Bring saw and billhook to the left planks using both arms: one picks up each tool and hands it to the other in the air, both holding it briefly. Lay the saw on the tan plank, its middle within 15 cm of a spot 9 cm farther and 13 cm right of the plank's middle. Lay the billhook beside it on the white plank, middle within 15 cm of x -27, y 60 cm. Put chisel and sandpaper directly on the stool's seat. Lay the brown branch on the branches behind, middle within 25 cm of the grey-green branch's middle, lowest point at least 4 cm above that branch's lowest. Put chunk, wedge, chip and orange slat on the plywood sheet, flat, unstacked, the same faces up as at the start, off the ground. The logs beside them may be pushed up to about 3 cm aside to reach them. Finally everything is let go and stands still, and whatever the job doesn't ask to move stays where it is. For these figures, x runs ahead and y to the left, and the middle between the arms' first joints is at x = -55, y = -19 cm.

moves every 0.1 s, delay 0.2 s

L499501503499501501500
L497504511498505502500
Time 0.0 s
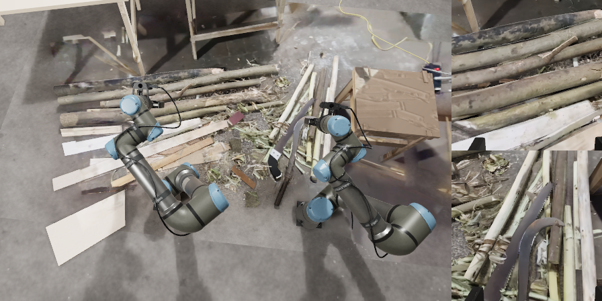C571 R613833397506588547599501486087 L415828421503586551600501491088

L495509523495512504500
L494516536493518506500
L495525548491523508500
L499535558490527509500
L505546566488531510500
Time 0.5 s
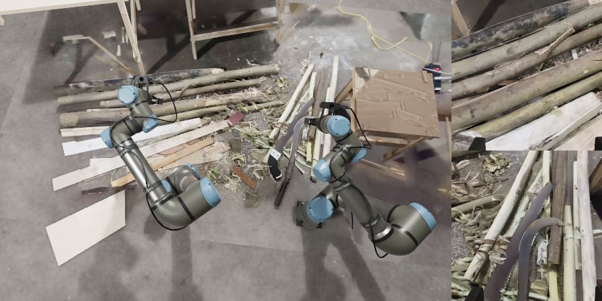C571 R613833397506588547599501486087 L413833431506590543597505475088

L513557571488534511500
L521567572488536511500
L530576569488536510500
L537581563488535509500
L541583554489533509500
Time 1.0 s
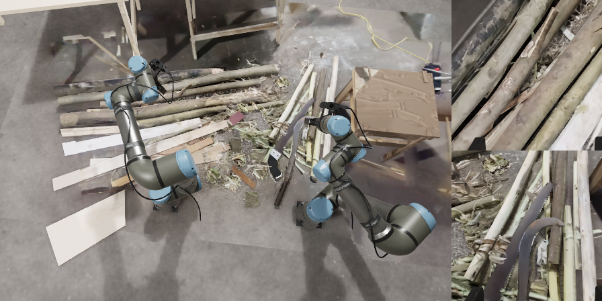C571 R613833397506588547599501486087 L417857462508597521570510429088

L541579544491530508500
L537569533492525507500
L530554523494519505500
L520534514496512503500
L509515506498505501500
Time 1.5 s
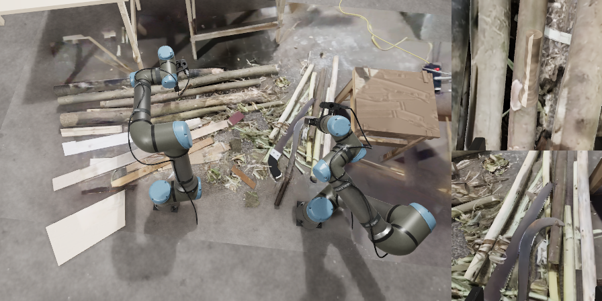C571 R613833397506588547599501486087 L433892484502600502529502404088

L503504502
hold
hold
hold
L501506501500501500460
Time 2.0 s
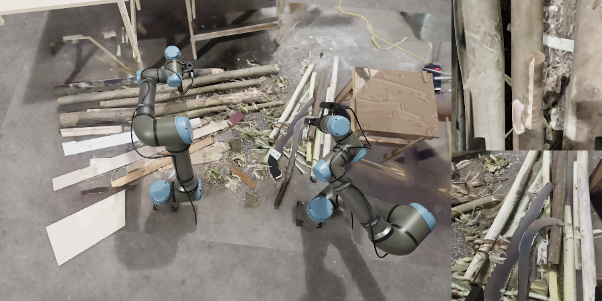C571 R613833397506588547599501486087 L437898486500600500522500402088

L501512502501501500460
L502516502501501500460
L502517502500501500472
L502517502499501500488
L502517501
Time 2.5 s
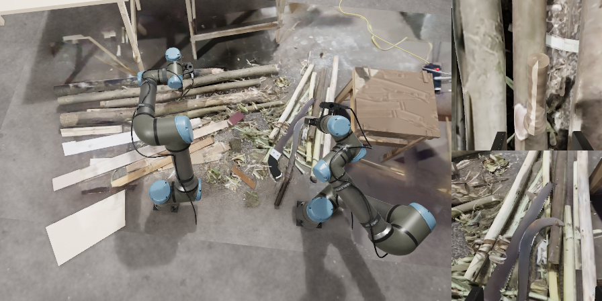C571 R613833397506588547599501486087 L437902487500600501521501402052

L502517501500501500500
L501513501
L501513500
L501514499
L500517499
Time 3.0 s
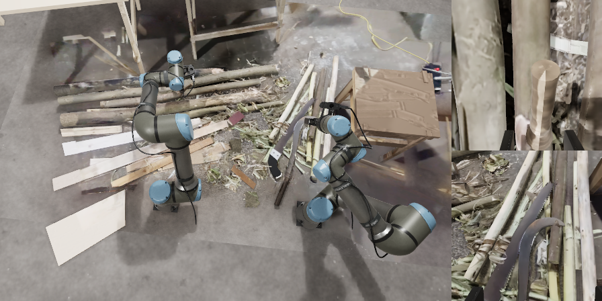C571 R613833397506588547599501486087 L438909488500600500520500402045

L500517500
L500517499
L500511499500501500460
L500505499500501500460
L500501500500500500460
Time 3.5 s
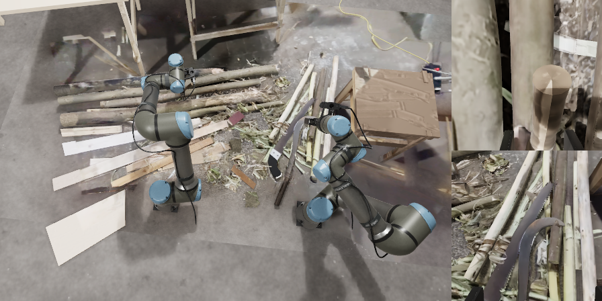C571 R613833397506588547599501486087 L438916488500600500519500402045

L500501499500500500471
L500501499500500500484
L500501499500500500484
L500501499500500500484
hold
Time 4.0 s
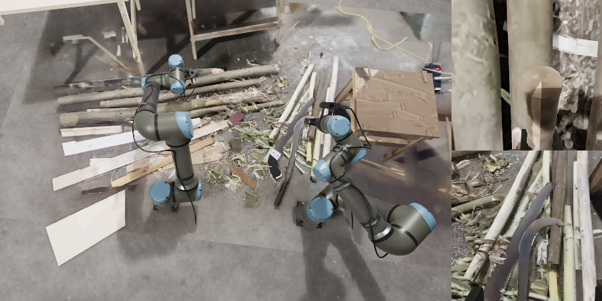C571 R613833397506588547599501486087 L438916488500600501519501402017

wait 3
L500495499
L500489499499500501490
L500483498499500502490
L500479501
L500480500501500502490
L500480501
L500480501501500503490
L500483501
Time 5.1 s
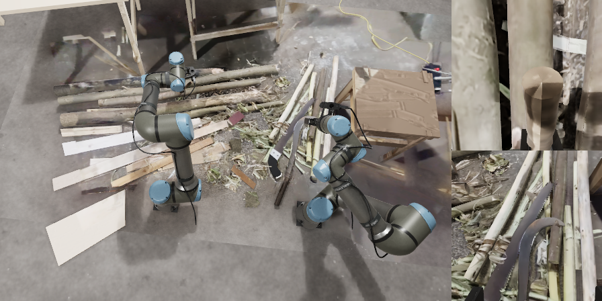C571 R613833397506588547599501486087 L438911487498600499519500402017

L500484501
L500483501
L500479502
L500479502500500501490
L500479502
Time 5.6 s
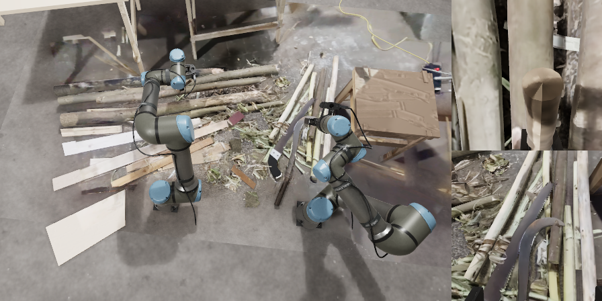C571 R613833397506588547599501486087 L438904486496600499519500402017

L500480501
L500480501
L500484501
L500490502
L500495501
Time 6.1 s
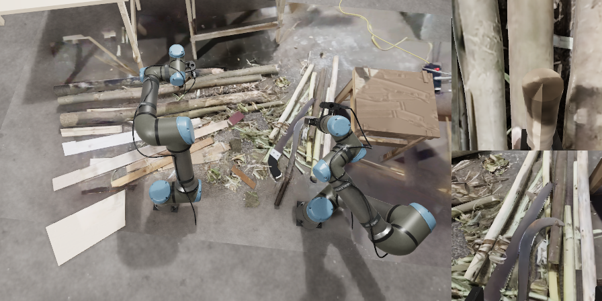C571 R613833397506588547599501486087 L438897487495600498519499402017

L500495501
L500496501
L500496501
L500497501
hold
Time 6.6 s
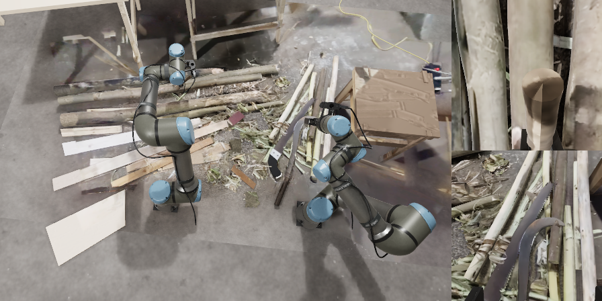C571 R613833397506588547599501486087 L438895487495600499519500402017

L497495504
L493493507500501501490
L490491510
L489493510
L492495508
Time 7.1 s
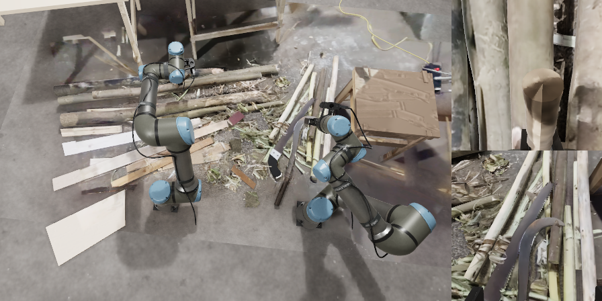C571 R613833397506588547599501486087 L437893488494600499519500402017

L491498508
L490500508
L487500511
L487500511500501500490
L487500511
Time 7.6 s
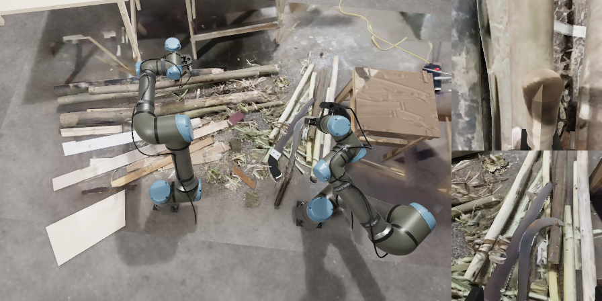C571 R613833397506588547599501486087 L433890492494600499518500402017

L487500511
L487501511
L489501509500501500490
L489502509
L489502510
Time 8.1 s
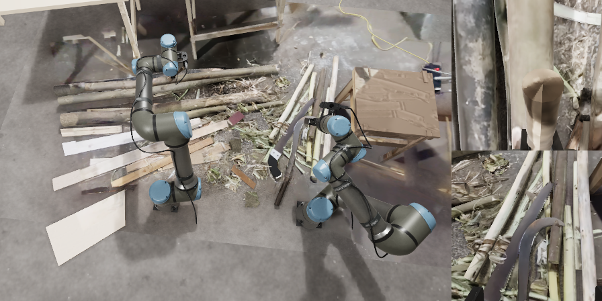C571 R613833397506588547599501486087 L427889497494600500517501402017

L487503512
L487503511499501500490
L487503511
L487503511
L487503511
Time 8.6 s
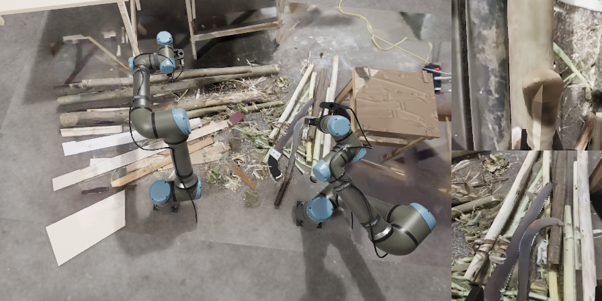C571 R613833397506588547599501486087 L422890502494600500516501401017

L488503509
L489506508500501499490
L490510508
L490512509
L490511510
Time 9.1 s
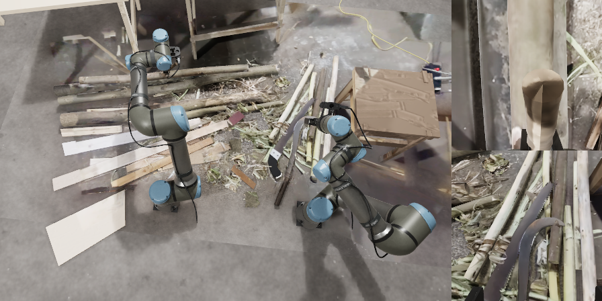C571 R613833397506588547599501486087 L417891506494600500515501401017

L489511509
L493513506500500498490
L497516502
L500518500500500497490
L499516500
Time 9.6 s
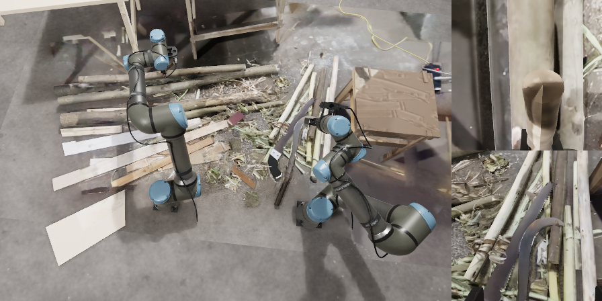C571 R613833397506588547599501486087 L413895509495600500514501401017

L499513499
L499511499
L499508499499500500540
L499505500499500500540
L499503500499500500540
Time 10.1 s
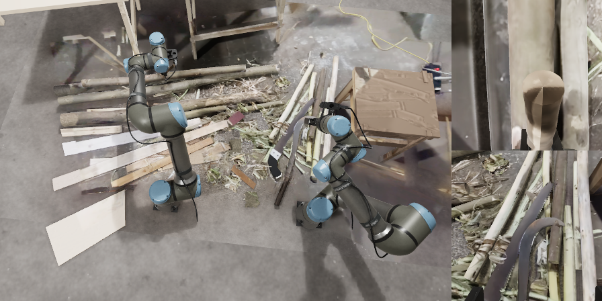C571 R613833397506588547599501486087 L413900509497600500514501401017

L499504499500500499531
L499504499500500499518
L500503499500500500506
L500500500
hold
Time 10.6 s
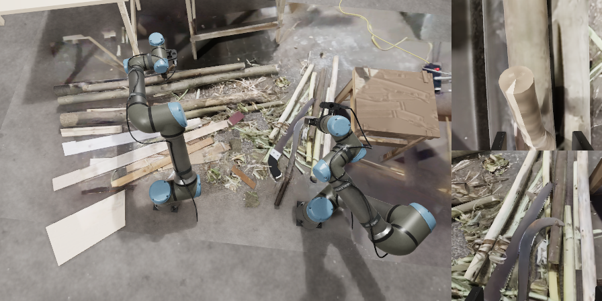C571 R613833397506588547599501486087 L413901509498600500514501401057

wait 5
L500495499
L500489499
L500483500
L500480501
L500481500
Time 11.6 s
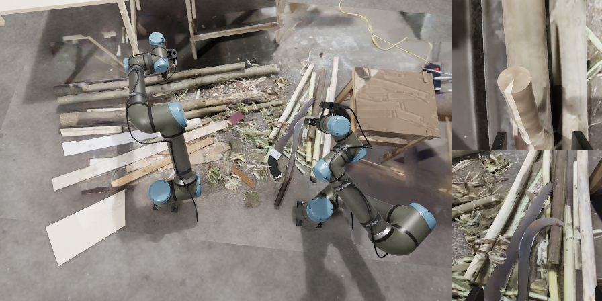C571 R613833397506588547599501486087 L413899509497600500514500401057

L500481500
L500481500
L500481501
L500481500
L500481500
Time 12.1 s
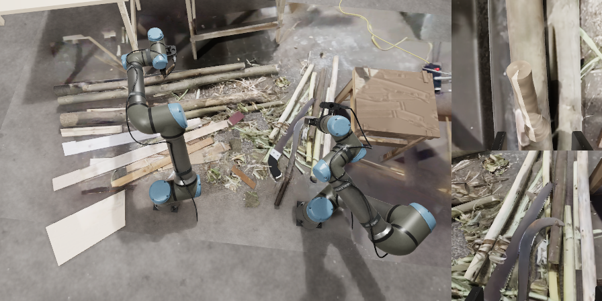C571 R613833397506588547599501486087 L413892509497600500514500401057

L500486500
L500493500
L500497500
L500498500
L500498500
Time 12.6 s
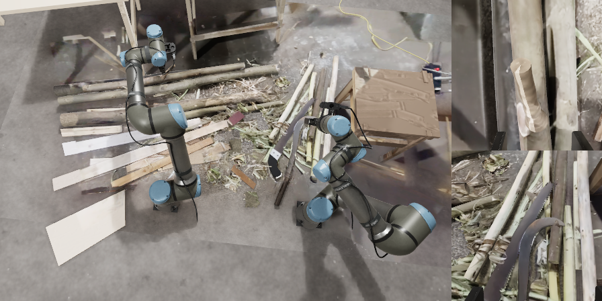C571 R613833397506588547599501486087 L413887509497600500514500401057

L500498500
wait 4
R497508499498500500500
R491529497493499502500
R482558493485499504500
R476584486478499507500
R473601477473500509500
R474609466470501512500
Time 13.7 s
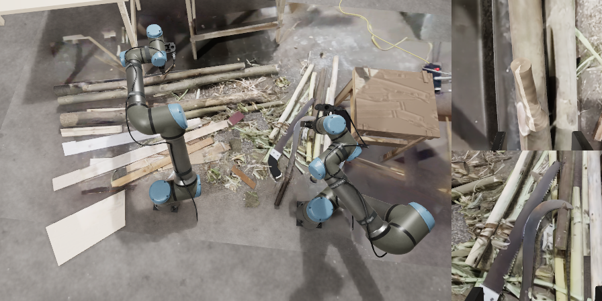C571 R609846395503593536599502487087 L413886509497600500514501401057

R476607457469502514500
R479596450470504516500
R483581448472505516500
R486563451476506514500
R489545460482506511500
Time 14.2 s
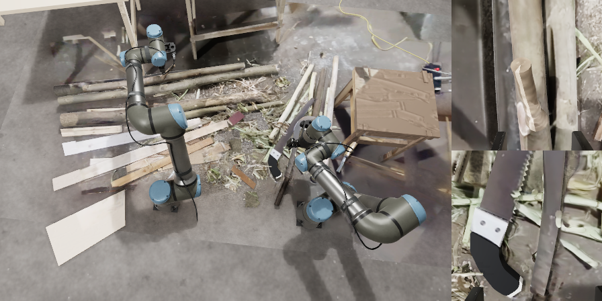C571 R598893377484598490597514480087 L413886509497600500514501401057

R493526474489504507500
R498511489495502504500
R500503497
hold
hold
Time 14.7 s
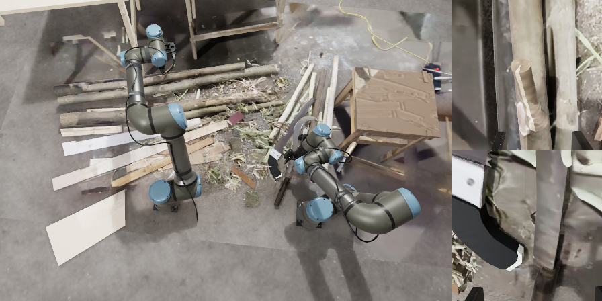C571 R595908364470591470593521470087 L413886509497600500514501401057

hold
hold
R500506500500500500460
R500512501500501500460
R501516501500501500460
R501516501500502500477
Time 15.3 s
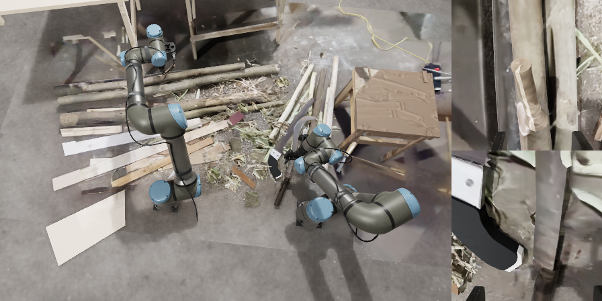C571 R595910364470591470593521470077 L413886509497600500514501401057

R501516500500501500492
R501517500500502499500
R501517500
R502517501
R501512501
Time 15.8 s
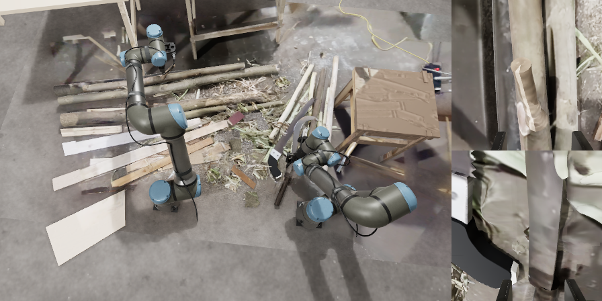C571 R595917364470591471592521468045 L413886509497600500514501401057

R500512501
R499513501
R498517500
R498517500
R498517500
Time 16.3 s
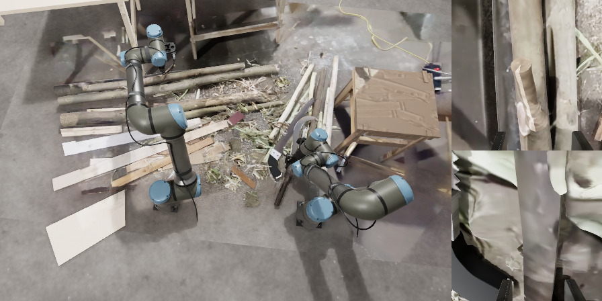C571 R595923364470591471592521468045 L413886509497600500514501401057

R498516501
R498510501500501500460
R499504500500501500460
R500500500500500500460
R501500499499500500467
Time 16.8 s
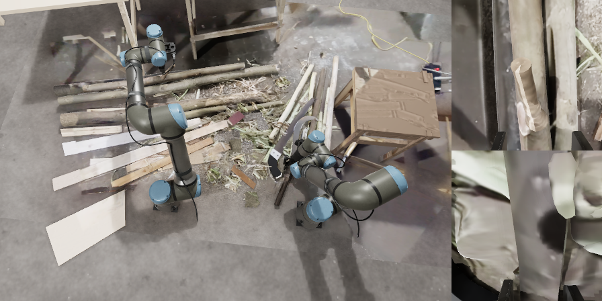C571 R594930365470591472592521467038 L413886509497600500514501401057

R501500499500500500467
R501500500500500500467
hold
hold
hold
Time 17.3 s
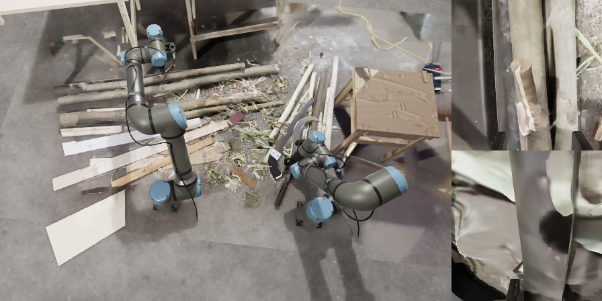C571 R594930364469591472592521467033 L413886509497600500514501401057

hold
R500494500
R500488500
R499483501
R499483501
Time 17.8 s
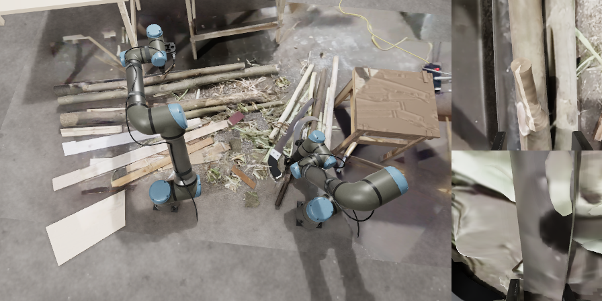C571 R594929364470591471592520467033 L413886509497600500514501401057

R499483501
R499484500
R499484501
R499484501
R499483501
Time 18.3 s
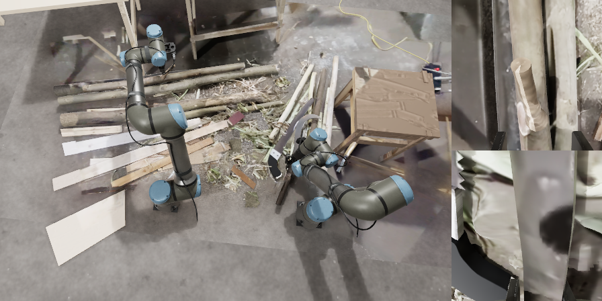C571 R594921364470591471592520467033 L413886509497600500514501401057

R499483500
R499482500
R499483501
R499489501
R499496501
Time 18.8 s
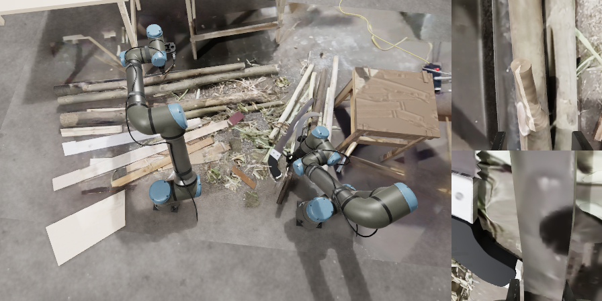C571 R594914364470591471592520467033 L413886509497600500514501401057

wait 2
R497498504
R490493514500502499490
R478486528501504498490
R464479542501507497490
R451474554502509497490
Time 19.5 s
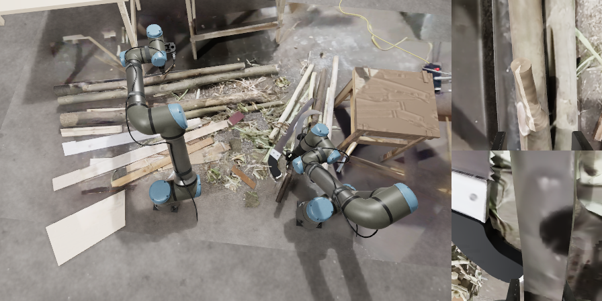C571 R592911368470591472592520466033 L413886509497600500514501401057

R438470562502511497490
R425468566502512497490
R412467565502513497490
R401468562502514498490
R392469557502515500490
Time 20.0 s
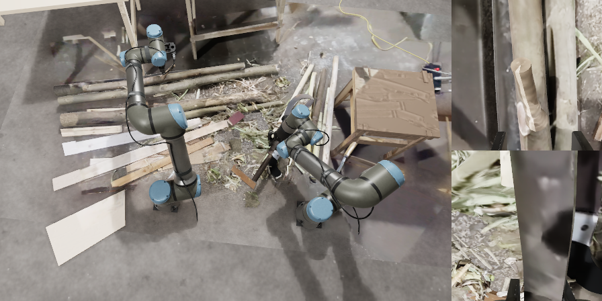C571 R564898393471593479586517452033 L413886509497600500514501401057

R386471549502515501490
R383473539501515502490
R384476529500515503490
R389480519499514504490
R397483511499513504490
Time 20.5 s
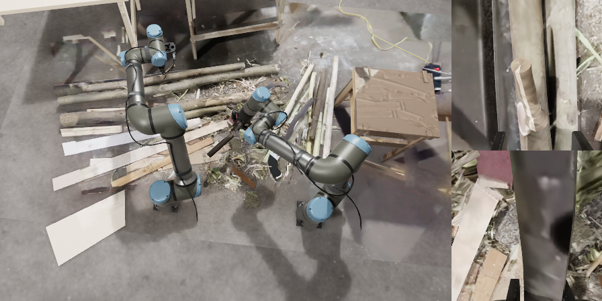C571 R513884414466594489572518433033 L413886509497600500514501401057

R410487503499511504490
R425490499499509504490
R444493497499506503490
R465495498499504502490
R485497499
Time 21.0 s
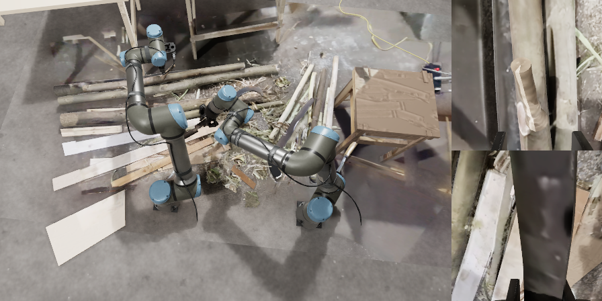C571 R471878417459591494557521421033 L413886509497600500514501401057

R496499499
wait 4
L500497498
L502490491501498498500
L504479481502497497500
L506469469503495496500
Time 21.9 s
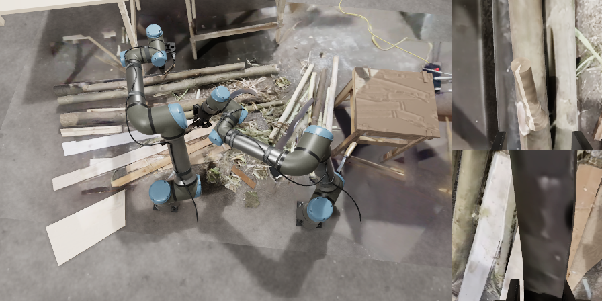C571 R464877416458591495555521419033 L413885509497600500514501401057

L509461459504495496500
L512457449505494495500
L515455440506493494500
L518456432507492493500
L521459424508492492500
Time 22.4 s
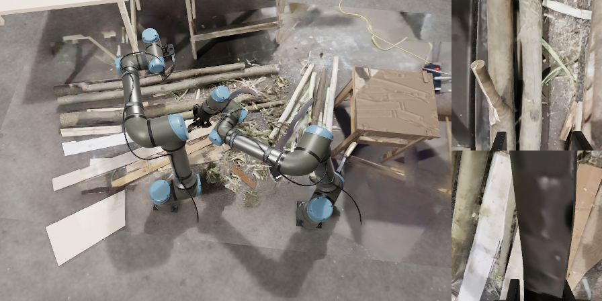C571 R464877416458591495555521419033 L418870492503600507522506403057

L524466420508492491500
L527473416508491491500
L529483416507491491500
L531492417507492491500
L531501421507493491500
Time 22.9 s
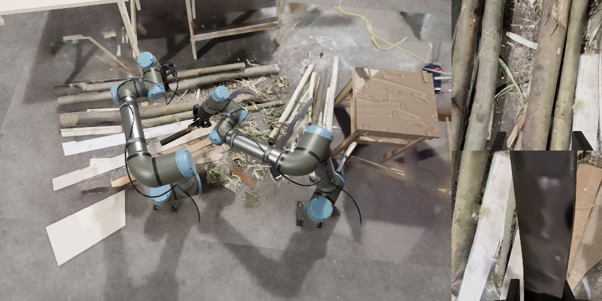C571 R464877416458591495555521419033 L430853456514597520536514408057

L531509427507493492500
L530515435507493492500
L528520443506494493500
L525523452506495493500
L521523461504496494500
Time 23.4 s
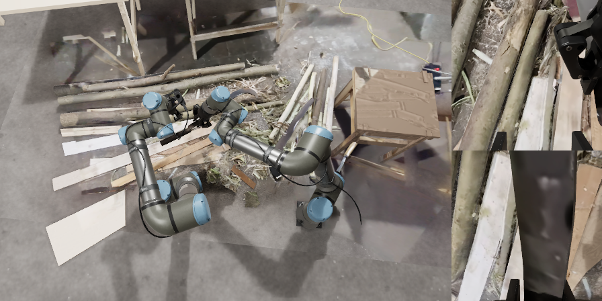C571 R464877416458591495555521419033 L445856422524591533548519415057

L517521470504496495500
L512517478502497497500
L507511487502498498500
L503505495
L501502499
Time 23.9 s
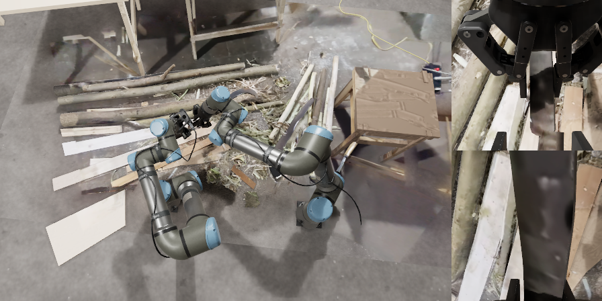C571 R464877416458591495555521419033 L454865407528587541555521419057

hold
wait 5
L502505502
L504510505
L505514506
L504514507
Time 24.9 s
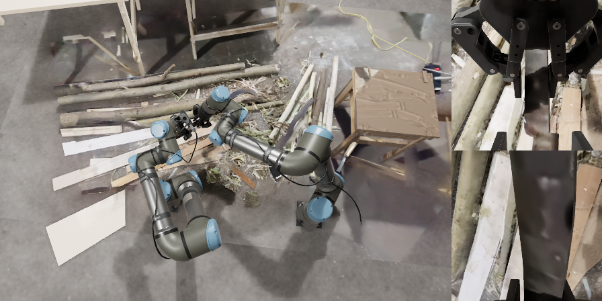C571 R464877416458591495555521419033 L455867407529586542555521419057

L504513505
L504513506
L504513505
L504514506
L505514506
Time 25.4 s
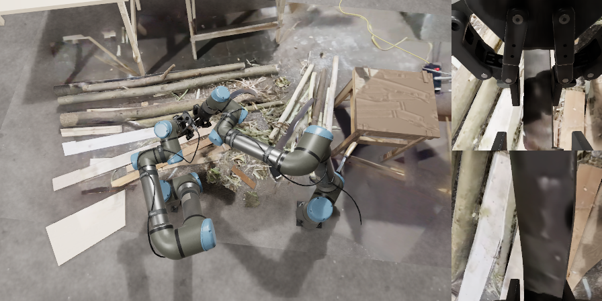C571 R464877416458591495555521419033 L457873410529586542555521419057

L504512506
L502507503500500500460
L500502501500500500460
L500500500500500500460
L500500501500500500460
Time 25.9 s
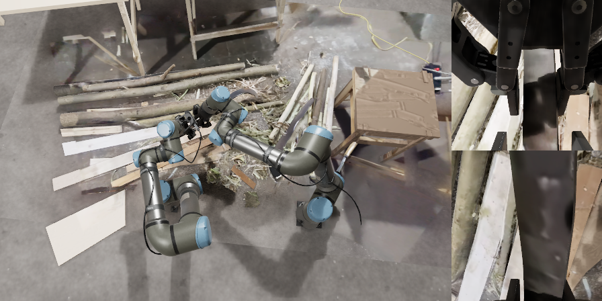C571 R464877416458591495555521419033 L459878412529586542555520419049

L500500500500500500465
L500499500500500500465
L500499500500500500465
hold
hold
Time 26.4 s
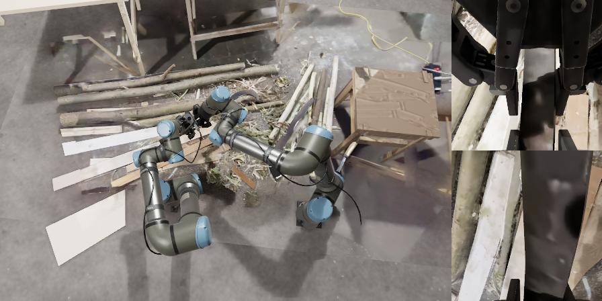C571 R464877416458591495555521419032 L459878412529586541555520419036

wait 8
R501501500500500500524
R501501500500500500524
R500501500500500500524
R500500500500500500517 L499501500500500501469
L499501500500500501477
L499501499500500500485
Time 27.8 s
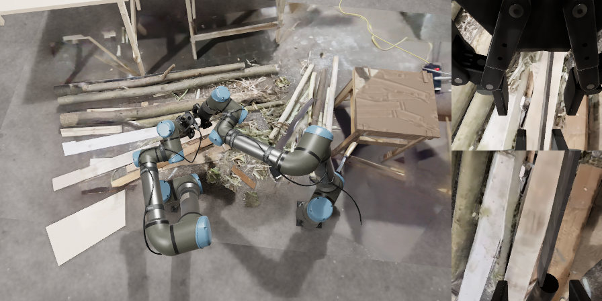C571 R464877416458591495555521419054 L459877412529586542555520419020

L500500500
hold
hold
hold
hold
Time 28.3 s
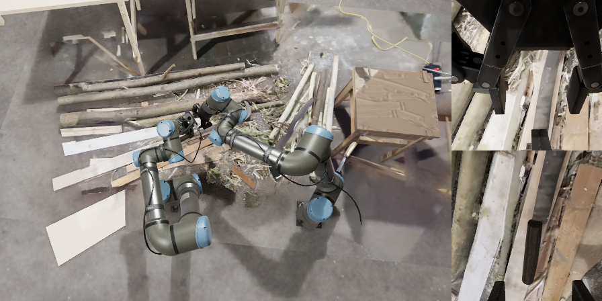C571 R464877416458591495555521419057 L459878412529586541555520419001

hold
L498500501497500500500
L497501502494501499500
L495502503490501499500
L494502503487502497500
L492502504484502497500
L490501504482502495500
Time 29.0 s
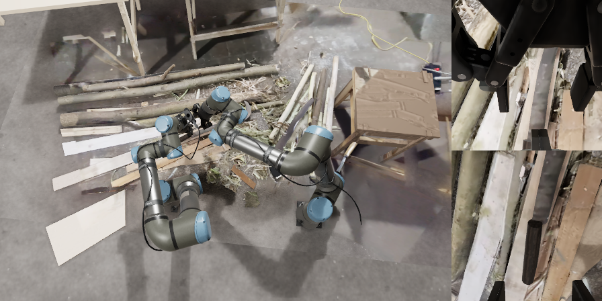C571 R464877416458591495555521419057 L458878413530589534555513417001

L490500504481502494500
L489498504479503492500
L489496504478503491500
L487493504477503490500
L487490504476502488500
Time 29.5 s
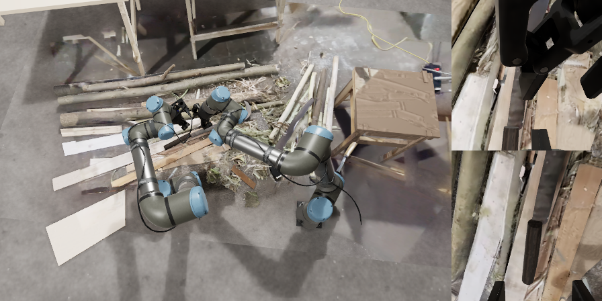C571 R464877416458591495555521419057 L453877414541591505551482416001

L486487506476502486500
L486485507476501485500
L484482509477501484500
L483480510477500483500
L482479512479500483500
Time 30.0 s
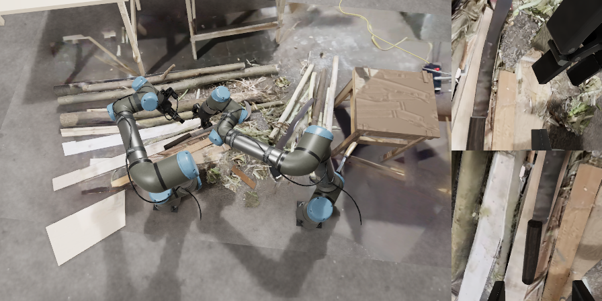C571 R464877416458591495555521419057 L447872416559576471540442429001

L482478514480499483500
L481478516481498483500
L480478517482497483500
L479479518484497484500
L480481518486497485500
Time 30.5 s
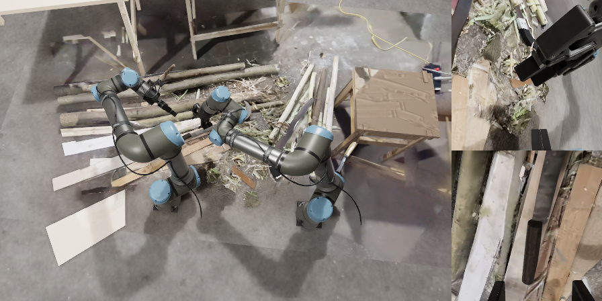C571 R464877416458591495555521419057 L438861422577543453519414453001

L481483517488497486500
L483486515490497488500
L485489513492498490500
L489492510494498493500
L493495506496499496500
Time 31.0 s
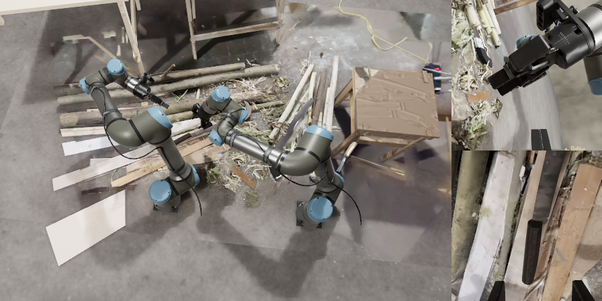C571 R464877416458591495555521419057 L429853429585515450500404471001

L497498502
hold
hold
hold
hold
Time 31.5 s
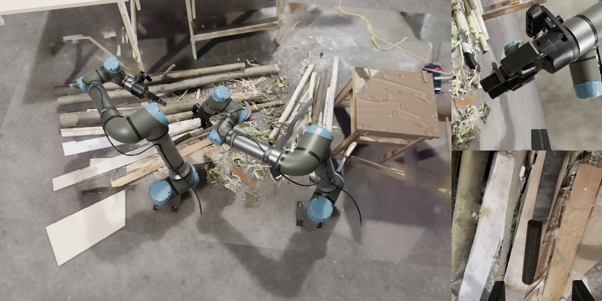C571 R464877416458591495555521419057 L427851431587509451496403475001

R500505500501501499500
R499518500504503496500
R498535500508507492500
R498549500512510490500
R500554500515513489500
R502553499517513490500
R504546498517513491500
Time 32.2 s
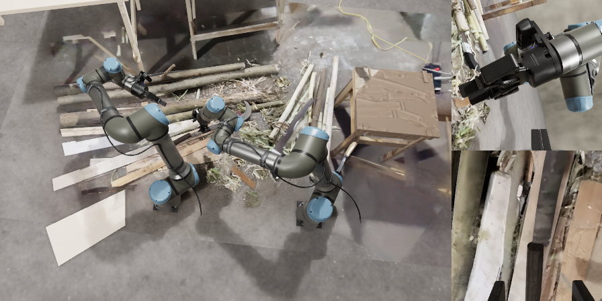C571 R464890416467594509549526417057 L427851431587509451495403475001

R505538498516512493500
R505527498514510495500
R504517498509506497500
R502507499504502499500
R500503500
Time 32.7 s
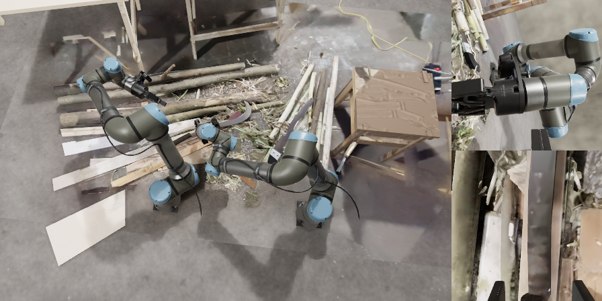C571 R466907415481591538537542417057 L427851431587509451495403475001

hold
hold
hold
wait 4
R499505502500500500488 L500500500500500500540
R498511504500500500488 L500500500500500500540
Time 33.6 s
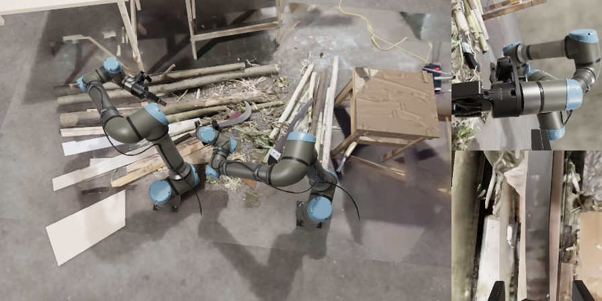C571 R466908415482590540537544418057 L427851431587509451495403475001

R497515506500500500490 L500500501500500500540
R497514507 L500500501500500500540
R497514507 L500500500500500500533
R497512506 L500500500500500500520
R497512506 L500500500500500500507
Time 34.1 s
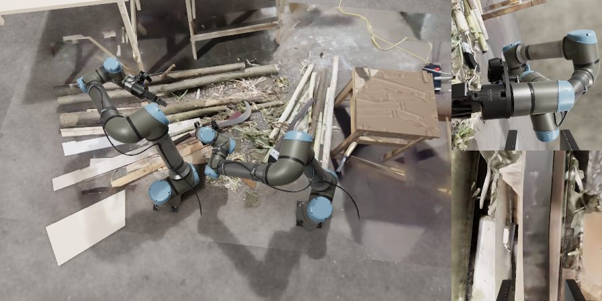C571 R465914417482590540537544418045 L427852431587508451495403475045

R497513507
R497514508
R497514507
R497513507
R499509505
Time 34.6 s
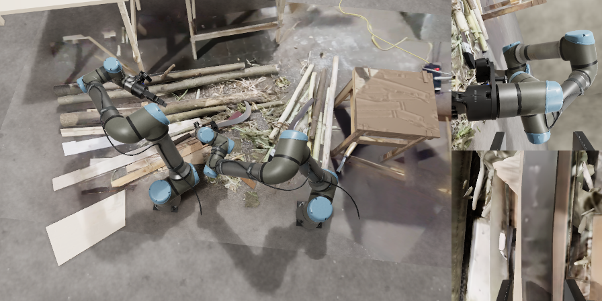C571 R464920420482590540537544418045 L427852431587508451495403475058

R499503503500500500460
R500499501500500500460
R500499500500500500460
R501498499500500500469
R501499500500500500474
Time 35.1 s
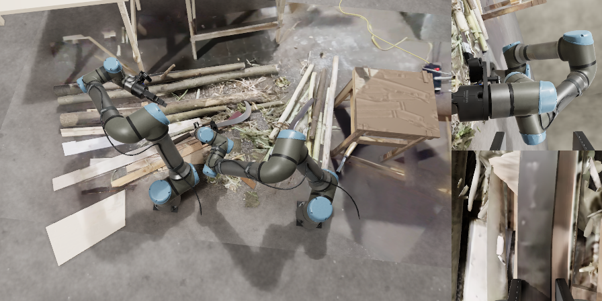C571 R463923421482590540537544418028 L427852431587508451495403475058

R501500500500500500482
R501500499500500500482
R501500500500500500482
hold
hold
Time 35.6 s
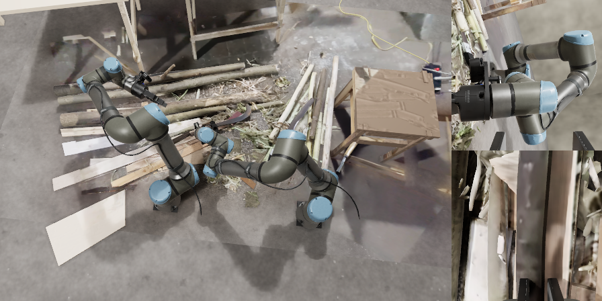C571 R463922421482590540537544418018 L427852431587508451495403475058

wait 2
R500494500
R500488500
R500482500
R499481500500501500486
R499481501500501500490
R498483501500500501493
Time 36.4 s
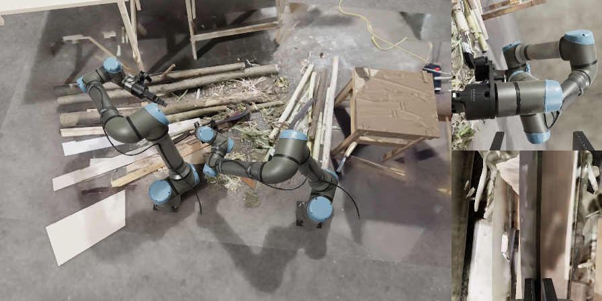C571 R464919421483590540537543418008 L427852431587508451495403475058

R498483501501500501493
R498485501501500501494
R498486502
R497486501
R497487501
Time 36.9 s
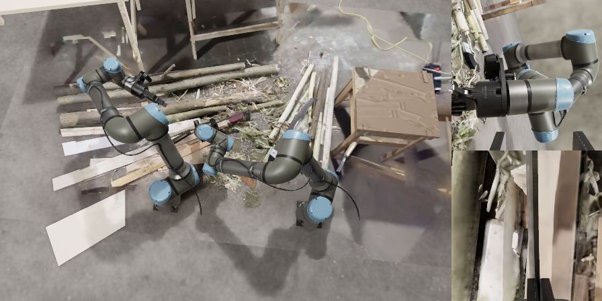C571 R464914421484590540537543418005 L427852431587508451495403475058

R498488501
R498489501
R498489501
R498490501
R498490501
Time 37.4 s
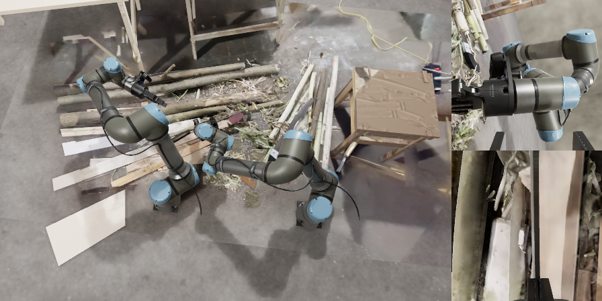C571 R464910421484590540537543418004 L427852431587508451495403475058

R498491501
R497491501
R498492501
R498492501
R498492501
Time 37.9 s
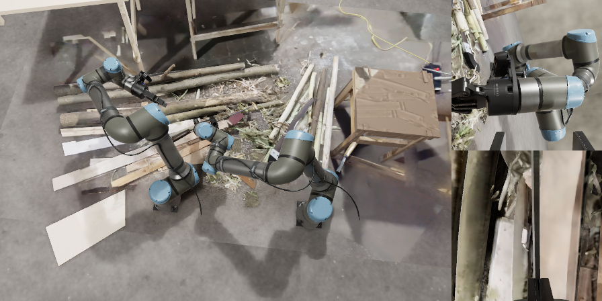C571 R464908421484590540537543418004 L427852431587508451495403475058

R498493501
R498492501
R498493501
R498492501
R498493501
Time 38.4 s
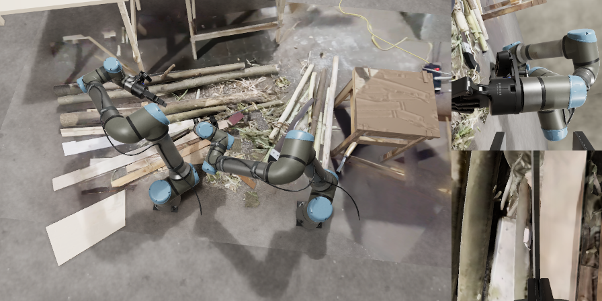C571 R464907421484590540537543418004 L427852431587508451495403475058

R498492501
R498493501
R498492501
R498493501
R498494501
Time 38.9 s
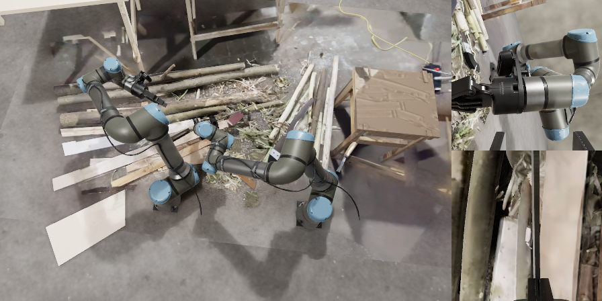C571 R464905421484590540537543418004 L427852431587508451495403475058

R498495501
R498495501
R498496501
R499497500
R499499500
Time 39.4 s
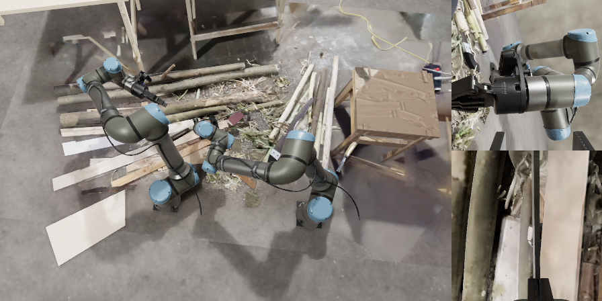C571 R464904421483590540537544418004 L427852431587508451495403475058

hold
hold
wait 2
R500495500497500499495
R500489500494500498495
R501485500492500497495
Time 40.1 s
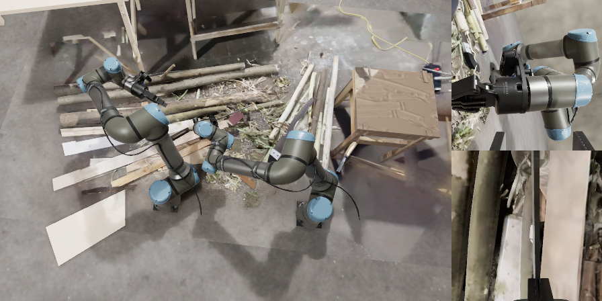C571 R463903421483590540537544418004 L427852431587508451495403475058

R501484500493500498495
R501483499493500498495
R501489500496500499495
R501488500495500498495
R501488500495500498495
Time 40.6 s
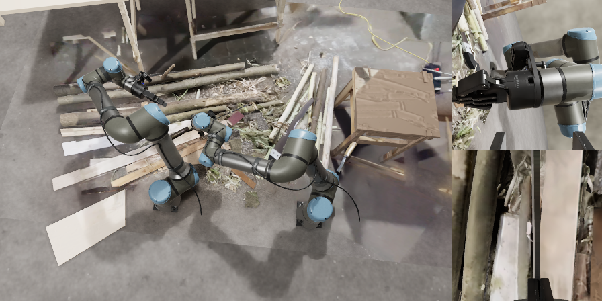C571 R463897421486594530538533414004 L427852431587508451495403475058

R500483500493500497495
R501486499493500497495
R501485500492500497495
R501491500495500498495
R501497500
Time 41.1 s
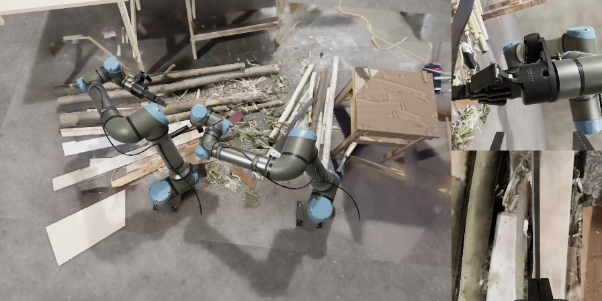C571 R463890420490597522539524411004 L427852431587508451495403475058

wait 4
R500500499499501500495
R500499498497506500495
R501497497495513501495
R502496496493520500495
R502495494491524500495
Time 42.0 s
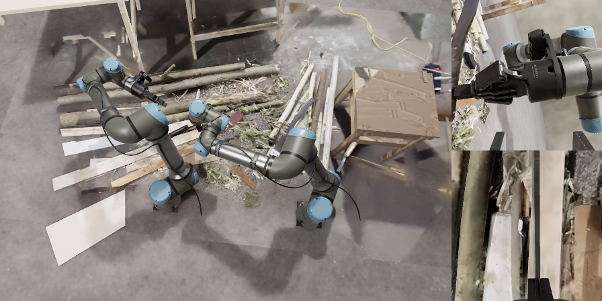C571 R464888420493598517536519408004 L427852431587508451495403475058

R502494493490527499495
R504494492490528499495
R504493492491529498495
R505493492491527497495
R504493493493524497495
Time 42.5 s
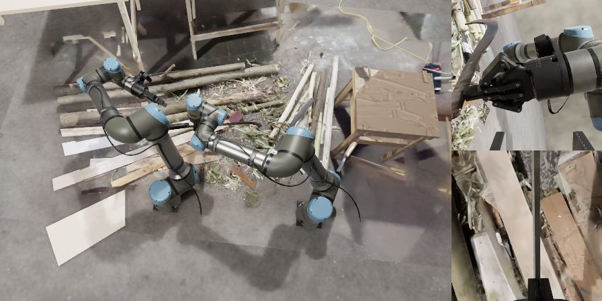C571 R465886417498600505497505400004 L427852431587508451495403475058

R504494495494518497495
R502496497497512498495
R501499499498505499495
hold
hold
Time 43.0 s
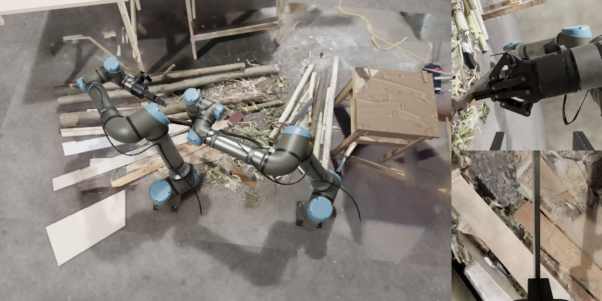C571 R467883414503600496467497406004 L427852431587508451495403475058

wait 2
R502498498498504501495
R505493490494512505495
R510486480488522509495
R513477473483529512495
R514473472481531511495
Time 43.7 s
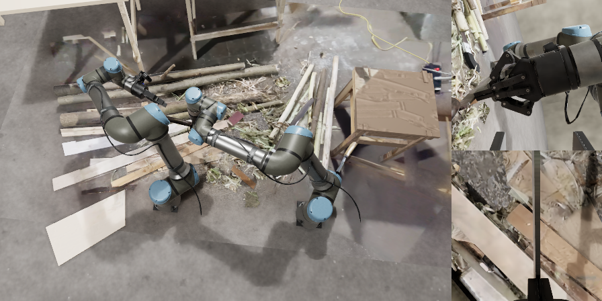C571 R468882412499600490458491410004 L427852431587508451495403475058

R512474475482528509495
R508481482488519506495
R504490492494508503495
R501496498
hold
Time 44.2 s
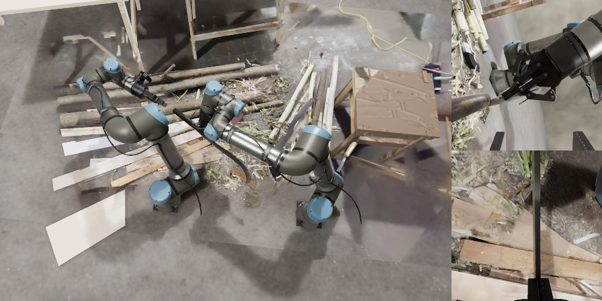C571 R473873401478593470430464439004 L427852431587508451495403475058

hold
hold
L501500499501499501500
L503501495502495505500
L507502490503490511500
L510503487505485516500
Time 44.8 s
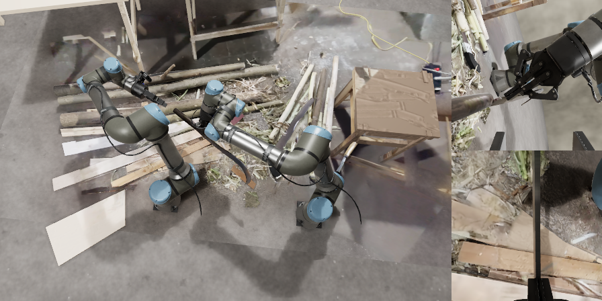C571 R473872401478593470430463439004 L427852431587509452496403475058

L512506486506481518500
L513508486507477518500
L513510487507475518500
L512511489507475517500
L510512492507477514500
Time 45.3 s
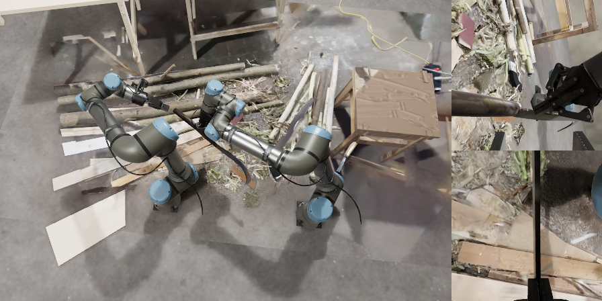C571 R473872401477593469430463439004 L432855425591535479529409471058

L508511494506479511500
L506509497505483508500
L504506498503489505500
L502503500502496502500
hold
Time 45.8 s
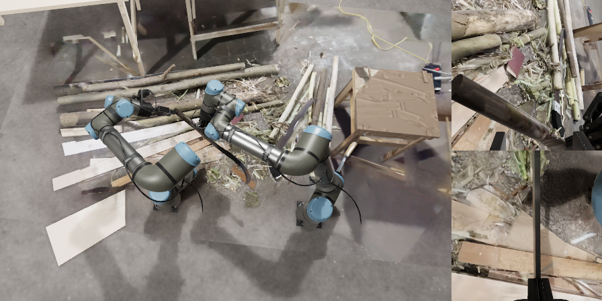C571 R473872401477593469430463439004 L437860423584553512554419478058

hold
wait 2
L503501492497497498500
L513504474491488493500
L527509454482477486500
L540517446476470481500
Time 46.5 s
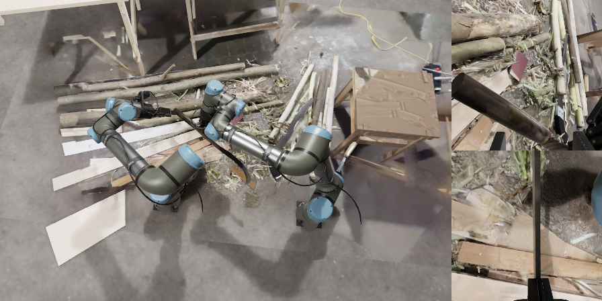C571 R473872401477593469430463439004 L438860421584553515555419481058

L544524454475469478500
L540527468478473480500
L527521484486481485500
L513511494493492493500
L503503499499498498500
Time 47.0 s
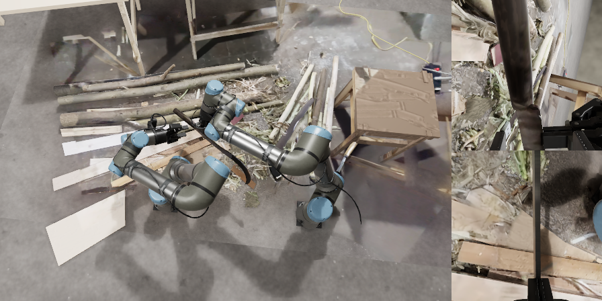C571 R473872401477593469430463439004 L455869402586535537525408529058

hold
hold
hold
hold
L505502502500500500491
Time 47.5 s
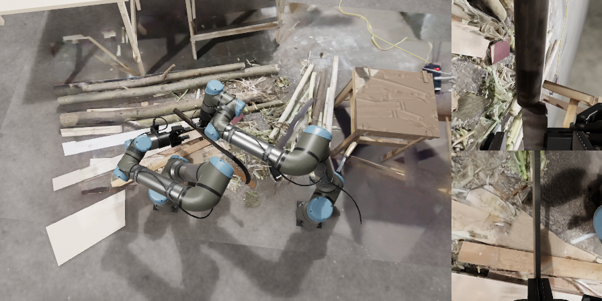C571 R473872401477593469430463439004 L457871401586533540520408533058

L510504504500500500491
L514505505500500500491
L512504504
L511504504
L510504504
L508503503
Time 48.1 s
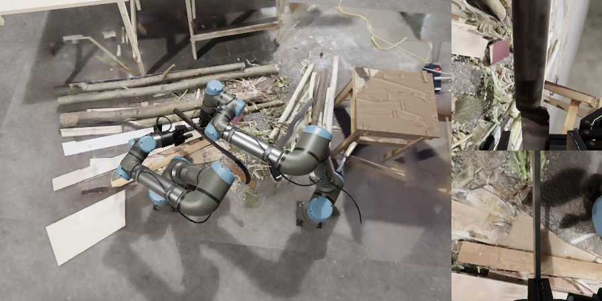C571 R473872401477593469430463439004 L461872403585533540520408533049

L507503502
L506503502
L507503502
L506502502
L506502502
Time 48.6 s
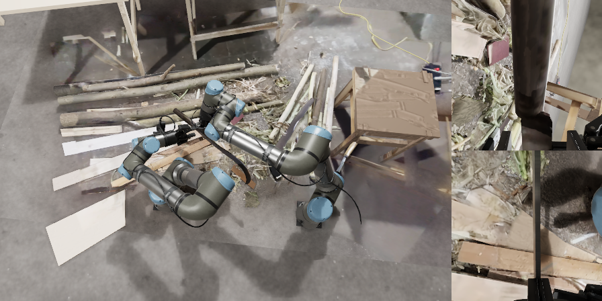C571 R473872401477593469430463439004 L465874405585533540520408533049

L505502502
L505502502
L504502501
L504502501
L503501501
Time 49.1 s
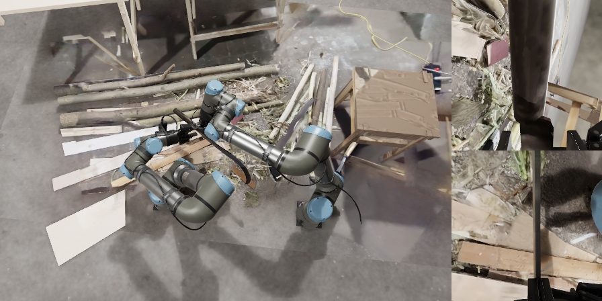C571 R473872401477593469430463439004 L467875406585533540520408533049

L503501501
L503501501
L503502501
L503501501
L503501501
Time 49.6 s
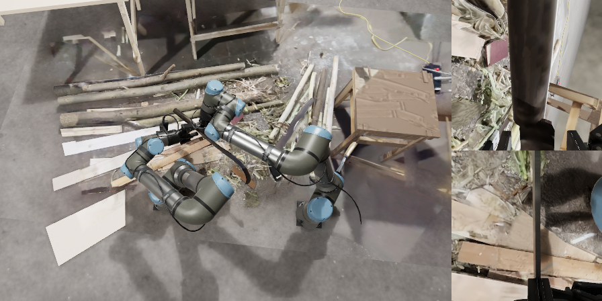C571 R473872401477593469430463439004 L468875406585533540520408533049

L503501501
L503502501
L503502501
L503501501
L503501501
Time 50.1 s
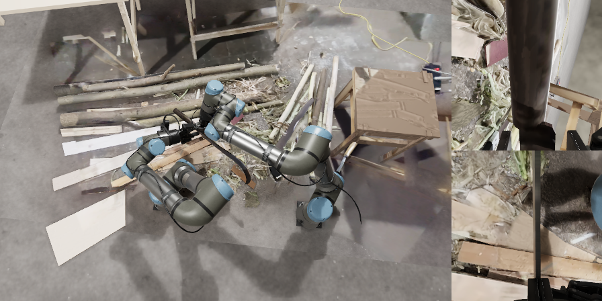C571 R473872401477593469430463439004 L469875407585533540520408533049

L502501500
L501501500499500500460
L501501500499500500460
L501500500499500500460
L501500500500500500467
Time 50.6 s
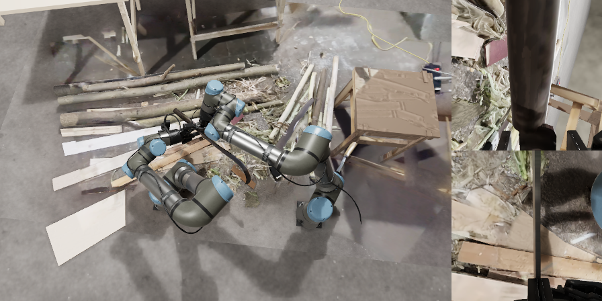C571 R473872401477593469430463439004 L470876407585533540520408533042

L500500500500500500469
L500500500500500500469
L500500500500500500469
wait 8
R500500500500500500527
R500500500500500500527
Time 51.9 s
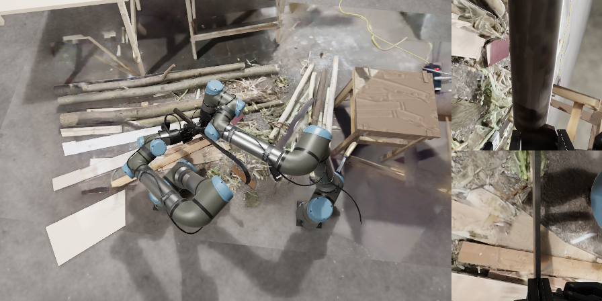C571 R473872401477593469430463439004 L470876407585534540521408533032

R500500500500500500527
R501500499500500500515
hold
hold
hold
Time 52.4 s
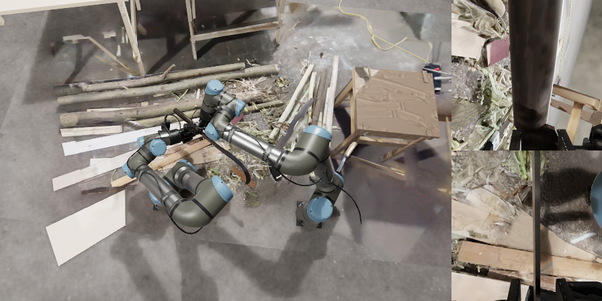C571 R473872401477593470430463439031 L470876407585534540521408533032

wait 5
R501495502
R503489504
R503484506
R504485506
R503484506
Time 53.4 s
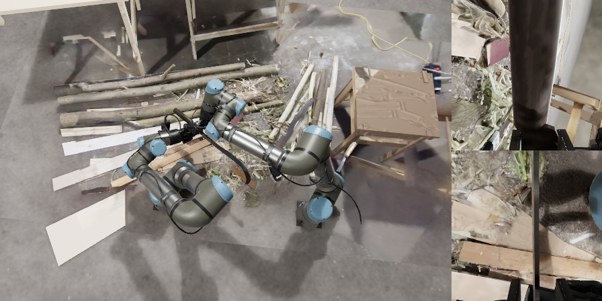C571 R474869402478593469430463439031 L470876407585534540521408533032

R504485505
R503484505
R504486505
R503485506500500500540 L500496500
R504486506500500500540 L500491500
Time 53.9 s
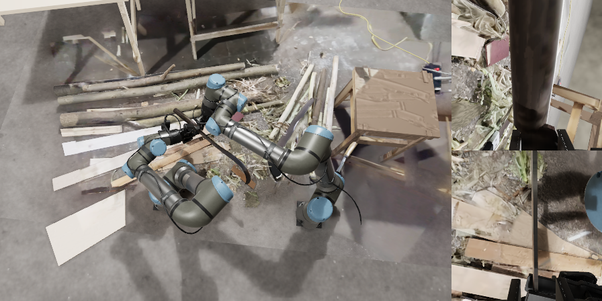C571 R476863404478593469430463439031 L470876407585534540521408533032

R503485506500500500540 L500488500
R504486506500500500533 L500488500
R503486506500500500521 L500489500
R504487506500500500508 L500488500
R503486506 L500488500
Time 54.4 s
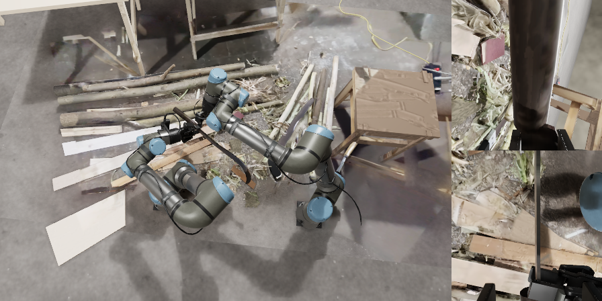C571 R477855406477593470430463439075 L470872407585533540520408534032

R503487506 L500489500
R501493504 L500493500
R501498502 L500497501
hold
hold
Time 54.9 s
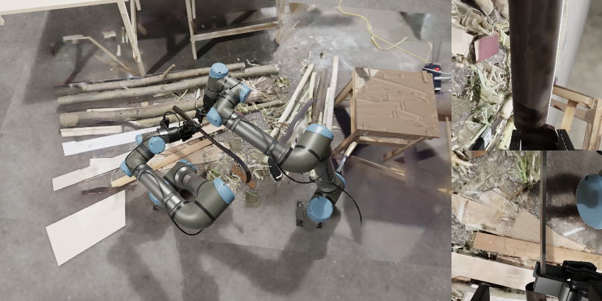C571 R479850408477593470430463439079 L470868407585533540520408534032

hold
hold
L487501505498499501490
L455506518491495504490
L412515531483490509490
L381523534477486512490
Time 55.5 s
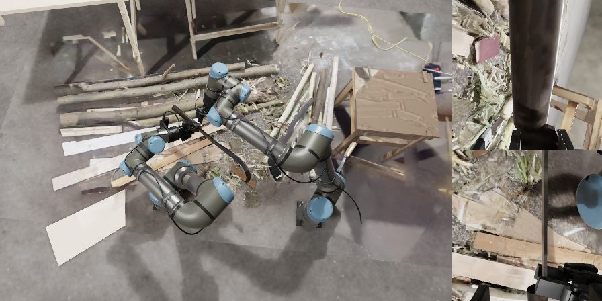C571 R479850408477593470430463439079 L467868408585535540521409535032

L378526525477486511490
L409521513483489508490
L456511504492495504490
L489503500
hold
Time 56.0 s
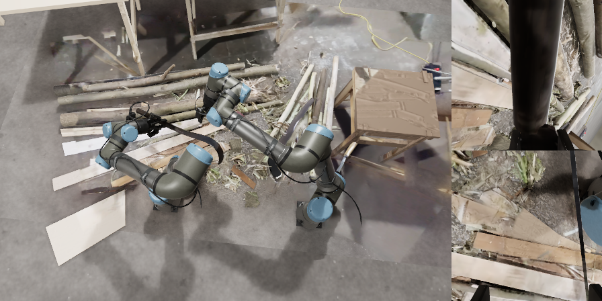C571 R479850408477593470430463439079 L422877418571558540523427564032

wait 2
L494500500498499500490
L480500501494498500490
L459501503487497501490
L436503504481496503490
L415508504475494505490
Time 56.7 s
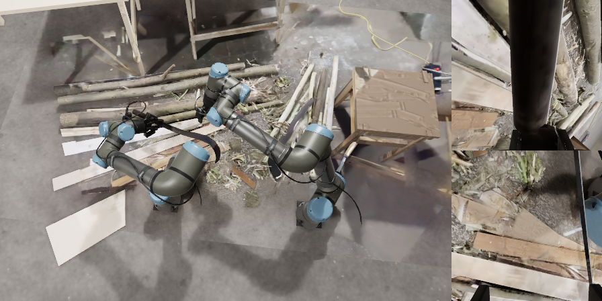C571 R479850408477593470430463439079 L417878418570561538523431569032

L396513502471491507490
L381521500467489509490
L370528497466487511490
L364536494466485512490
L363542490467484514490
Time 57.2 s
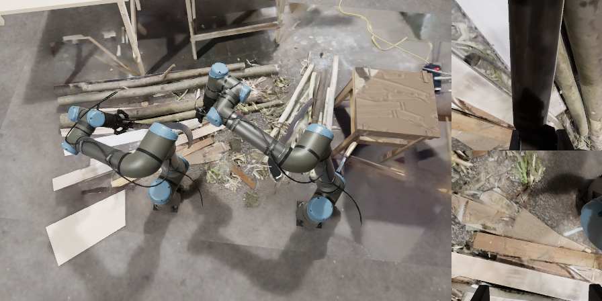C571 R479850408477593470430463439079 L372883417560578515516469594032

L367547486469483515490
L377548483472484516490
L391546482475485515490
L412540483480488513490
L434532486485490510490
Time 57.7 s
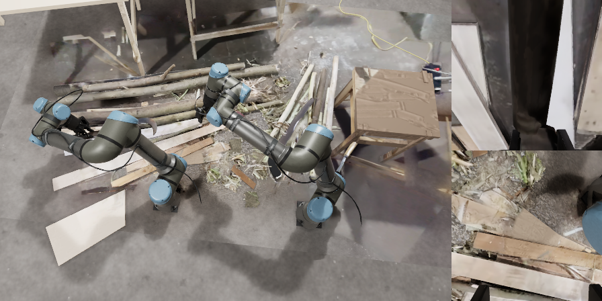C571 R479850408477593470430463439079 L312903410542590485492520598032

L460520491491494507490
L483509496496497503490
L496502499
hold
hold
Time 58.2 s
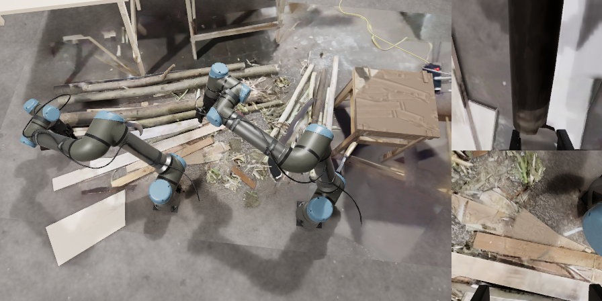C571 R479850408477593470430463439079 L289914405534590473478536591032

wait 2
L500506498
L501512496499501500490
L501516495
L501517495499502500490
L501513497
L501513497
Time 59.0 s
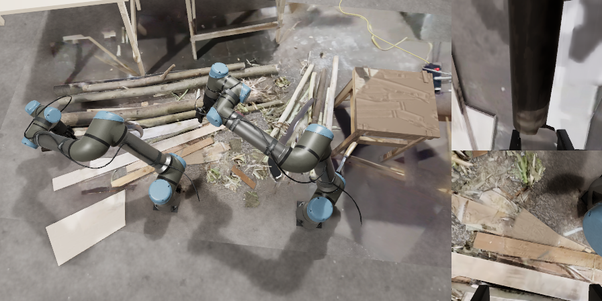C571 R479850408477593470430463439079 L289918404533590472478536591032

L501513497499502500490
L501517496
L502517495
L502513497
L501509497
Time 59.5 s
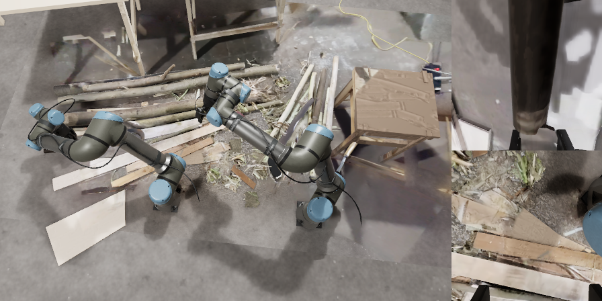C571 R479850408477593470430463439079 L289924402532590470480537591032

L500508498
L501506498499501500514
L501503499499501500513
L501500499500501500513
L501501500500500499510
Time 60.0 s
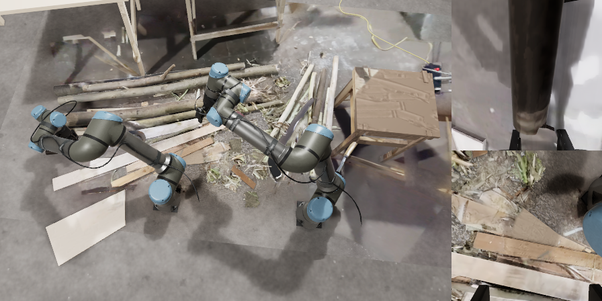C571 R479850408477593470430463439079 L289928401532590470481538591033

hold
hold
hold
hold
hold
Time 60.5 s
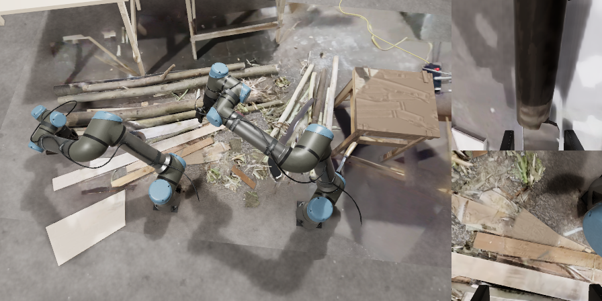C571 R479850408477593470430463439079 L290928401533589469481538591045

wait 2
L500494502
L500489505
L499484507
L499483508
L498485507
L498485507500500501532
L499484508500500501532
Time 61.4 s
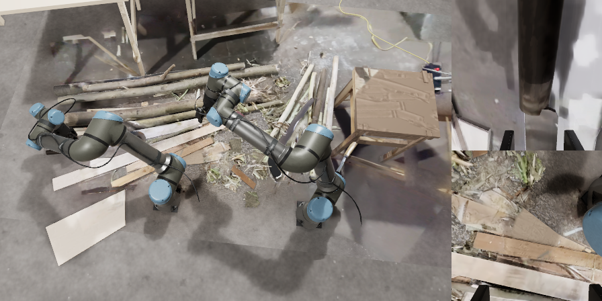C571 R479850408477593470430463439079 L289923403533589469481538591045

L499483508501500501532
L499483508501500500520
L499485507501500500507
L499490505
L500497502
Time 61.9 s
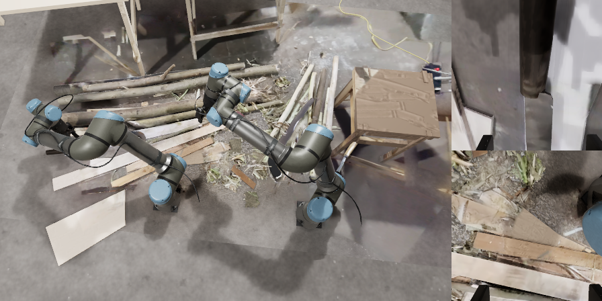C571 R479850408477593470430463439079 L289917405533589470481538591077

L500498501
L500499501
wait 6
R501501500
R503502501501498501500
R507505502501496501500
R512506503502493502500
R517508504502492502500
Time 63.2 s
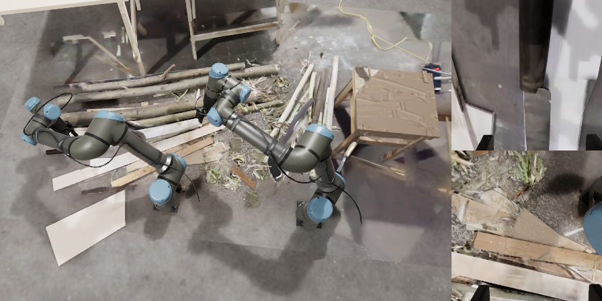C571 R479851408477593470431463438079 L289915406533590470481537591077

R521509504503489503500
R525511505503488504500
R528514504504485505500
R531516504504484505500
R534518503504482505500
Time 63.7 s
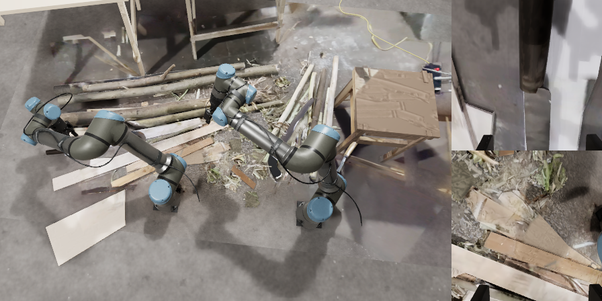C571 R488856411478593470443463426079 L289915406533590470481537591077

R537519503504482505500
R540521501505481506500
R542522499505480506500
R544523497505478506500
R545524495505478506500
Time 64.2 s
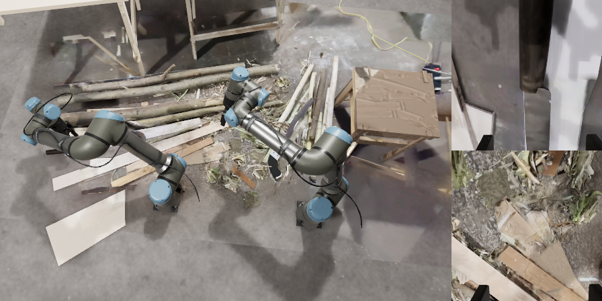C571 R504865413479593469470464411079 L289915406533590470481537591077

R546525493505477507500
R548527491506477507500
R548527489505477508500
R548527487505478507500
R547527485505478507500
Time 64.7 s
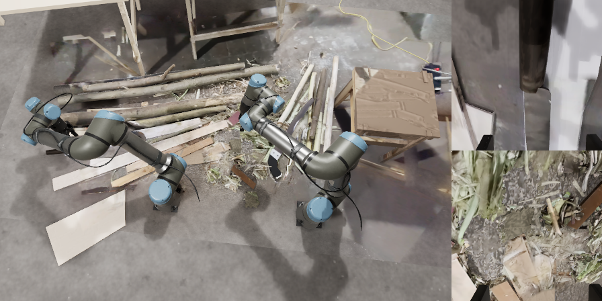C571 R526878411480593469508470405079 L289915406533590470481537591077

R546527483506478507500
R546527481505478508500
R544525480505479507500
R541525479504480507500
R538523479505481507500
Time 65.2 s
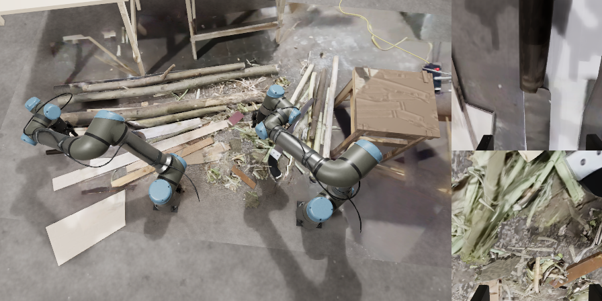C571 R548891404480593469544481412079 L289915406533590470481537591077

R536523478504482506500
R533520478504483506500
R530519479504484505500
R527517481503486505500
R523515482503488505500
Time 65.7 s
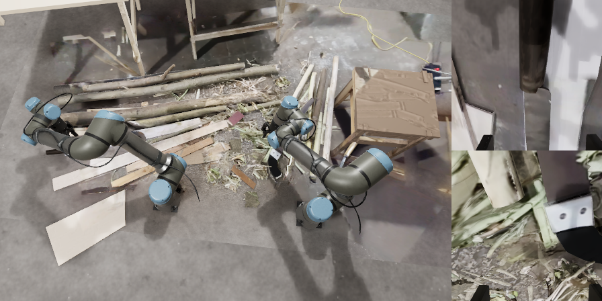C571 R565902395480593469569491428079 L289915406533590470481537591077

R520513485502490504500
R515510487502492503500
R511507491501494502500
R507504494501497501500
R503501498
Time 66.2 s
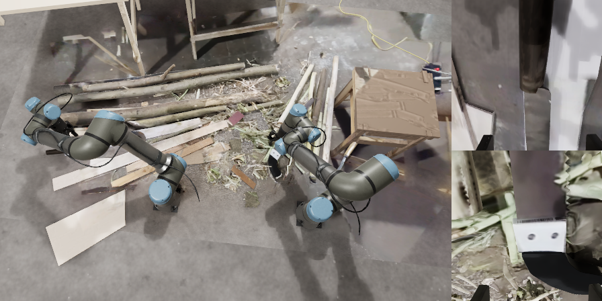C571 R575908388479593469581499441079 L289915406533590470481537591077

hold
hold
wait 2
R500505500500498500500
R499511500500497501500
R499517499500496501500
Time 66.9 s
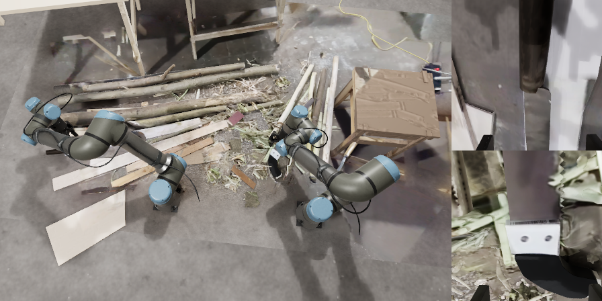C571 R576909387479593469582499443079 L289915406533590470481537591077

R499518498500497500500
R500517499500497500500
R500517499500497500500
R500517499500496500500
R500517499
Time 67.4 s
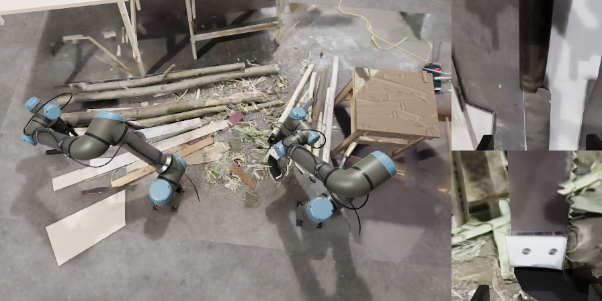C571 R575915387480593468585500447079 L289915406533590470481537591077

R500517499
R500517499
R500517499
R500517499
R501518499
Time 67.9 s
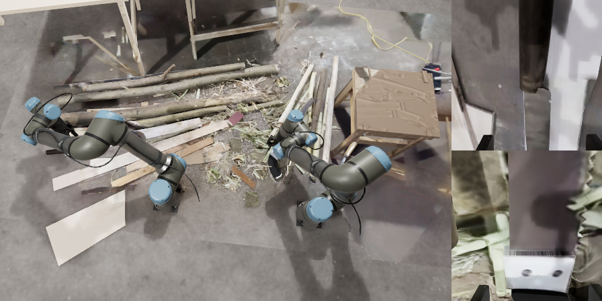C571 R575923387481593468586500450079 L289915406533590470481537591077

R501514499
R501508499500500500460
R500502499500500500460
R500501499500501500460
R500501500500501500460
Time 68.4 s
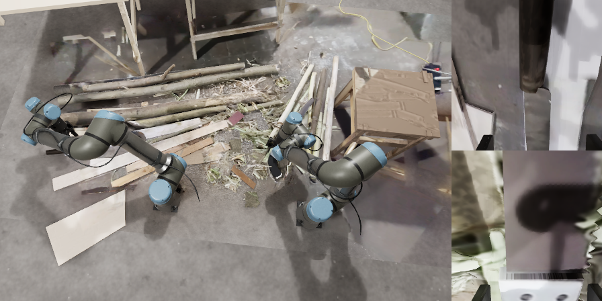C571 R575928387481593468586500450069 L289915406533590470481537591077

R500501500500500500460
R500500500500500500460
R501500499500500500460
R501500499
hold
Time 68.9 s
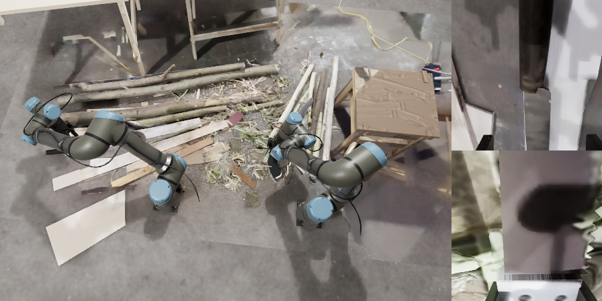C571 R575928387481593468586500449060 L289915406533590470481537591077

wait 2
R500494500
R500488500
R500484501
R499483501
R499483501
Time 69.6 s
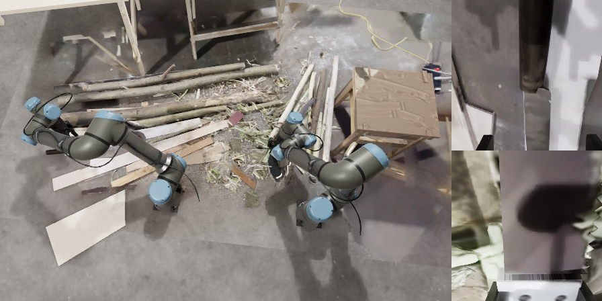C571 R576926386481593468586500449060 L289915406533590470481537591077

R499483501
R499483501
R499483501
R499483501
R499483501
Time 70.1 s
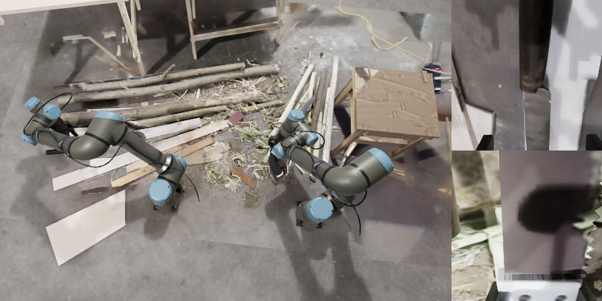C571 R576919386481593468586500449060 L289915406533590470481537591077

R499489500
R500495500
R500499500
hold
R496498503
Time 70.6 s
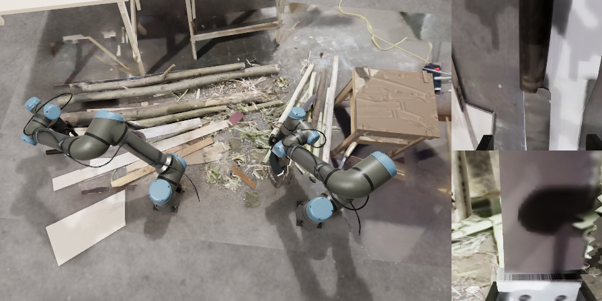C571 R575914387481593468586500449060 L289915406533590470481537591077

R486495513500502499490
R471490526501505498490
R455486538501508498490
R440483546502511497490
R426480551502513497490
R412478552503515497490
R402478551502516498490
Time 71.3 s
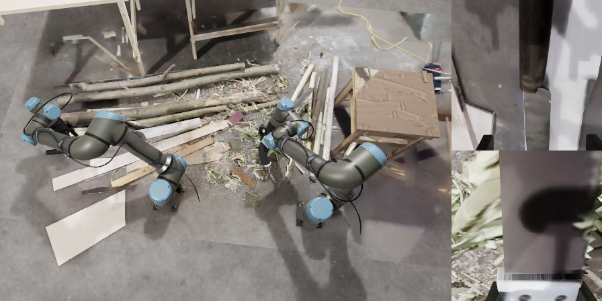C571 R557908401480594472580499440060 L289915406533590470481537591077

R392479547502517499490
R387480540501517500490
R383481531501518501490
R383483522500518502490
R387486512500517502490
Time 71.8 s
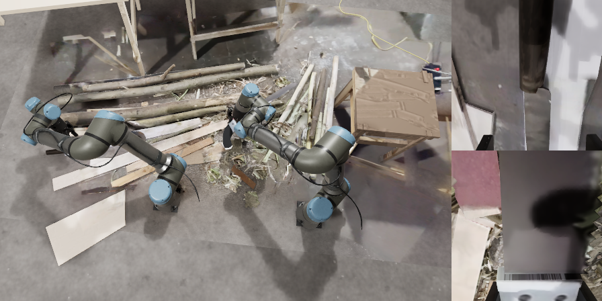C571 R509898421476595481561500421060 L289915406533590470481537591077

R393488504499516503490
R404491497499514503490
R416493493498513503490
R432495491498510503490
R450496491498508502490
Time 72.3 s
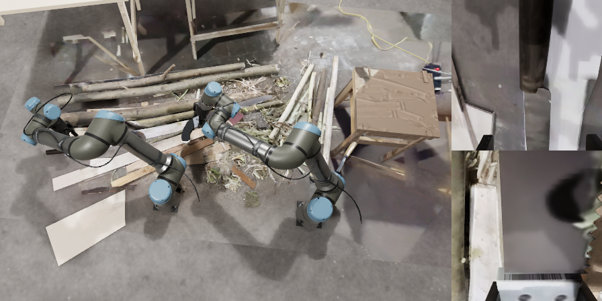C571 R460891423468594488538501408060 L289915406533590470481537591077

R469498494499505501490
R486500497
R496501499
hold
hold
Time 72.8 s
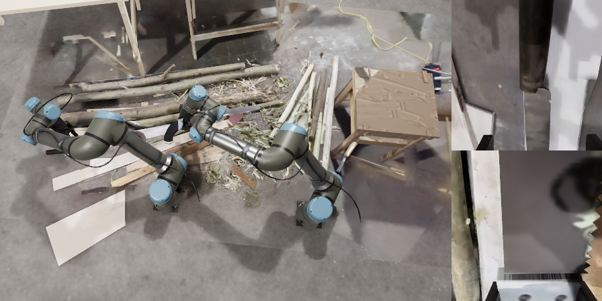C571 R442890420465593489529500404060 L289915406533590470481537591077

hold
L505497501500502499500
L520490503503507497500
L541480505507513494500
L562472506511518492500
L578468504513523490500
L591468501515526489500
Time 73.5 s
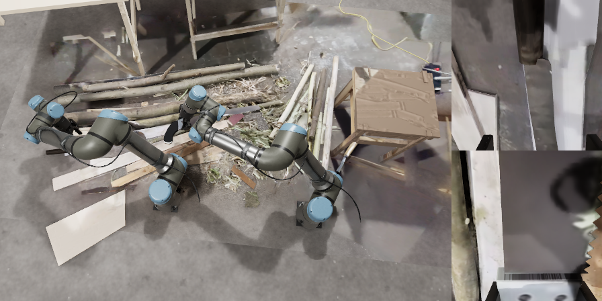C571 R442890420465593489529500404060 L298910408534590471493533594077

L597471497516527488500
L597476493517527489500
L591483490516525490500
L580489489514522491500
L563493490510517493500
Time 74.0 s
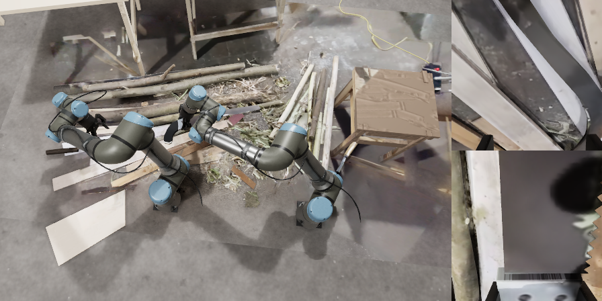C571 R442890420465593489529500404060 L340897408539590479536506593077

L539496493506511496500
L517499496503505498500
L504501499
hold
hold
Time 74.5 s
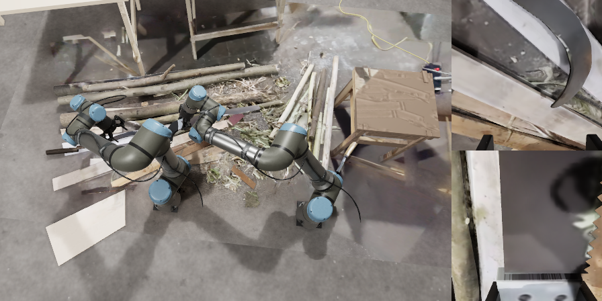C571 R442890420465593489529500404060 L362895405542589482554491584077

hold
L501500500501501500500
L506497501503503500500
L513493502507507500500
L520489504510511500500
L527486505514516500500
L533484506516519500500
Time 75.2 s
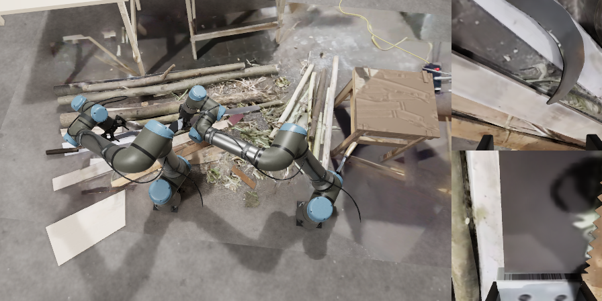C571 R442890420465593489529500404060 L365893406541590485559487580077

L538482506519522500500
L542482506521525501500
L545482505522527502500
L548484503523529503500
L549485502523530504500
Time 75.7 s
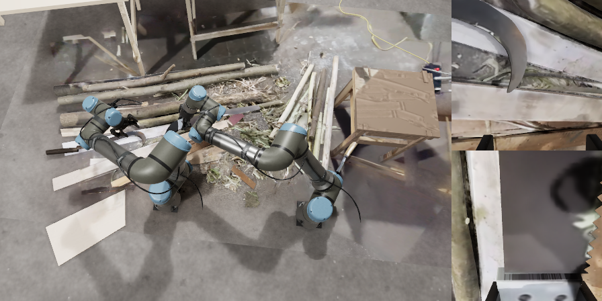C571 R442890420465593489529500404060 L381886409537593498581469550077

L549487501524531505500
L549488500524531506500
L547490498523531506500
L546492497522530507500
L542494497520529507500
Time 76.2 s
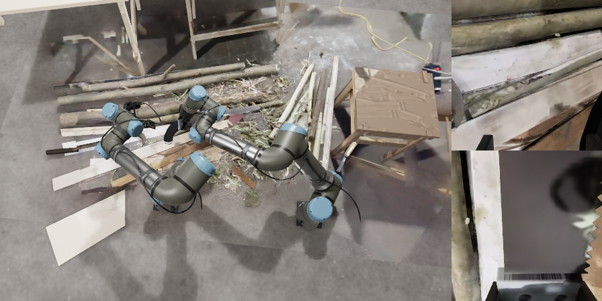C571 R442890420465593489529500404060 L403880410532593517595468493077

L539496497519527508500
L534497497517524507500
L530499496515520507500
L523499497512516506500
L517500497509512505500
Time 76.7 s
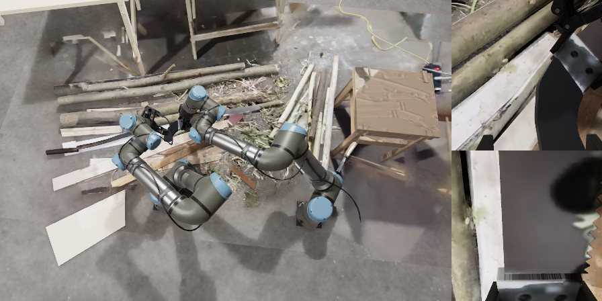C571 R442890420465593489529500404060 L421877409531590531584489447077

L510500499506508503500
L505500499502504501500
hold
hold
hold
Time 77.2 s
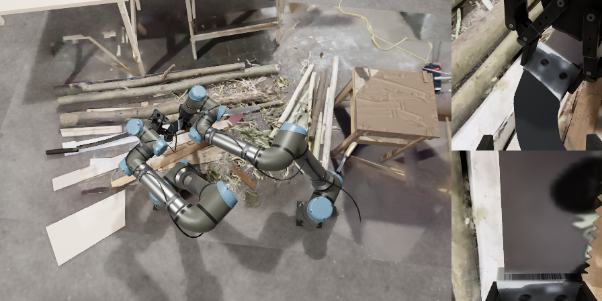C571 R442890420465593489529500404060 L427878408531588536576500435077

hold
L502505503
L504510505
L506515506
L505515505
L504513505
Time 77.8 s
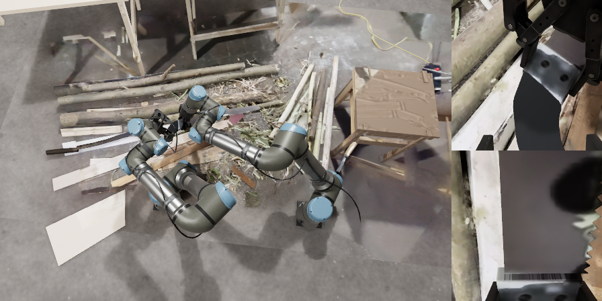C571 R442890420465593489529500404060 L428879410531588536576500434077

L504513505
L505513505
L506515505
L506515506
L505513505
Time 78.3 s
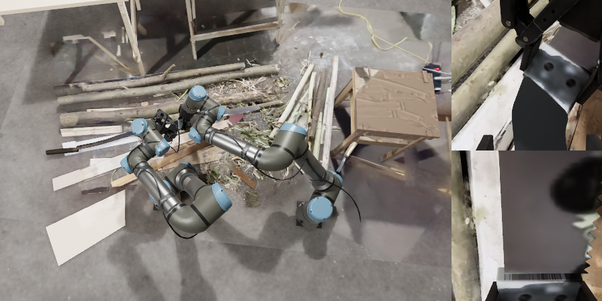C571 R442890420465593489529500404060 L430885412531588536576500434077

L503508503500500500460
L501503500500500500460
L500501499500500500460
L500501499500500500460
L499501500500500500460
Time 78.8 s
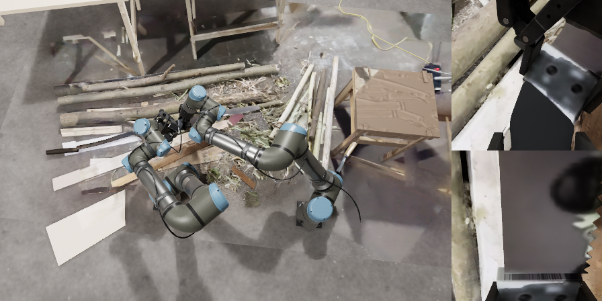C571 R442890420465593489529500404060 L432889414531588536575500434057

L499501500500500500460
L499501500500500500460
hold
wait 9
R501500499500499501524
R501500499500499501524
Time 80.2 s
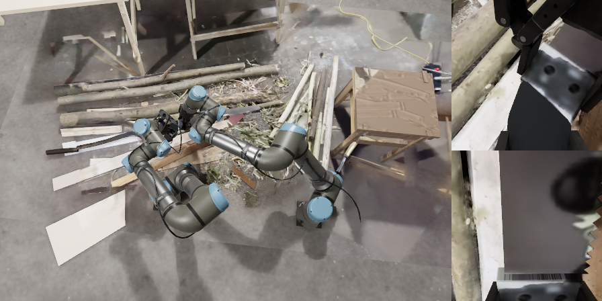C571 R442890420465593489529500404060 L432889414531588535575500434051

R501499499500499500524
R500498501500500500517
R500499501500500500505
hold
hold
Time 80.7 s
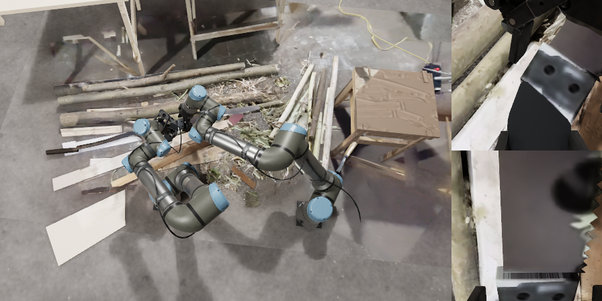C571 R442890420464593489530500405084 L431889414531588535575500434051

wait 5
R502495501
R504489501
R506483502
R505479502
R505481502
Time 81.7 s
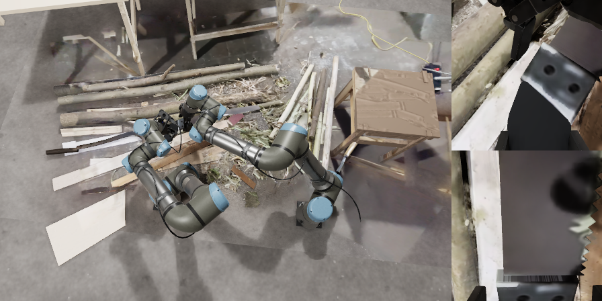C571 R443889420465593489530500405083 L432889414531588535575500434051

R504482501
R503487501
R502485501 L500495500
R501483501 L500491500
R501479501 L500487500
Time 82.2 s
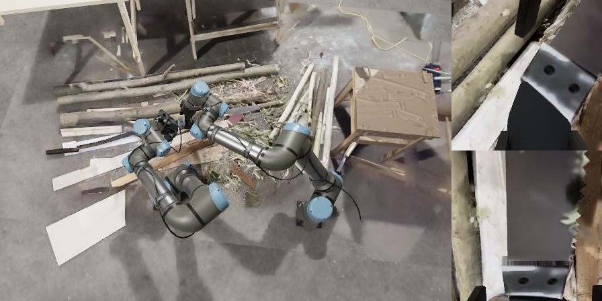C571 R446883420465593489530500405083 L432889414531588535575500434051

R501479501 L500487501
R501479501 L500486501
R501479501 L500486501
R501480500 L500486500
R501484500 L500490500
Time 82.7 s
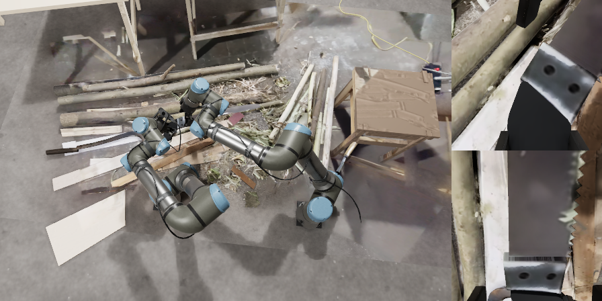C571 R446876421465593489530500405083 L431884414531588535575500434051

R500490500 L500495500
R500495500
R500496500
R500496500
R500497500
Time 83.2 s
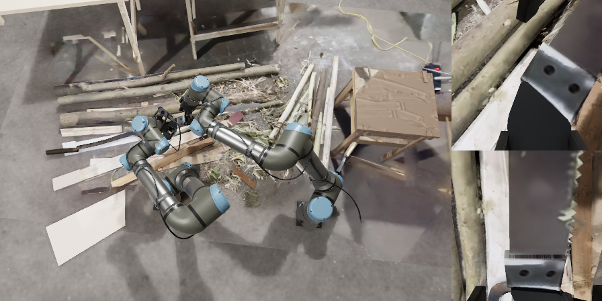C571 R446872421465593489530500405083 L432882414531588535575499434051

hold
hold
hold
hold
hold
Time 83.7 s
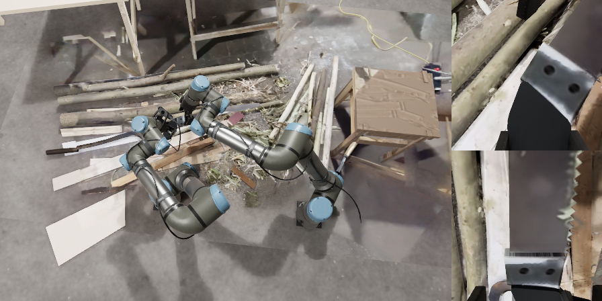C571 R447871421464593489530500405083 L432881414531588535575500434051

L494502500
L477508499498499501490
L454517495495498502490
L434525488491497502490
L421530479490498501490
L416533468489498499490
L418533457490499497490
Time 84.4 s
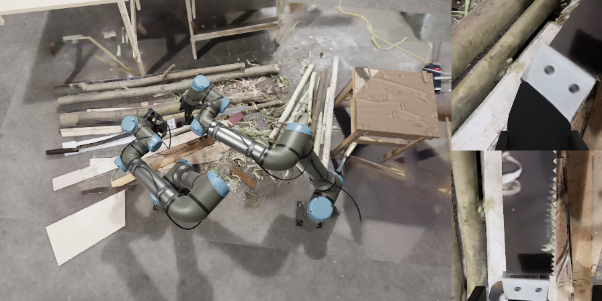C571 R447871421464593489530500405083 L414888411529591530577497436051

L427530450491499495490
L438527447494500493490
L452522449496500492490
L467517458498501493490
L482510473499500495490
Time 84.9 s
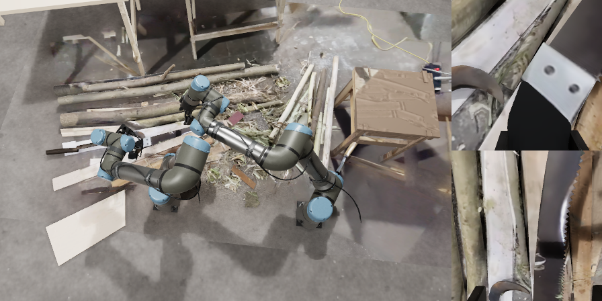C571 R447871421464593489530500405083 L381901389535592518577483438051

L493505488
L498501497
hold
hold
hold
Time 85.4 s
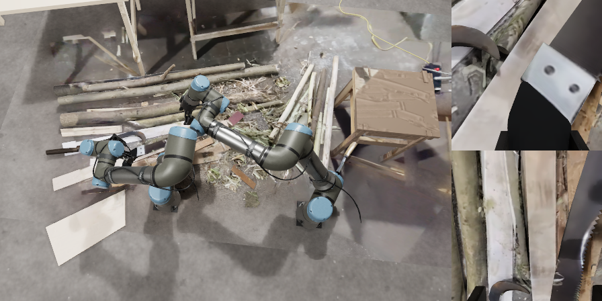C571 R447871421464593489530500405083 L374905380540590517576478439051

L496506498503499502490
L486517494511497506490
L477526490518495511490
L479523491516495511490
L489512495509497506490
L498503499502499501490
hold
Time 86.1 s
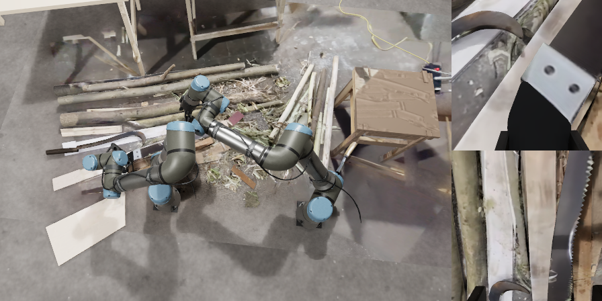C571 R447871421464593489530500405083 L367912377527590535580499441051

hold
hold
hold
L499505503
L498511506
L497515509
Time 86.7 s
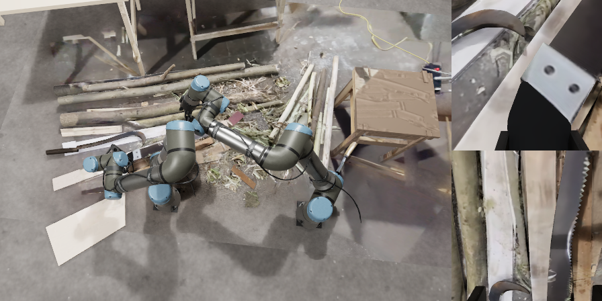C571 R447871421464593489530500405083 L367913377527590536581499441051

L498515509
L499511507
L499511507
L499512507501500501490
L498515509
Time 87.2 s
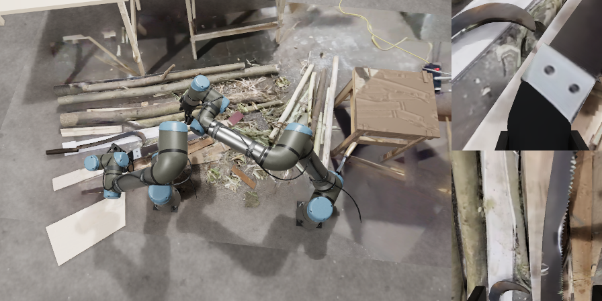C571 R447871421464593489530500405083 L365918380527590536581499441051

L499515508
L499512507
L500509505
L500507505
L500505503500500499525
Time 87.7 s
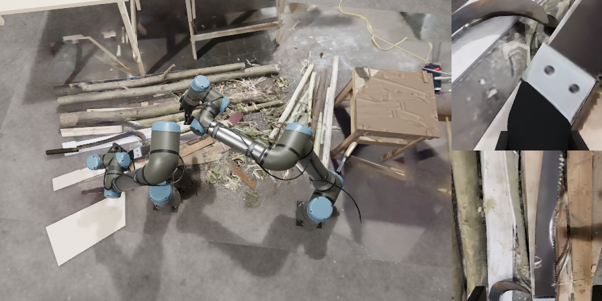C571 R447871421464593489530500405083 L364924383526590536581501441051

L501502501500500499525
L501500500500500500525
L500500500500500500521
L500500500500500500507
hold
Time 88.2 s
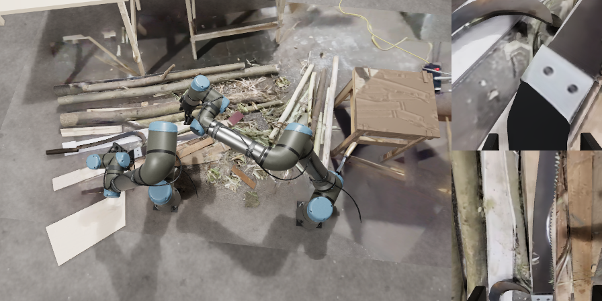C571 R447871421464593489530500405083 L364925384526589536581500441073

hold
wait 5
L500495500
L500489500
L500484500
L499483500
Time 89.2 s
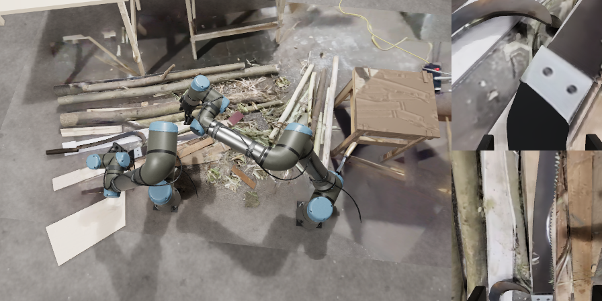C571 R447871421464593489530500405083 L364924384527589536581500441076

L499487500
L499487500500500500486
L500486500500500500486
L499483500500500500487
L499483500
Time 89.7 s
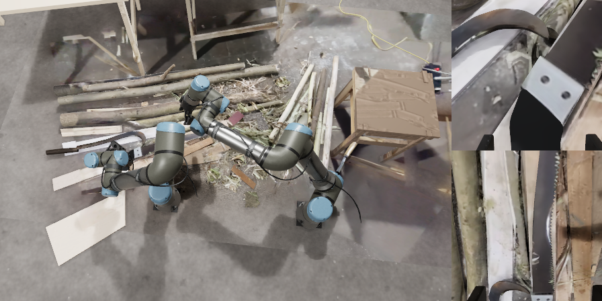C571 R447871421464593489530500405083 L364918384527589536581500441070

L499483500
L500483500
L500486500
L500492500
L499497500
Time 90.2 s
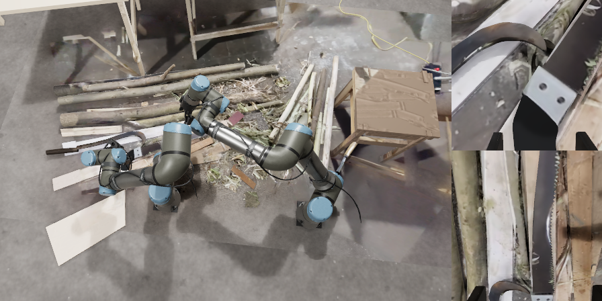C571 R447871421464593489530500405083 L364910384527589536581500441063

hold
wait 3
R505503505501500499500
R521511517503497496500
R544521532506493492500
R565529544509489488500
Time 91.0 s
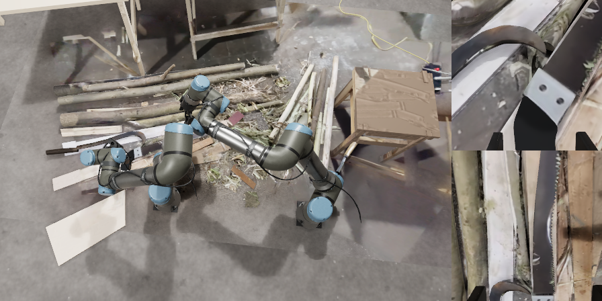C571 R448872422465593490530501405083 L364909384527589536581500441063

R580533549509486486500
R588533548508484484500
R590531543506484484500
R583526535505485485500
R569520526502487488500
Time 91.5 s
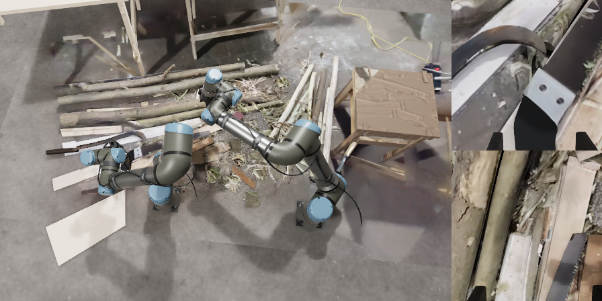C571 R479885443485599497549505413083 L364909384527589536581500441063

R545512515501491492500
R520506507500496496500
R505502501
hold
hold
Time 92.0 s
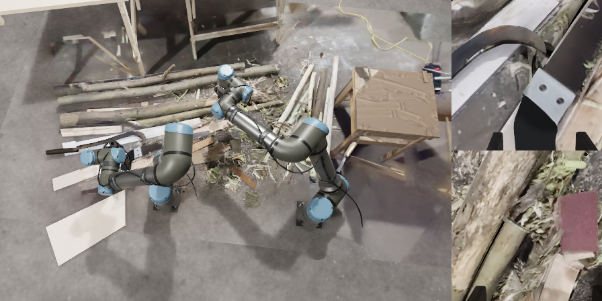C571 R502891453500600500562500422083 L364909384527589536581500441063

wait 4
R502507496
R508520487
R517533475
R524539466
R526538465
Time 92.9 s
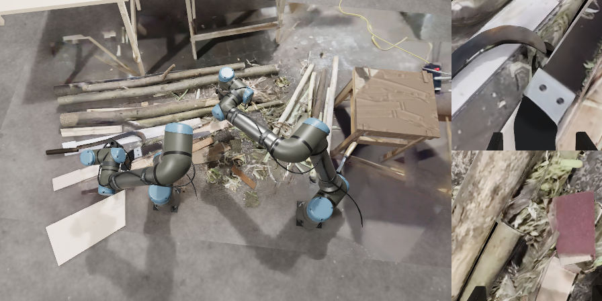C571 R504896450500600500562499422083 L364909384527589536581500441063

R519527474
R508511488
R501501497
R499498500
R499498500
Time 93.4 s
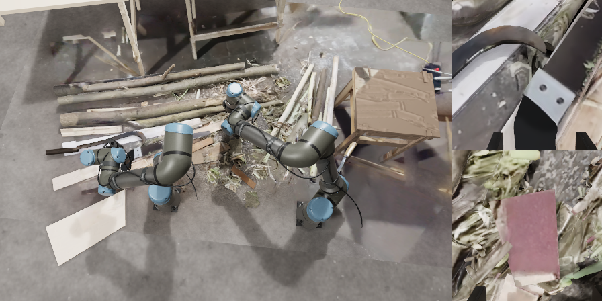C571 R513909439500600500562499422083 L364909384527589536581500441063

R499498500
R499498500
R499498500
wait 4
R503503504500498500500
R507506508500497500500
R510509511500495500500
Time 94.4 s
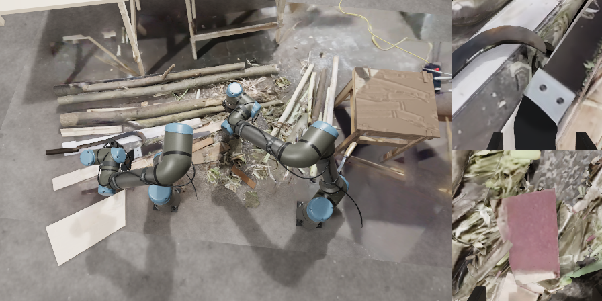C571 R513909439500600500562500422083 L364909384527589536581500441063

R510511510500495500500
R510511510500495500500
R508509508500497500500
R508510507499497499500
R508510508499496500500
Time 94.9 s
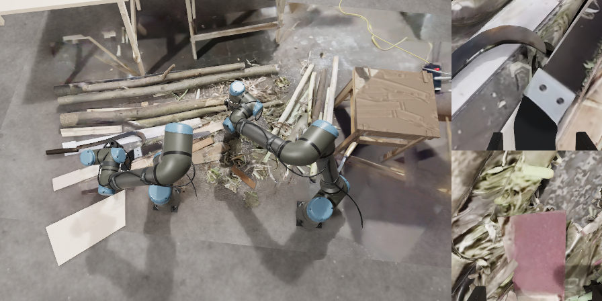C571 R517912444500600501568501426083 L364909384527589536581500441063

R510511510499495500500
R510511510500495500500
R510512510500495499500
R508509508500496500500
R505512505
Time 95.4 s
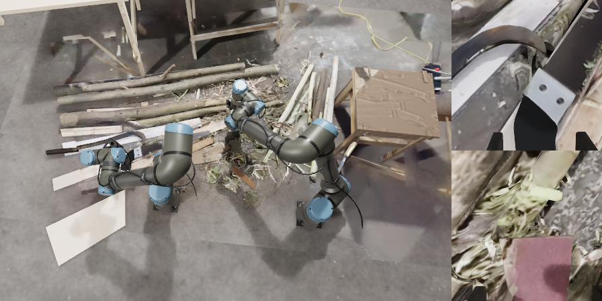C571 R520916448500600500573500431083 L364909384527589536581500441063

R502514501
R501519499
R501519499
R501516499
R501510499499500499460
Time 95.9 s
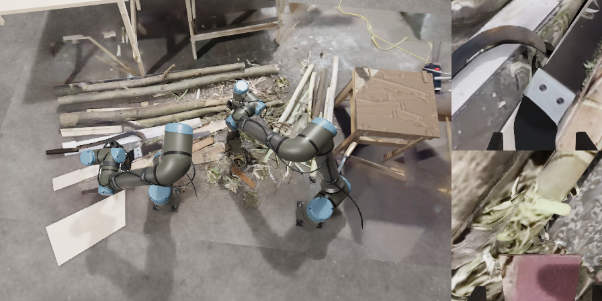C571 R522921450500600500574501433083 L364909384527589536581500441063

R501504499499500499460
R501503500500500500460
R500502500500500500460
R501502500500500500460
R501501499500500500460
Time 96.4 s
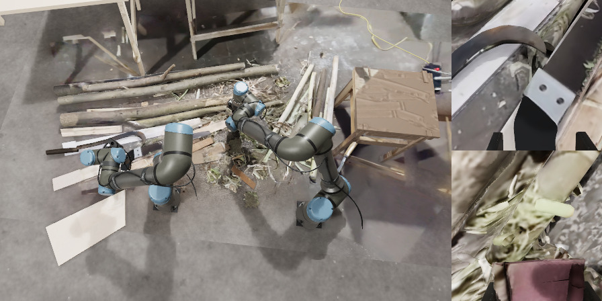C571 R522924449500600500574500433065 L364909384527589536581500441063

R501502499
hold
hold
hold
R501495499
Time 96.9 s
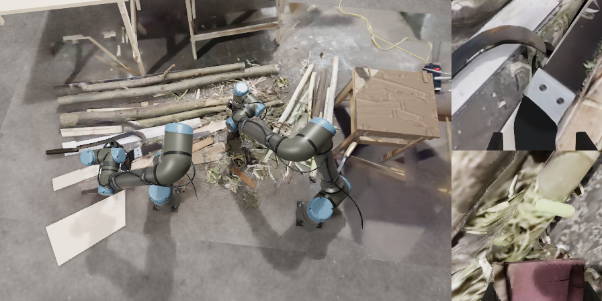C571 R522924450499600501574501433065 L364909384527589536581500441063

R501489499
R500484500
R499482501
R500485501500500500460
R500485500500500500460
R500484501500500500471
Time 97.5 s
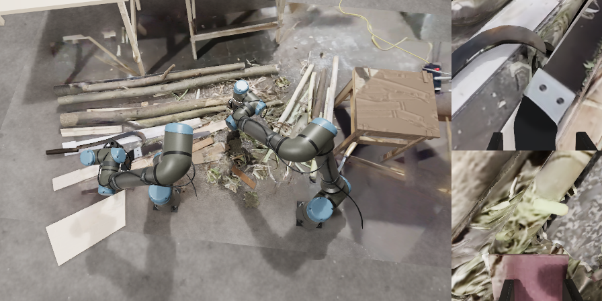C571 R522919449500600500574500433035 L364909384527589536581500441063

R499481501500500500485
R500482501
R500485500
R500491500
R500495501
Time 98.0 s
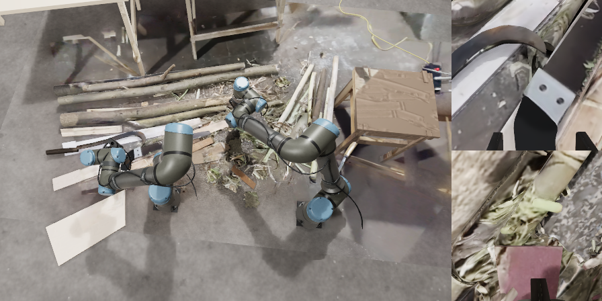C571 R522912449500600500574500433000 L364909384527589536581500441063

R500498501
R500498501
hold
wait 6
R500500500500500500540
R500500500500500500540
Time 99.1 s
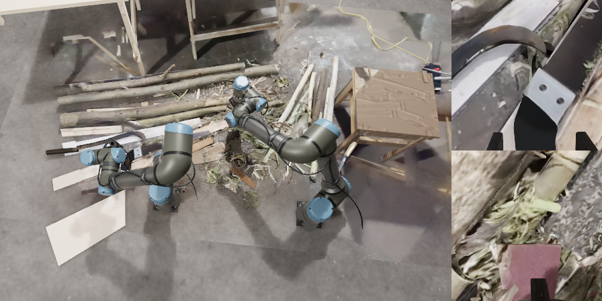C571 R522910449500600500574500433000 L364909384527589536581500441063

R500500500500500500540
R500500500500500500540
R500500500500500500540
R500500500500500500540
R500500500500500500529
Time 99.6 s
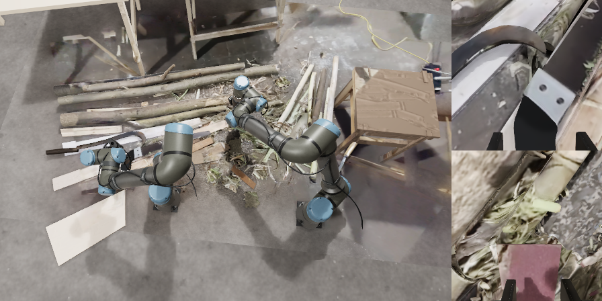C571 R522910449500600500574500433045 L364909384527589536581500441063

R500500500500500500517
hold
hold
hold
hold
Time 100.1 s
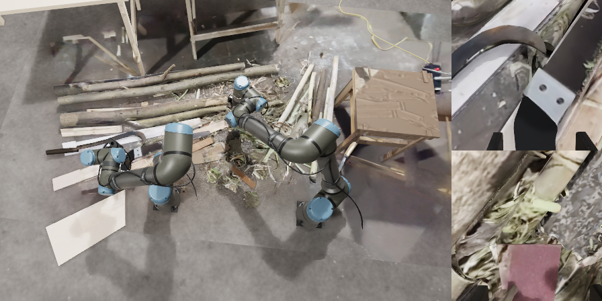C571 R522910449500600500574500433081 L364909384527589536581500441063

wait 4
R499506501499500499500
R498512502497500497500
R497517504496501496500
R497518504496501496500
R497518503497500497500
R498517503497500497500
R499517501498500498500
R500518500
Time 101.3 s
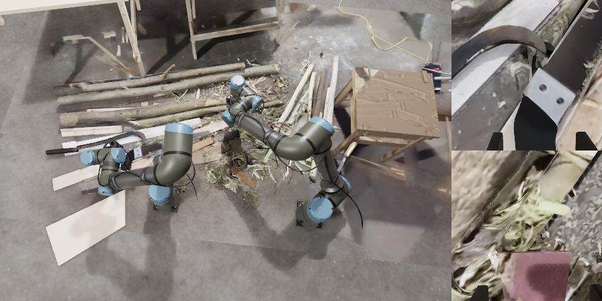C571 R521917451505600495574493433081 L364909384527589536581500441063

R501519498
R501520498
R501515498
R501510499500500499460
R501505499500500499460
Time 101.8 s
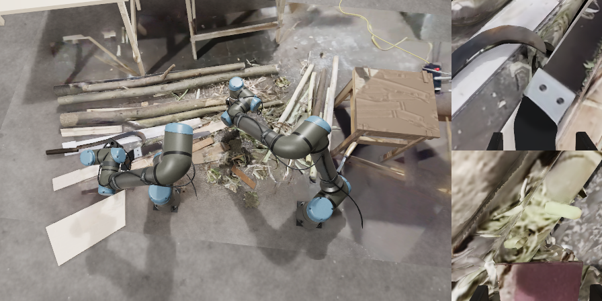C571 R521923451506600494574491433081 L364909384527589536581500441063

R500504499499500499460
R500503498499500500460
R500503498499500500460
R500502499500500500460
R500502499
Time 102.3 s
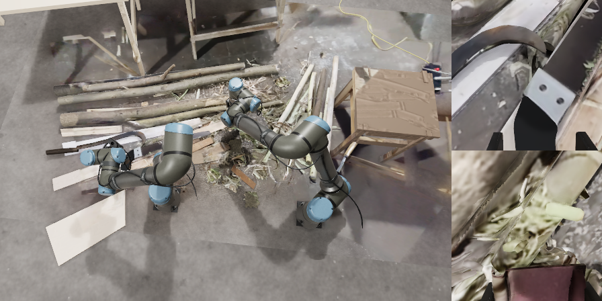C571 R521925451507600494574491433066 L364909384527589536581500441063

R500502499
R500502499
R500502499
R500496499
R500490499
R500485499
R499482500
R499485500
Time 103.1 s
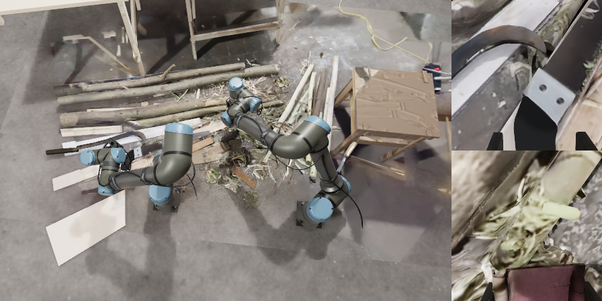C571 R521923451507600494574490433066 L364909384527589536581500441063

R499485500
R500485500
R499482500
R499482500
R499485500
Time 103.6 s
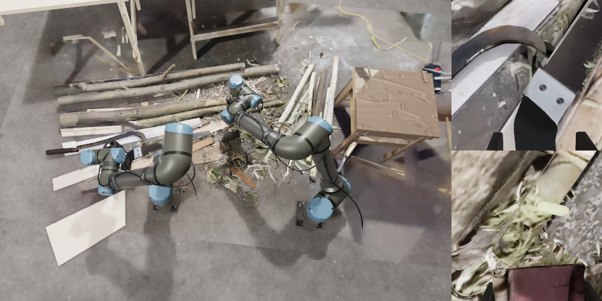C571 R521916451507600494574490433066 L364909384527589536581500441063

R500491500
R499496500
hold
hold
hold
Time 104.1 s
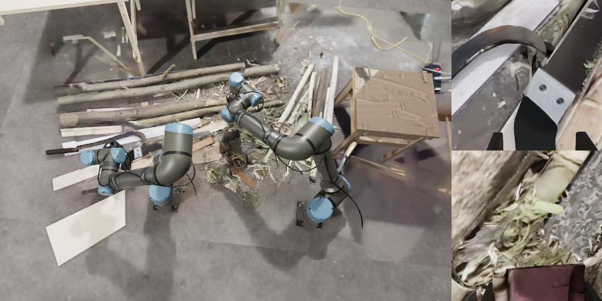C571 R521912451507600494574491433066 L364909384527589536581500441063

hold
R507494504
R526480513499499501490
R555459526
R585438533498498502490
R612421533498497502490
R633408525497496503490
R590439513499498502490
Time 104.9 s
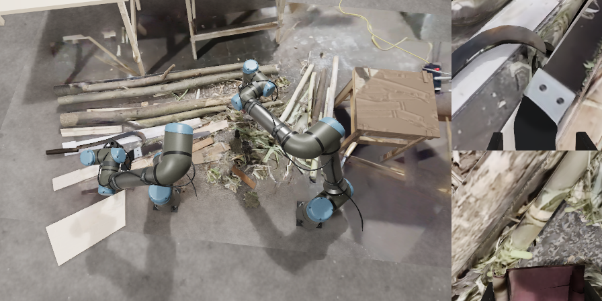C571 R543895461506600492575490435066 L364909384527589536581500441063

R598434501499498502490
R618423486498497503490
R603431488499498503490
R598435474499498503490
R605429458499497503490
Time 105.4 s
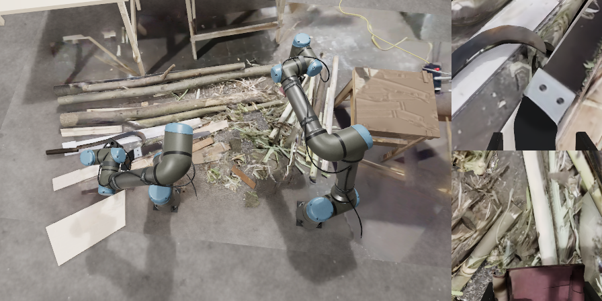C571 R596859465502599489578491439066 L364909384527589536581500441063

R591438463499498503490
R576445456500498503490
R574446446499498503490
R589433430500498504490
R561452442500498503490
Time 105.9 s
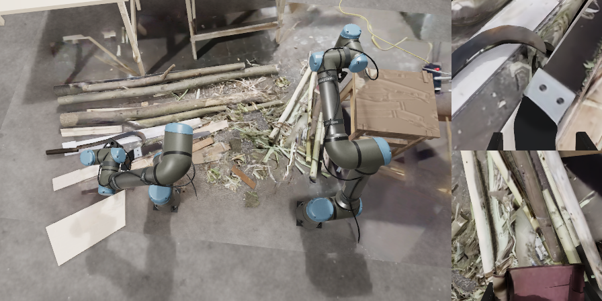C571 R636832449499599488581494441066 L364909384527589536581500441063

R536471462
R514488483
R504497496
hold
hold
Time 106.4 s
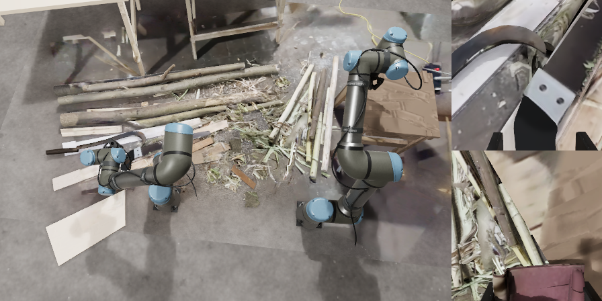C571 R658815431496599488582497443066 L364909384527589536581500441063

hold
R509502499500499501490
R531504494500496501490
R557507487500493502490
R573510480500491502490
R570510478500491503490
R550507483500493502490
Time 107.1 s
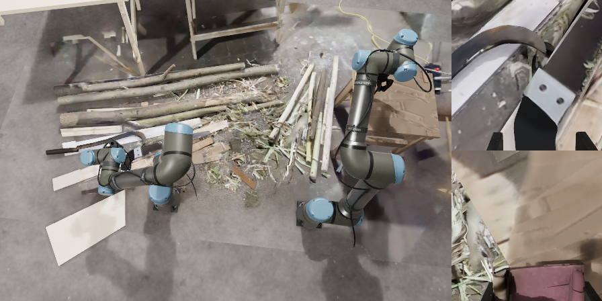C571 R672816428495599488586498448066 L364909384527589536581500441063

R523504492500496501490
R506502498
hold
hold
hold
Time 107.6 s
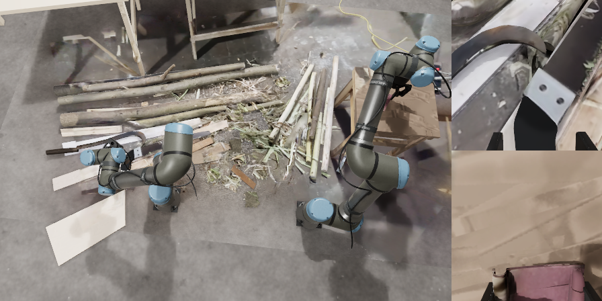C571 R688818423494599487589500455066 L364909384527589536581500441063

R500506500
R500512500499501500490
R500517500
R500516500
R500515500
R500511500
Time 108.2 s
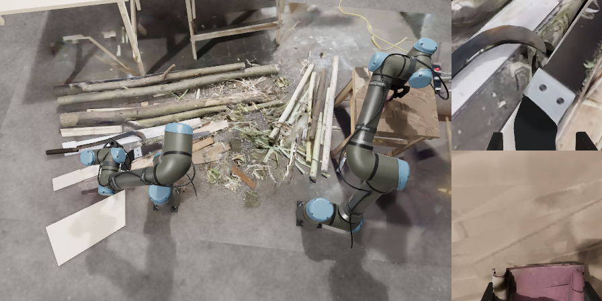C571 R688823423494599486589500455066 L364909384527589536581500441063

R500509500
R500505500500500501522
R500503500500500501522
R499501500500500501522
R500501501500500500515
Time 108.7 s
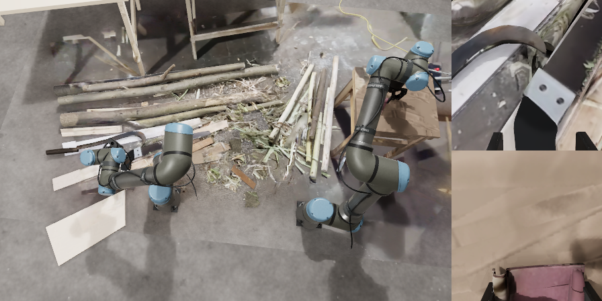C571 R688827423493599486589500455069 L364909384527589536581500441063

hold
hold
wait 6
R500494500
R500488500
R500483500
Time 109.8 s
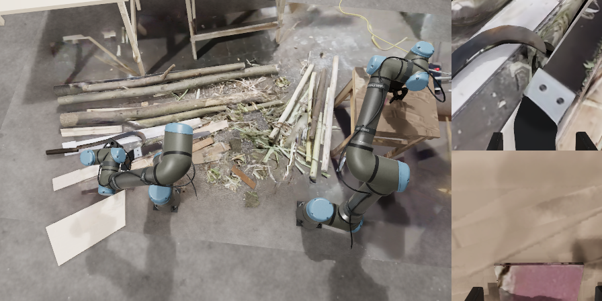C571 R688827423493599486589500455087 L364909384527589536581500441063

R500484500
R500488500
R499488499500500500466
R499486499500500500466
R500483500500500500468
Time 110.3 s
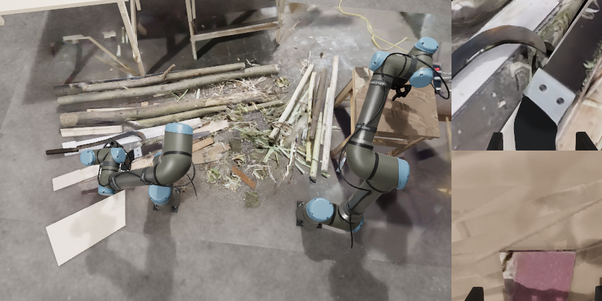C571 R688821423493599486589500455086 L364909384527589536581500441063

R500489500500500500484
R500495500
hold
hold
hold
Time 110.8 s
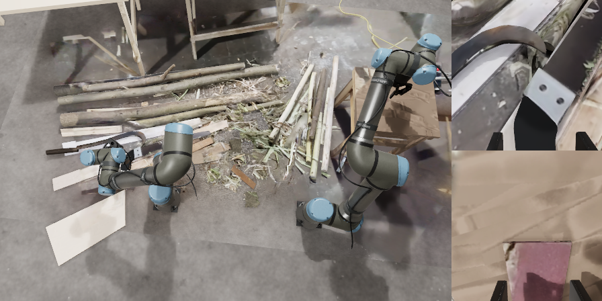C571 R688816423493599486589500455053 L364909384527589536581500441063

hold
R501499497500502500500
R505498489501506500500
R509498477502514501500
R513497465503521502500
R515498454503528503500
R515499445504534504500
R513502436504539505500
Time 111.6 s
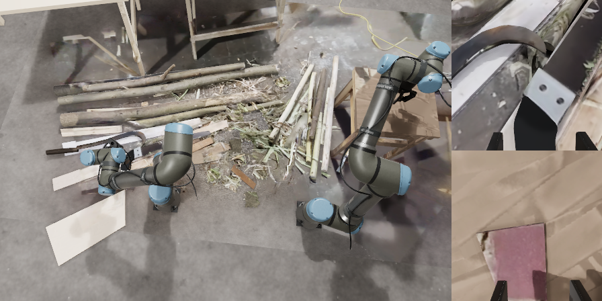C571 R692815414489599490579503438053 L364909384527589536581500441063

R509505430505542506500
R504509426505544507500
R498514425505546507500
R492519425505547509500
R486523428505547510500
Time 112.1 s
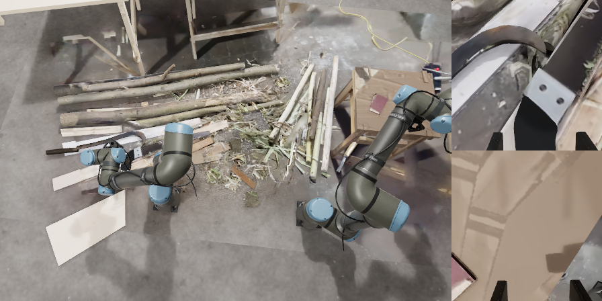C571 R697818384479597508525513404053 L364909384527589536581500441063

R481527433505546511500
R477530438505544511500
R475532445505541511500
R474533453506537510500
R475532462505533510500
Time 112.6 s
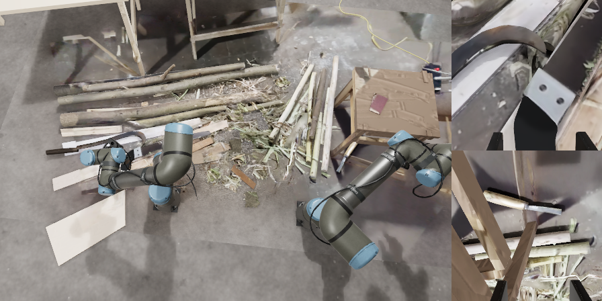C571 R691830352477592531452517414053 L364909384527589536581500441063

R477530469505529509500
R481525476504523508500
R485520483504517506500
R491512491502510503500
R496505496501505501500
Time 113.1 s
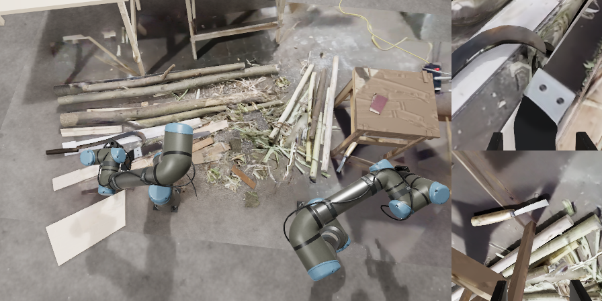C571 R681843336483586547416512448053 L364909384527589536581500441063

hold
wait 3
R502502501
R506507505500502501500
R513513511499504502500
R518521517498506504500
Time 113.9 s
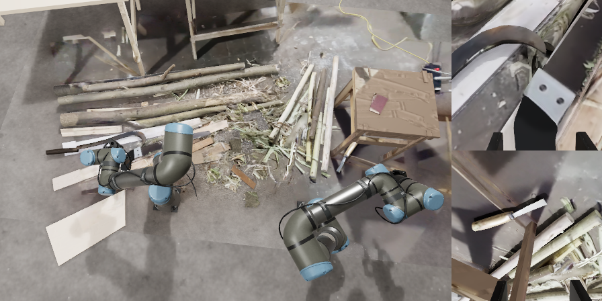C571 R680846335485585550412511454053 L364909384527589536581500441063

R523527522497508505500
R525534527497510505500
R525539532497512505500
R524543536497513506500
R521547538497515507500
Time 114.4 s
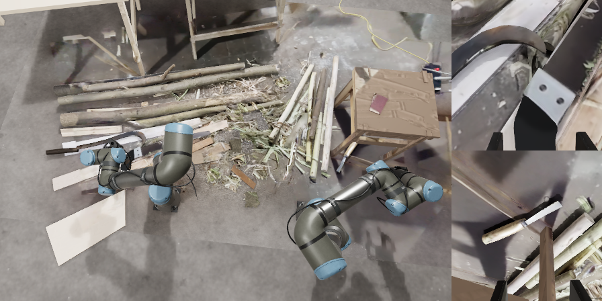C571 R688857345486586549407504465053 L364909384527589536581500441063

R518549539497516507500
R513551540497516507500
R508551539498516507500
R503551538499516508500
R498549535499516508500
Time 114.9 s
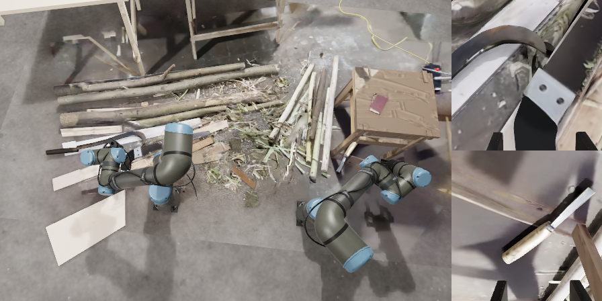C571 R696879363488587548401493488053 L364909384527589536581500441063

R495546532499516507500
R492542527499515506500
R490537523500514506500
R488532520501512506500
R489526516501510506500
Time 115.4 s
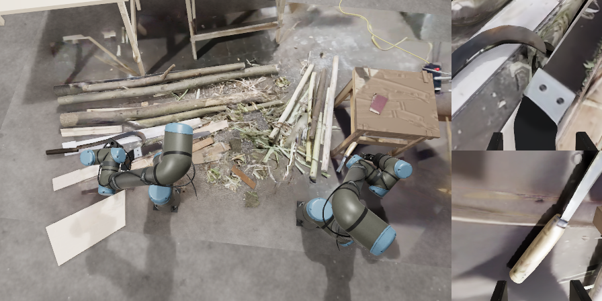C571 R694900378491586549403482513053 L364909384527589536581500441063

R490521512501508505500
R492515508500507503500
R495510505500504502500
R498504502
hold
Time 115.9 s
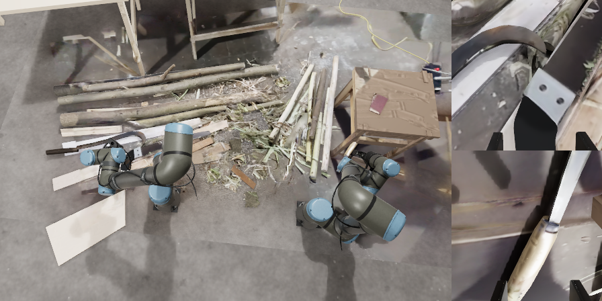C571 R690910384492585552407474527053 L364909384527589536581500441063

hold
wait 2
R500505503500501499508
R499510506499502498508
R497515508499502497508
R497515508499502497500
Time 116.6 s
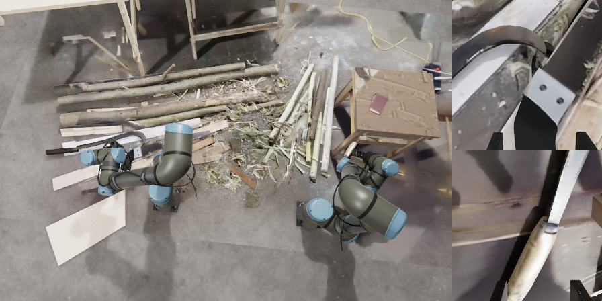C571 R689912385492585552408474528057 L364909384527589536581500441063

R498511506
R498511505499501498500
R497512506499501498500
R497515508498502498500
R497515508499502498500
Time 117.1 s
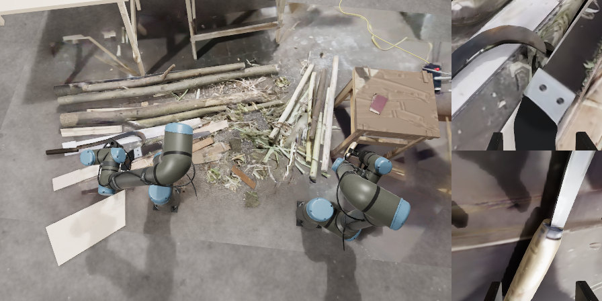C571 R688917388497586551407478531062 L364909384527589536581500441063

R498511505
R499511505
R500512506
R500515508
R500514508
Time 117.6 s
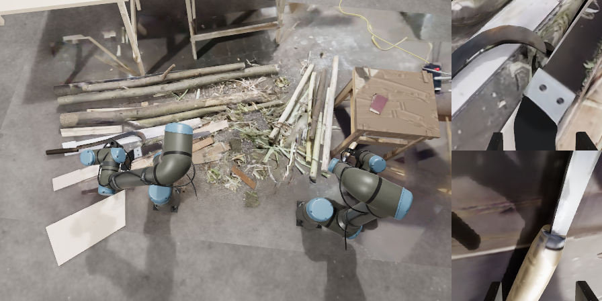C571 R687923391500586550407481533062 L364909384527589536581500441063

R500514508
R500514508
R500510505499500500460
R500504502499500500460
R500500500500500500460
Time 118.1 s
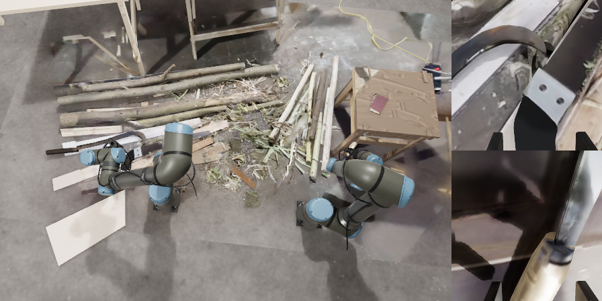C571 R687929395500587550407481533061 L364909384527589536581500441063

R500500500500500500460
R500500500500500500467
R500501500500500500469
R500501500500500500469
R500501500500500500469
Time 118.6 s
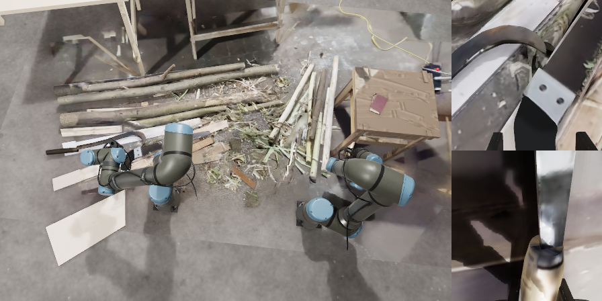C571 R687929395500587550407481533031 L364909384527589536581500441063

hold
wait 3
R500495497
R500490494
R501485493
R501488495
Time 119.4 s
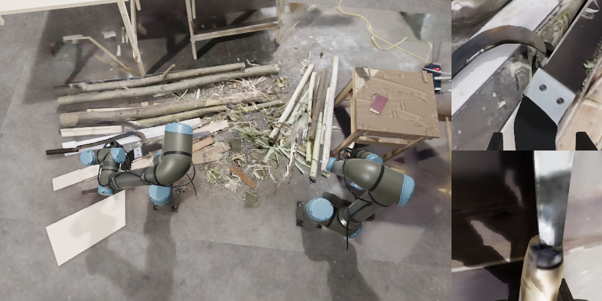C571 R687929395500587549407481533030 L364909384527589536581500441063

R501488494
R500488493
R500486491
R501487490
R501487490
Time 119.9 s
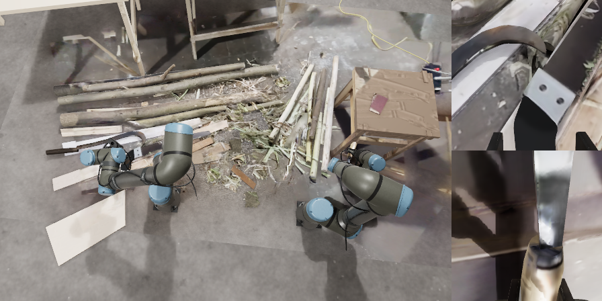C571 R688923391500587549407481533030 L364909384527589536581500441063

R501486490
R500486490
R501486490
R500491494
R500495498
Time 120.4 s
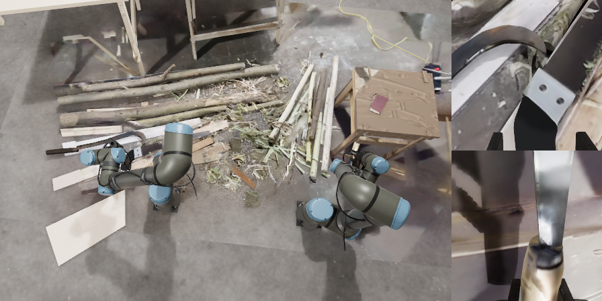C571 R688917386500587549407481533030 L364909384527589536581500441063

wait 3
R502497499500501500490
R508492495500505501490
R516484490500509502490
R525475483500514503490
R530466476500518503490
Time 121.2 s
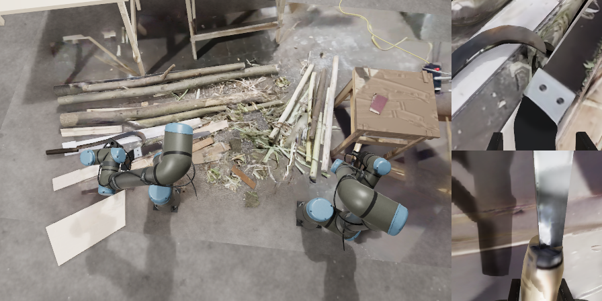C571 R690914384501587549409480536030 L364909384527589536581500441063

R534458467500523504490
R534451458501526505490
R532445448501528506490
R527440440501530506490
R520437432501531506490
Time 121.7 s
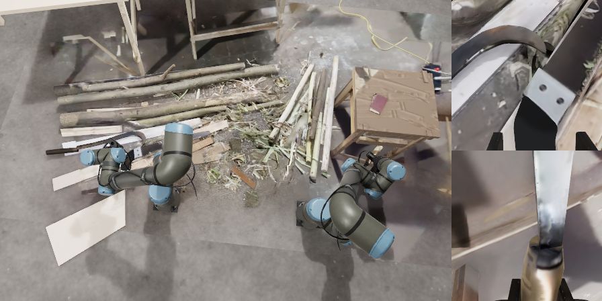C571 R704897370511587547427474563030 L364909384527589536581500441063

R511436426502532506490
R500436422503532505490
R489438421503533505490
R478442422503532505490
R469448426503530505490
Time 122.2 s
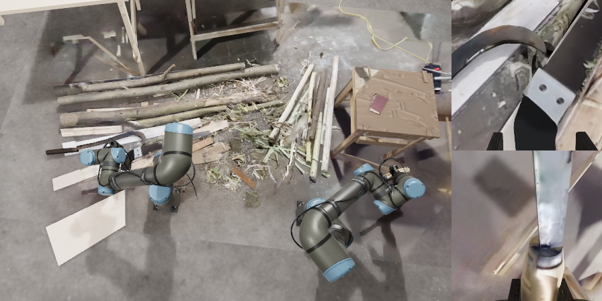C571 R710868338524588541470467589030 L364909384527589536581500441063

R462454433503527504490
R459461442503525503490
R459468451502522503490
R463476461502518502490
R471483472502513501490
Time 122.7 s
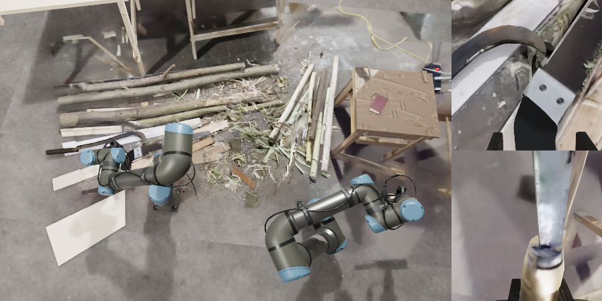C571 R696846306534589531514462592030 L364909384527589536581500441063

R482490484501508500490
R492495493500503500490
R498498498
hold
hold
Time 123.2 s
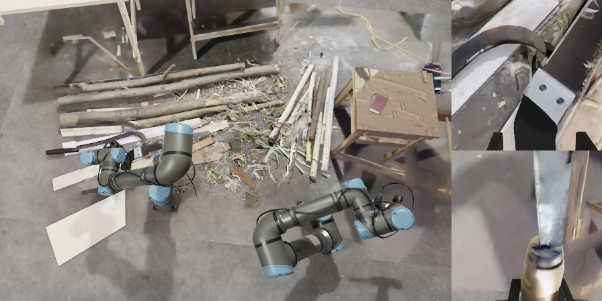C571 R686841296537589527529461588030 L364909384527589536581500441063

hold
R506496504500498500490
R520485516499493499490
R540471535497486497490
R559460558495479496490
R572455583493474494490
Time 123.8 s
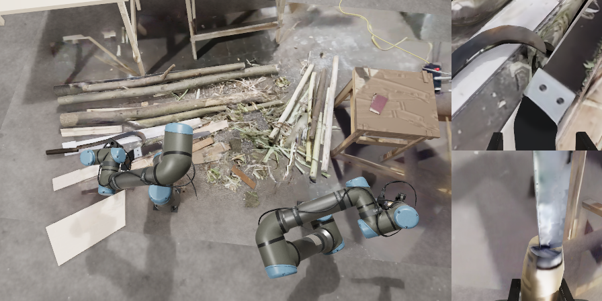C571 R690837300537589528523462589030 L364909384527589536581500441063

R577456609493471493490
R572461634493469492490
R543478591496480495490
R534484602496480495490
R528489620496478494490
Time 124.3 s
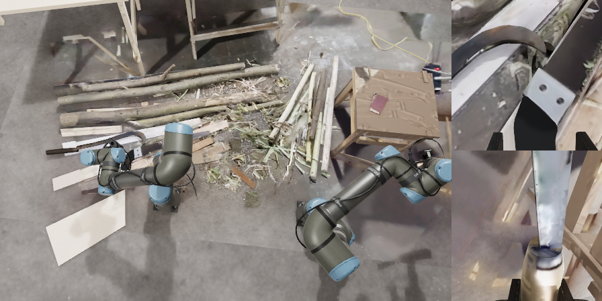C571 R720818345532588535481470594030 L364909384527589536581500441063

R523491607497480495490
R510498599498483495490
R502501600498483495490
R497504618497481494490
R495505572498488496490
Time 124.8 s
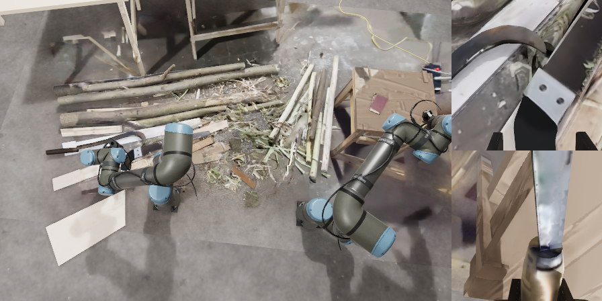C571 R728814392528587540452477585030 L364909384527589536581500441063

R497502531499495498490
R500500507
hold
hold
hold
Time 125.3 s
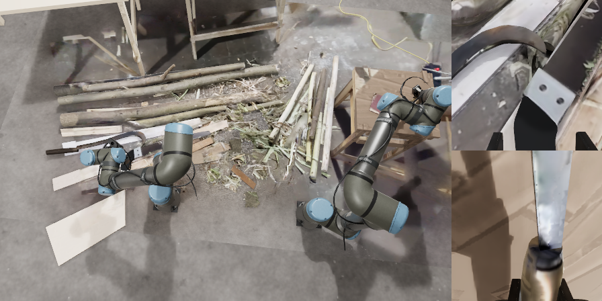C571 R726815417526587542439481577030 L364909384527589536581500441063

R500506500
R500512500
R500517500
R500516500
R500515500
R499512499
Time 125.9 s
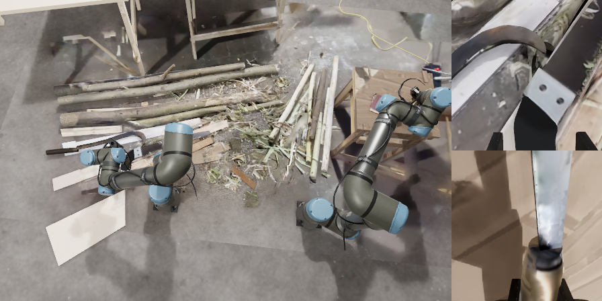C571 R726820417526587542439481577030 L364909384527589536581500441063

R499509499
R499505499501500500527
R500502500501500500528
R500500500501500500527
R500500499500500501519
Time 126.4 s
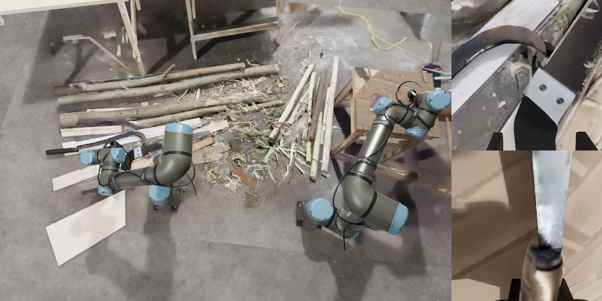C571 R726824417527587542439481577034 L364909384527589536581500441063

R500500499500500501507
hold
hold
hold
hold
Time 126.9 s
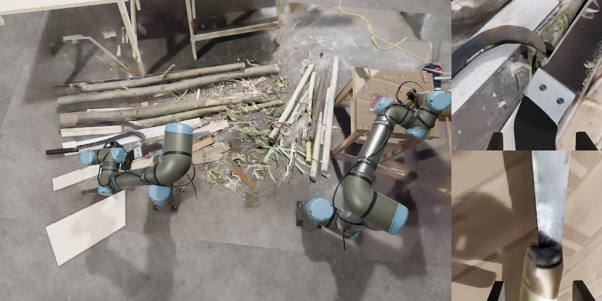C571 R726824417526587543439480577057 L364909384527589536581500441063

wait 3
R501494499
R501488498
R502484498
R502484498
R502487499
R501487498500500499530
R501486498500500500530
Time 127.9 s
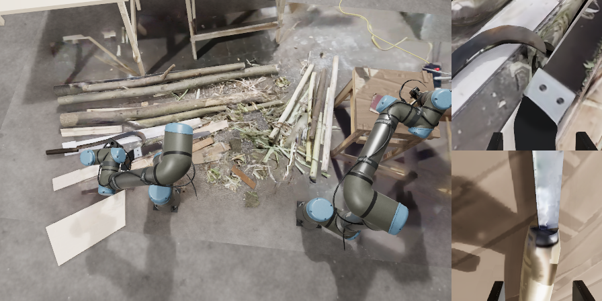C571 R726819416526587542439480577057 L364909384527589536581500441063

R502483497500500500528
R502482498500500500515
R501486498
R502486498
R502485498
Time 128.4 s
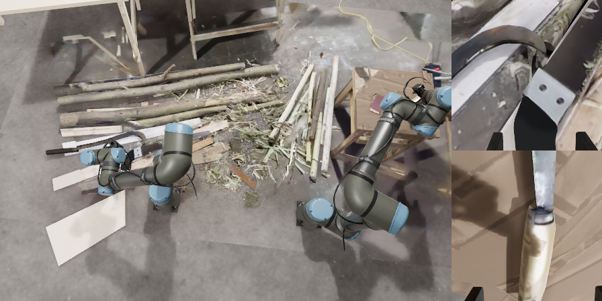C571 R727812415526587542439481577087 L364909384527589536581500441063

R502483498
R501483498
R502486498
R501492499
R500498500
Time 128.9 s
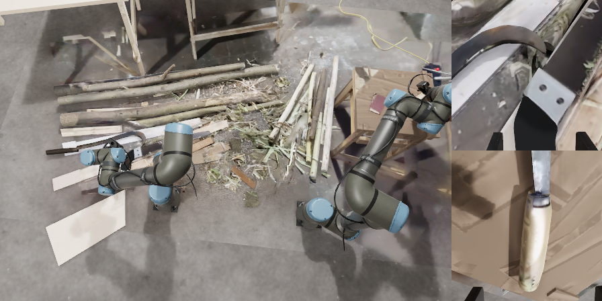C571 R728805414526587542439481577087 L364909384527589536581500441063

R500500500
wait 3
L499498501499505502500
L497492504497517505500
L494484510494534509500
L491478516493546511500
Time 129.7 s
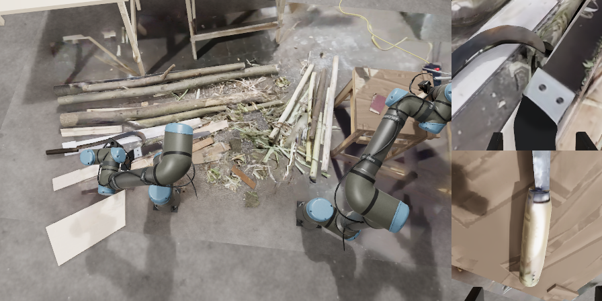C571 R728804414526587542439481577087 L364908384527590534578501438063

L489476521492550511500
L490478522493544509500
L493485517495531506500
L497493509498514503500
L499498502500504501500
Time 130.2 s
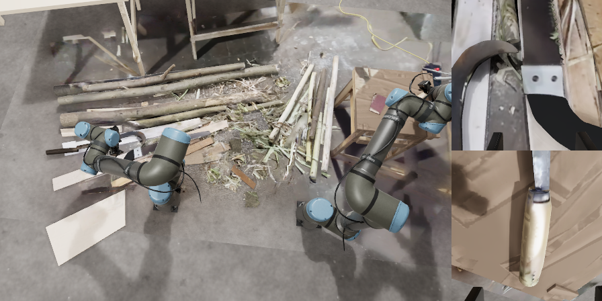C571 R728804414526587542439481577087 L359899392526596505522499403063

hold
hold
hold
L499500504500503500500
L497499517501511501500
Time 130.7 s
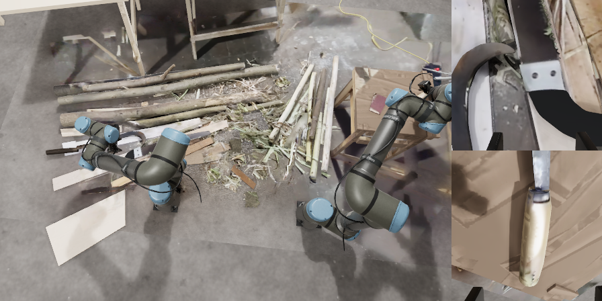C571 R728804414526587542439481577087 L358898393525597502514499401063

L493498536503522504500
L493499556504534506500
L496501573505542507500
L504504587505549507500
L515507598506552507500
L528511603506554507500
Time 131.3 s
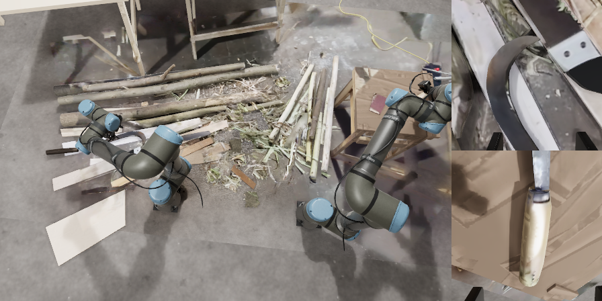C571 R728804414526587542439481577087 L356898415517598498468503405063

L539514603506552507500
L547516595505547506500
L549516581504540506500
L543514561503531504500
L529509538502520503500
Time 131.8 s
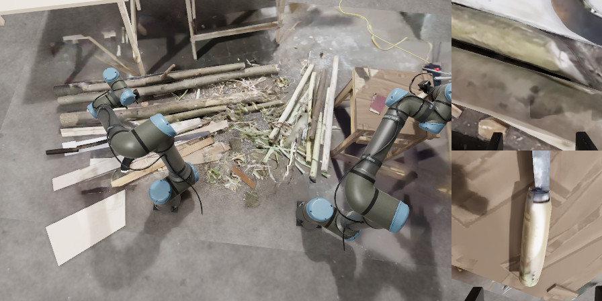C571 R728804414526587542439481577087 L369903461504600498409502458063

L513504517501509501500
L503501504
hold
hold
hold
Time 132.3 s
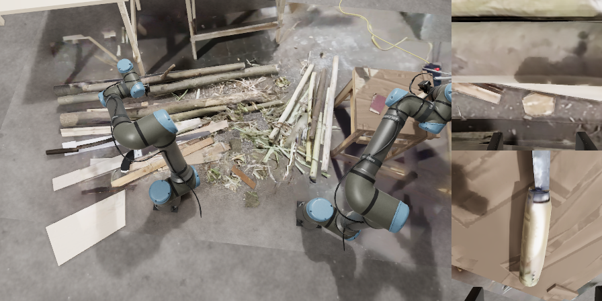C571 R728804414526587542439481577087 L378906474500600500402500480063

L499506500
L499512500
L498517500
L498517500
L498517499
L498517499
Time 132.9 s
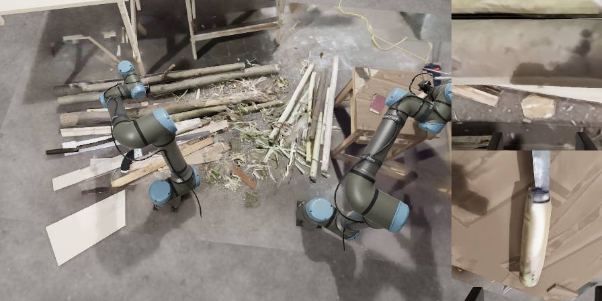C571 R728804414526587542439481577087 L378910475500600500402500480063

L498518499
L498514500
L499514500
L500515500
L500518499
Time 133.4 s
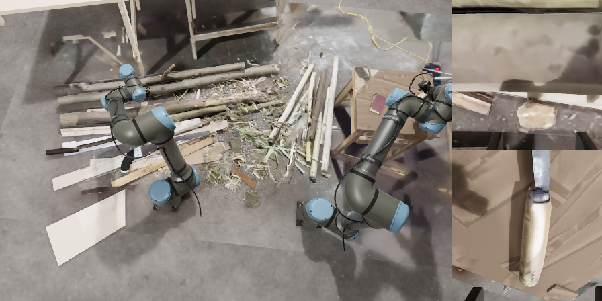C571 R728804414526587542439481577087 L377917474500600500402500480063

L500517499
L500517500
L500517500
L500517500
L500517499
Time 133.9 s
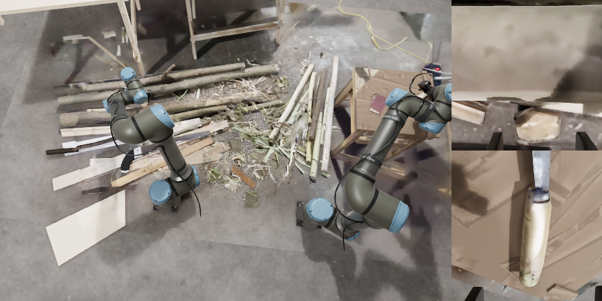C571 R728804414526587542439481577087 L377924474500600500402500480063

L500518500
L500518500
L500511500499500500460
L501505499499500500460
L501501499500500500460
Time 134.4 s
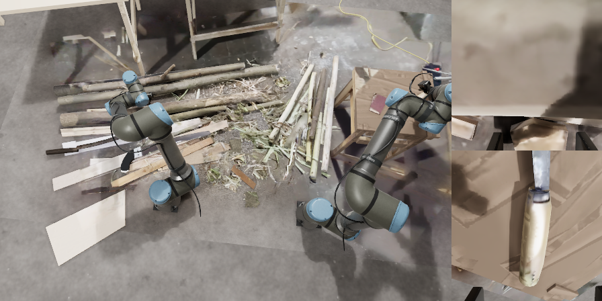C571 R728804414526587542439481577087 L377932474500600500402500480063

L501501500500500500460
L501500500500500500460
L501500500500500500460
L500501500500500500460
L500501500
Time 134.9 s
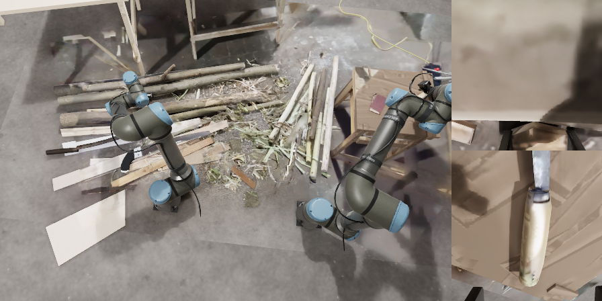C571 R728804414526587542439481577087 L377932474500600500402500480046

L500500500
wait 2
L500494500
L500488500
L500483501
L500481502
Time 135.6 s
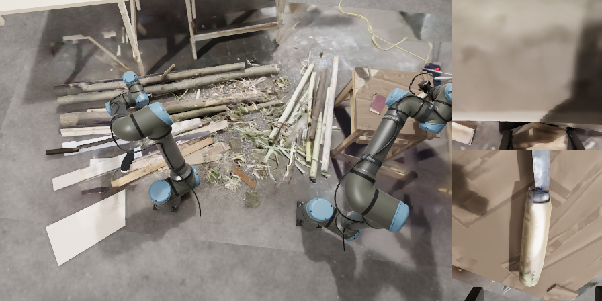C571 R728804414526587542439481577087 L377932474500600499402500480046

L500481501
L500484501
L499484501
L499483501
L499481501
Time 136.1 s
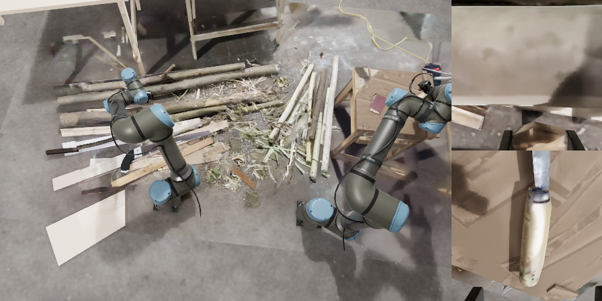C571 R728804414526587542439481577087 L377925474500600499402500480046

L500481501
L500481501
L500484501
L499484501
L499483501
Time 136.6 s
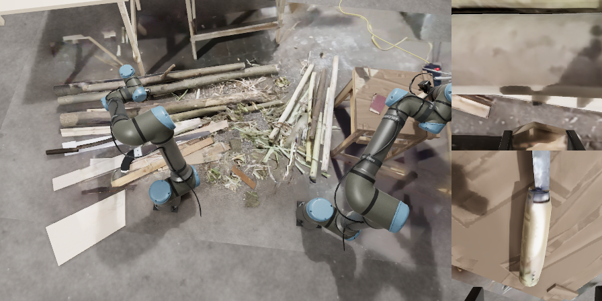C571 R728804414526587542439481577087 L377918474500600499402500480046

L499481501
L500481500
L500481500
L499484501
L499490501
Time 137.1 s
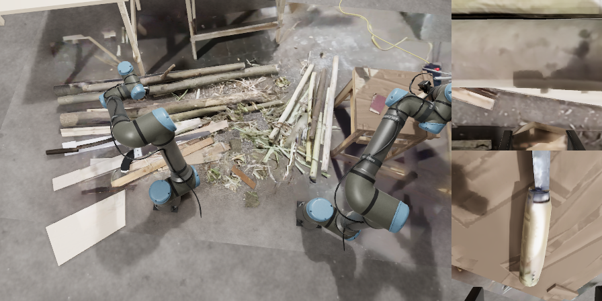C571 R728804414526587542439481577087 L377911474500600499402500480046

L499495501
L500497500
hold
L500498500
hold
L496499498500498500490
L485499492500494500490
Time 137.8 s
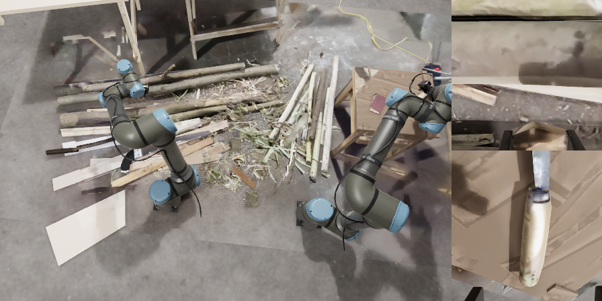C571 R728804414526587542439481577087 L377908474500600499402500480046

L469499481500487500490
L453499469500479500490
L441499457500472500490
L431499445500466500490
L425499433500461500490
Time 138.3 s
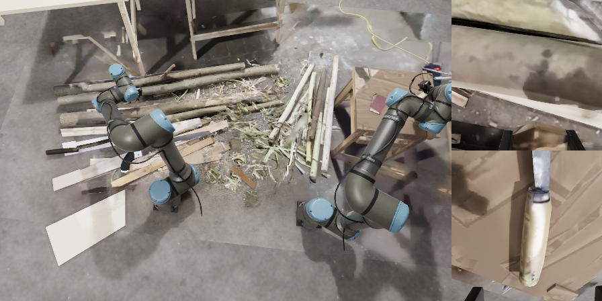C571 R728804414526587542439481577087 L365907466500600500408500462046

L423500421500457500490
L426501409499453500490
L431502398499449500490
L439502389500445500490
L449504383500443500490
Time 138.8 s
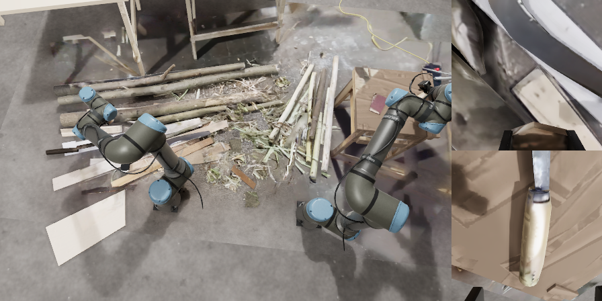C571 R728804414526587542439481577087 L333907430501600499451500413046

L461505380500442500490
L474507380500442500490
L487508381500441501490
L499510386499442500490
L510511392499442500490
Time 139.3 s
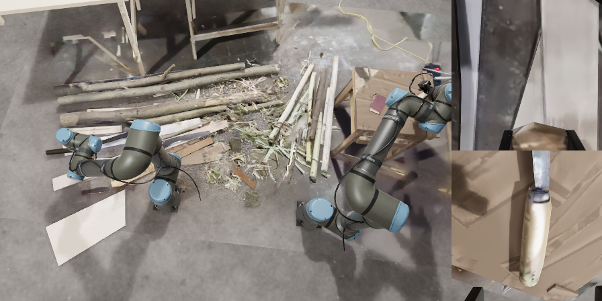C571 R728804414526587542439481577087 L315910375501600500540500408046

L519512401500444500490
L527512411500446501490
L531512422500450500490
L534512433500453500490
L534512443500458500490
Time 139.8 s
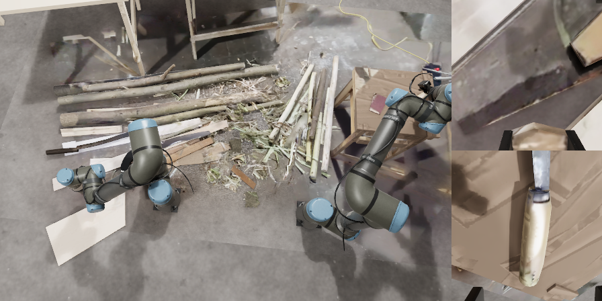C571 R728804414526587542439481577087 L324915329501600501597500475046

L532511454499462501490
L529510463499468500490
L524509472499474500490
L518507481500481500490
L511504489500489500490
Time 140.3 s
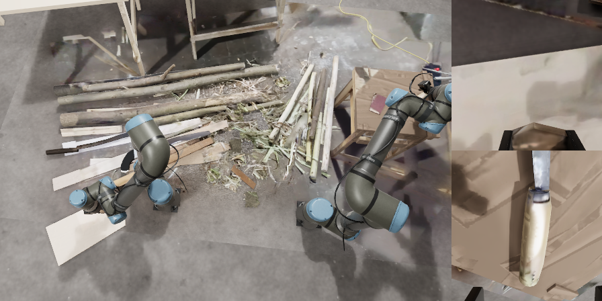C571 R728804414526587542439481577087 L339920307500600500593500536046

L505501495500495500490
L502501499
hold
hold
hold
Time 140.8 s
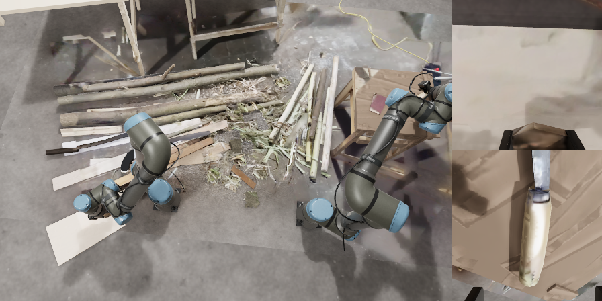C571 R728804414526587542439481577087 L343921303500600500587500549046

hold
L500506500
L500512500
L500516500
L500516500
L500511500
L500508500
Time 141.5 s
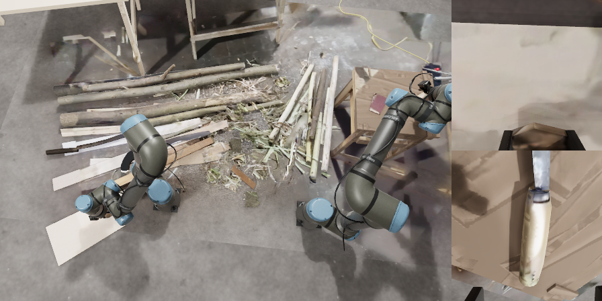C571 R728804414526587542439481577087 L343925303500600500587500549046

L500506500
L500505500500501500517
L501503500500501500517
L500501500500500500517
L500501500500500500513
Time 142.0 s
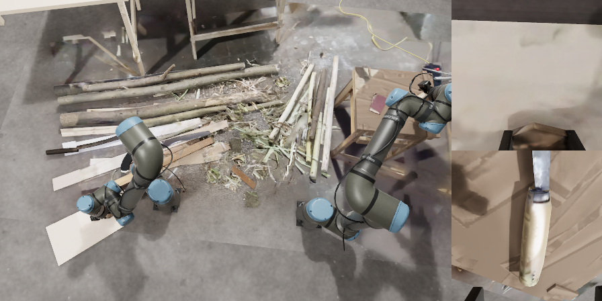C571 R728804414526587542439481577087 L343929303500600500587500549048

hold
hold
hold
hold
hold
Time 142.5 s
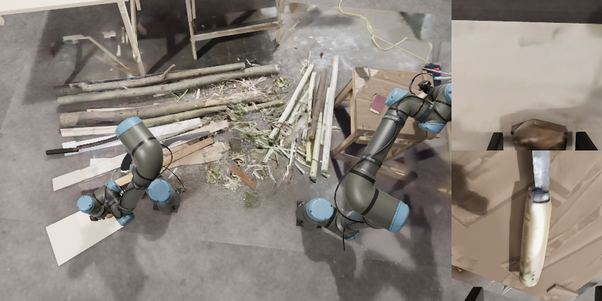C571 R728804414526587542439481577087 L343929303500600500588500548063

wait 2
L500493500
L500487500
L500483500
L500484500
L500487499
L499487499500500500474
L499486499500500500474
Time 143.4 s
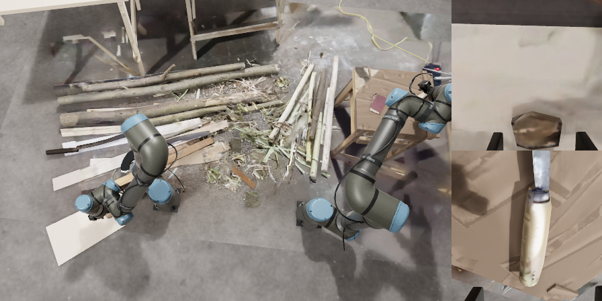C571 R728804414526587542439481577087 L343924303500600500588500548063

L499483499500500500475
L500485500500500500490
L500491500
L500496500
hold
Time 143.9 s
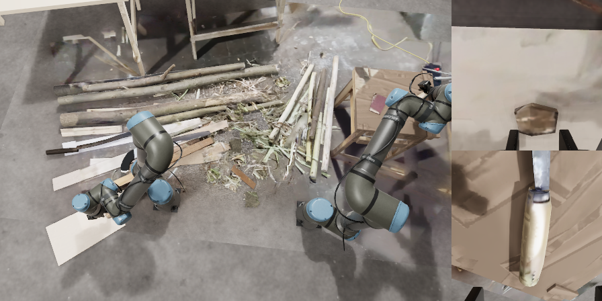C571 R728804414526587542439481577087 L343917303500600500588500548037

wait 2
L498499501
L494498506500505500500
L488496513500510500500
L482494521500517500500
L477492529500521500500
L473491538500526500500
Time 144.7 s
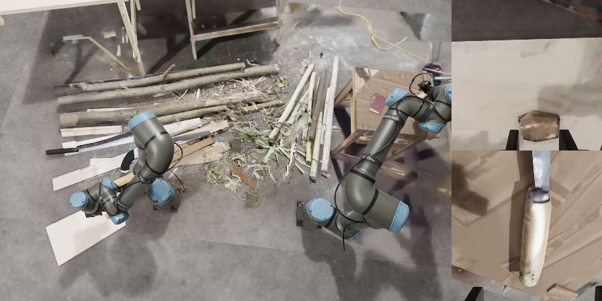C571 R728804414526587542439481577087 L340916306500600500591500541037

L470490548501530500500
L469490559501535500500
L470490569500538500500
L473490580500541500500
L478490589500543499500
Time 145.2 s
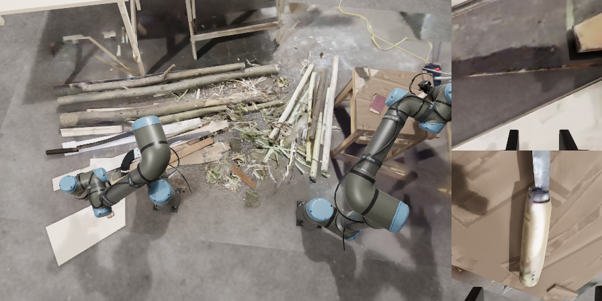C571 R728804414526587542439481577087 L327911326500600500600500496037

L485491599500545499500
L495492607500546500500
L506493614500547500500
L519494618500548500500
L531496619500548500500
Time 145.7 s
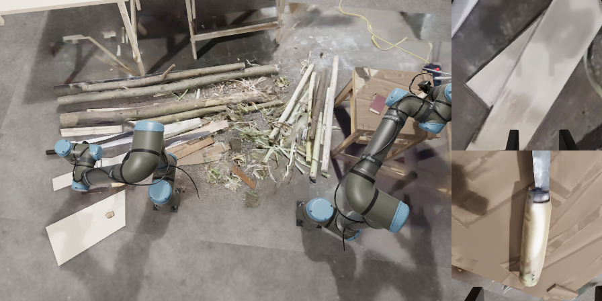C571 R728804414526587542439481577087 L318907370500600500573500432037

L545498618500547500500
L556499615500546499500
L567500608500544499500
L575502599500542500500
L582503589500540500500
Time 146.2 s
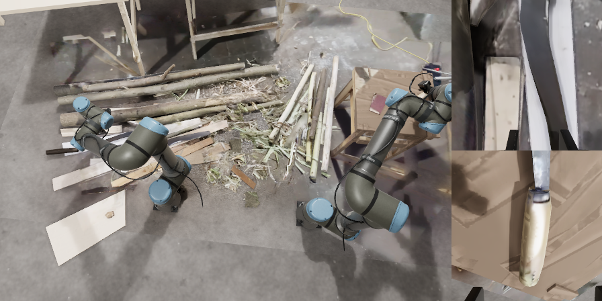C571 R728804414526587542439481577087 L334905425500600500506500400037

L584503578500537500500
L583503566500534500500
L578504554500529500500
L570504543500525500500
L558504532500520500500
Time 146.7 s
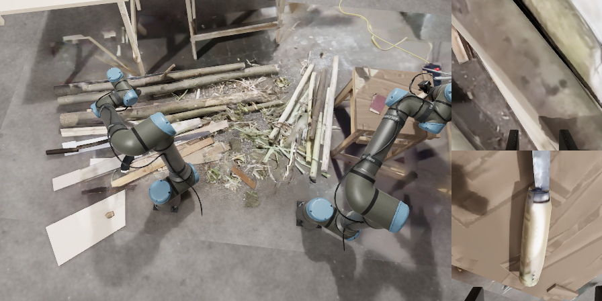C571 R728804414526587542439481577087 L370906464500600500448500415037

L544503522500515500500
L527503512500509500500
L512501505500504500500
L503501501
hold
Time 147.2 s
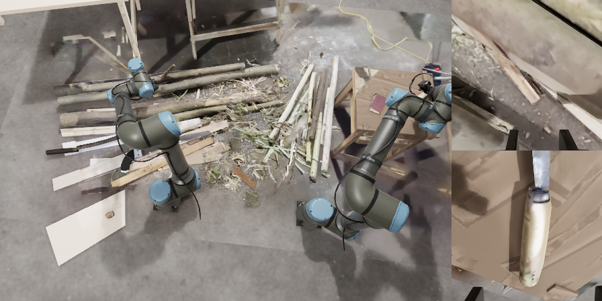C571 R728804414526587542439481577087 L391907476500600500428500431037

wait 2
L499522502
L499561502
L500576499
L501549497
L500515498
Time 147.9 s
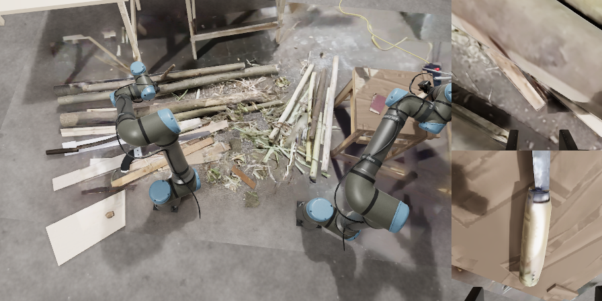C571 R728804414526587542439481577087 L391919477499600500427500431037

L500501500
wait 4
L500506500
L500512500
L501516500499500499500
L501511499
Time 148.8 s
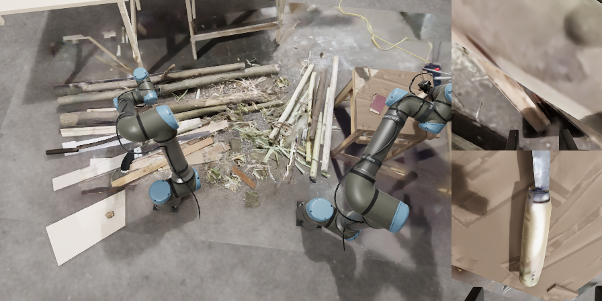C571 R728804414526587542439481577087 L391929477500600500427500431037

L506504500
L511500502
L517500502
L517500502
L516500502
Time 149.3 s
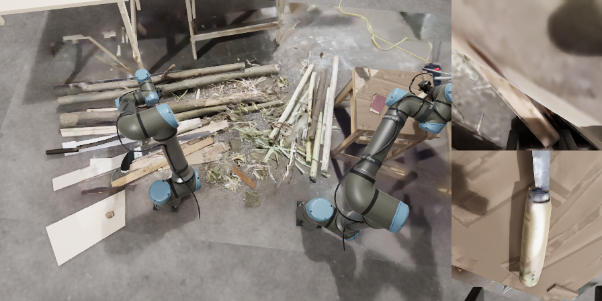C571 R728804414526587542439481577087 L394932477501600499427500431037

L511499501
L510499501500493500488
L510499501500486500488
L509499501500480500464
L500500500500500500475
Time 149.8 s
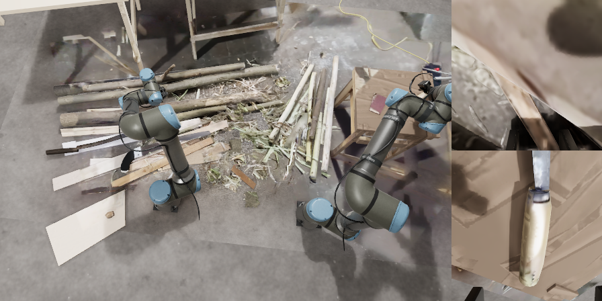C571 R728804414526587542439481577087 L399932478501600499429500430032

L500500500500500500476
L493501499500511500483
L497500500500497500482
L499500500500500500483
L501500499500492501490
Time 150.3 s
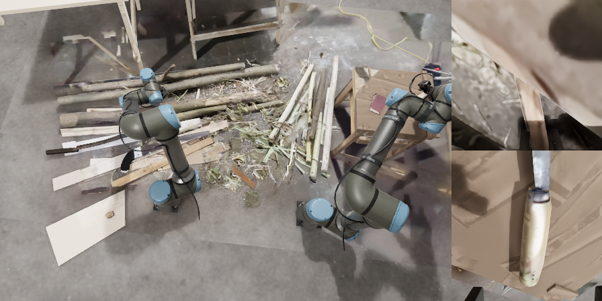C571 R728804414526587542439481577087 L399932479501600500431501427018

L503499499500484501490
L504499499500478501490
L505498498500479501485
L503497499500480501486
L502495499500481501486
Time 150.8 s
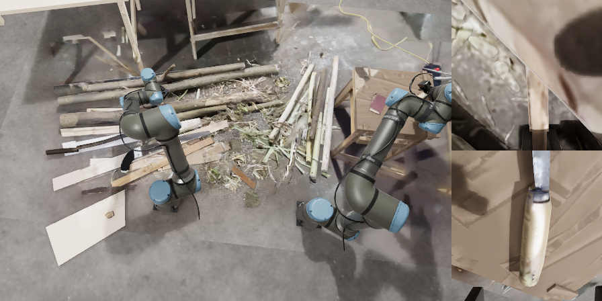C571 R728804414526587542439481577087 L400932478500600500447500415014

L501493499499481500486
L502491499500481500490
L501487500500482500490
L500484501501483500490
L500487501500488500490
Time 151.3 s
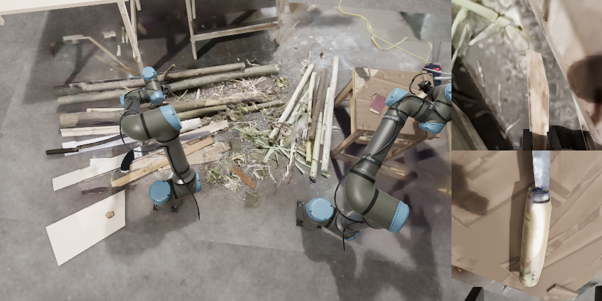C571 R728804414526587542439481577087 L401930478500600499476499403014

L500487501500494500490
L500485501
L500481500
L500481501
L500482501
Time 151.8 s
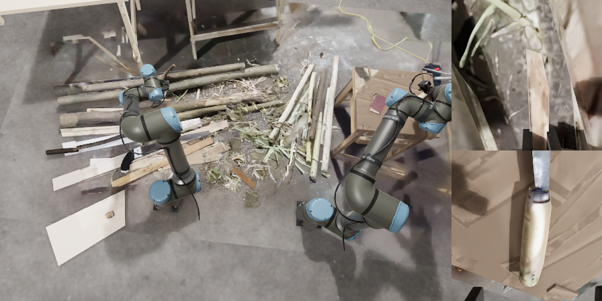C571 R728804414526587542439481577087 L401924478500600499489499401014

L500482501
L500482500
L500485501
L500485501
L500484501
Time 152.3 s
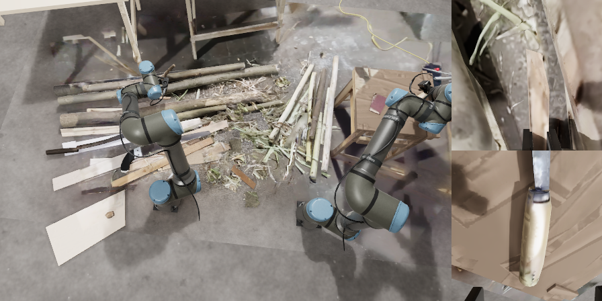C571 R728804414526587542439481577087 L401916478500600499489499401014

L500481501
L500481501
L500481500
L500482500
L500482501
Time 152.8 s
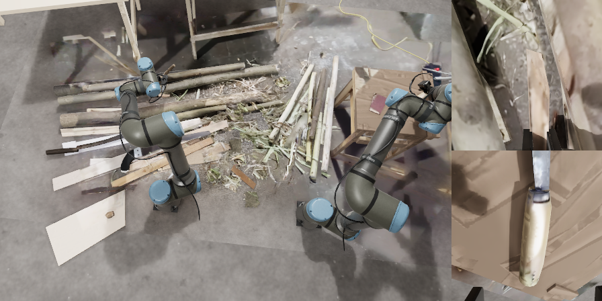C571 R728804414526587542439481577087 L401909478500600499489499401014

L500485501
L500490501
L500496500
L500498501
hold
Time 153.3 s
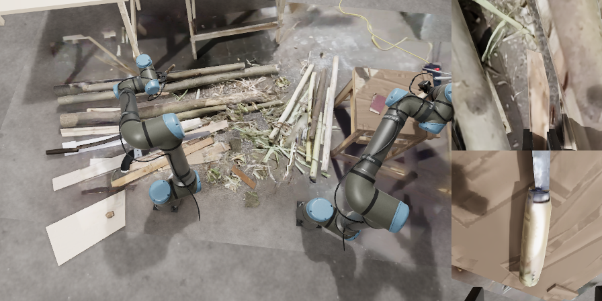C571 R728804414526587542439481577087 L401904478500600499489499401014

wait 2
L496499499
L486500496501497500490
L469501491500493500490
L452503484500489500490
L438503477500486500490
L425504468500482500490
L416505459500479500490
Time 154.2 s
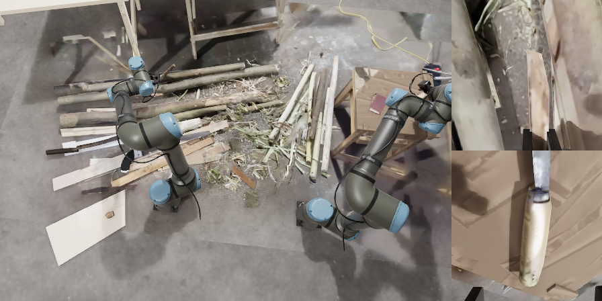C571 R728804414526587542439481577087 L389904474500600500498500400014

L409506448500476500490
L406507437500474500490
L404507425500472500490
L407508415500471500490
L412508404500469500490
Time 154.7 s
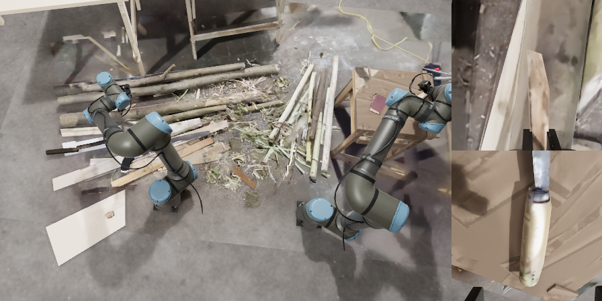C571 R728804414526587542439481577087 L349906450500600500534500406014

L420509394500468500490
L430509386500467500490
L441509380500466500490
L454510377500466500490
L467510376500466500490
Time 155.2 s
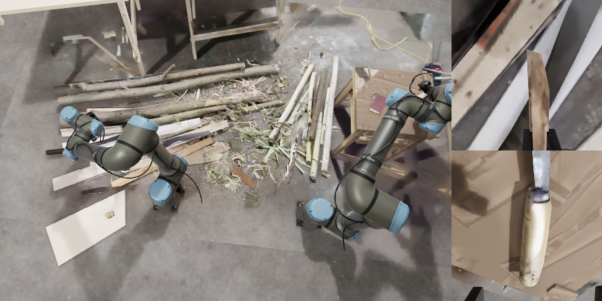C571 R728804414526587542439481577087 L313910402500600500575500434014

L479510378500467500490
L491510381500467500490
L502511386500468500490
L512510395500469500490
L520510403500471500490
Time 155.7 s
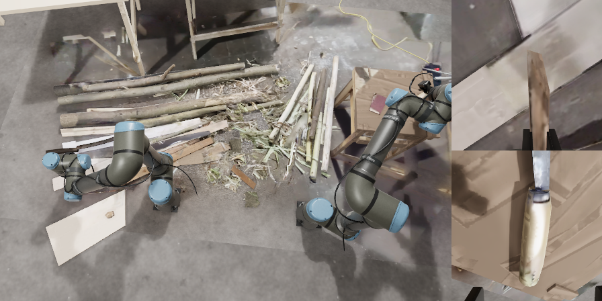C571 R728804414526587542439481577087 L303914346500600500598500482014

L525509413500473500490
L529509423500475500490
L530508434500477500490
L530507444500480500490
L527506455500483500490
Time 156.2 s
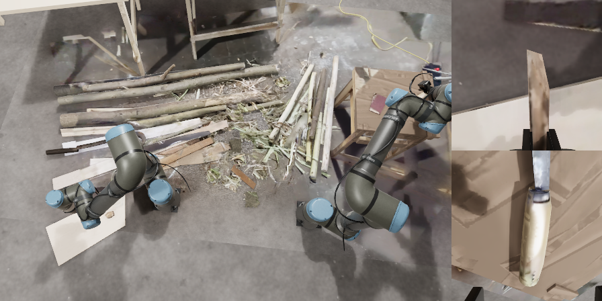C571 R728804414526587542439481577087 L314918305500600500597500526014

L523505466500487500490
L517504476500490500490
L511503486500494499490
L505502494500497499490
L502501499
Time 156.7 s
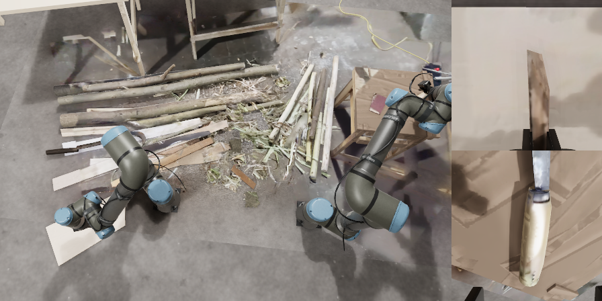C571 R728804414526587542439481577087 L325921288500600500588500547014

hold
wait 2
L501507500
L501513499
L501518500
L501517500
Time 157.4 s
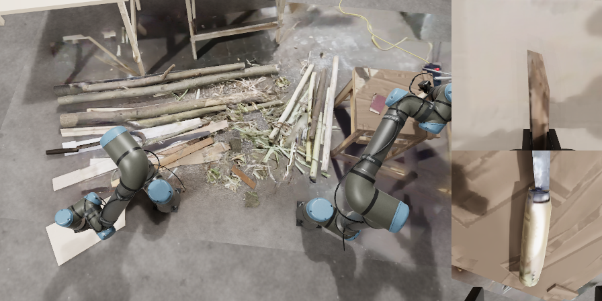C571 R728804414526587542439481577087 L326922287500600500587500549014

L501512501501500500490
L501509500
L501508500
L501506500500500500522
L501503501500500500522
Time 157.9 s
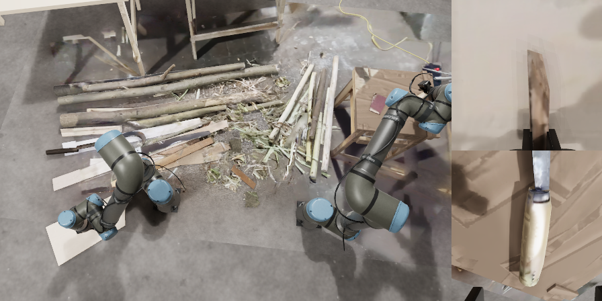C571 R728804414526587542439481577087 L326928286500600500587500549014

L501501501500500500522
L501501501500500500514
hold
hold
hold
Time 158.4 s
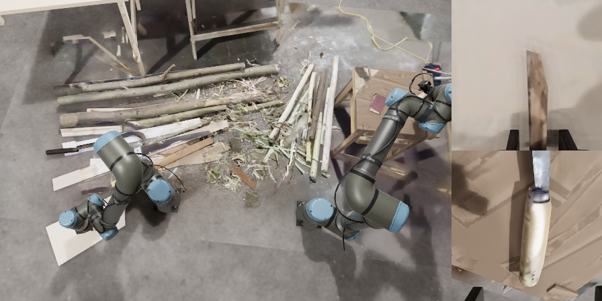C571 R728804414526587542439481577087 L326929286500600500587500549036

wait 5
L500494500
L500488500
L500483500
L499483499
L499483499
L499483499
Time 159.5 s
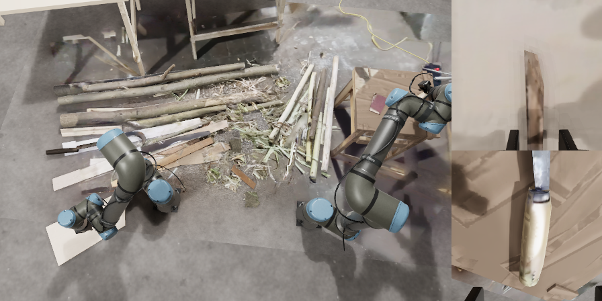C571 R728804414526587542439481577087 L326925287500600500587500549036

L499483499
L499483499
L499489499
L500495500
hold
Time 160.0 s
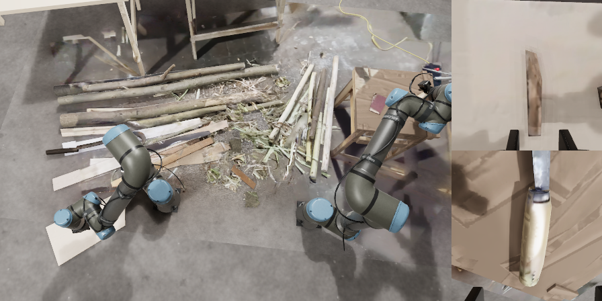C571 R728804414526587542439481577087 L326917287500600500587500549036

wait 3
L499499503500502500500
L496498514500507500500
L493496529500515500500
L490494546500524500500
L491493560500532500500
L493492574500539500500
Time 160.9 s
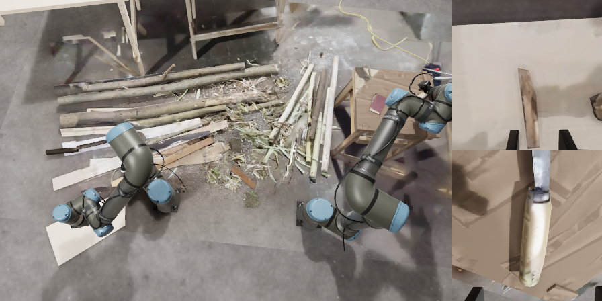C571 R728804414526587542439481577087 L324916293500600500593500538036

L499491584500544500500
L507490592500548500500
L517489598500552500500
L527488600499555500500
L537488599499557500500
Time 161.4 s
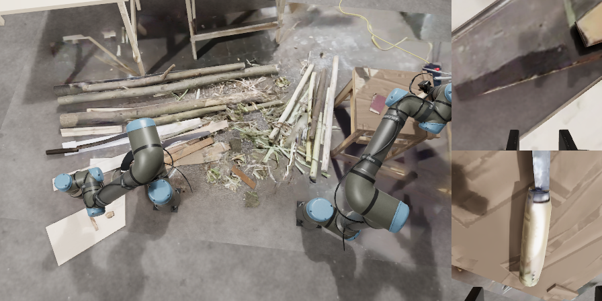C571 R728804414526587542439481577087 L322912330500600500596500472036

L547489595499558500500
L556489588500557500500
L563489580500556500500
L569490571500555500500
L570491560499552500500
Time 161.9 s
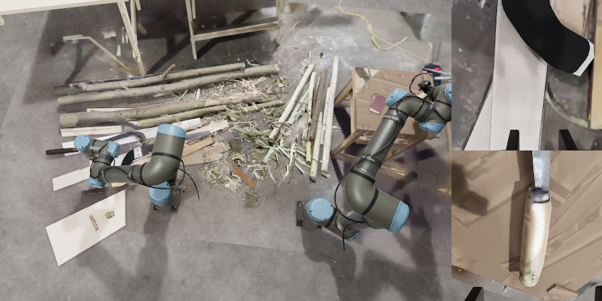C571 R728804414526587542439481577087 L341906374499600499536499407036

L569492549499547501500
L564492538499542501500
L557493529500537501500
L548495520500530500500
L536497514500522500500
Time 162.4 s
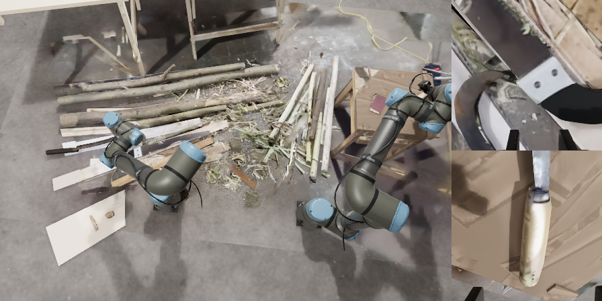C571 R728804414526587542439481577087 L371902400498600499460498408036

L522498507500513500500
L509499503500506500500
L502500500
hold
hold
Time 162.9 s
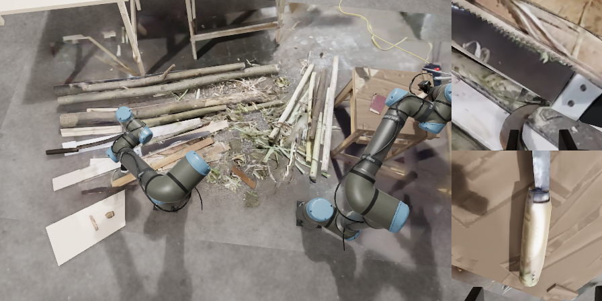C571 R728804414526587542439481577087 L383901405497600500438498422036

hold
L502498506500502500500
L505494523500507500500
L511487548500514499500
L522484573500521499500
L539485592500527499500
L559492605500531499500
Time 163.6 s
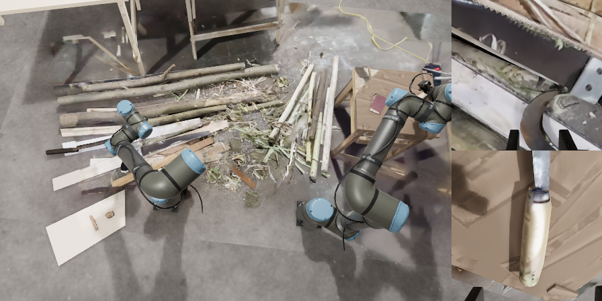C571 R728804414526587542439481577087 L385898416498600500429498430036

L580500610499533499500
L601509607499533499500
L617516596499533500500
L622523577500530499500
L616525557500526499500
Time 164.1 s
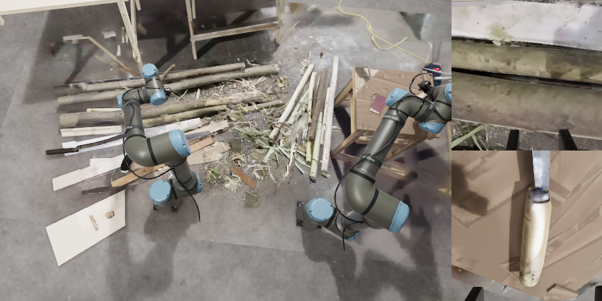C571 R728804414526587542439481577087 L417897465499600500404499473036

L595523537500520499500
L562515521500512500500
L527507508500505500500
L507502502
hold
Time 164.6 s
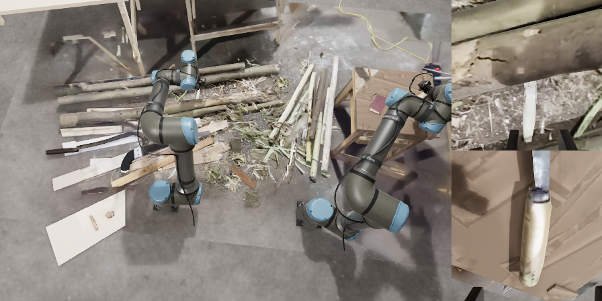C571 R728804414526587542439481577087 L459906487500600500400500506036

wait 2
L500506500
L500512500499501500500
L500517499499502500500
L500517499
L500517498
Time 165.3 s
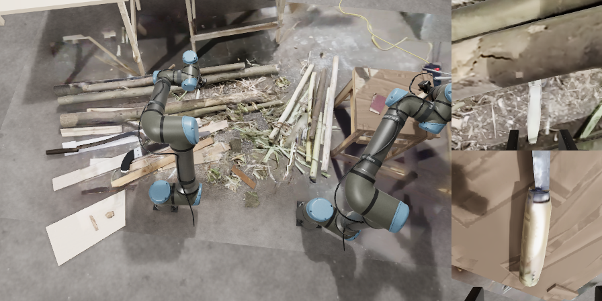C571 R728804414526587542439481577087 L460909488500600500400500507036

L501517498500501501500
L501513499
L500512499
L499514499
L499517499
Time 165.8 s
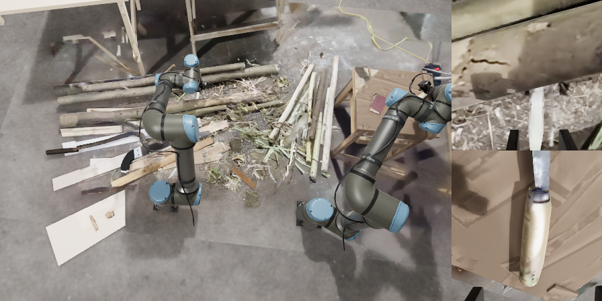C571 R728804414526587542439481577087 L460916487499600500400499509036

L500517500
L500517500
L499514500
L499514499
L499514499
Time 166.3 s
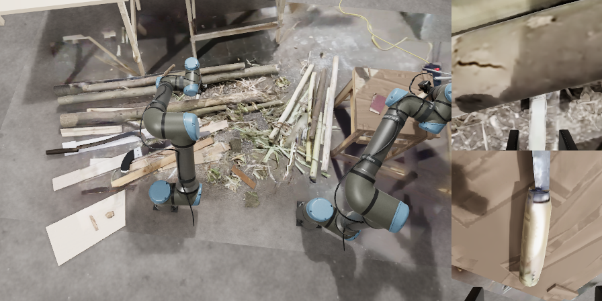C571 R728804414526587542439481577087 L460923487499600500400499509036

L499517499
L500517500
L500517500
L499513499
L499507499500500500464
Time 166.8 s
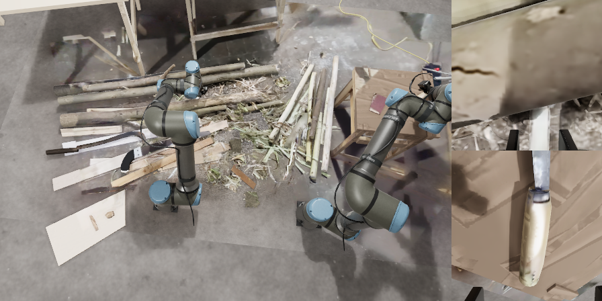C571 R728804414526587542439481577087 L460929487499600500400499509036

L499503499500500500464
L500501500500500500465
L499501499500500500480
L499501499499500500482
L499501500499500500482
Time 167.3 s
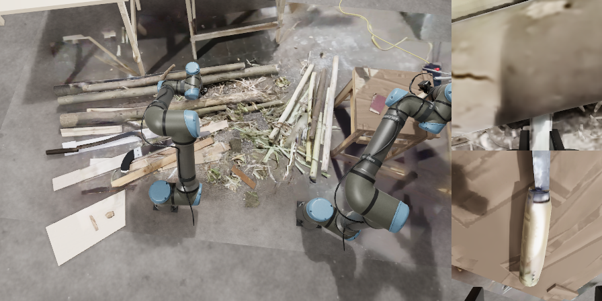C571 R728804414526587542439481577087 L460932487499600500400499509019

L500501500499500500482
L500501500
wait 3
L499500500500508500490
L499500501500515500490
L499500502500520500490
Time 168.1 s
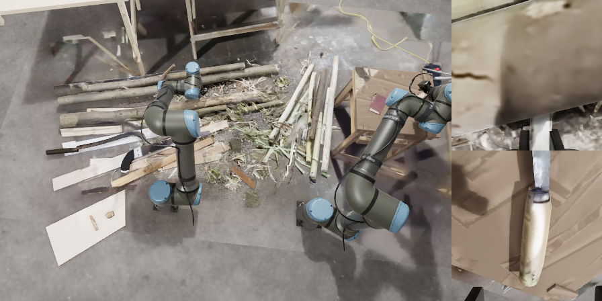C571 R728804414526587542439481577087 L460932487499600499400500510019

L499500502500519500490
L499499502500519500490
L500499501500519500490
L500499500500520500490
L500499500500520500490
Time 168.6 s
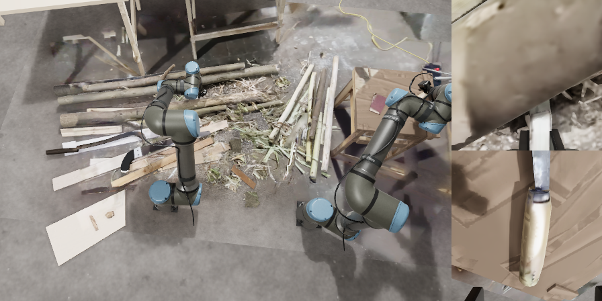C571 R728804414526587542439481577087 L460932488499600500408499538019

L500498500500521500490
L500496500500521500490
L500494501500522500490
L499491502500522500490
L499488501500520500490
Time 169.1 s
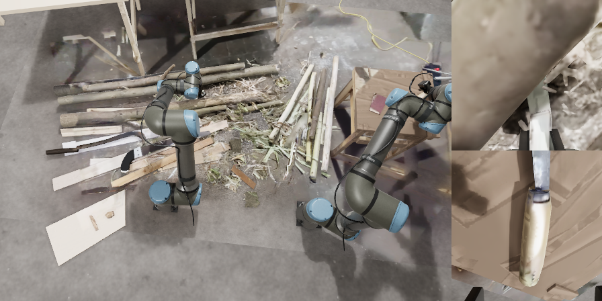C571 R728804414526587542439481577087 L460932488499600500425500567019

L499485501500517500490
L500483501500511500490
L500482502500506500490
L500481501
L500481501501502500490
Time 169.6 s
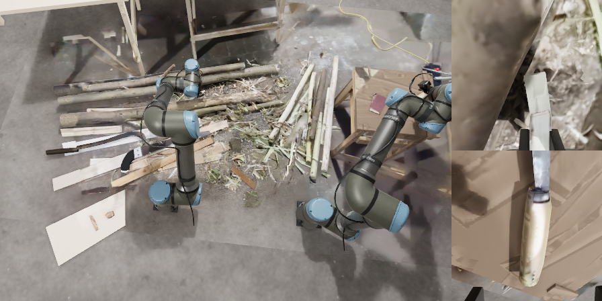C571 R728804414526587542439481577087 L460927488499600499446500584019

L500486501
L500486501
L500484501
L500480501
L500481501
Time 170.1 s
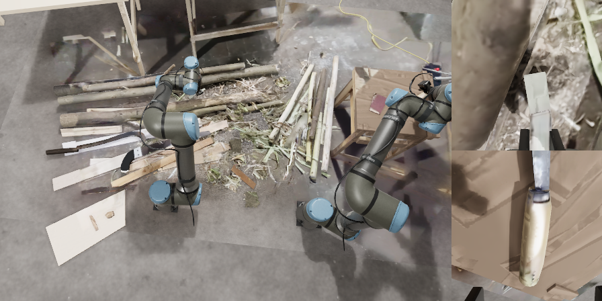C571 R728804414526587542439481577087 L460921488499600500448500585019

L500481501
L500481501
L500483501
L500489501
L500494501
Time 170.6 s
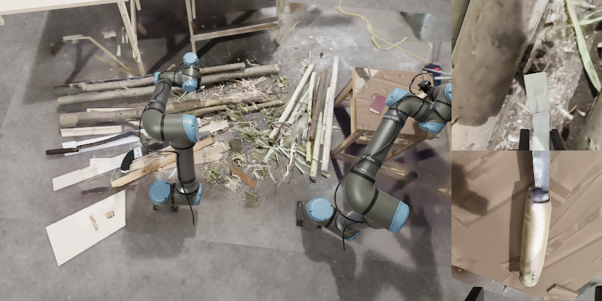C571 R728804414526587542439481577087 L460913488499600500448500585019

L500497501
L500497501
L500497501
L500498501
hold
hold
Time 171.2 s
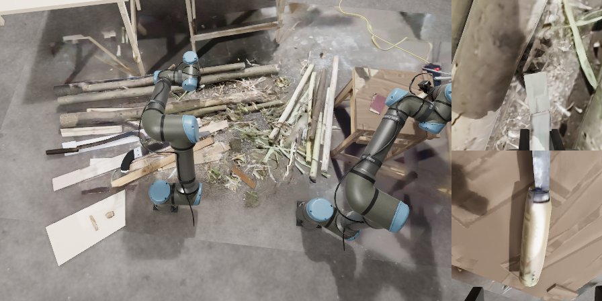C571 R728804414526587542439481577087 L460911488499600500448499585019

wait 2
L486494495500496500490
L452478482499483500490
L412462462499467500490
L390453441499455500490
L392456428500452501490
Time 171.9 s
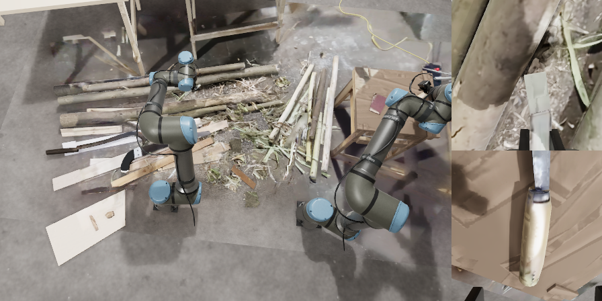C571 R728804414526587542439481577087 L450906484499600500437500578019

L413466429499457501490
L445481448499470501490
L477493475500486500490
L495500493500497500490
hold
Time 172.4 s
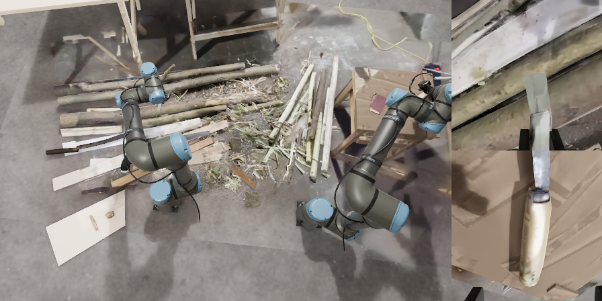C571 R728804414526587542439481577087 L412890456499600498404499527019

hold
hold
L497501500500498500490
L488502500500494500490
L474504499500488500490
L460507496500482500490
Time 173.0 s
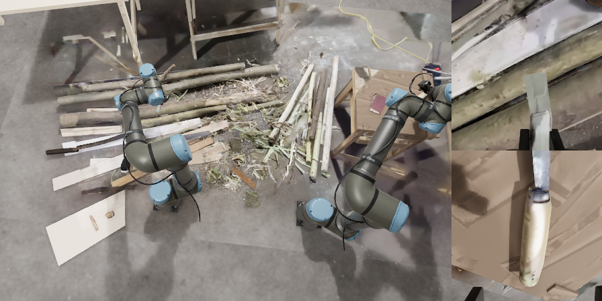C571 R728804414526587542439481577087 L411890455499600498403499524019

L448509493500476500490
L437510489500471500490
L426511483499466500490
L418513476499461500490
L411514468499456500490
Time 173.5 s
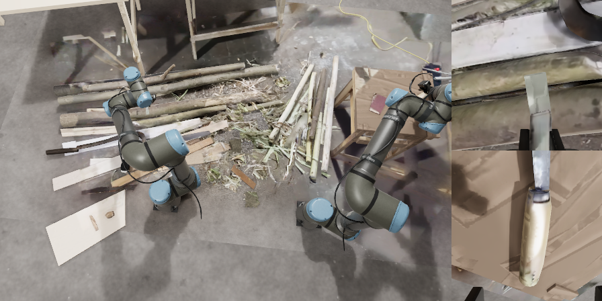C571 R728804414526587542439481577087 L389893451499600498401499490019

L407515459500453500490
L404516449500450500490
L404517438500448500490
L407517428500446500490
L411517418500444500490
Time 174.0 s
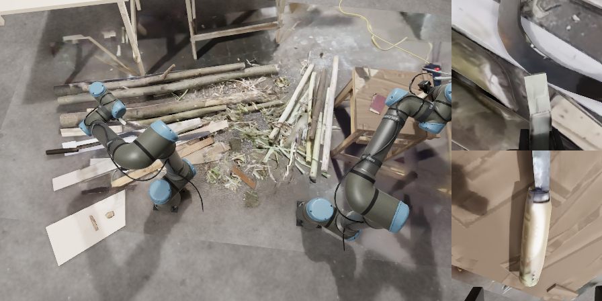C571 R728804414526587542439481577087 L347899432501600498433499426019

L417517409499443500490
L425518401499442500490
L434518394500442500490
L445517389500442501490
L455516386500442501490
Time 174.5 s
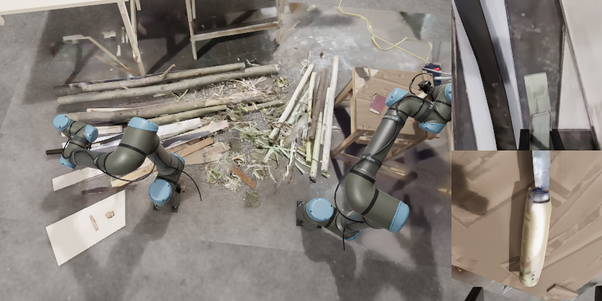C571 R728804414526587542439481577087 L310906390502600499518498402019

L467516386499444500490
L477516387500446500490
L487516391500448500490
L496515396500451501490
L504513404500454500490
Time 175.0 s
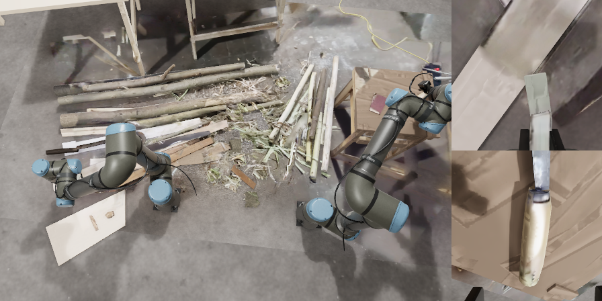C571 R728804414526587542439481577087 L294913338501600500588499453019

L510512411500458500490
L514511421500462500490
L516510431500467500490
L516508444500472500490
L515507455500477500490
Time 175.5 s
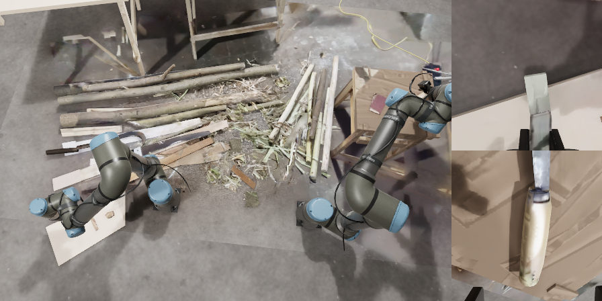C571 R728804414526587542439481577087 L298919296500600500598500521019

L512506468500483500490
L508504481500490500490
L504502493500496500490
L502501499
hold
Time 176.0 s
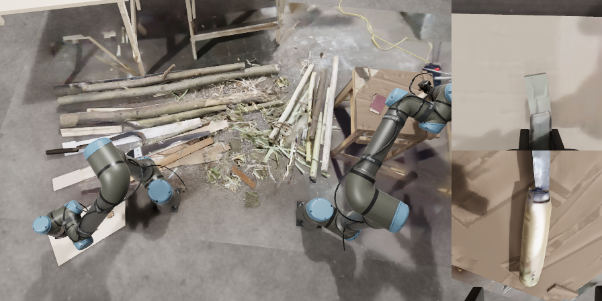C571 R728804414526587542439481577087 L303921279500600500588500548019

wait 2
L501506500
L500512500
L500517500
L501518500
L501512500
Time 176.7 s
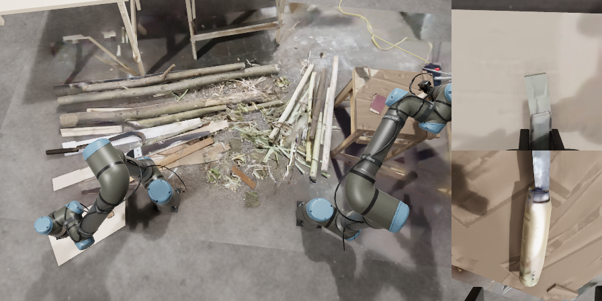C571 R728804414526587542439481577087 L304923279500600500587500549019

L501509500
L500507500
L500506500500500500522
L500504501500500500522
L501501501500500500522
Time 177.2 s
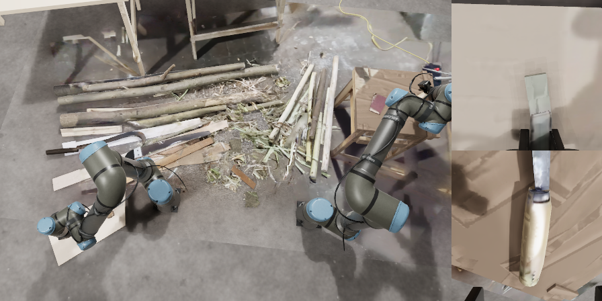C571 R728804414526587542439481577087 L304928279500600500587500549019

L501501501500500499515
hold
hold
hold
hold
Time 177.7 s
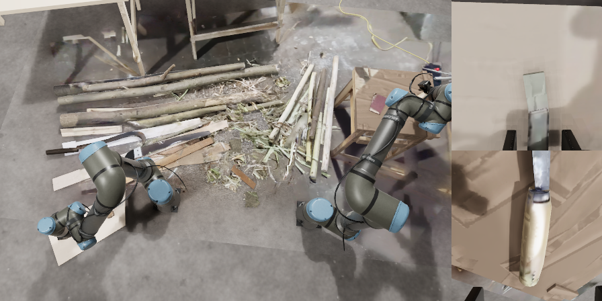C571 R728804414526587542439481577087 L304929279500600500587500549041

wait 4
L500494500500500500518
L500488500500500500518
L499483499500500501517
L499483499500500501506
L500483499
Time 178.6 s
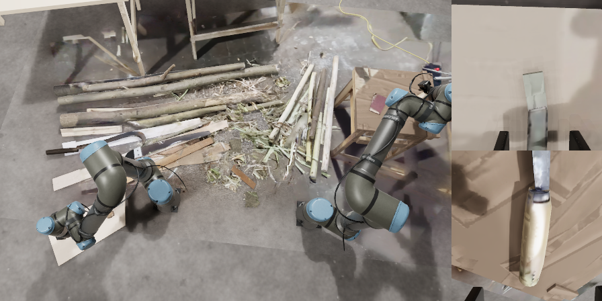C571 R728804414526587542439481577087 L304926280501600500587499549056

L500482499
L500482499
L500482499
L500489499
L500495499
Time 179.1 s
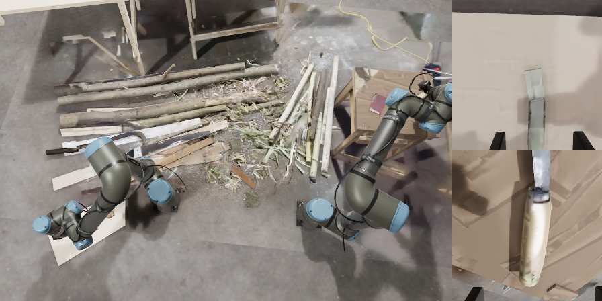C571 R728804414526587542439481577087 L304919280500600500587500549059

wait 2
L499499504
L497497516500503500500
L495494535500507500500
L495492554500511500500
L497490571500514500500
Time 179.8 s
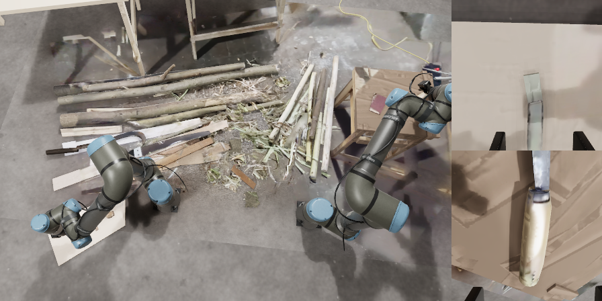C571 R728804414526587542439481577087 L303916283500600500588500547059

L501488586500516500500
L508486598499519499500
L517485607499521500500
L529485611500524500500
L541485614500525500500
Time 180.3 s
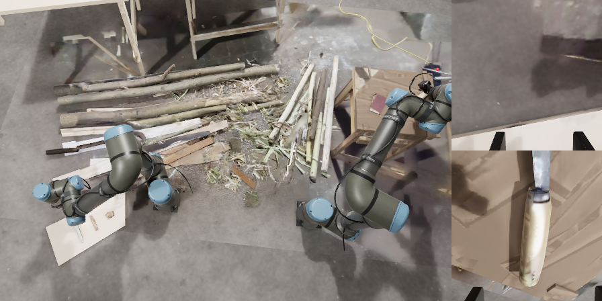C571 R728804414526587542439481577087 L302911319500600500597500523059

L554485612500526499500
L566485607499526500500
L577486599500527500500
L585487588500527500500
L591488576500526500500
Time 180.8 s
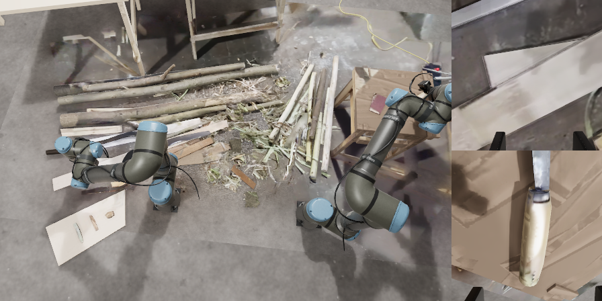C571 R728804414526587542439481577087 L323904371500600499598500483059

L595489563500525500500
L594490549500524500500
L591491537499523500500
L585493526499521500500
L576495516500519500500
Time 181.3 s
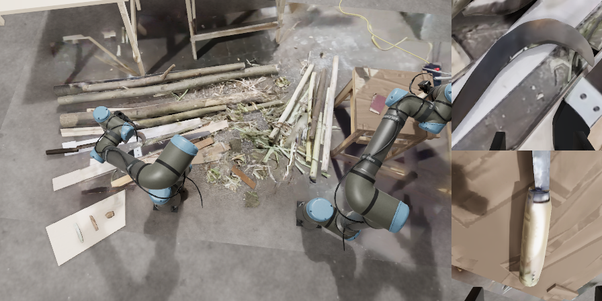C571 R728804414526587542439481577087 L363898404500600500583500445059

L565496509500516500500
L553496505500513500500
L539498502500509500500
L524499499500506500500
L511500499
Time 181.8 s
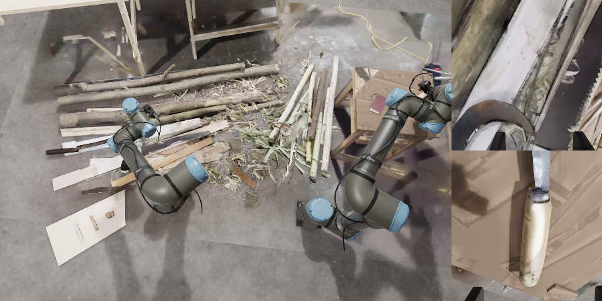C571 R728804414526587542439481577087 L394895411499600500566500425059

L503501499
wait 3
L503501500
L510502503500503500500
L522503507500507500500
L534504511500511500500
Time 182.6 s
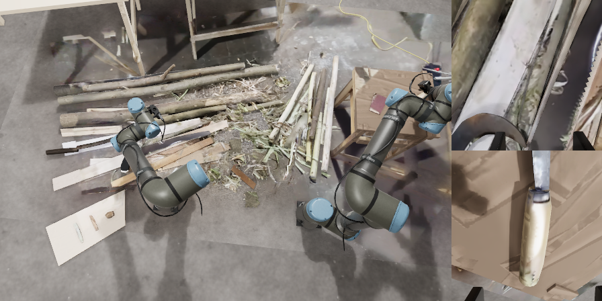C571 R728804414526587542439481577087 L398895412499600500562500422059

L546506513500514500500
L556506513500516500500
L566507511500519500500
L576508507500521500500
L583509501500523500500
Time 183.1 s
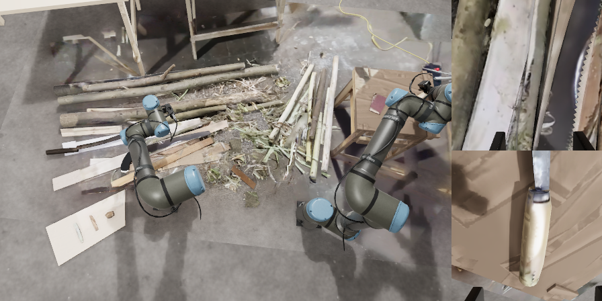C571 R728804414526587542439481577087 L417898417499600500545500411059

L590510493500525500500
L593511484500526500500
L596512475500527500500
L595512465500527499500
L592512455500527499500
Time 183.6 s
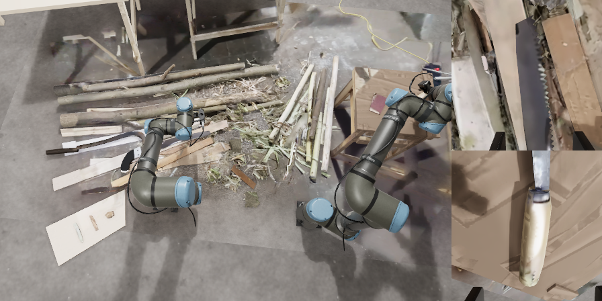C571 R728804414526587542439481577087 L457903416499600500508500400059

L587512446500526499500
L581513439500525500500
L572512435500524500500
L563512433500523500500
L553510434500521500500
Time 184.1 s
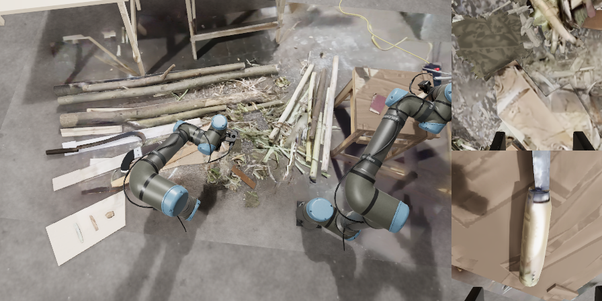C571 R728804414526587542439481577087 L498909394500600500466500406059

L543510437500518500500
L534508443500516500500
L526507452500513499500
L518505464500510499500
L510503478500505500500
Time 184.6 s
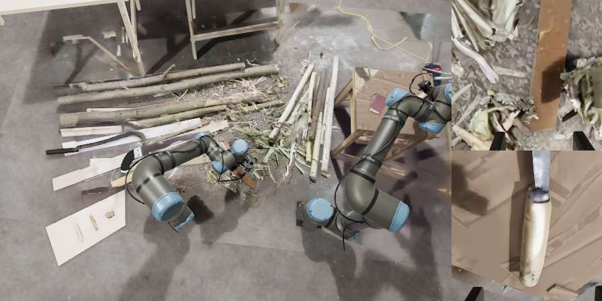C571 R728804414526587542439481577087 L521913366500600500439499421059

L503502490
hold
hold
hold
hold
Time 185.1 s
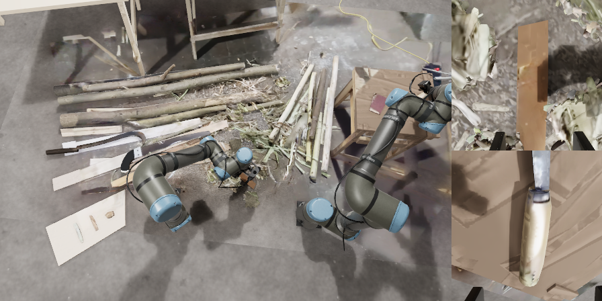C571 R728804414526587542439481577087 L525915358500600500434499425059

L504504498
L507508495
L509512493
L509512493
L507510494
L507509494
L508510494
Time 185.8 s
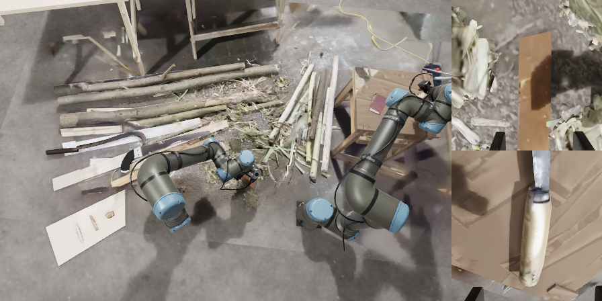C571 R728804414526587542439481577087 L528919356500600500434499425059

L509512493501500499500
L509512493
L506510494
L503512496
L501513499
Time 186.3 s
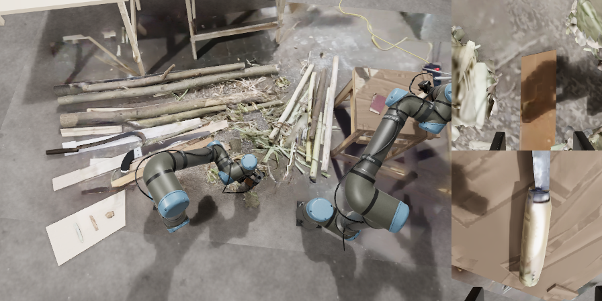C571 R728804414526587542439481577087 L531923353500600500434501425059

L500517500
L499517500
L499516500
L499511499
L499505500500500500460
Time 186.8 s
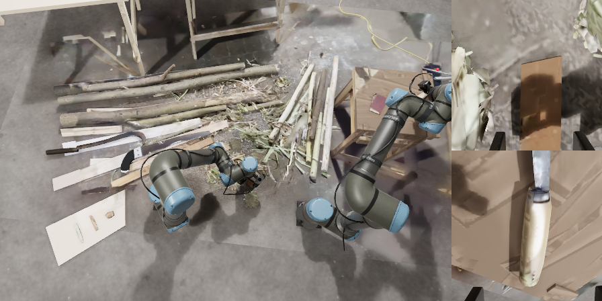C571 R728804414526587542439481577087 L532930353501600501434501425059

L499502500500500500460
L499501500500500500460
L500500500500500500460
L499500500500500500464
L499500500500500500464
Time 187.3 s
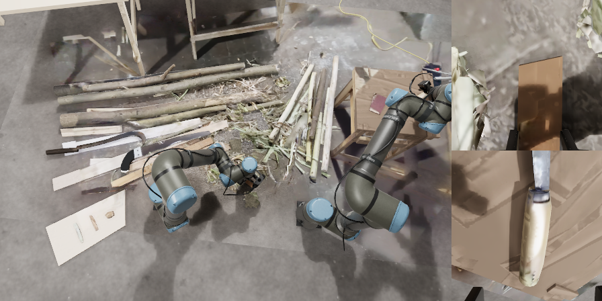C571 R728804414526587542439481577087 L532932353501600501434501425036

L500500500500500500464
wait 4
L500494500
L500488500
L500483500
L500483500
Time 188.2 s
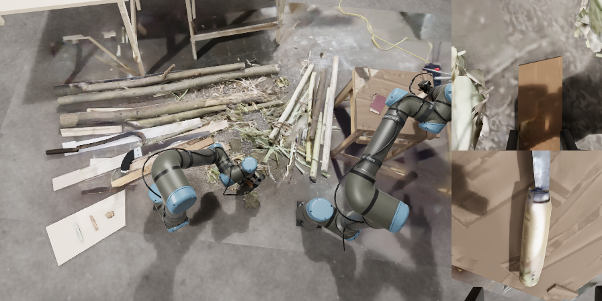C571 R728804414526587542439481577087 L532931353500600500434500425036

L501483500
L501483500
L501483500
L500486500
L501492500
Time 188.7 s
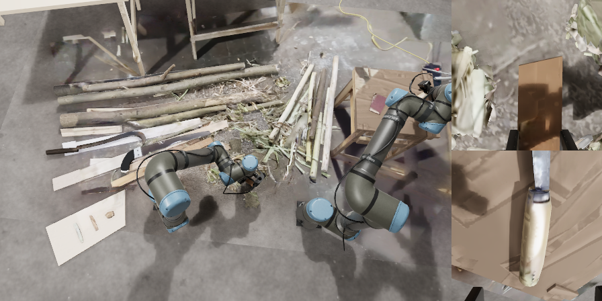C571 R728804414526587542439481577087 L532923353500600500434500425036

L500497500
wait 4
L499500502
L495498509500498500490
L488495520500495500490
L480492531500492500490
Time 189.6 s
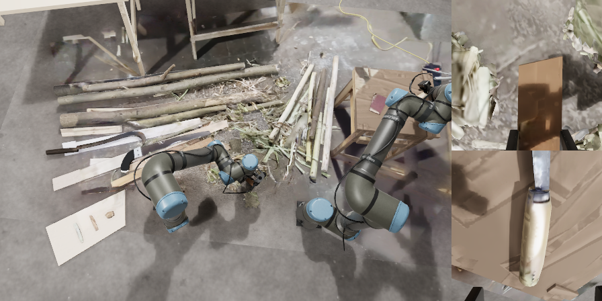C571 R728804414526587542439481577087 L532920353501600501434501425036

L472491539500490501490
L464489545500488501490
L456487549500485500490
L448486552500483500490
L441486551499482500490
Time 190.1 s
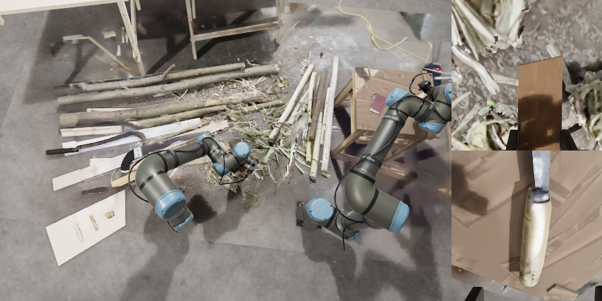C571 R728804414526587542439481577087 L520916369500600501446500416036

L434487549499481500490
L428487544499479500490
L423488538500478500490
L420489530500477500490
L418491522500477500490
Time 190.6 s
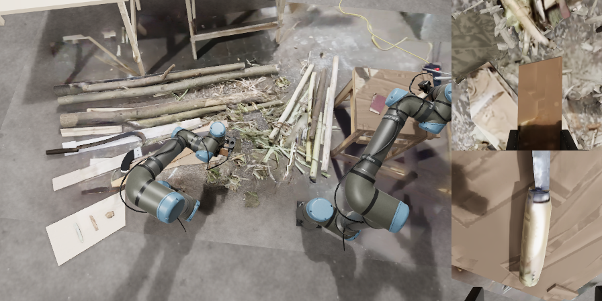C571 R728804414526587542439481577087 L489910390500600499475499403036

L418493514499476500490
L421495506499476500490
L424497499499476500490
L430499492500476500490
L435501486500477500490
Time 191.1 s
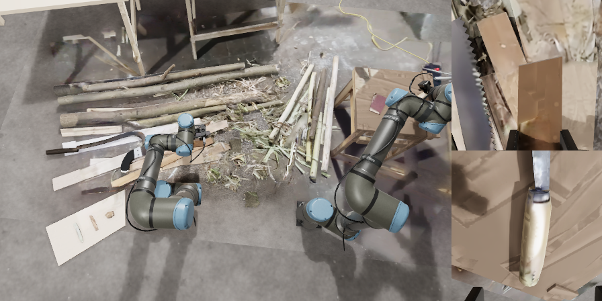C571 R728804414526587542439481577087 L452906397500600499513499401036

L441502482500478500490
L447504479499479500490
L454505478499479500490
L461506477499480500490
L467506478500482500490
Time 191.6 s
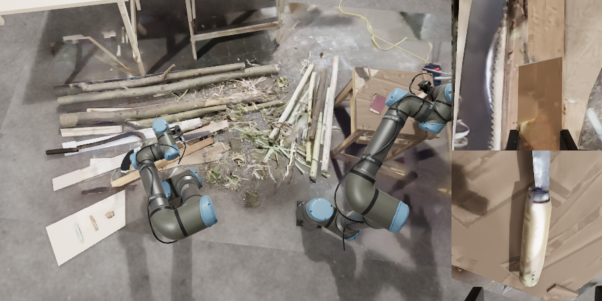C571 R728804414526587542439481577087 L424907389500600498547498412036

L473507479500484500490
L478507482500486500490
L483506484500488500490
L487505487500491500490
L491504490500493500490
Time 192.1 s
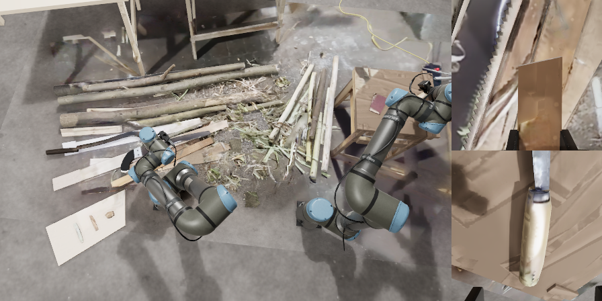C571 R728804414526587542439481577087 L411910379501600498569498428036

L494503494500496499490
L497501498
hold
hold
hold
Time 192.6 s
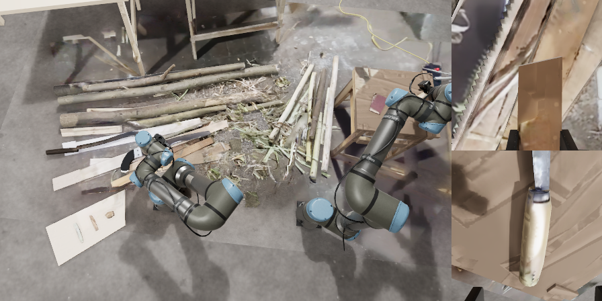C571 R728804414526587542439481577087 L407911375502600498575497434036

hold
L496498501500499500490
L485493505500496500490
L466486509500491501490
L445480511500486501490
L425477508500481500490
L406477502500478500490
L390479492500475500490
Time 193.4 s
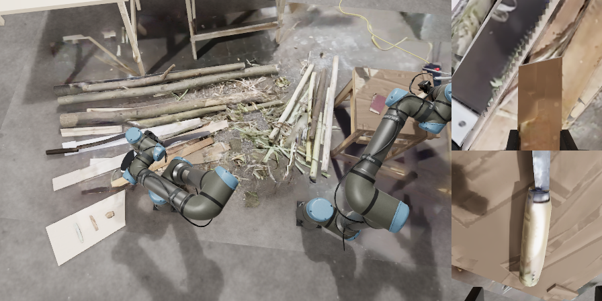C571 R728804414526587542439481577087 L393906378501600498583498444036

L375484477500473501490
L367491457500471500490
L364500434500470501490
L367509412500470500490
L419509438500481500490
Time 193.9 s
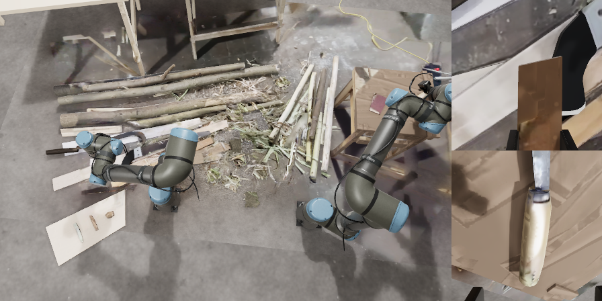C571 R728804414526587542439481577087 L339898367501600499598498482036

L427514427500482500490
L427521407500479501490
L436519416500482501490
L452523416500484500490
L456527406500483500490
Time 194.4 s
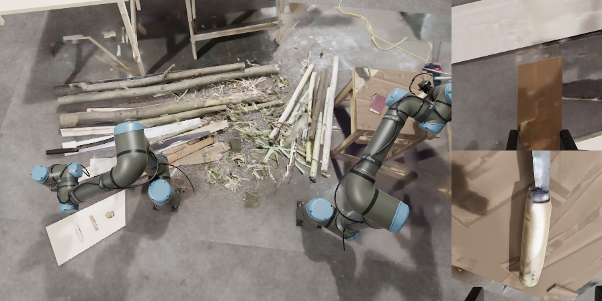C571 R728804414526587542439481577087 L298905327501600500598499519036

L452537377500478500490
L470534396500482501490
L483527420500487501490
L491518450500492500490
L497508479500497500490
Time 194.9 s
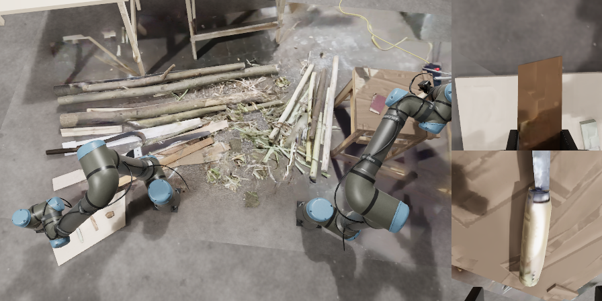C571 R728804414526587542439481577087 L282918283500600500590500545036

L500502495
hold
hold
hold
L501506499
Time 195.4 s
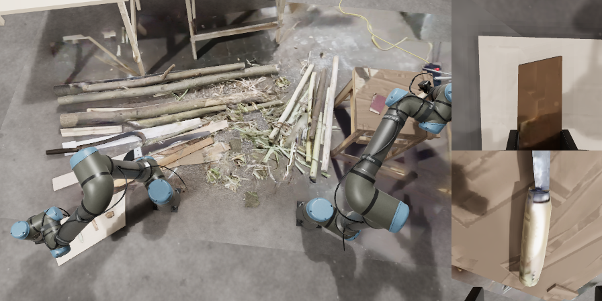C571 R728804414526587542439481577087 L280921274500600500587500549036

L501512499
L501517499
L501517499
L501514500
L501511500
L501506500501500499522
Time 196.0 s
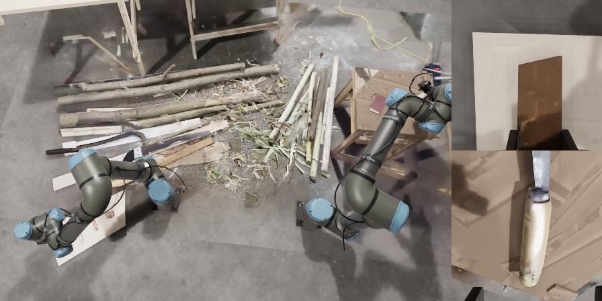C571 R728804414526587542439481577087 L281926274500600500587501549036

L500504500501500499522
L500501500501500499522
L500501500500500500518
hold
hold
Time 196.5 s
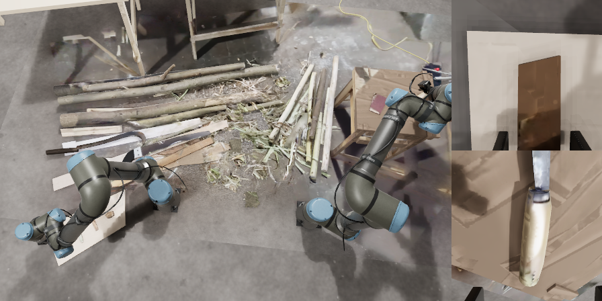C571 R728804414526587542439481577087 L281928274500600501587499549056

hold
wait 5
L500494500
L500488500
L499482499
L498482499
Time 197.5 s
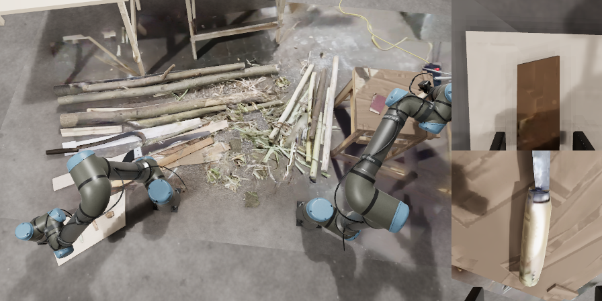C571 R728804414526587542439481577087 L281928274501600501587499549059

L499486499
L499486499500500501530
L499484499500500501530
L498481499500500500529
L499481500500500500517
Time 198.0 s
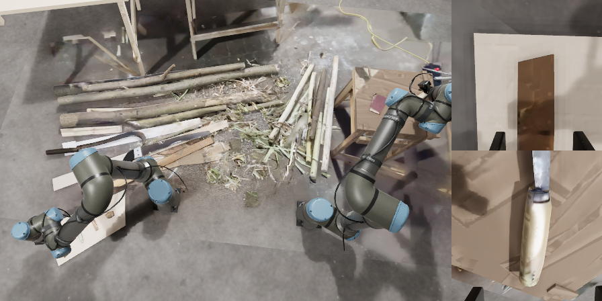C571 R728804414526587542439481577087 L281922274501600501587499549065

L499484500499500500505
L499484500
L498484500
L498482500
L499482500
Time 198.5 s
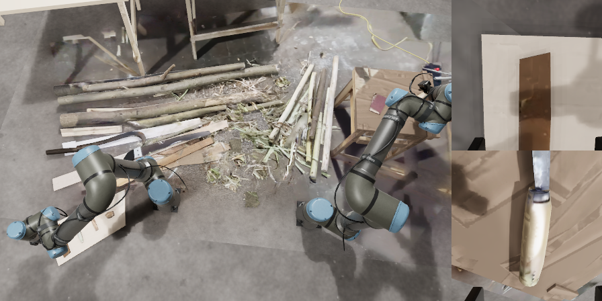C571 R728804414526587542439481577087 L281915274501600500587499549088

L499484500
L499490500
L498496500
L499498500
L499498500
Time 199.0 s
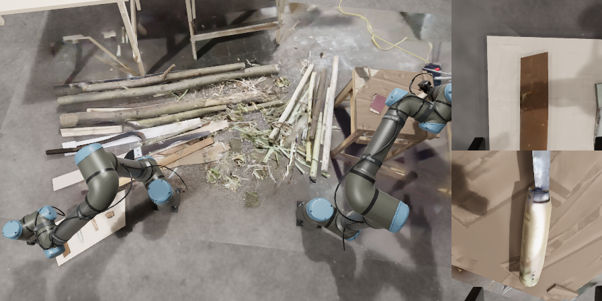C571 R728804414526587542439481577087 L281909274501600500587499549088

L499498500
L499498500
hold
hold
hold
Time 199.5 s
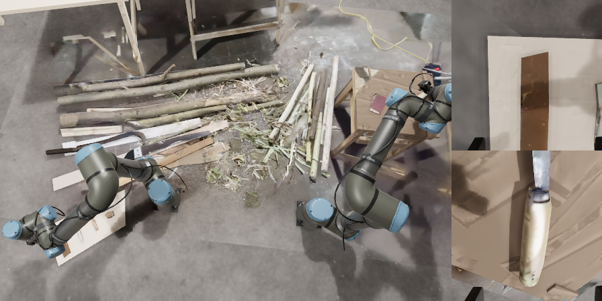C571 R728804414526587542439481577087 L281909274501600500587499549088

hold
hold
hold
hold
hold
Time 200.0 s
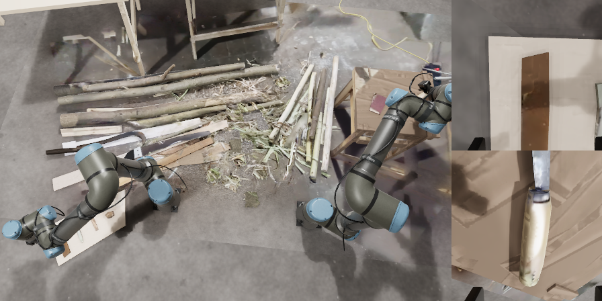C571 R728804414526587542439481577087 L281909274501600500587500549088

hold
hold
hold
hold
hold
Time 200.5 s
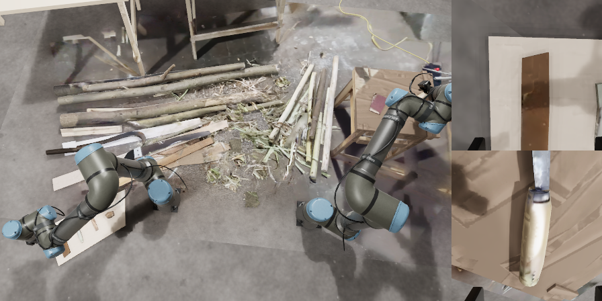C571 R728804414526587542439481577087 L281909274501600500587500549088

done
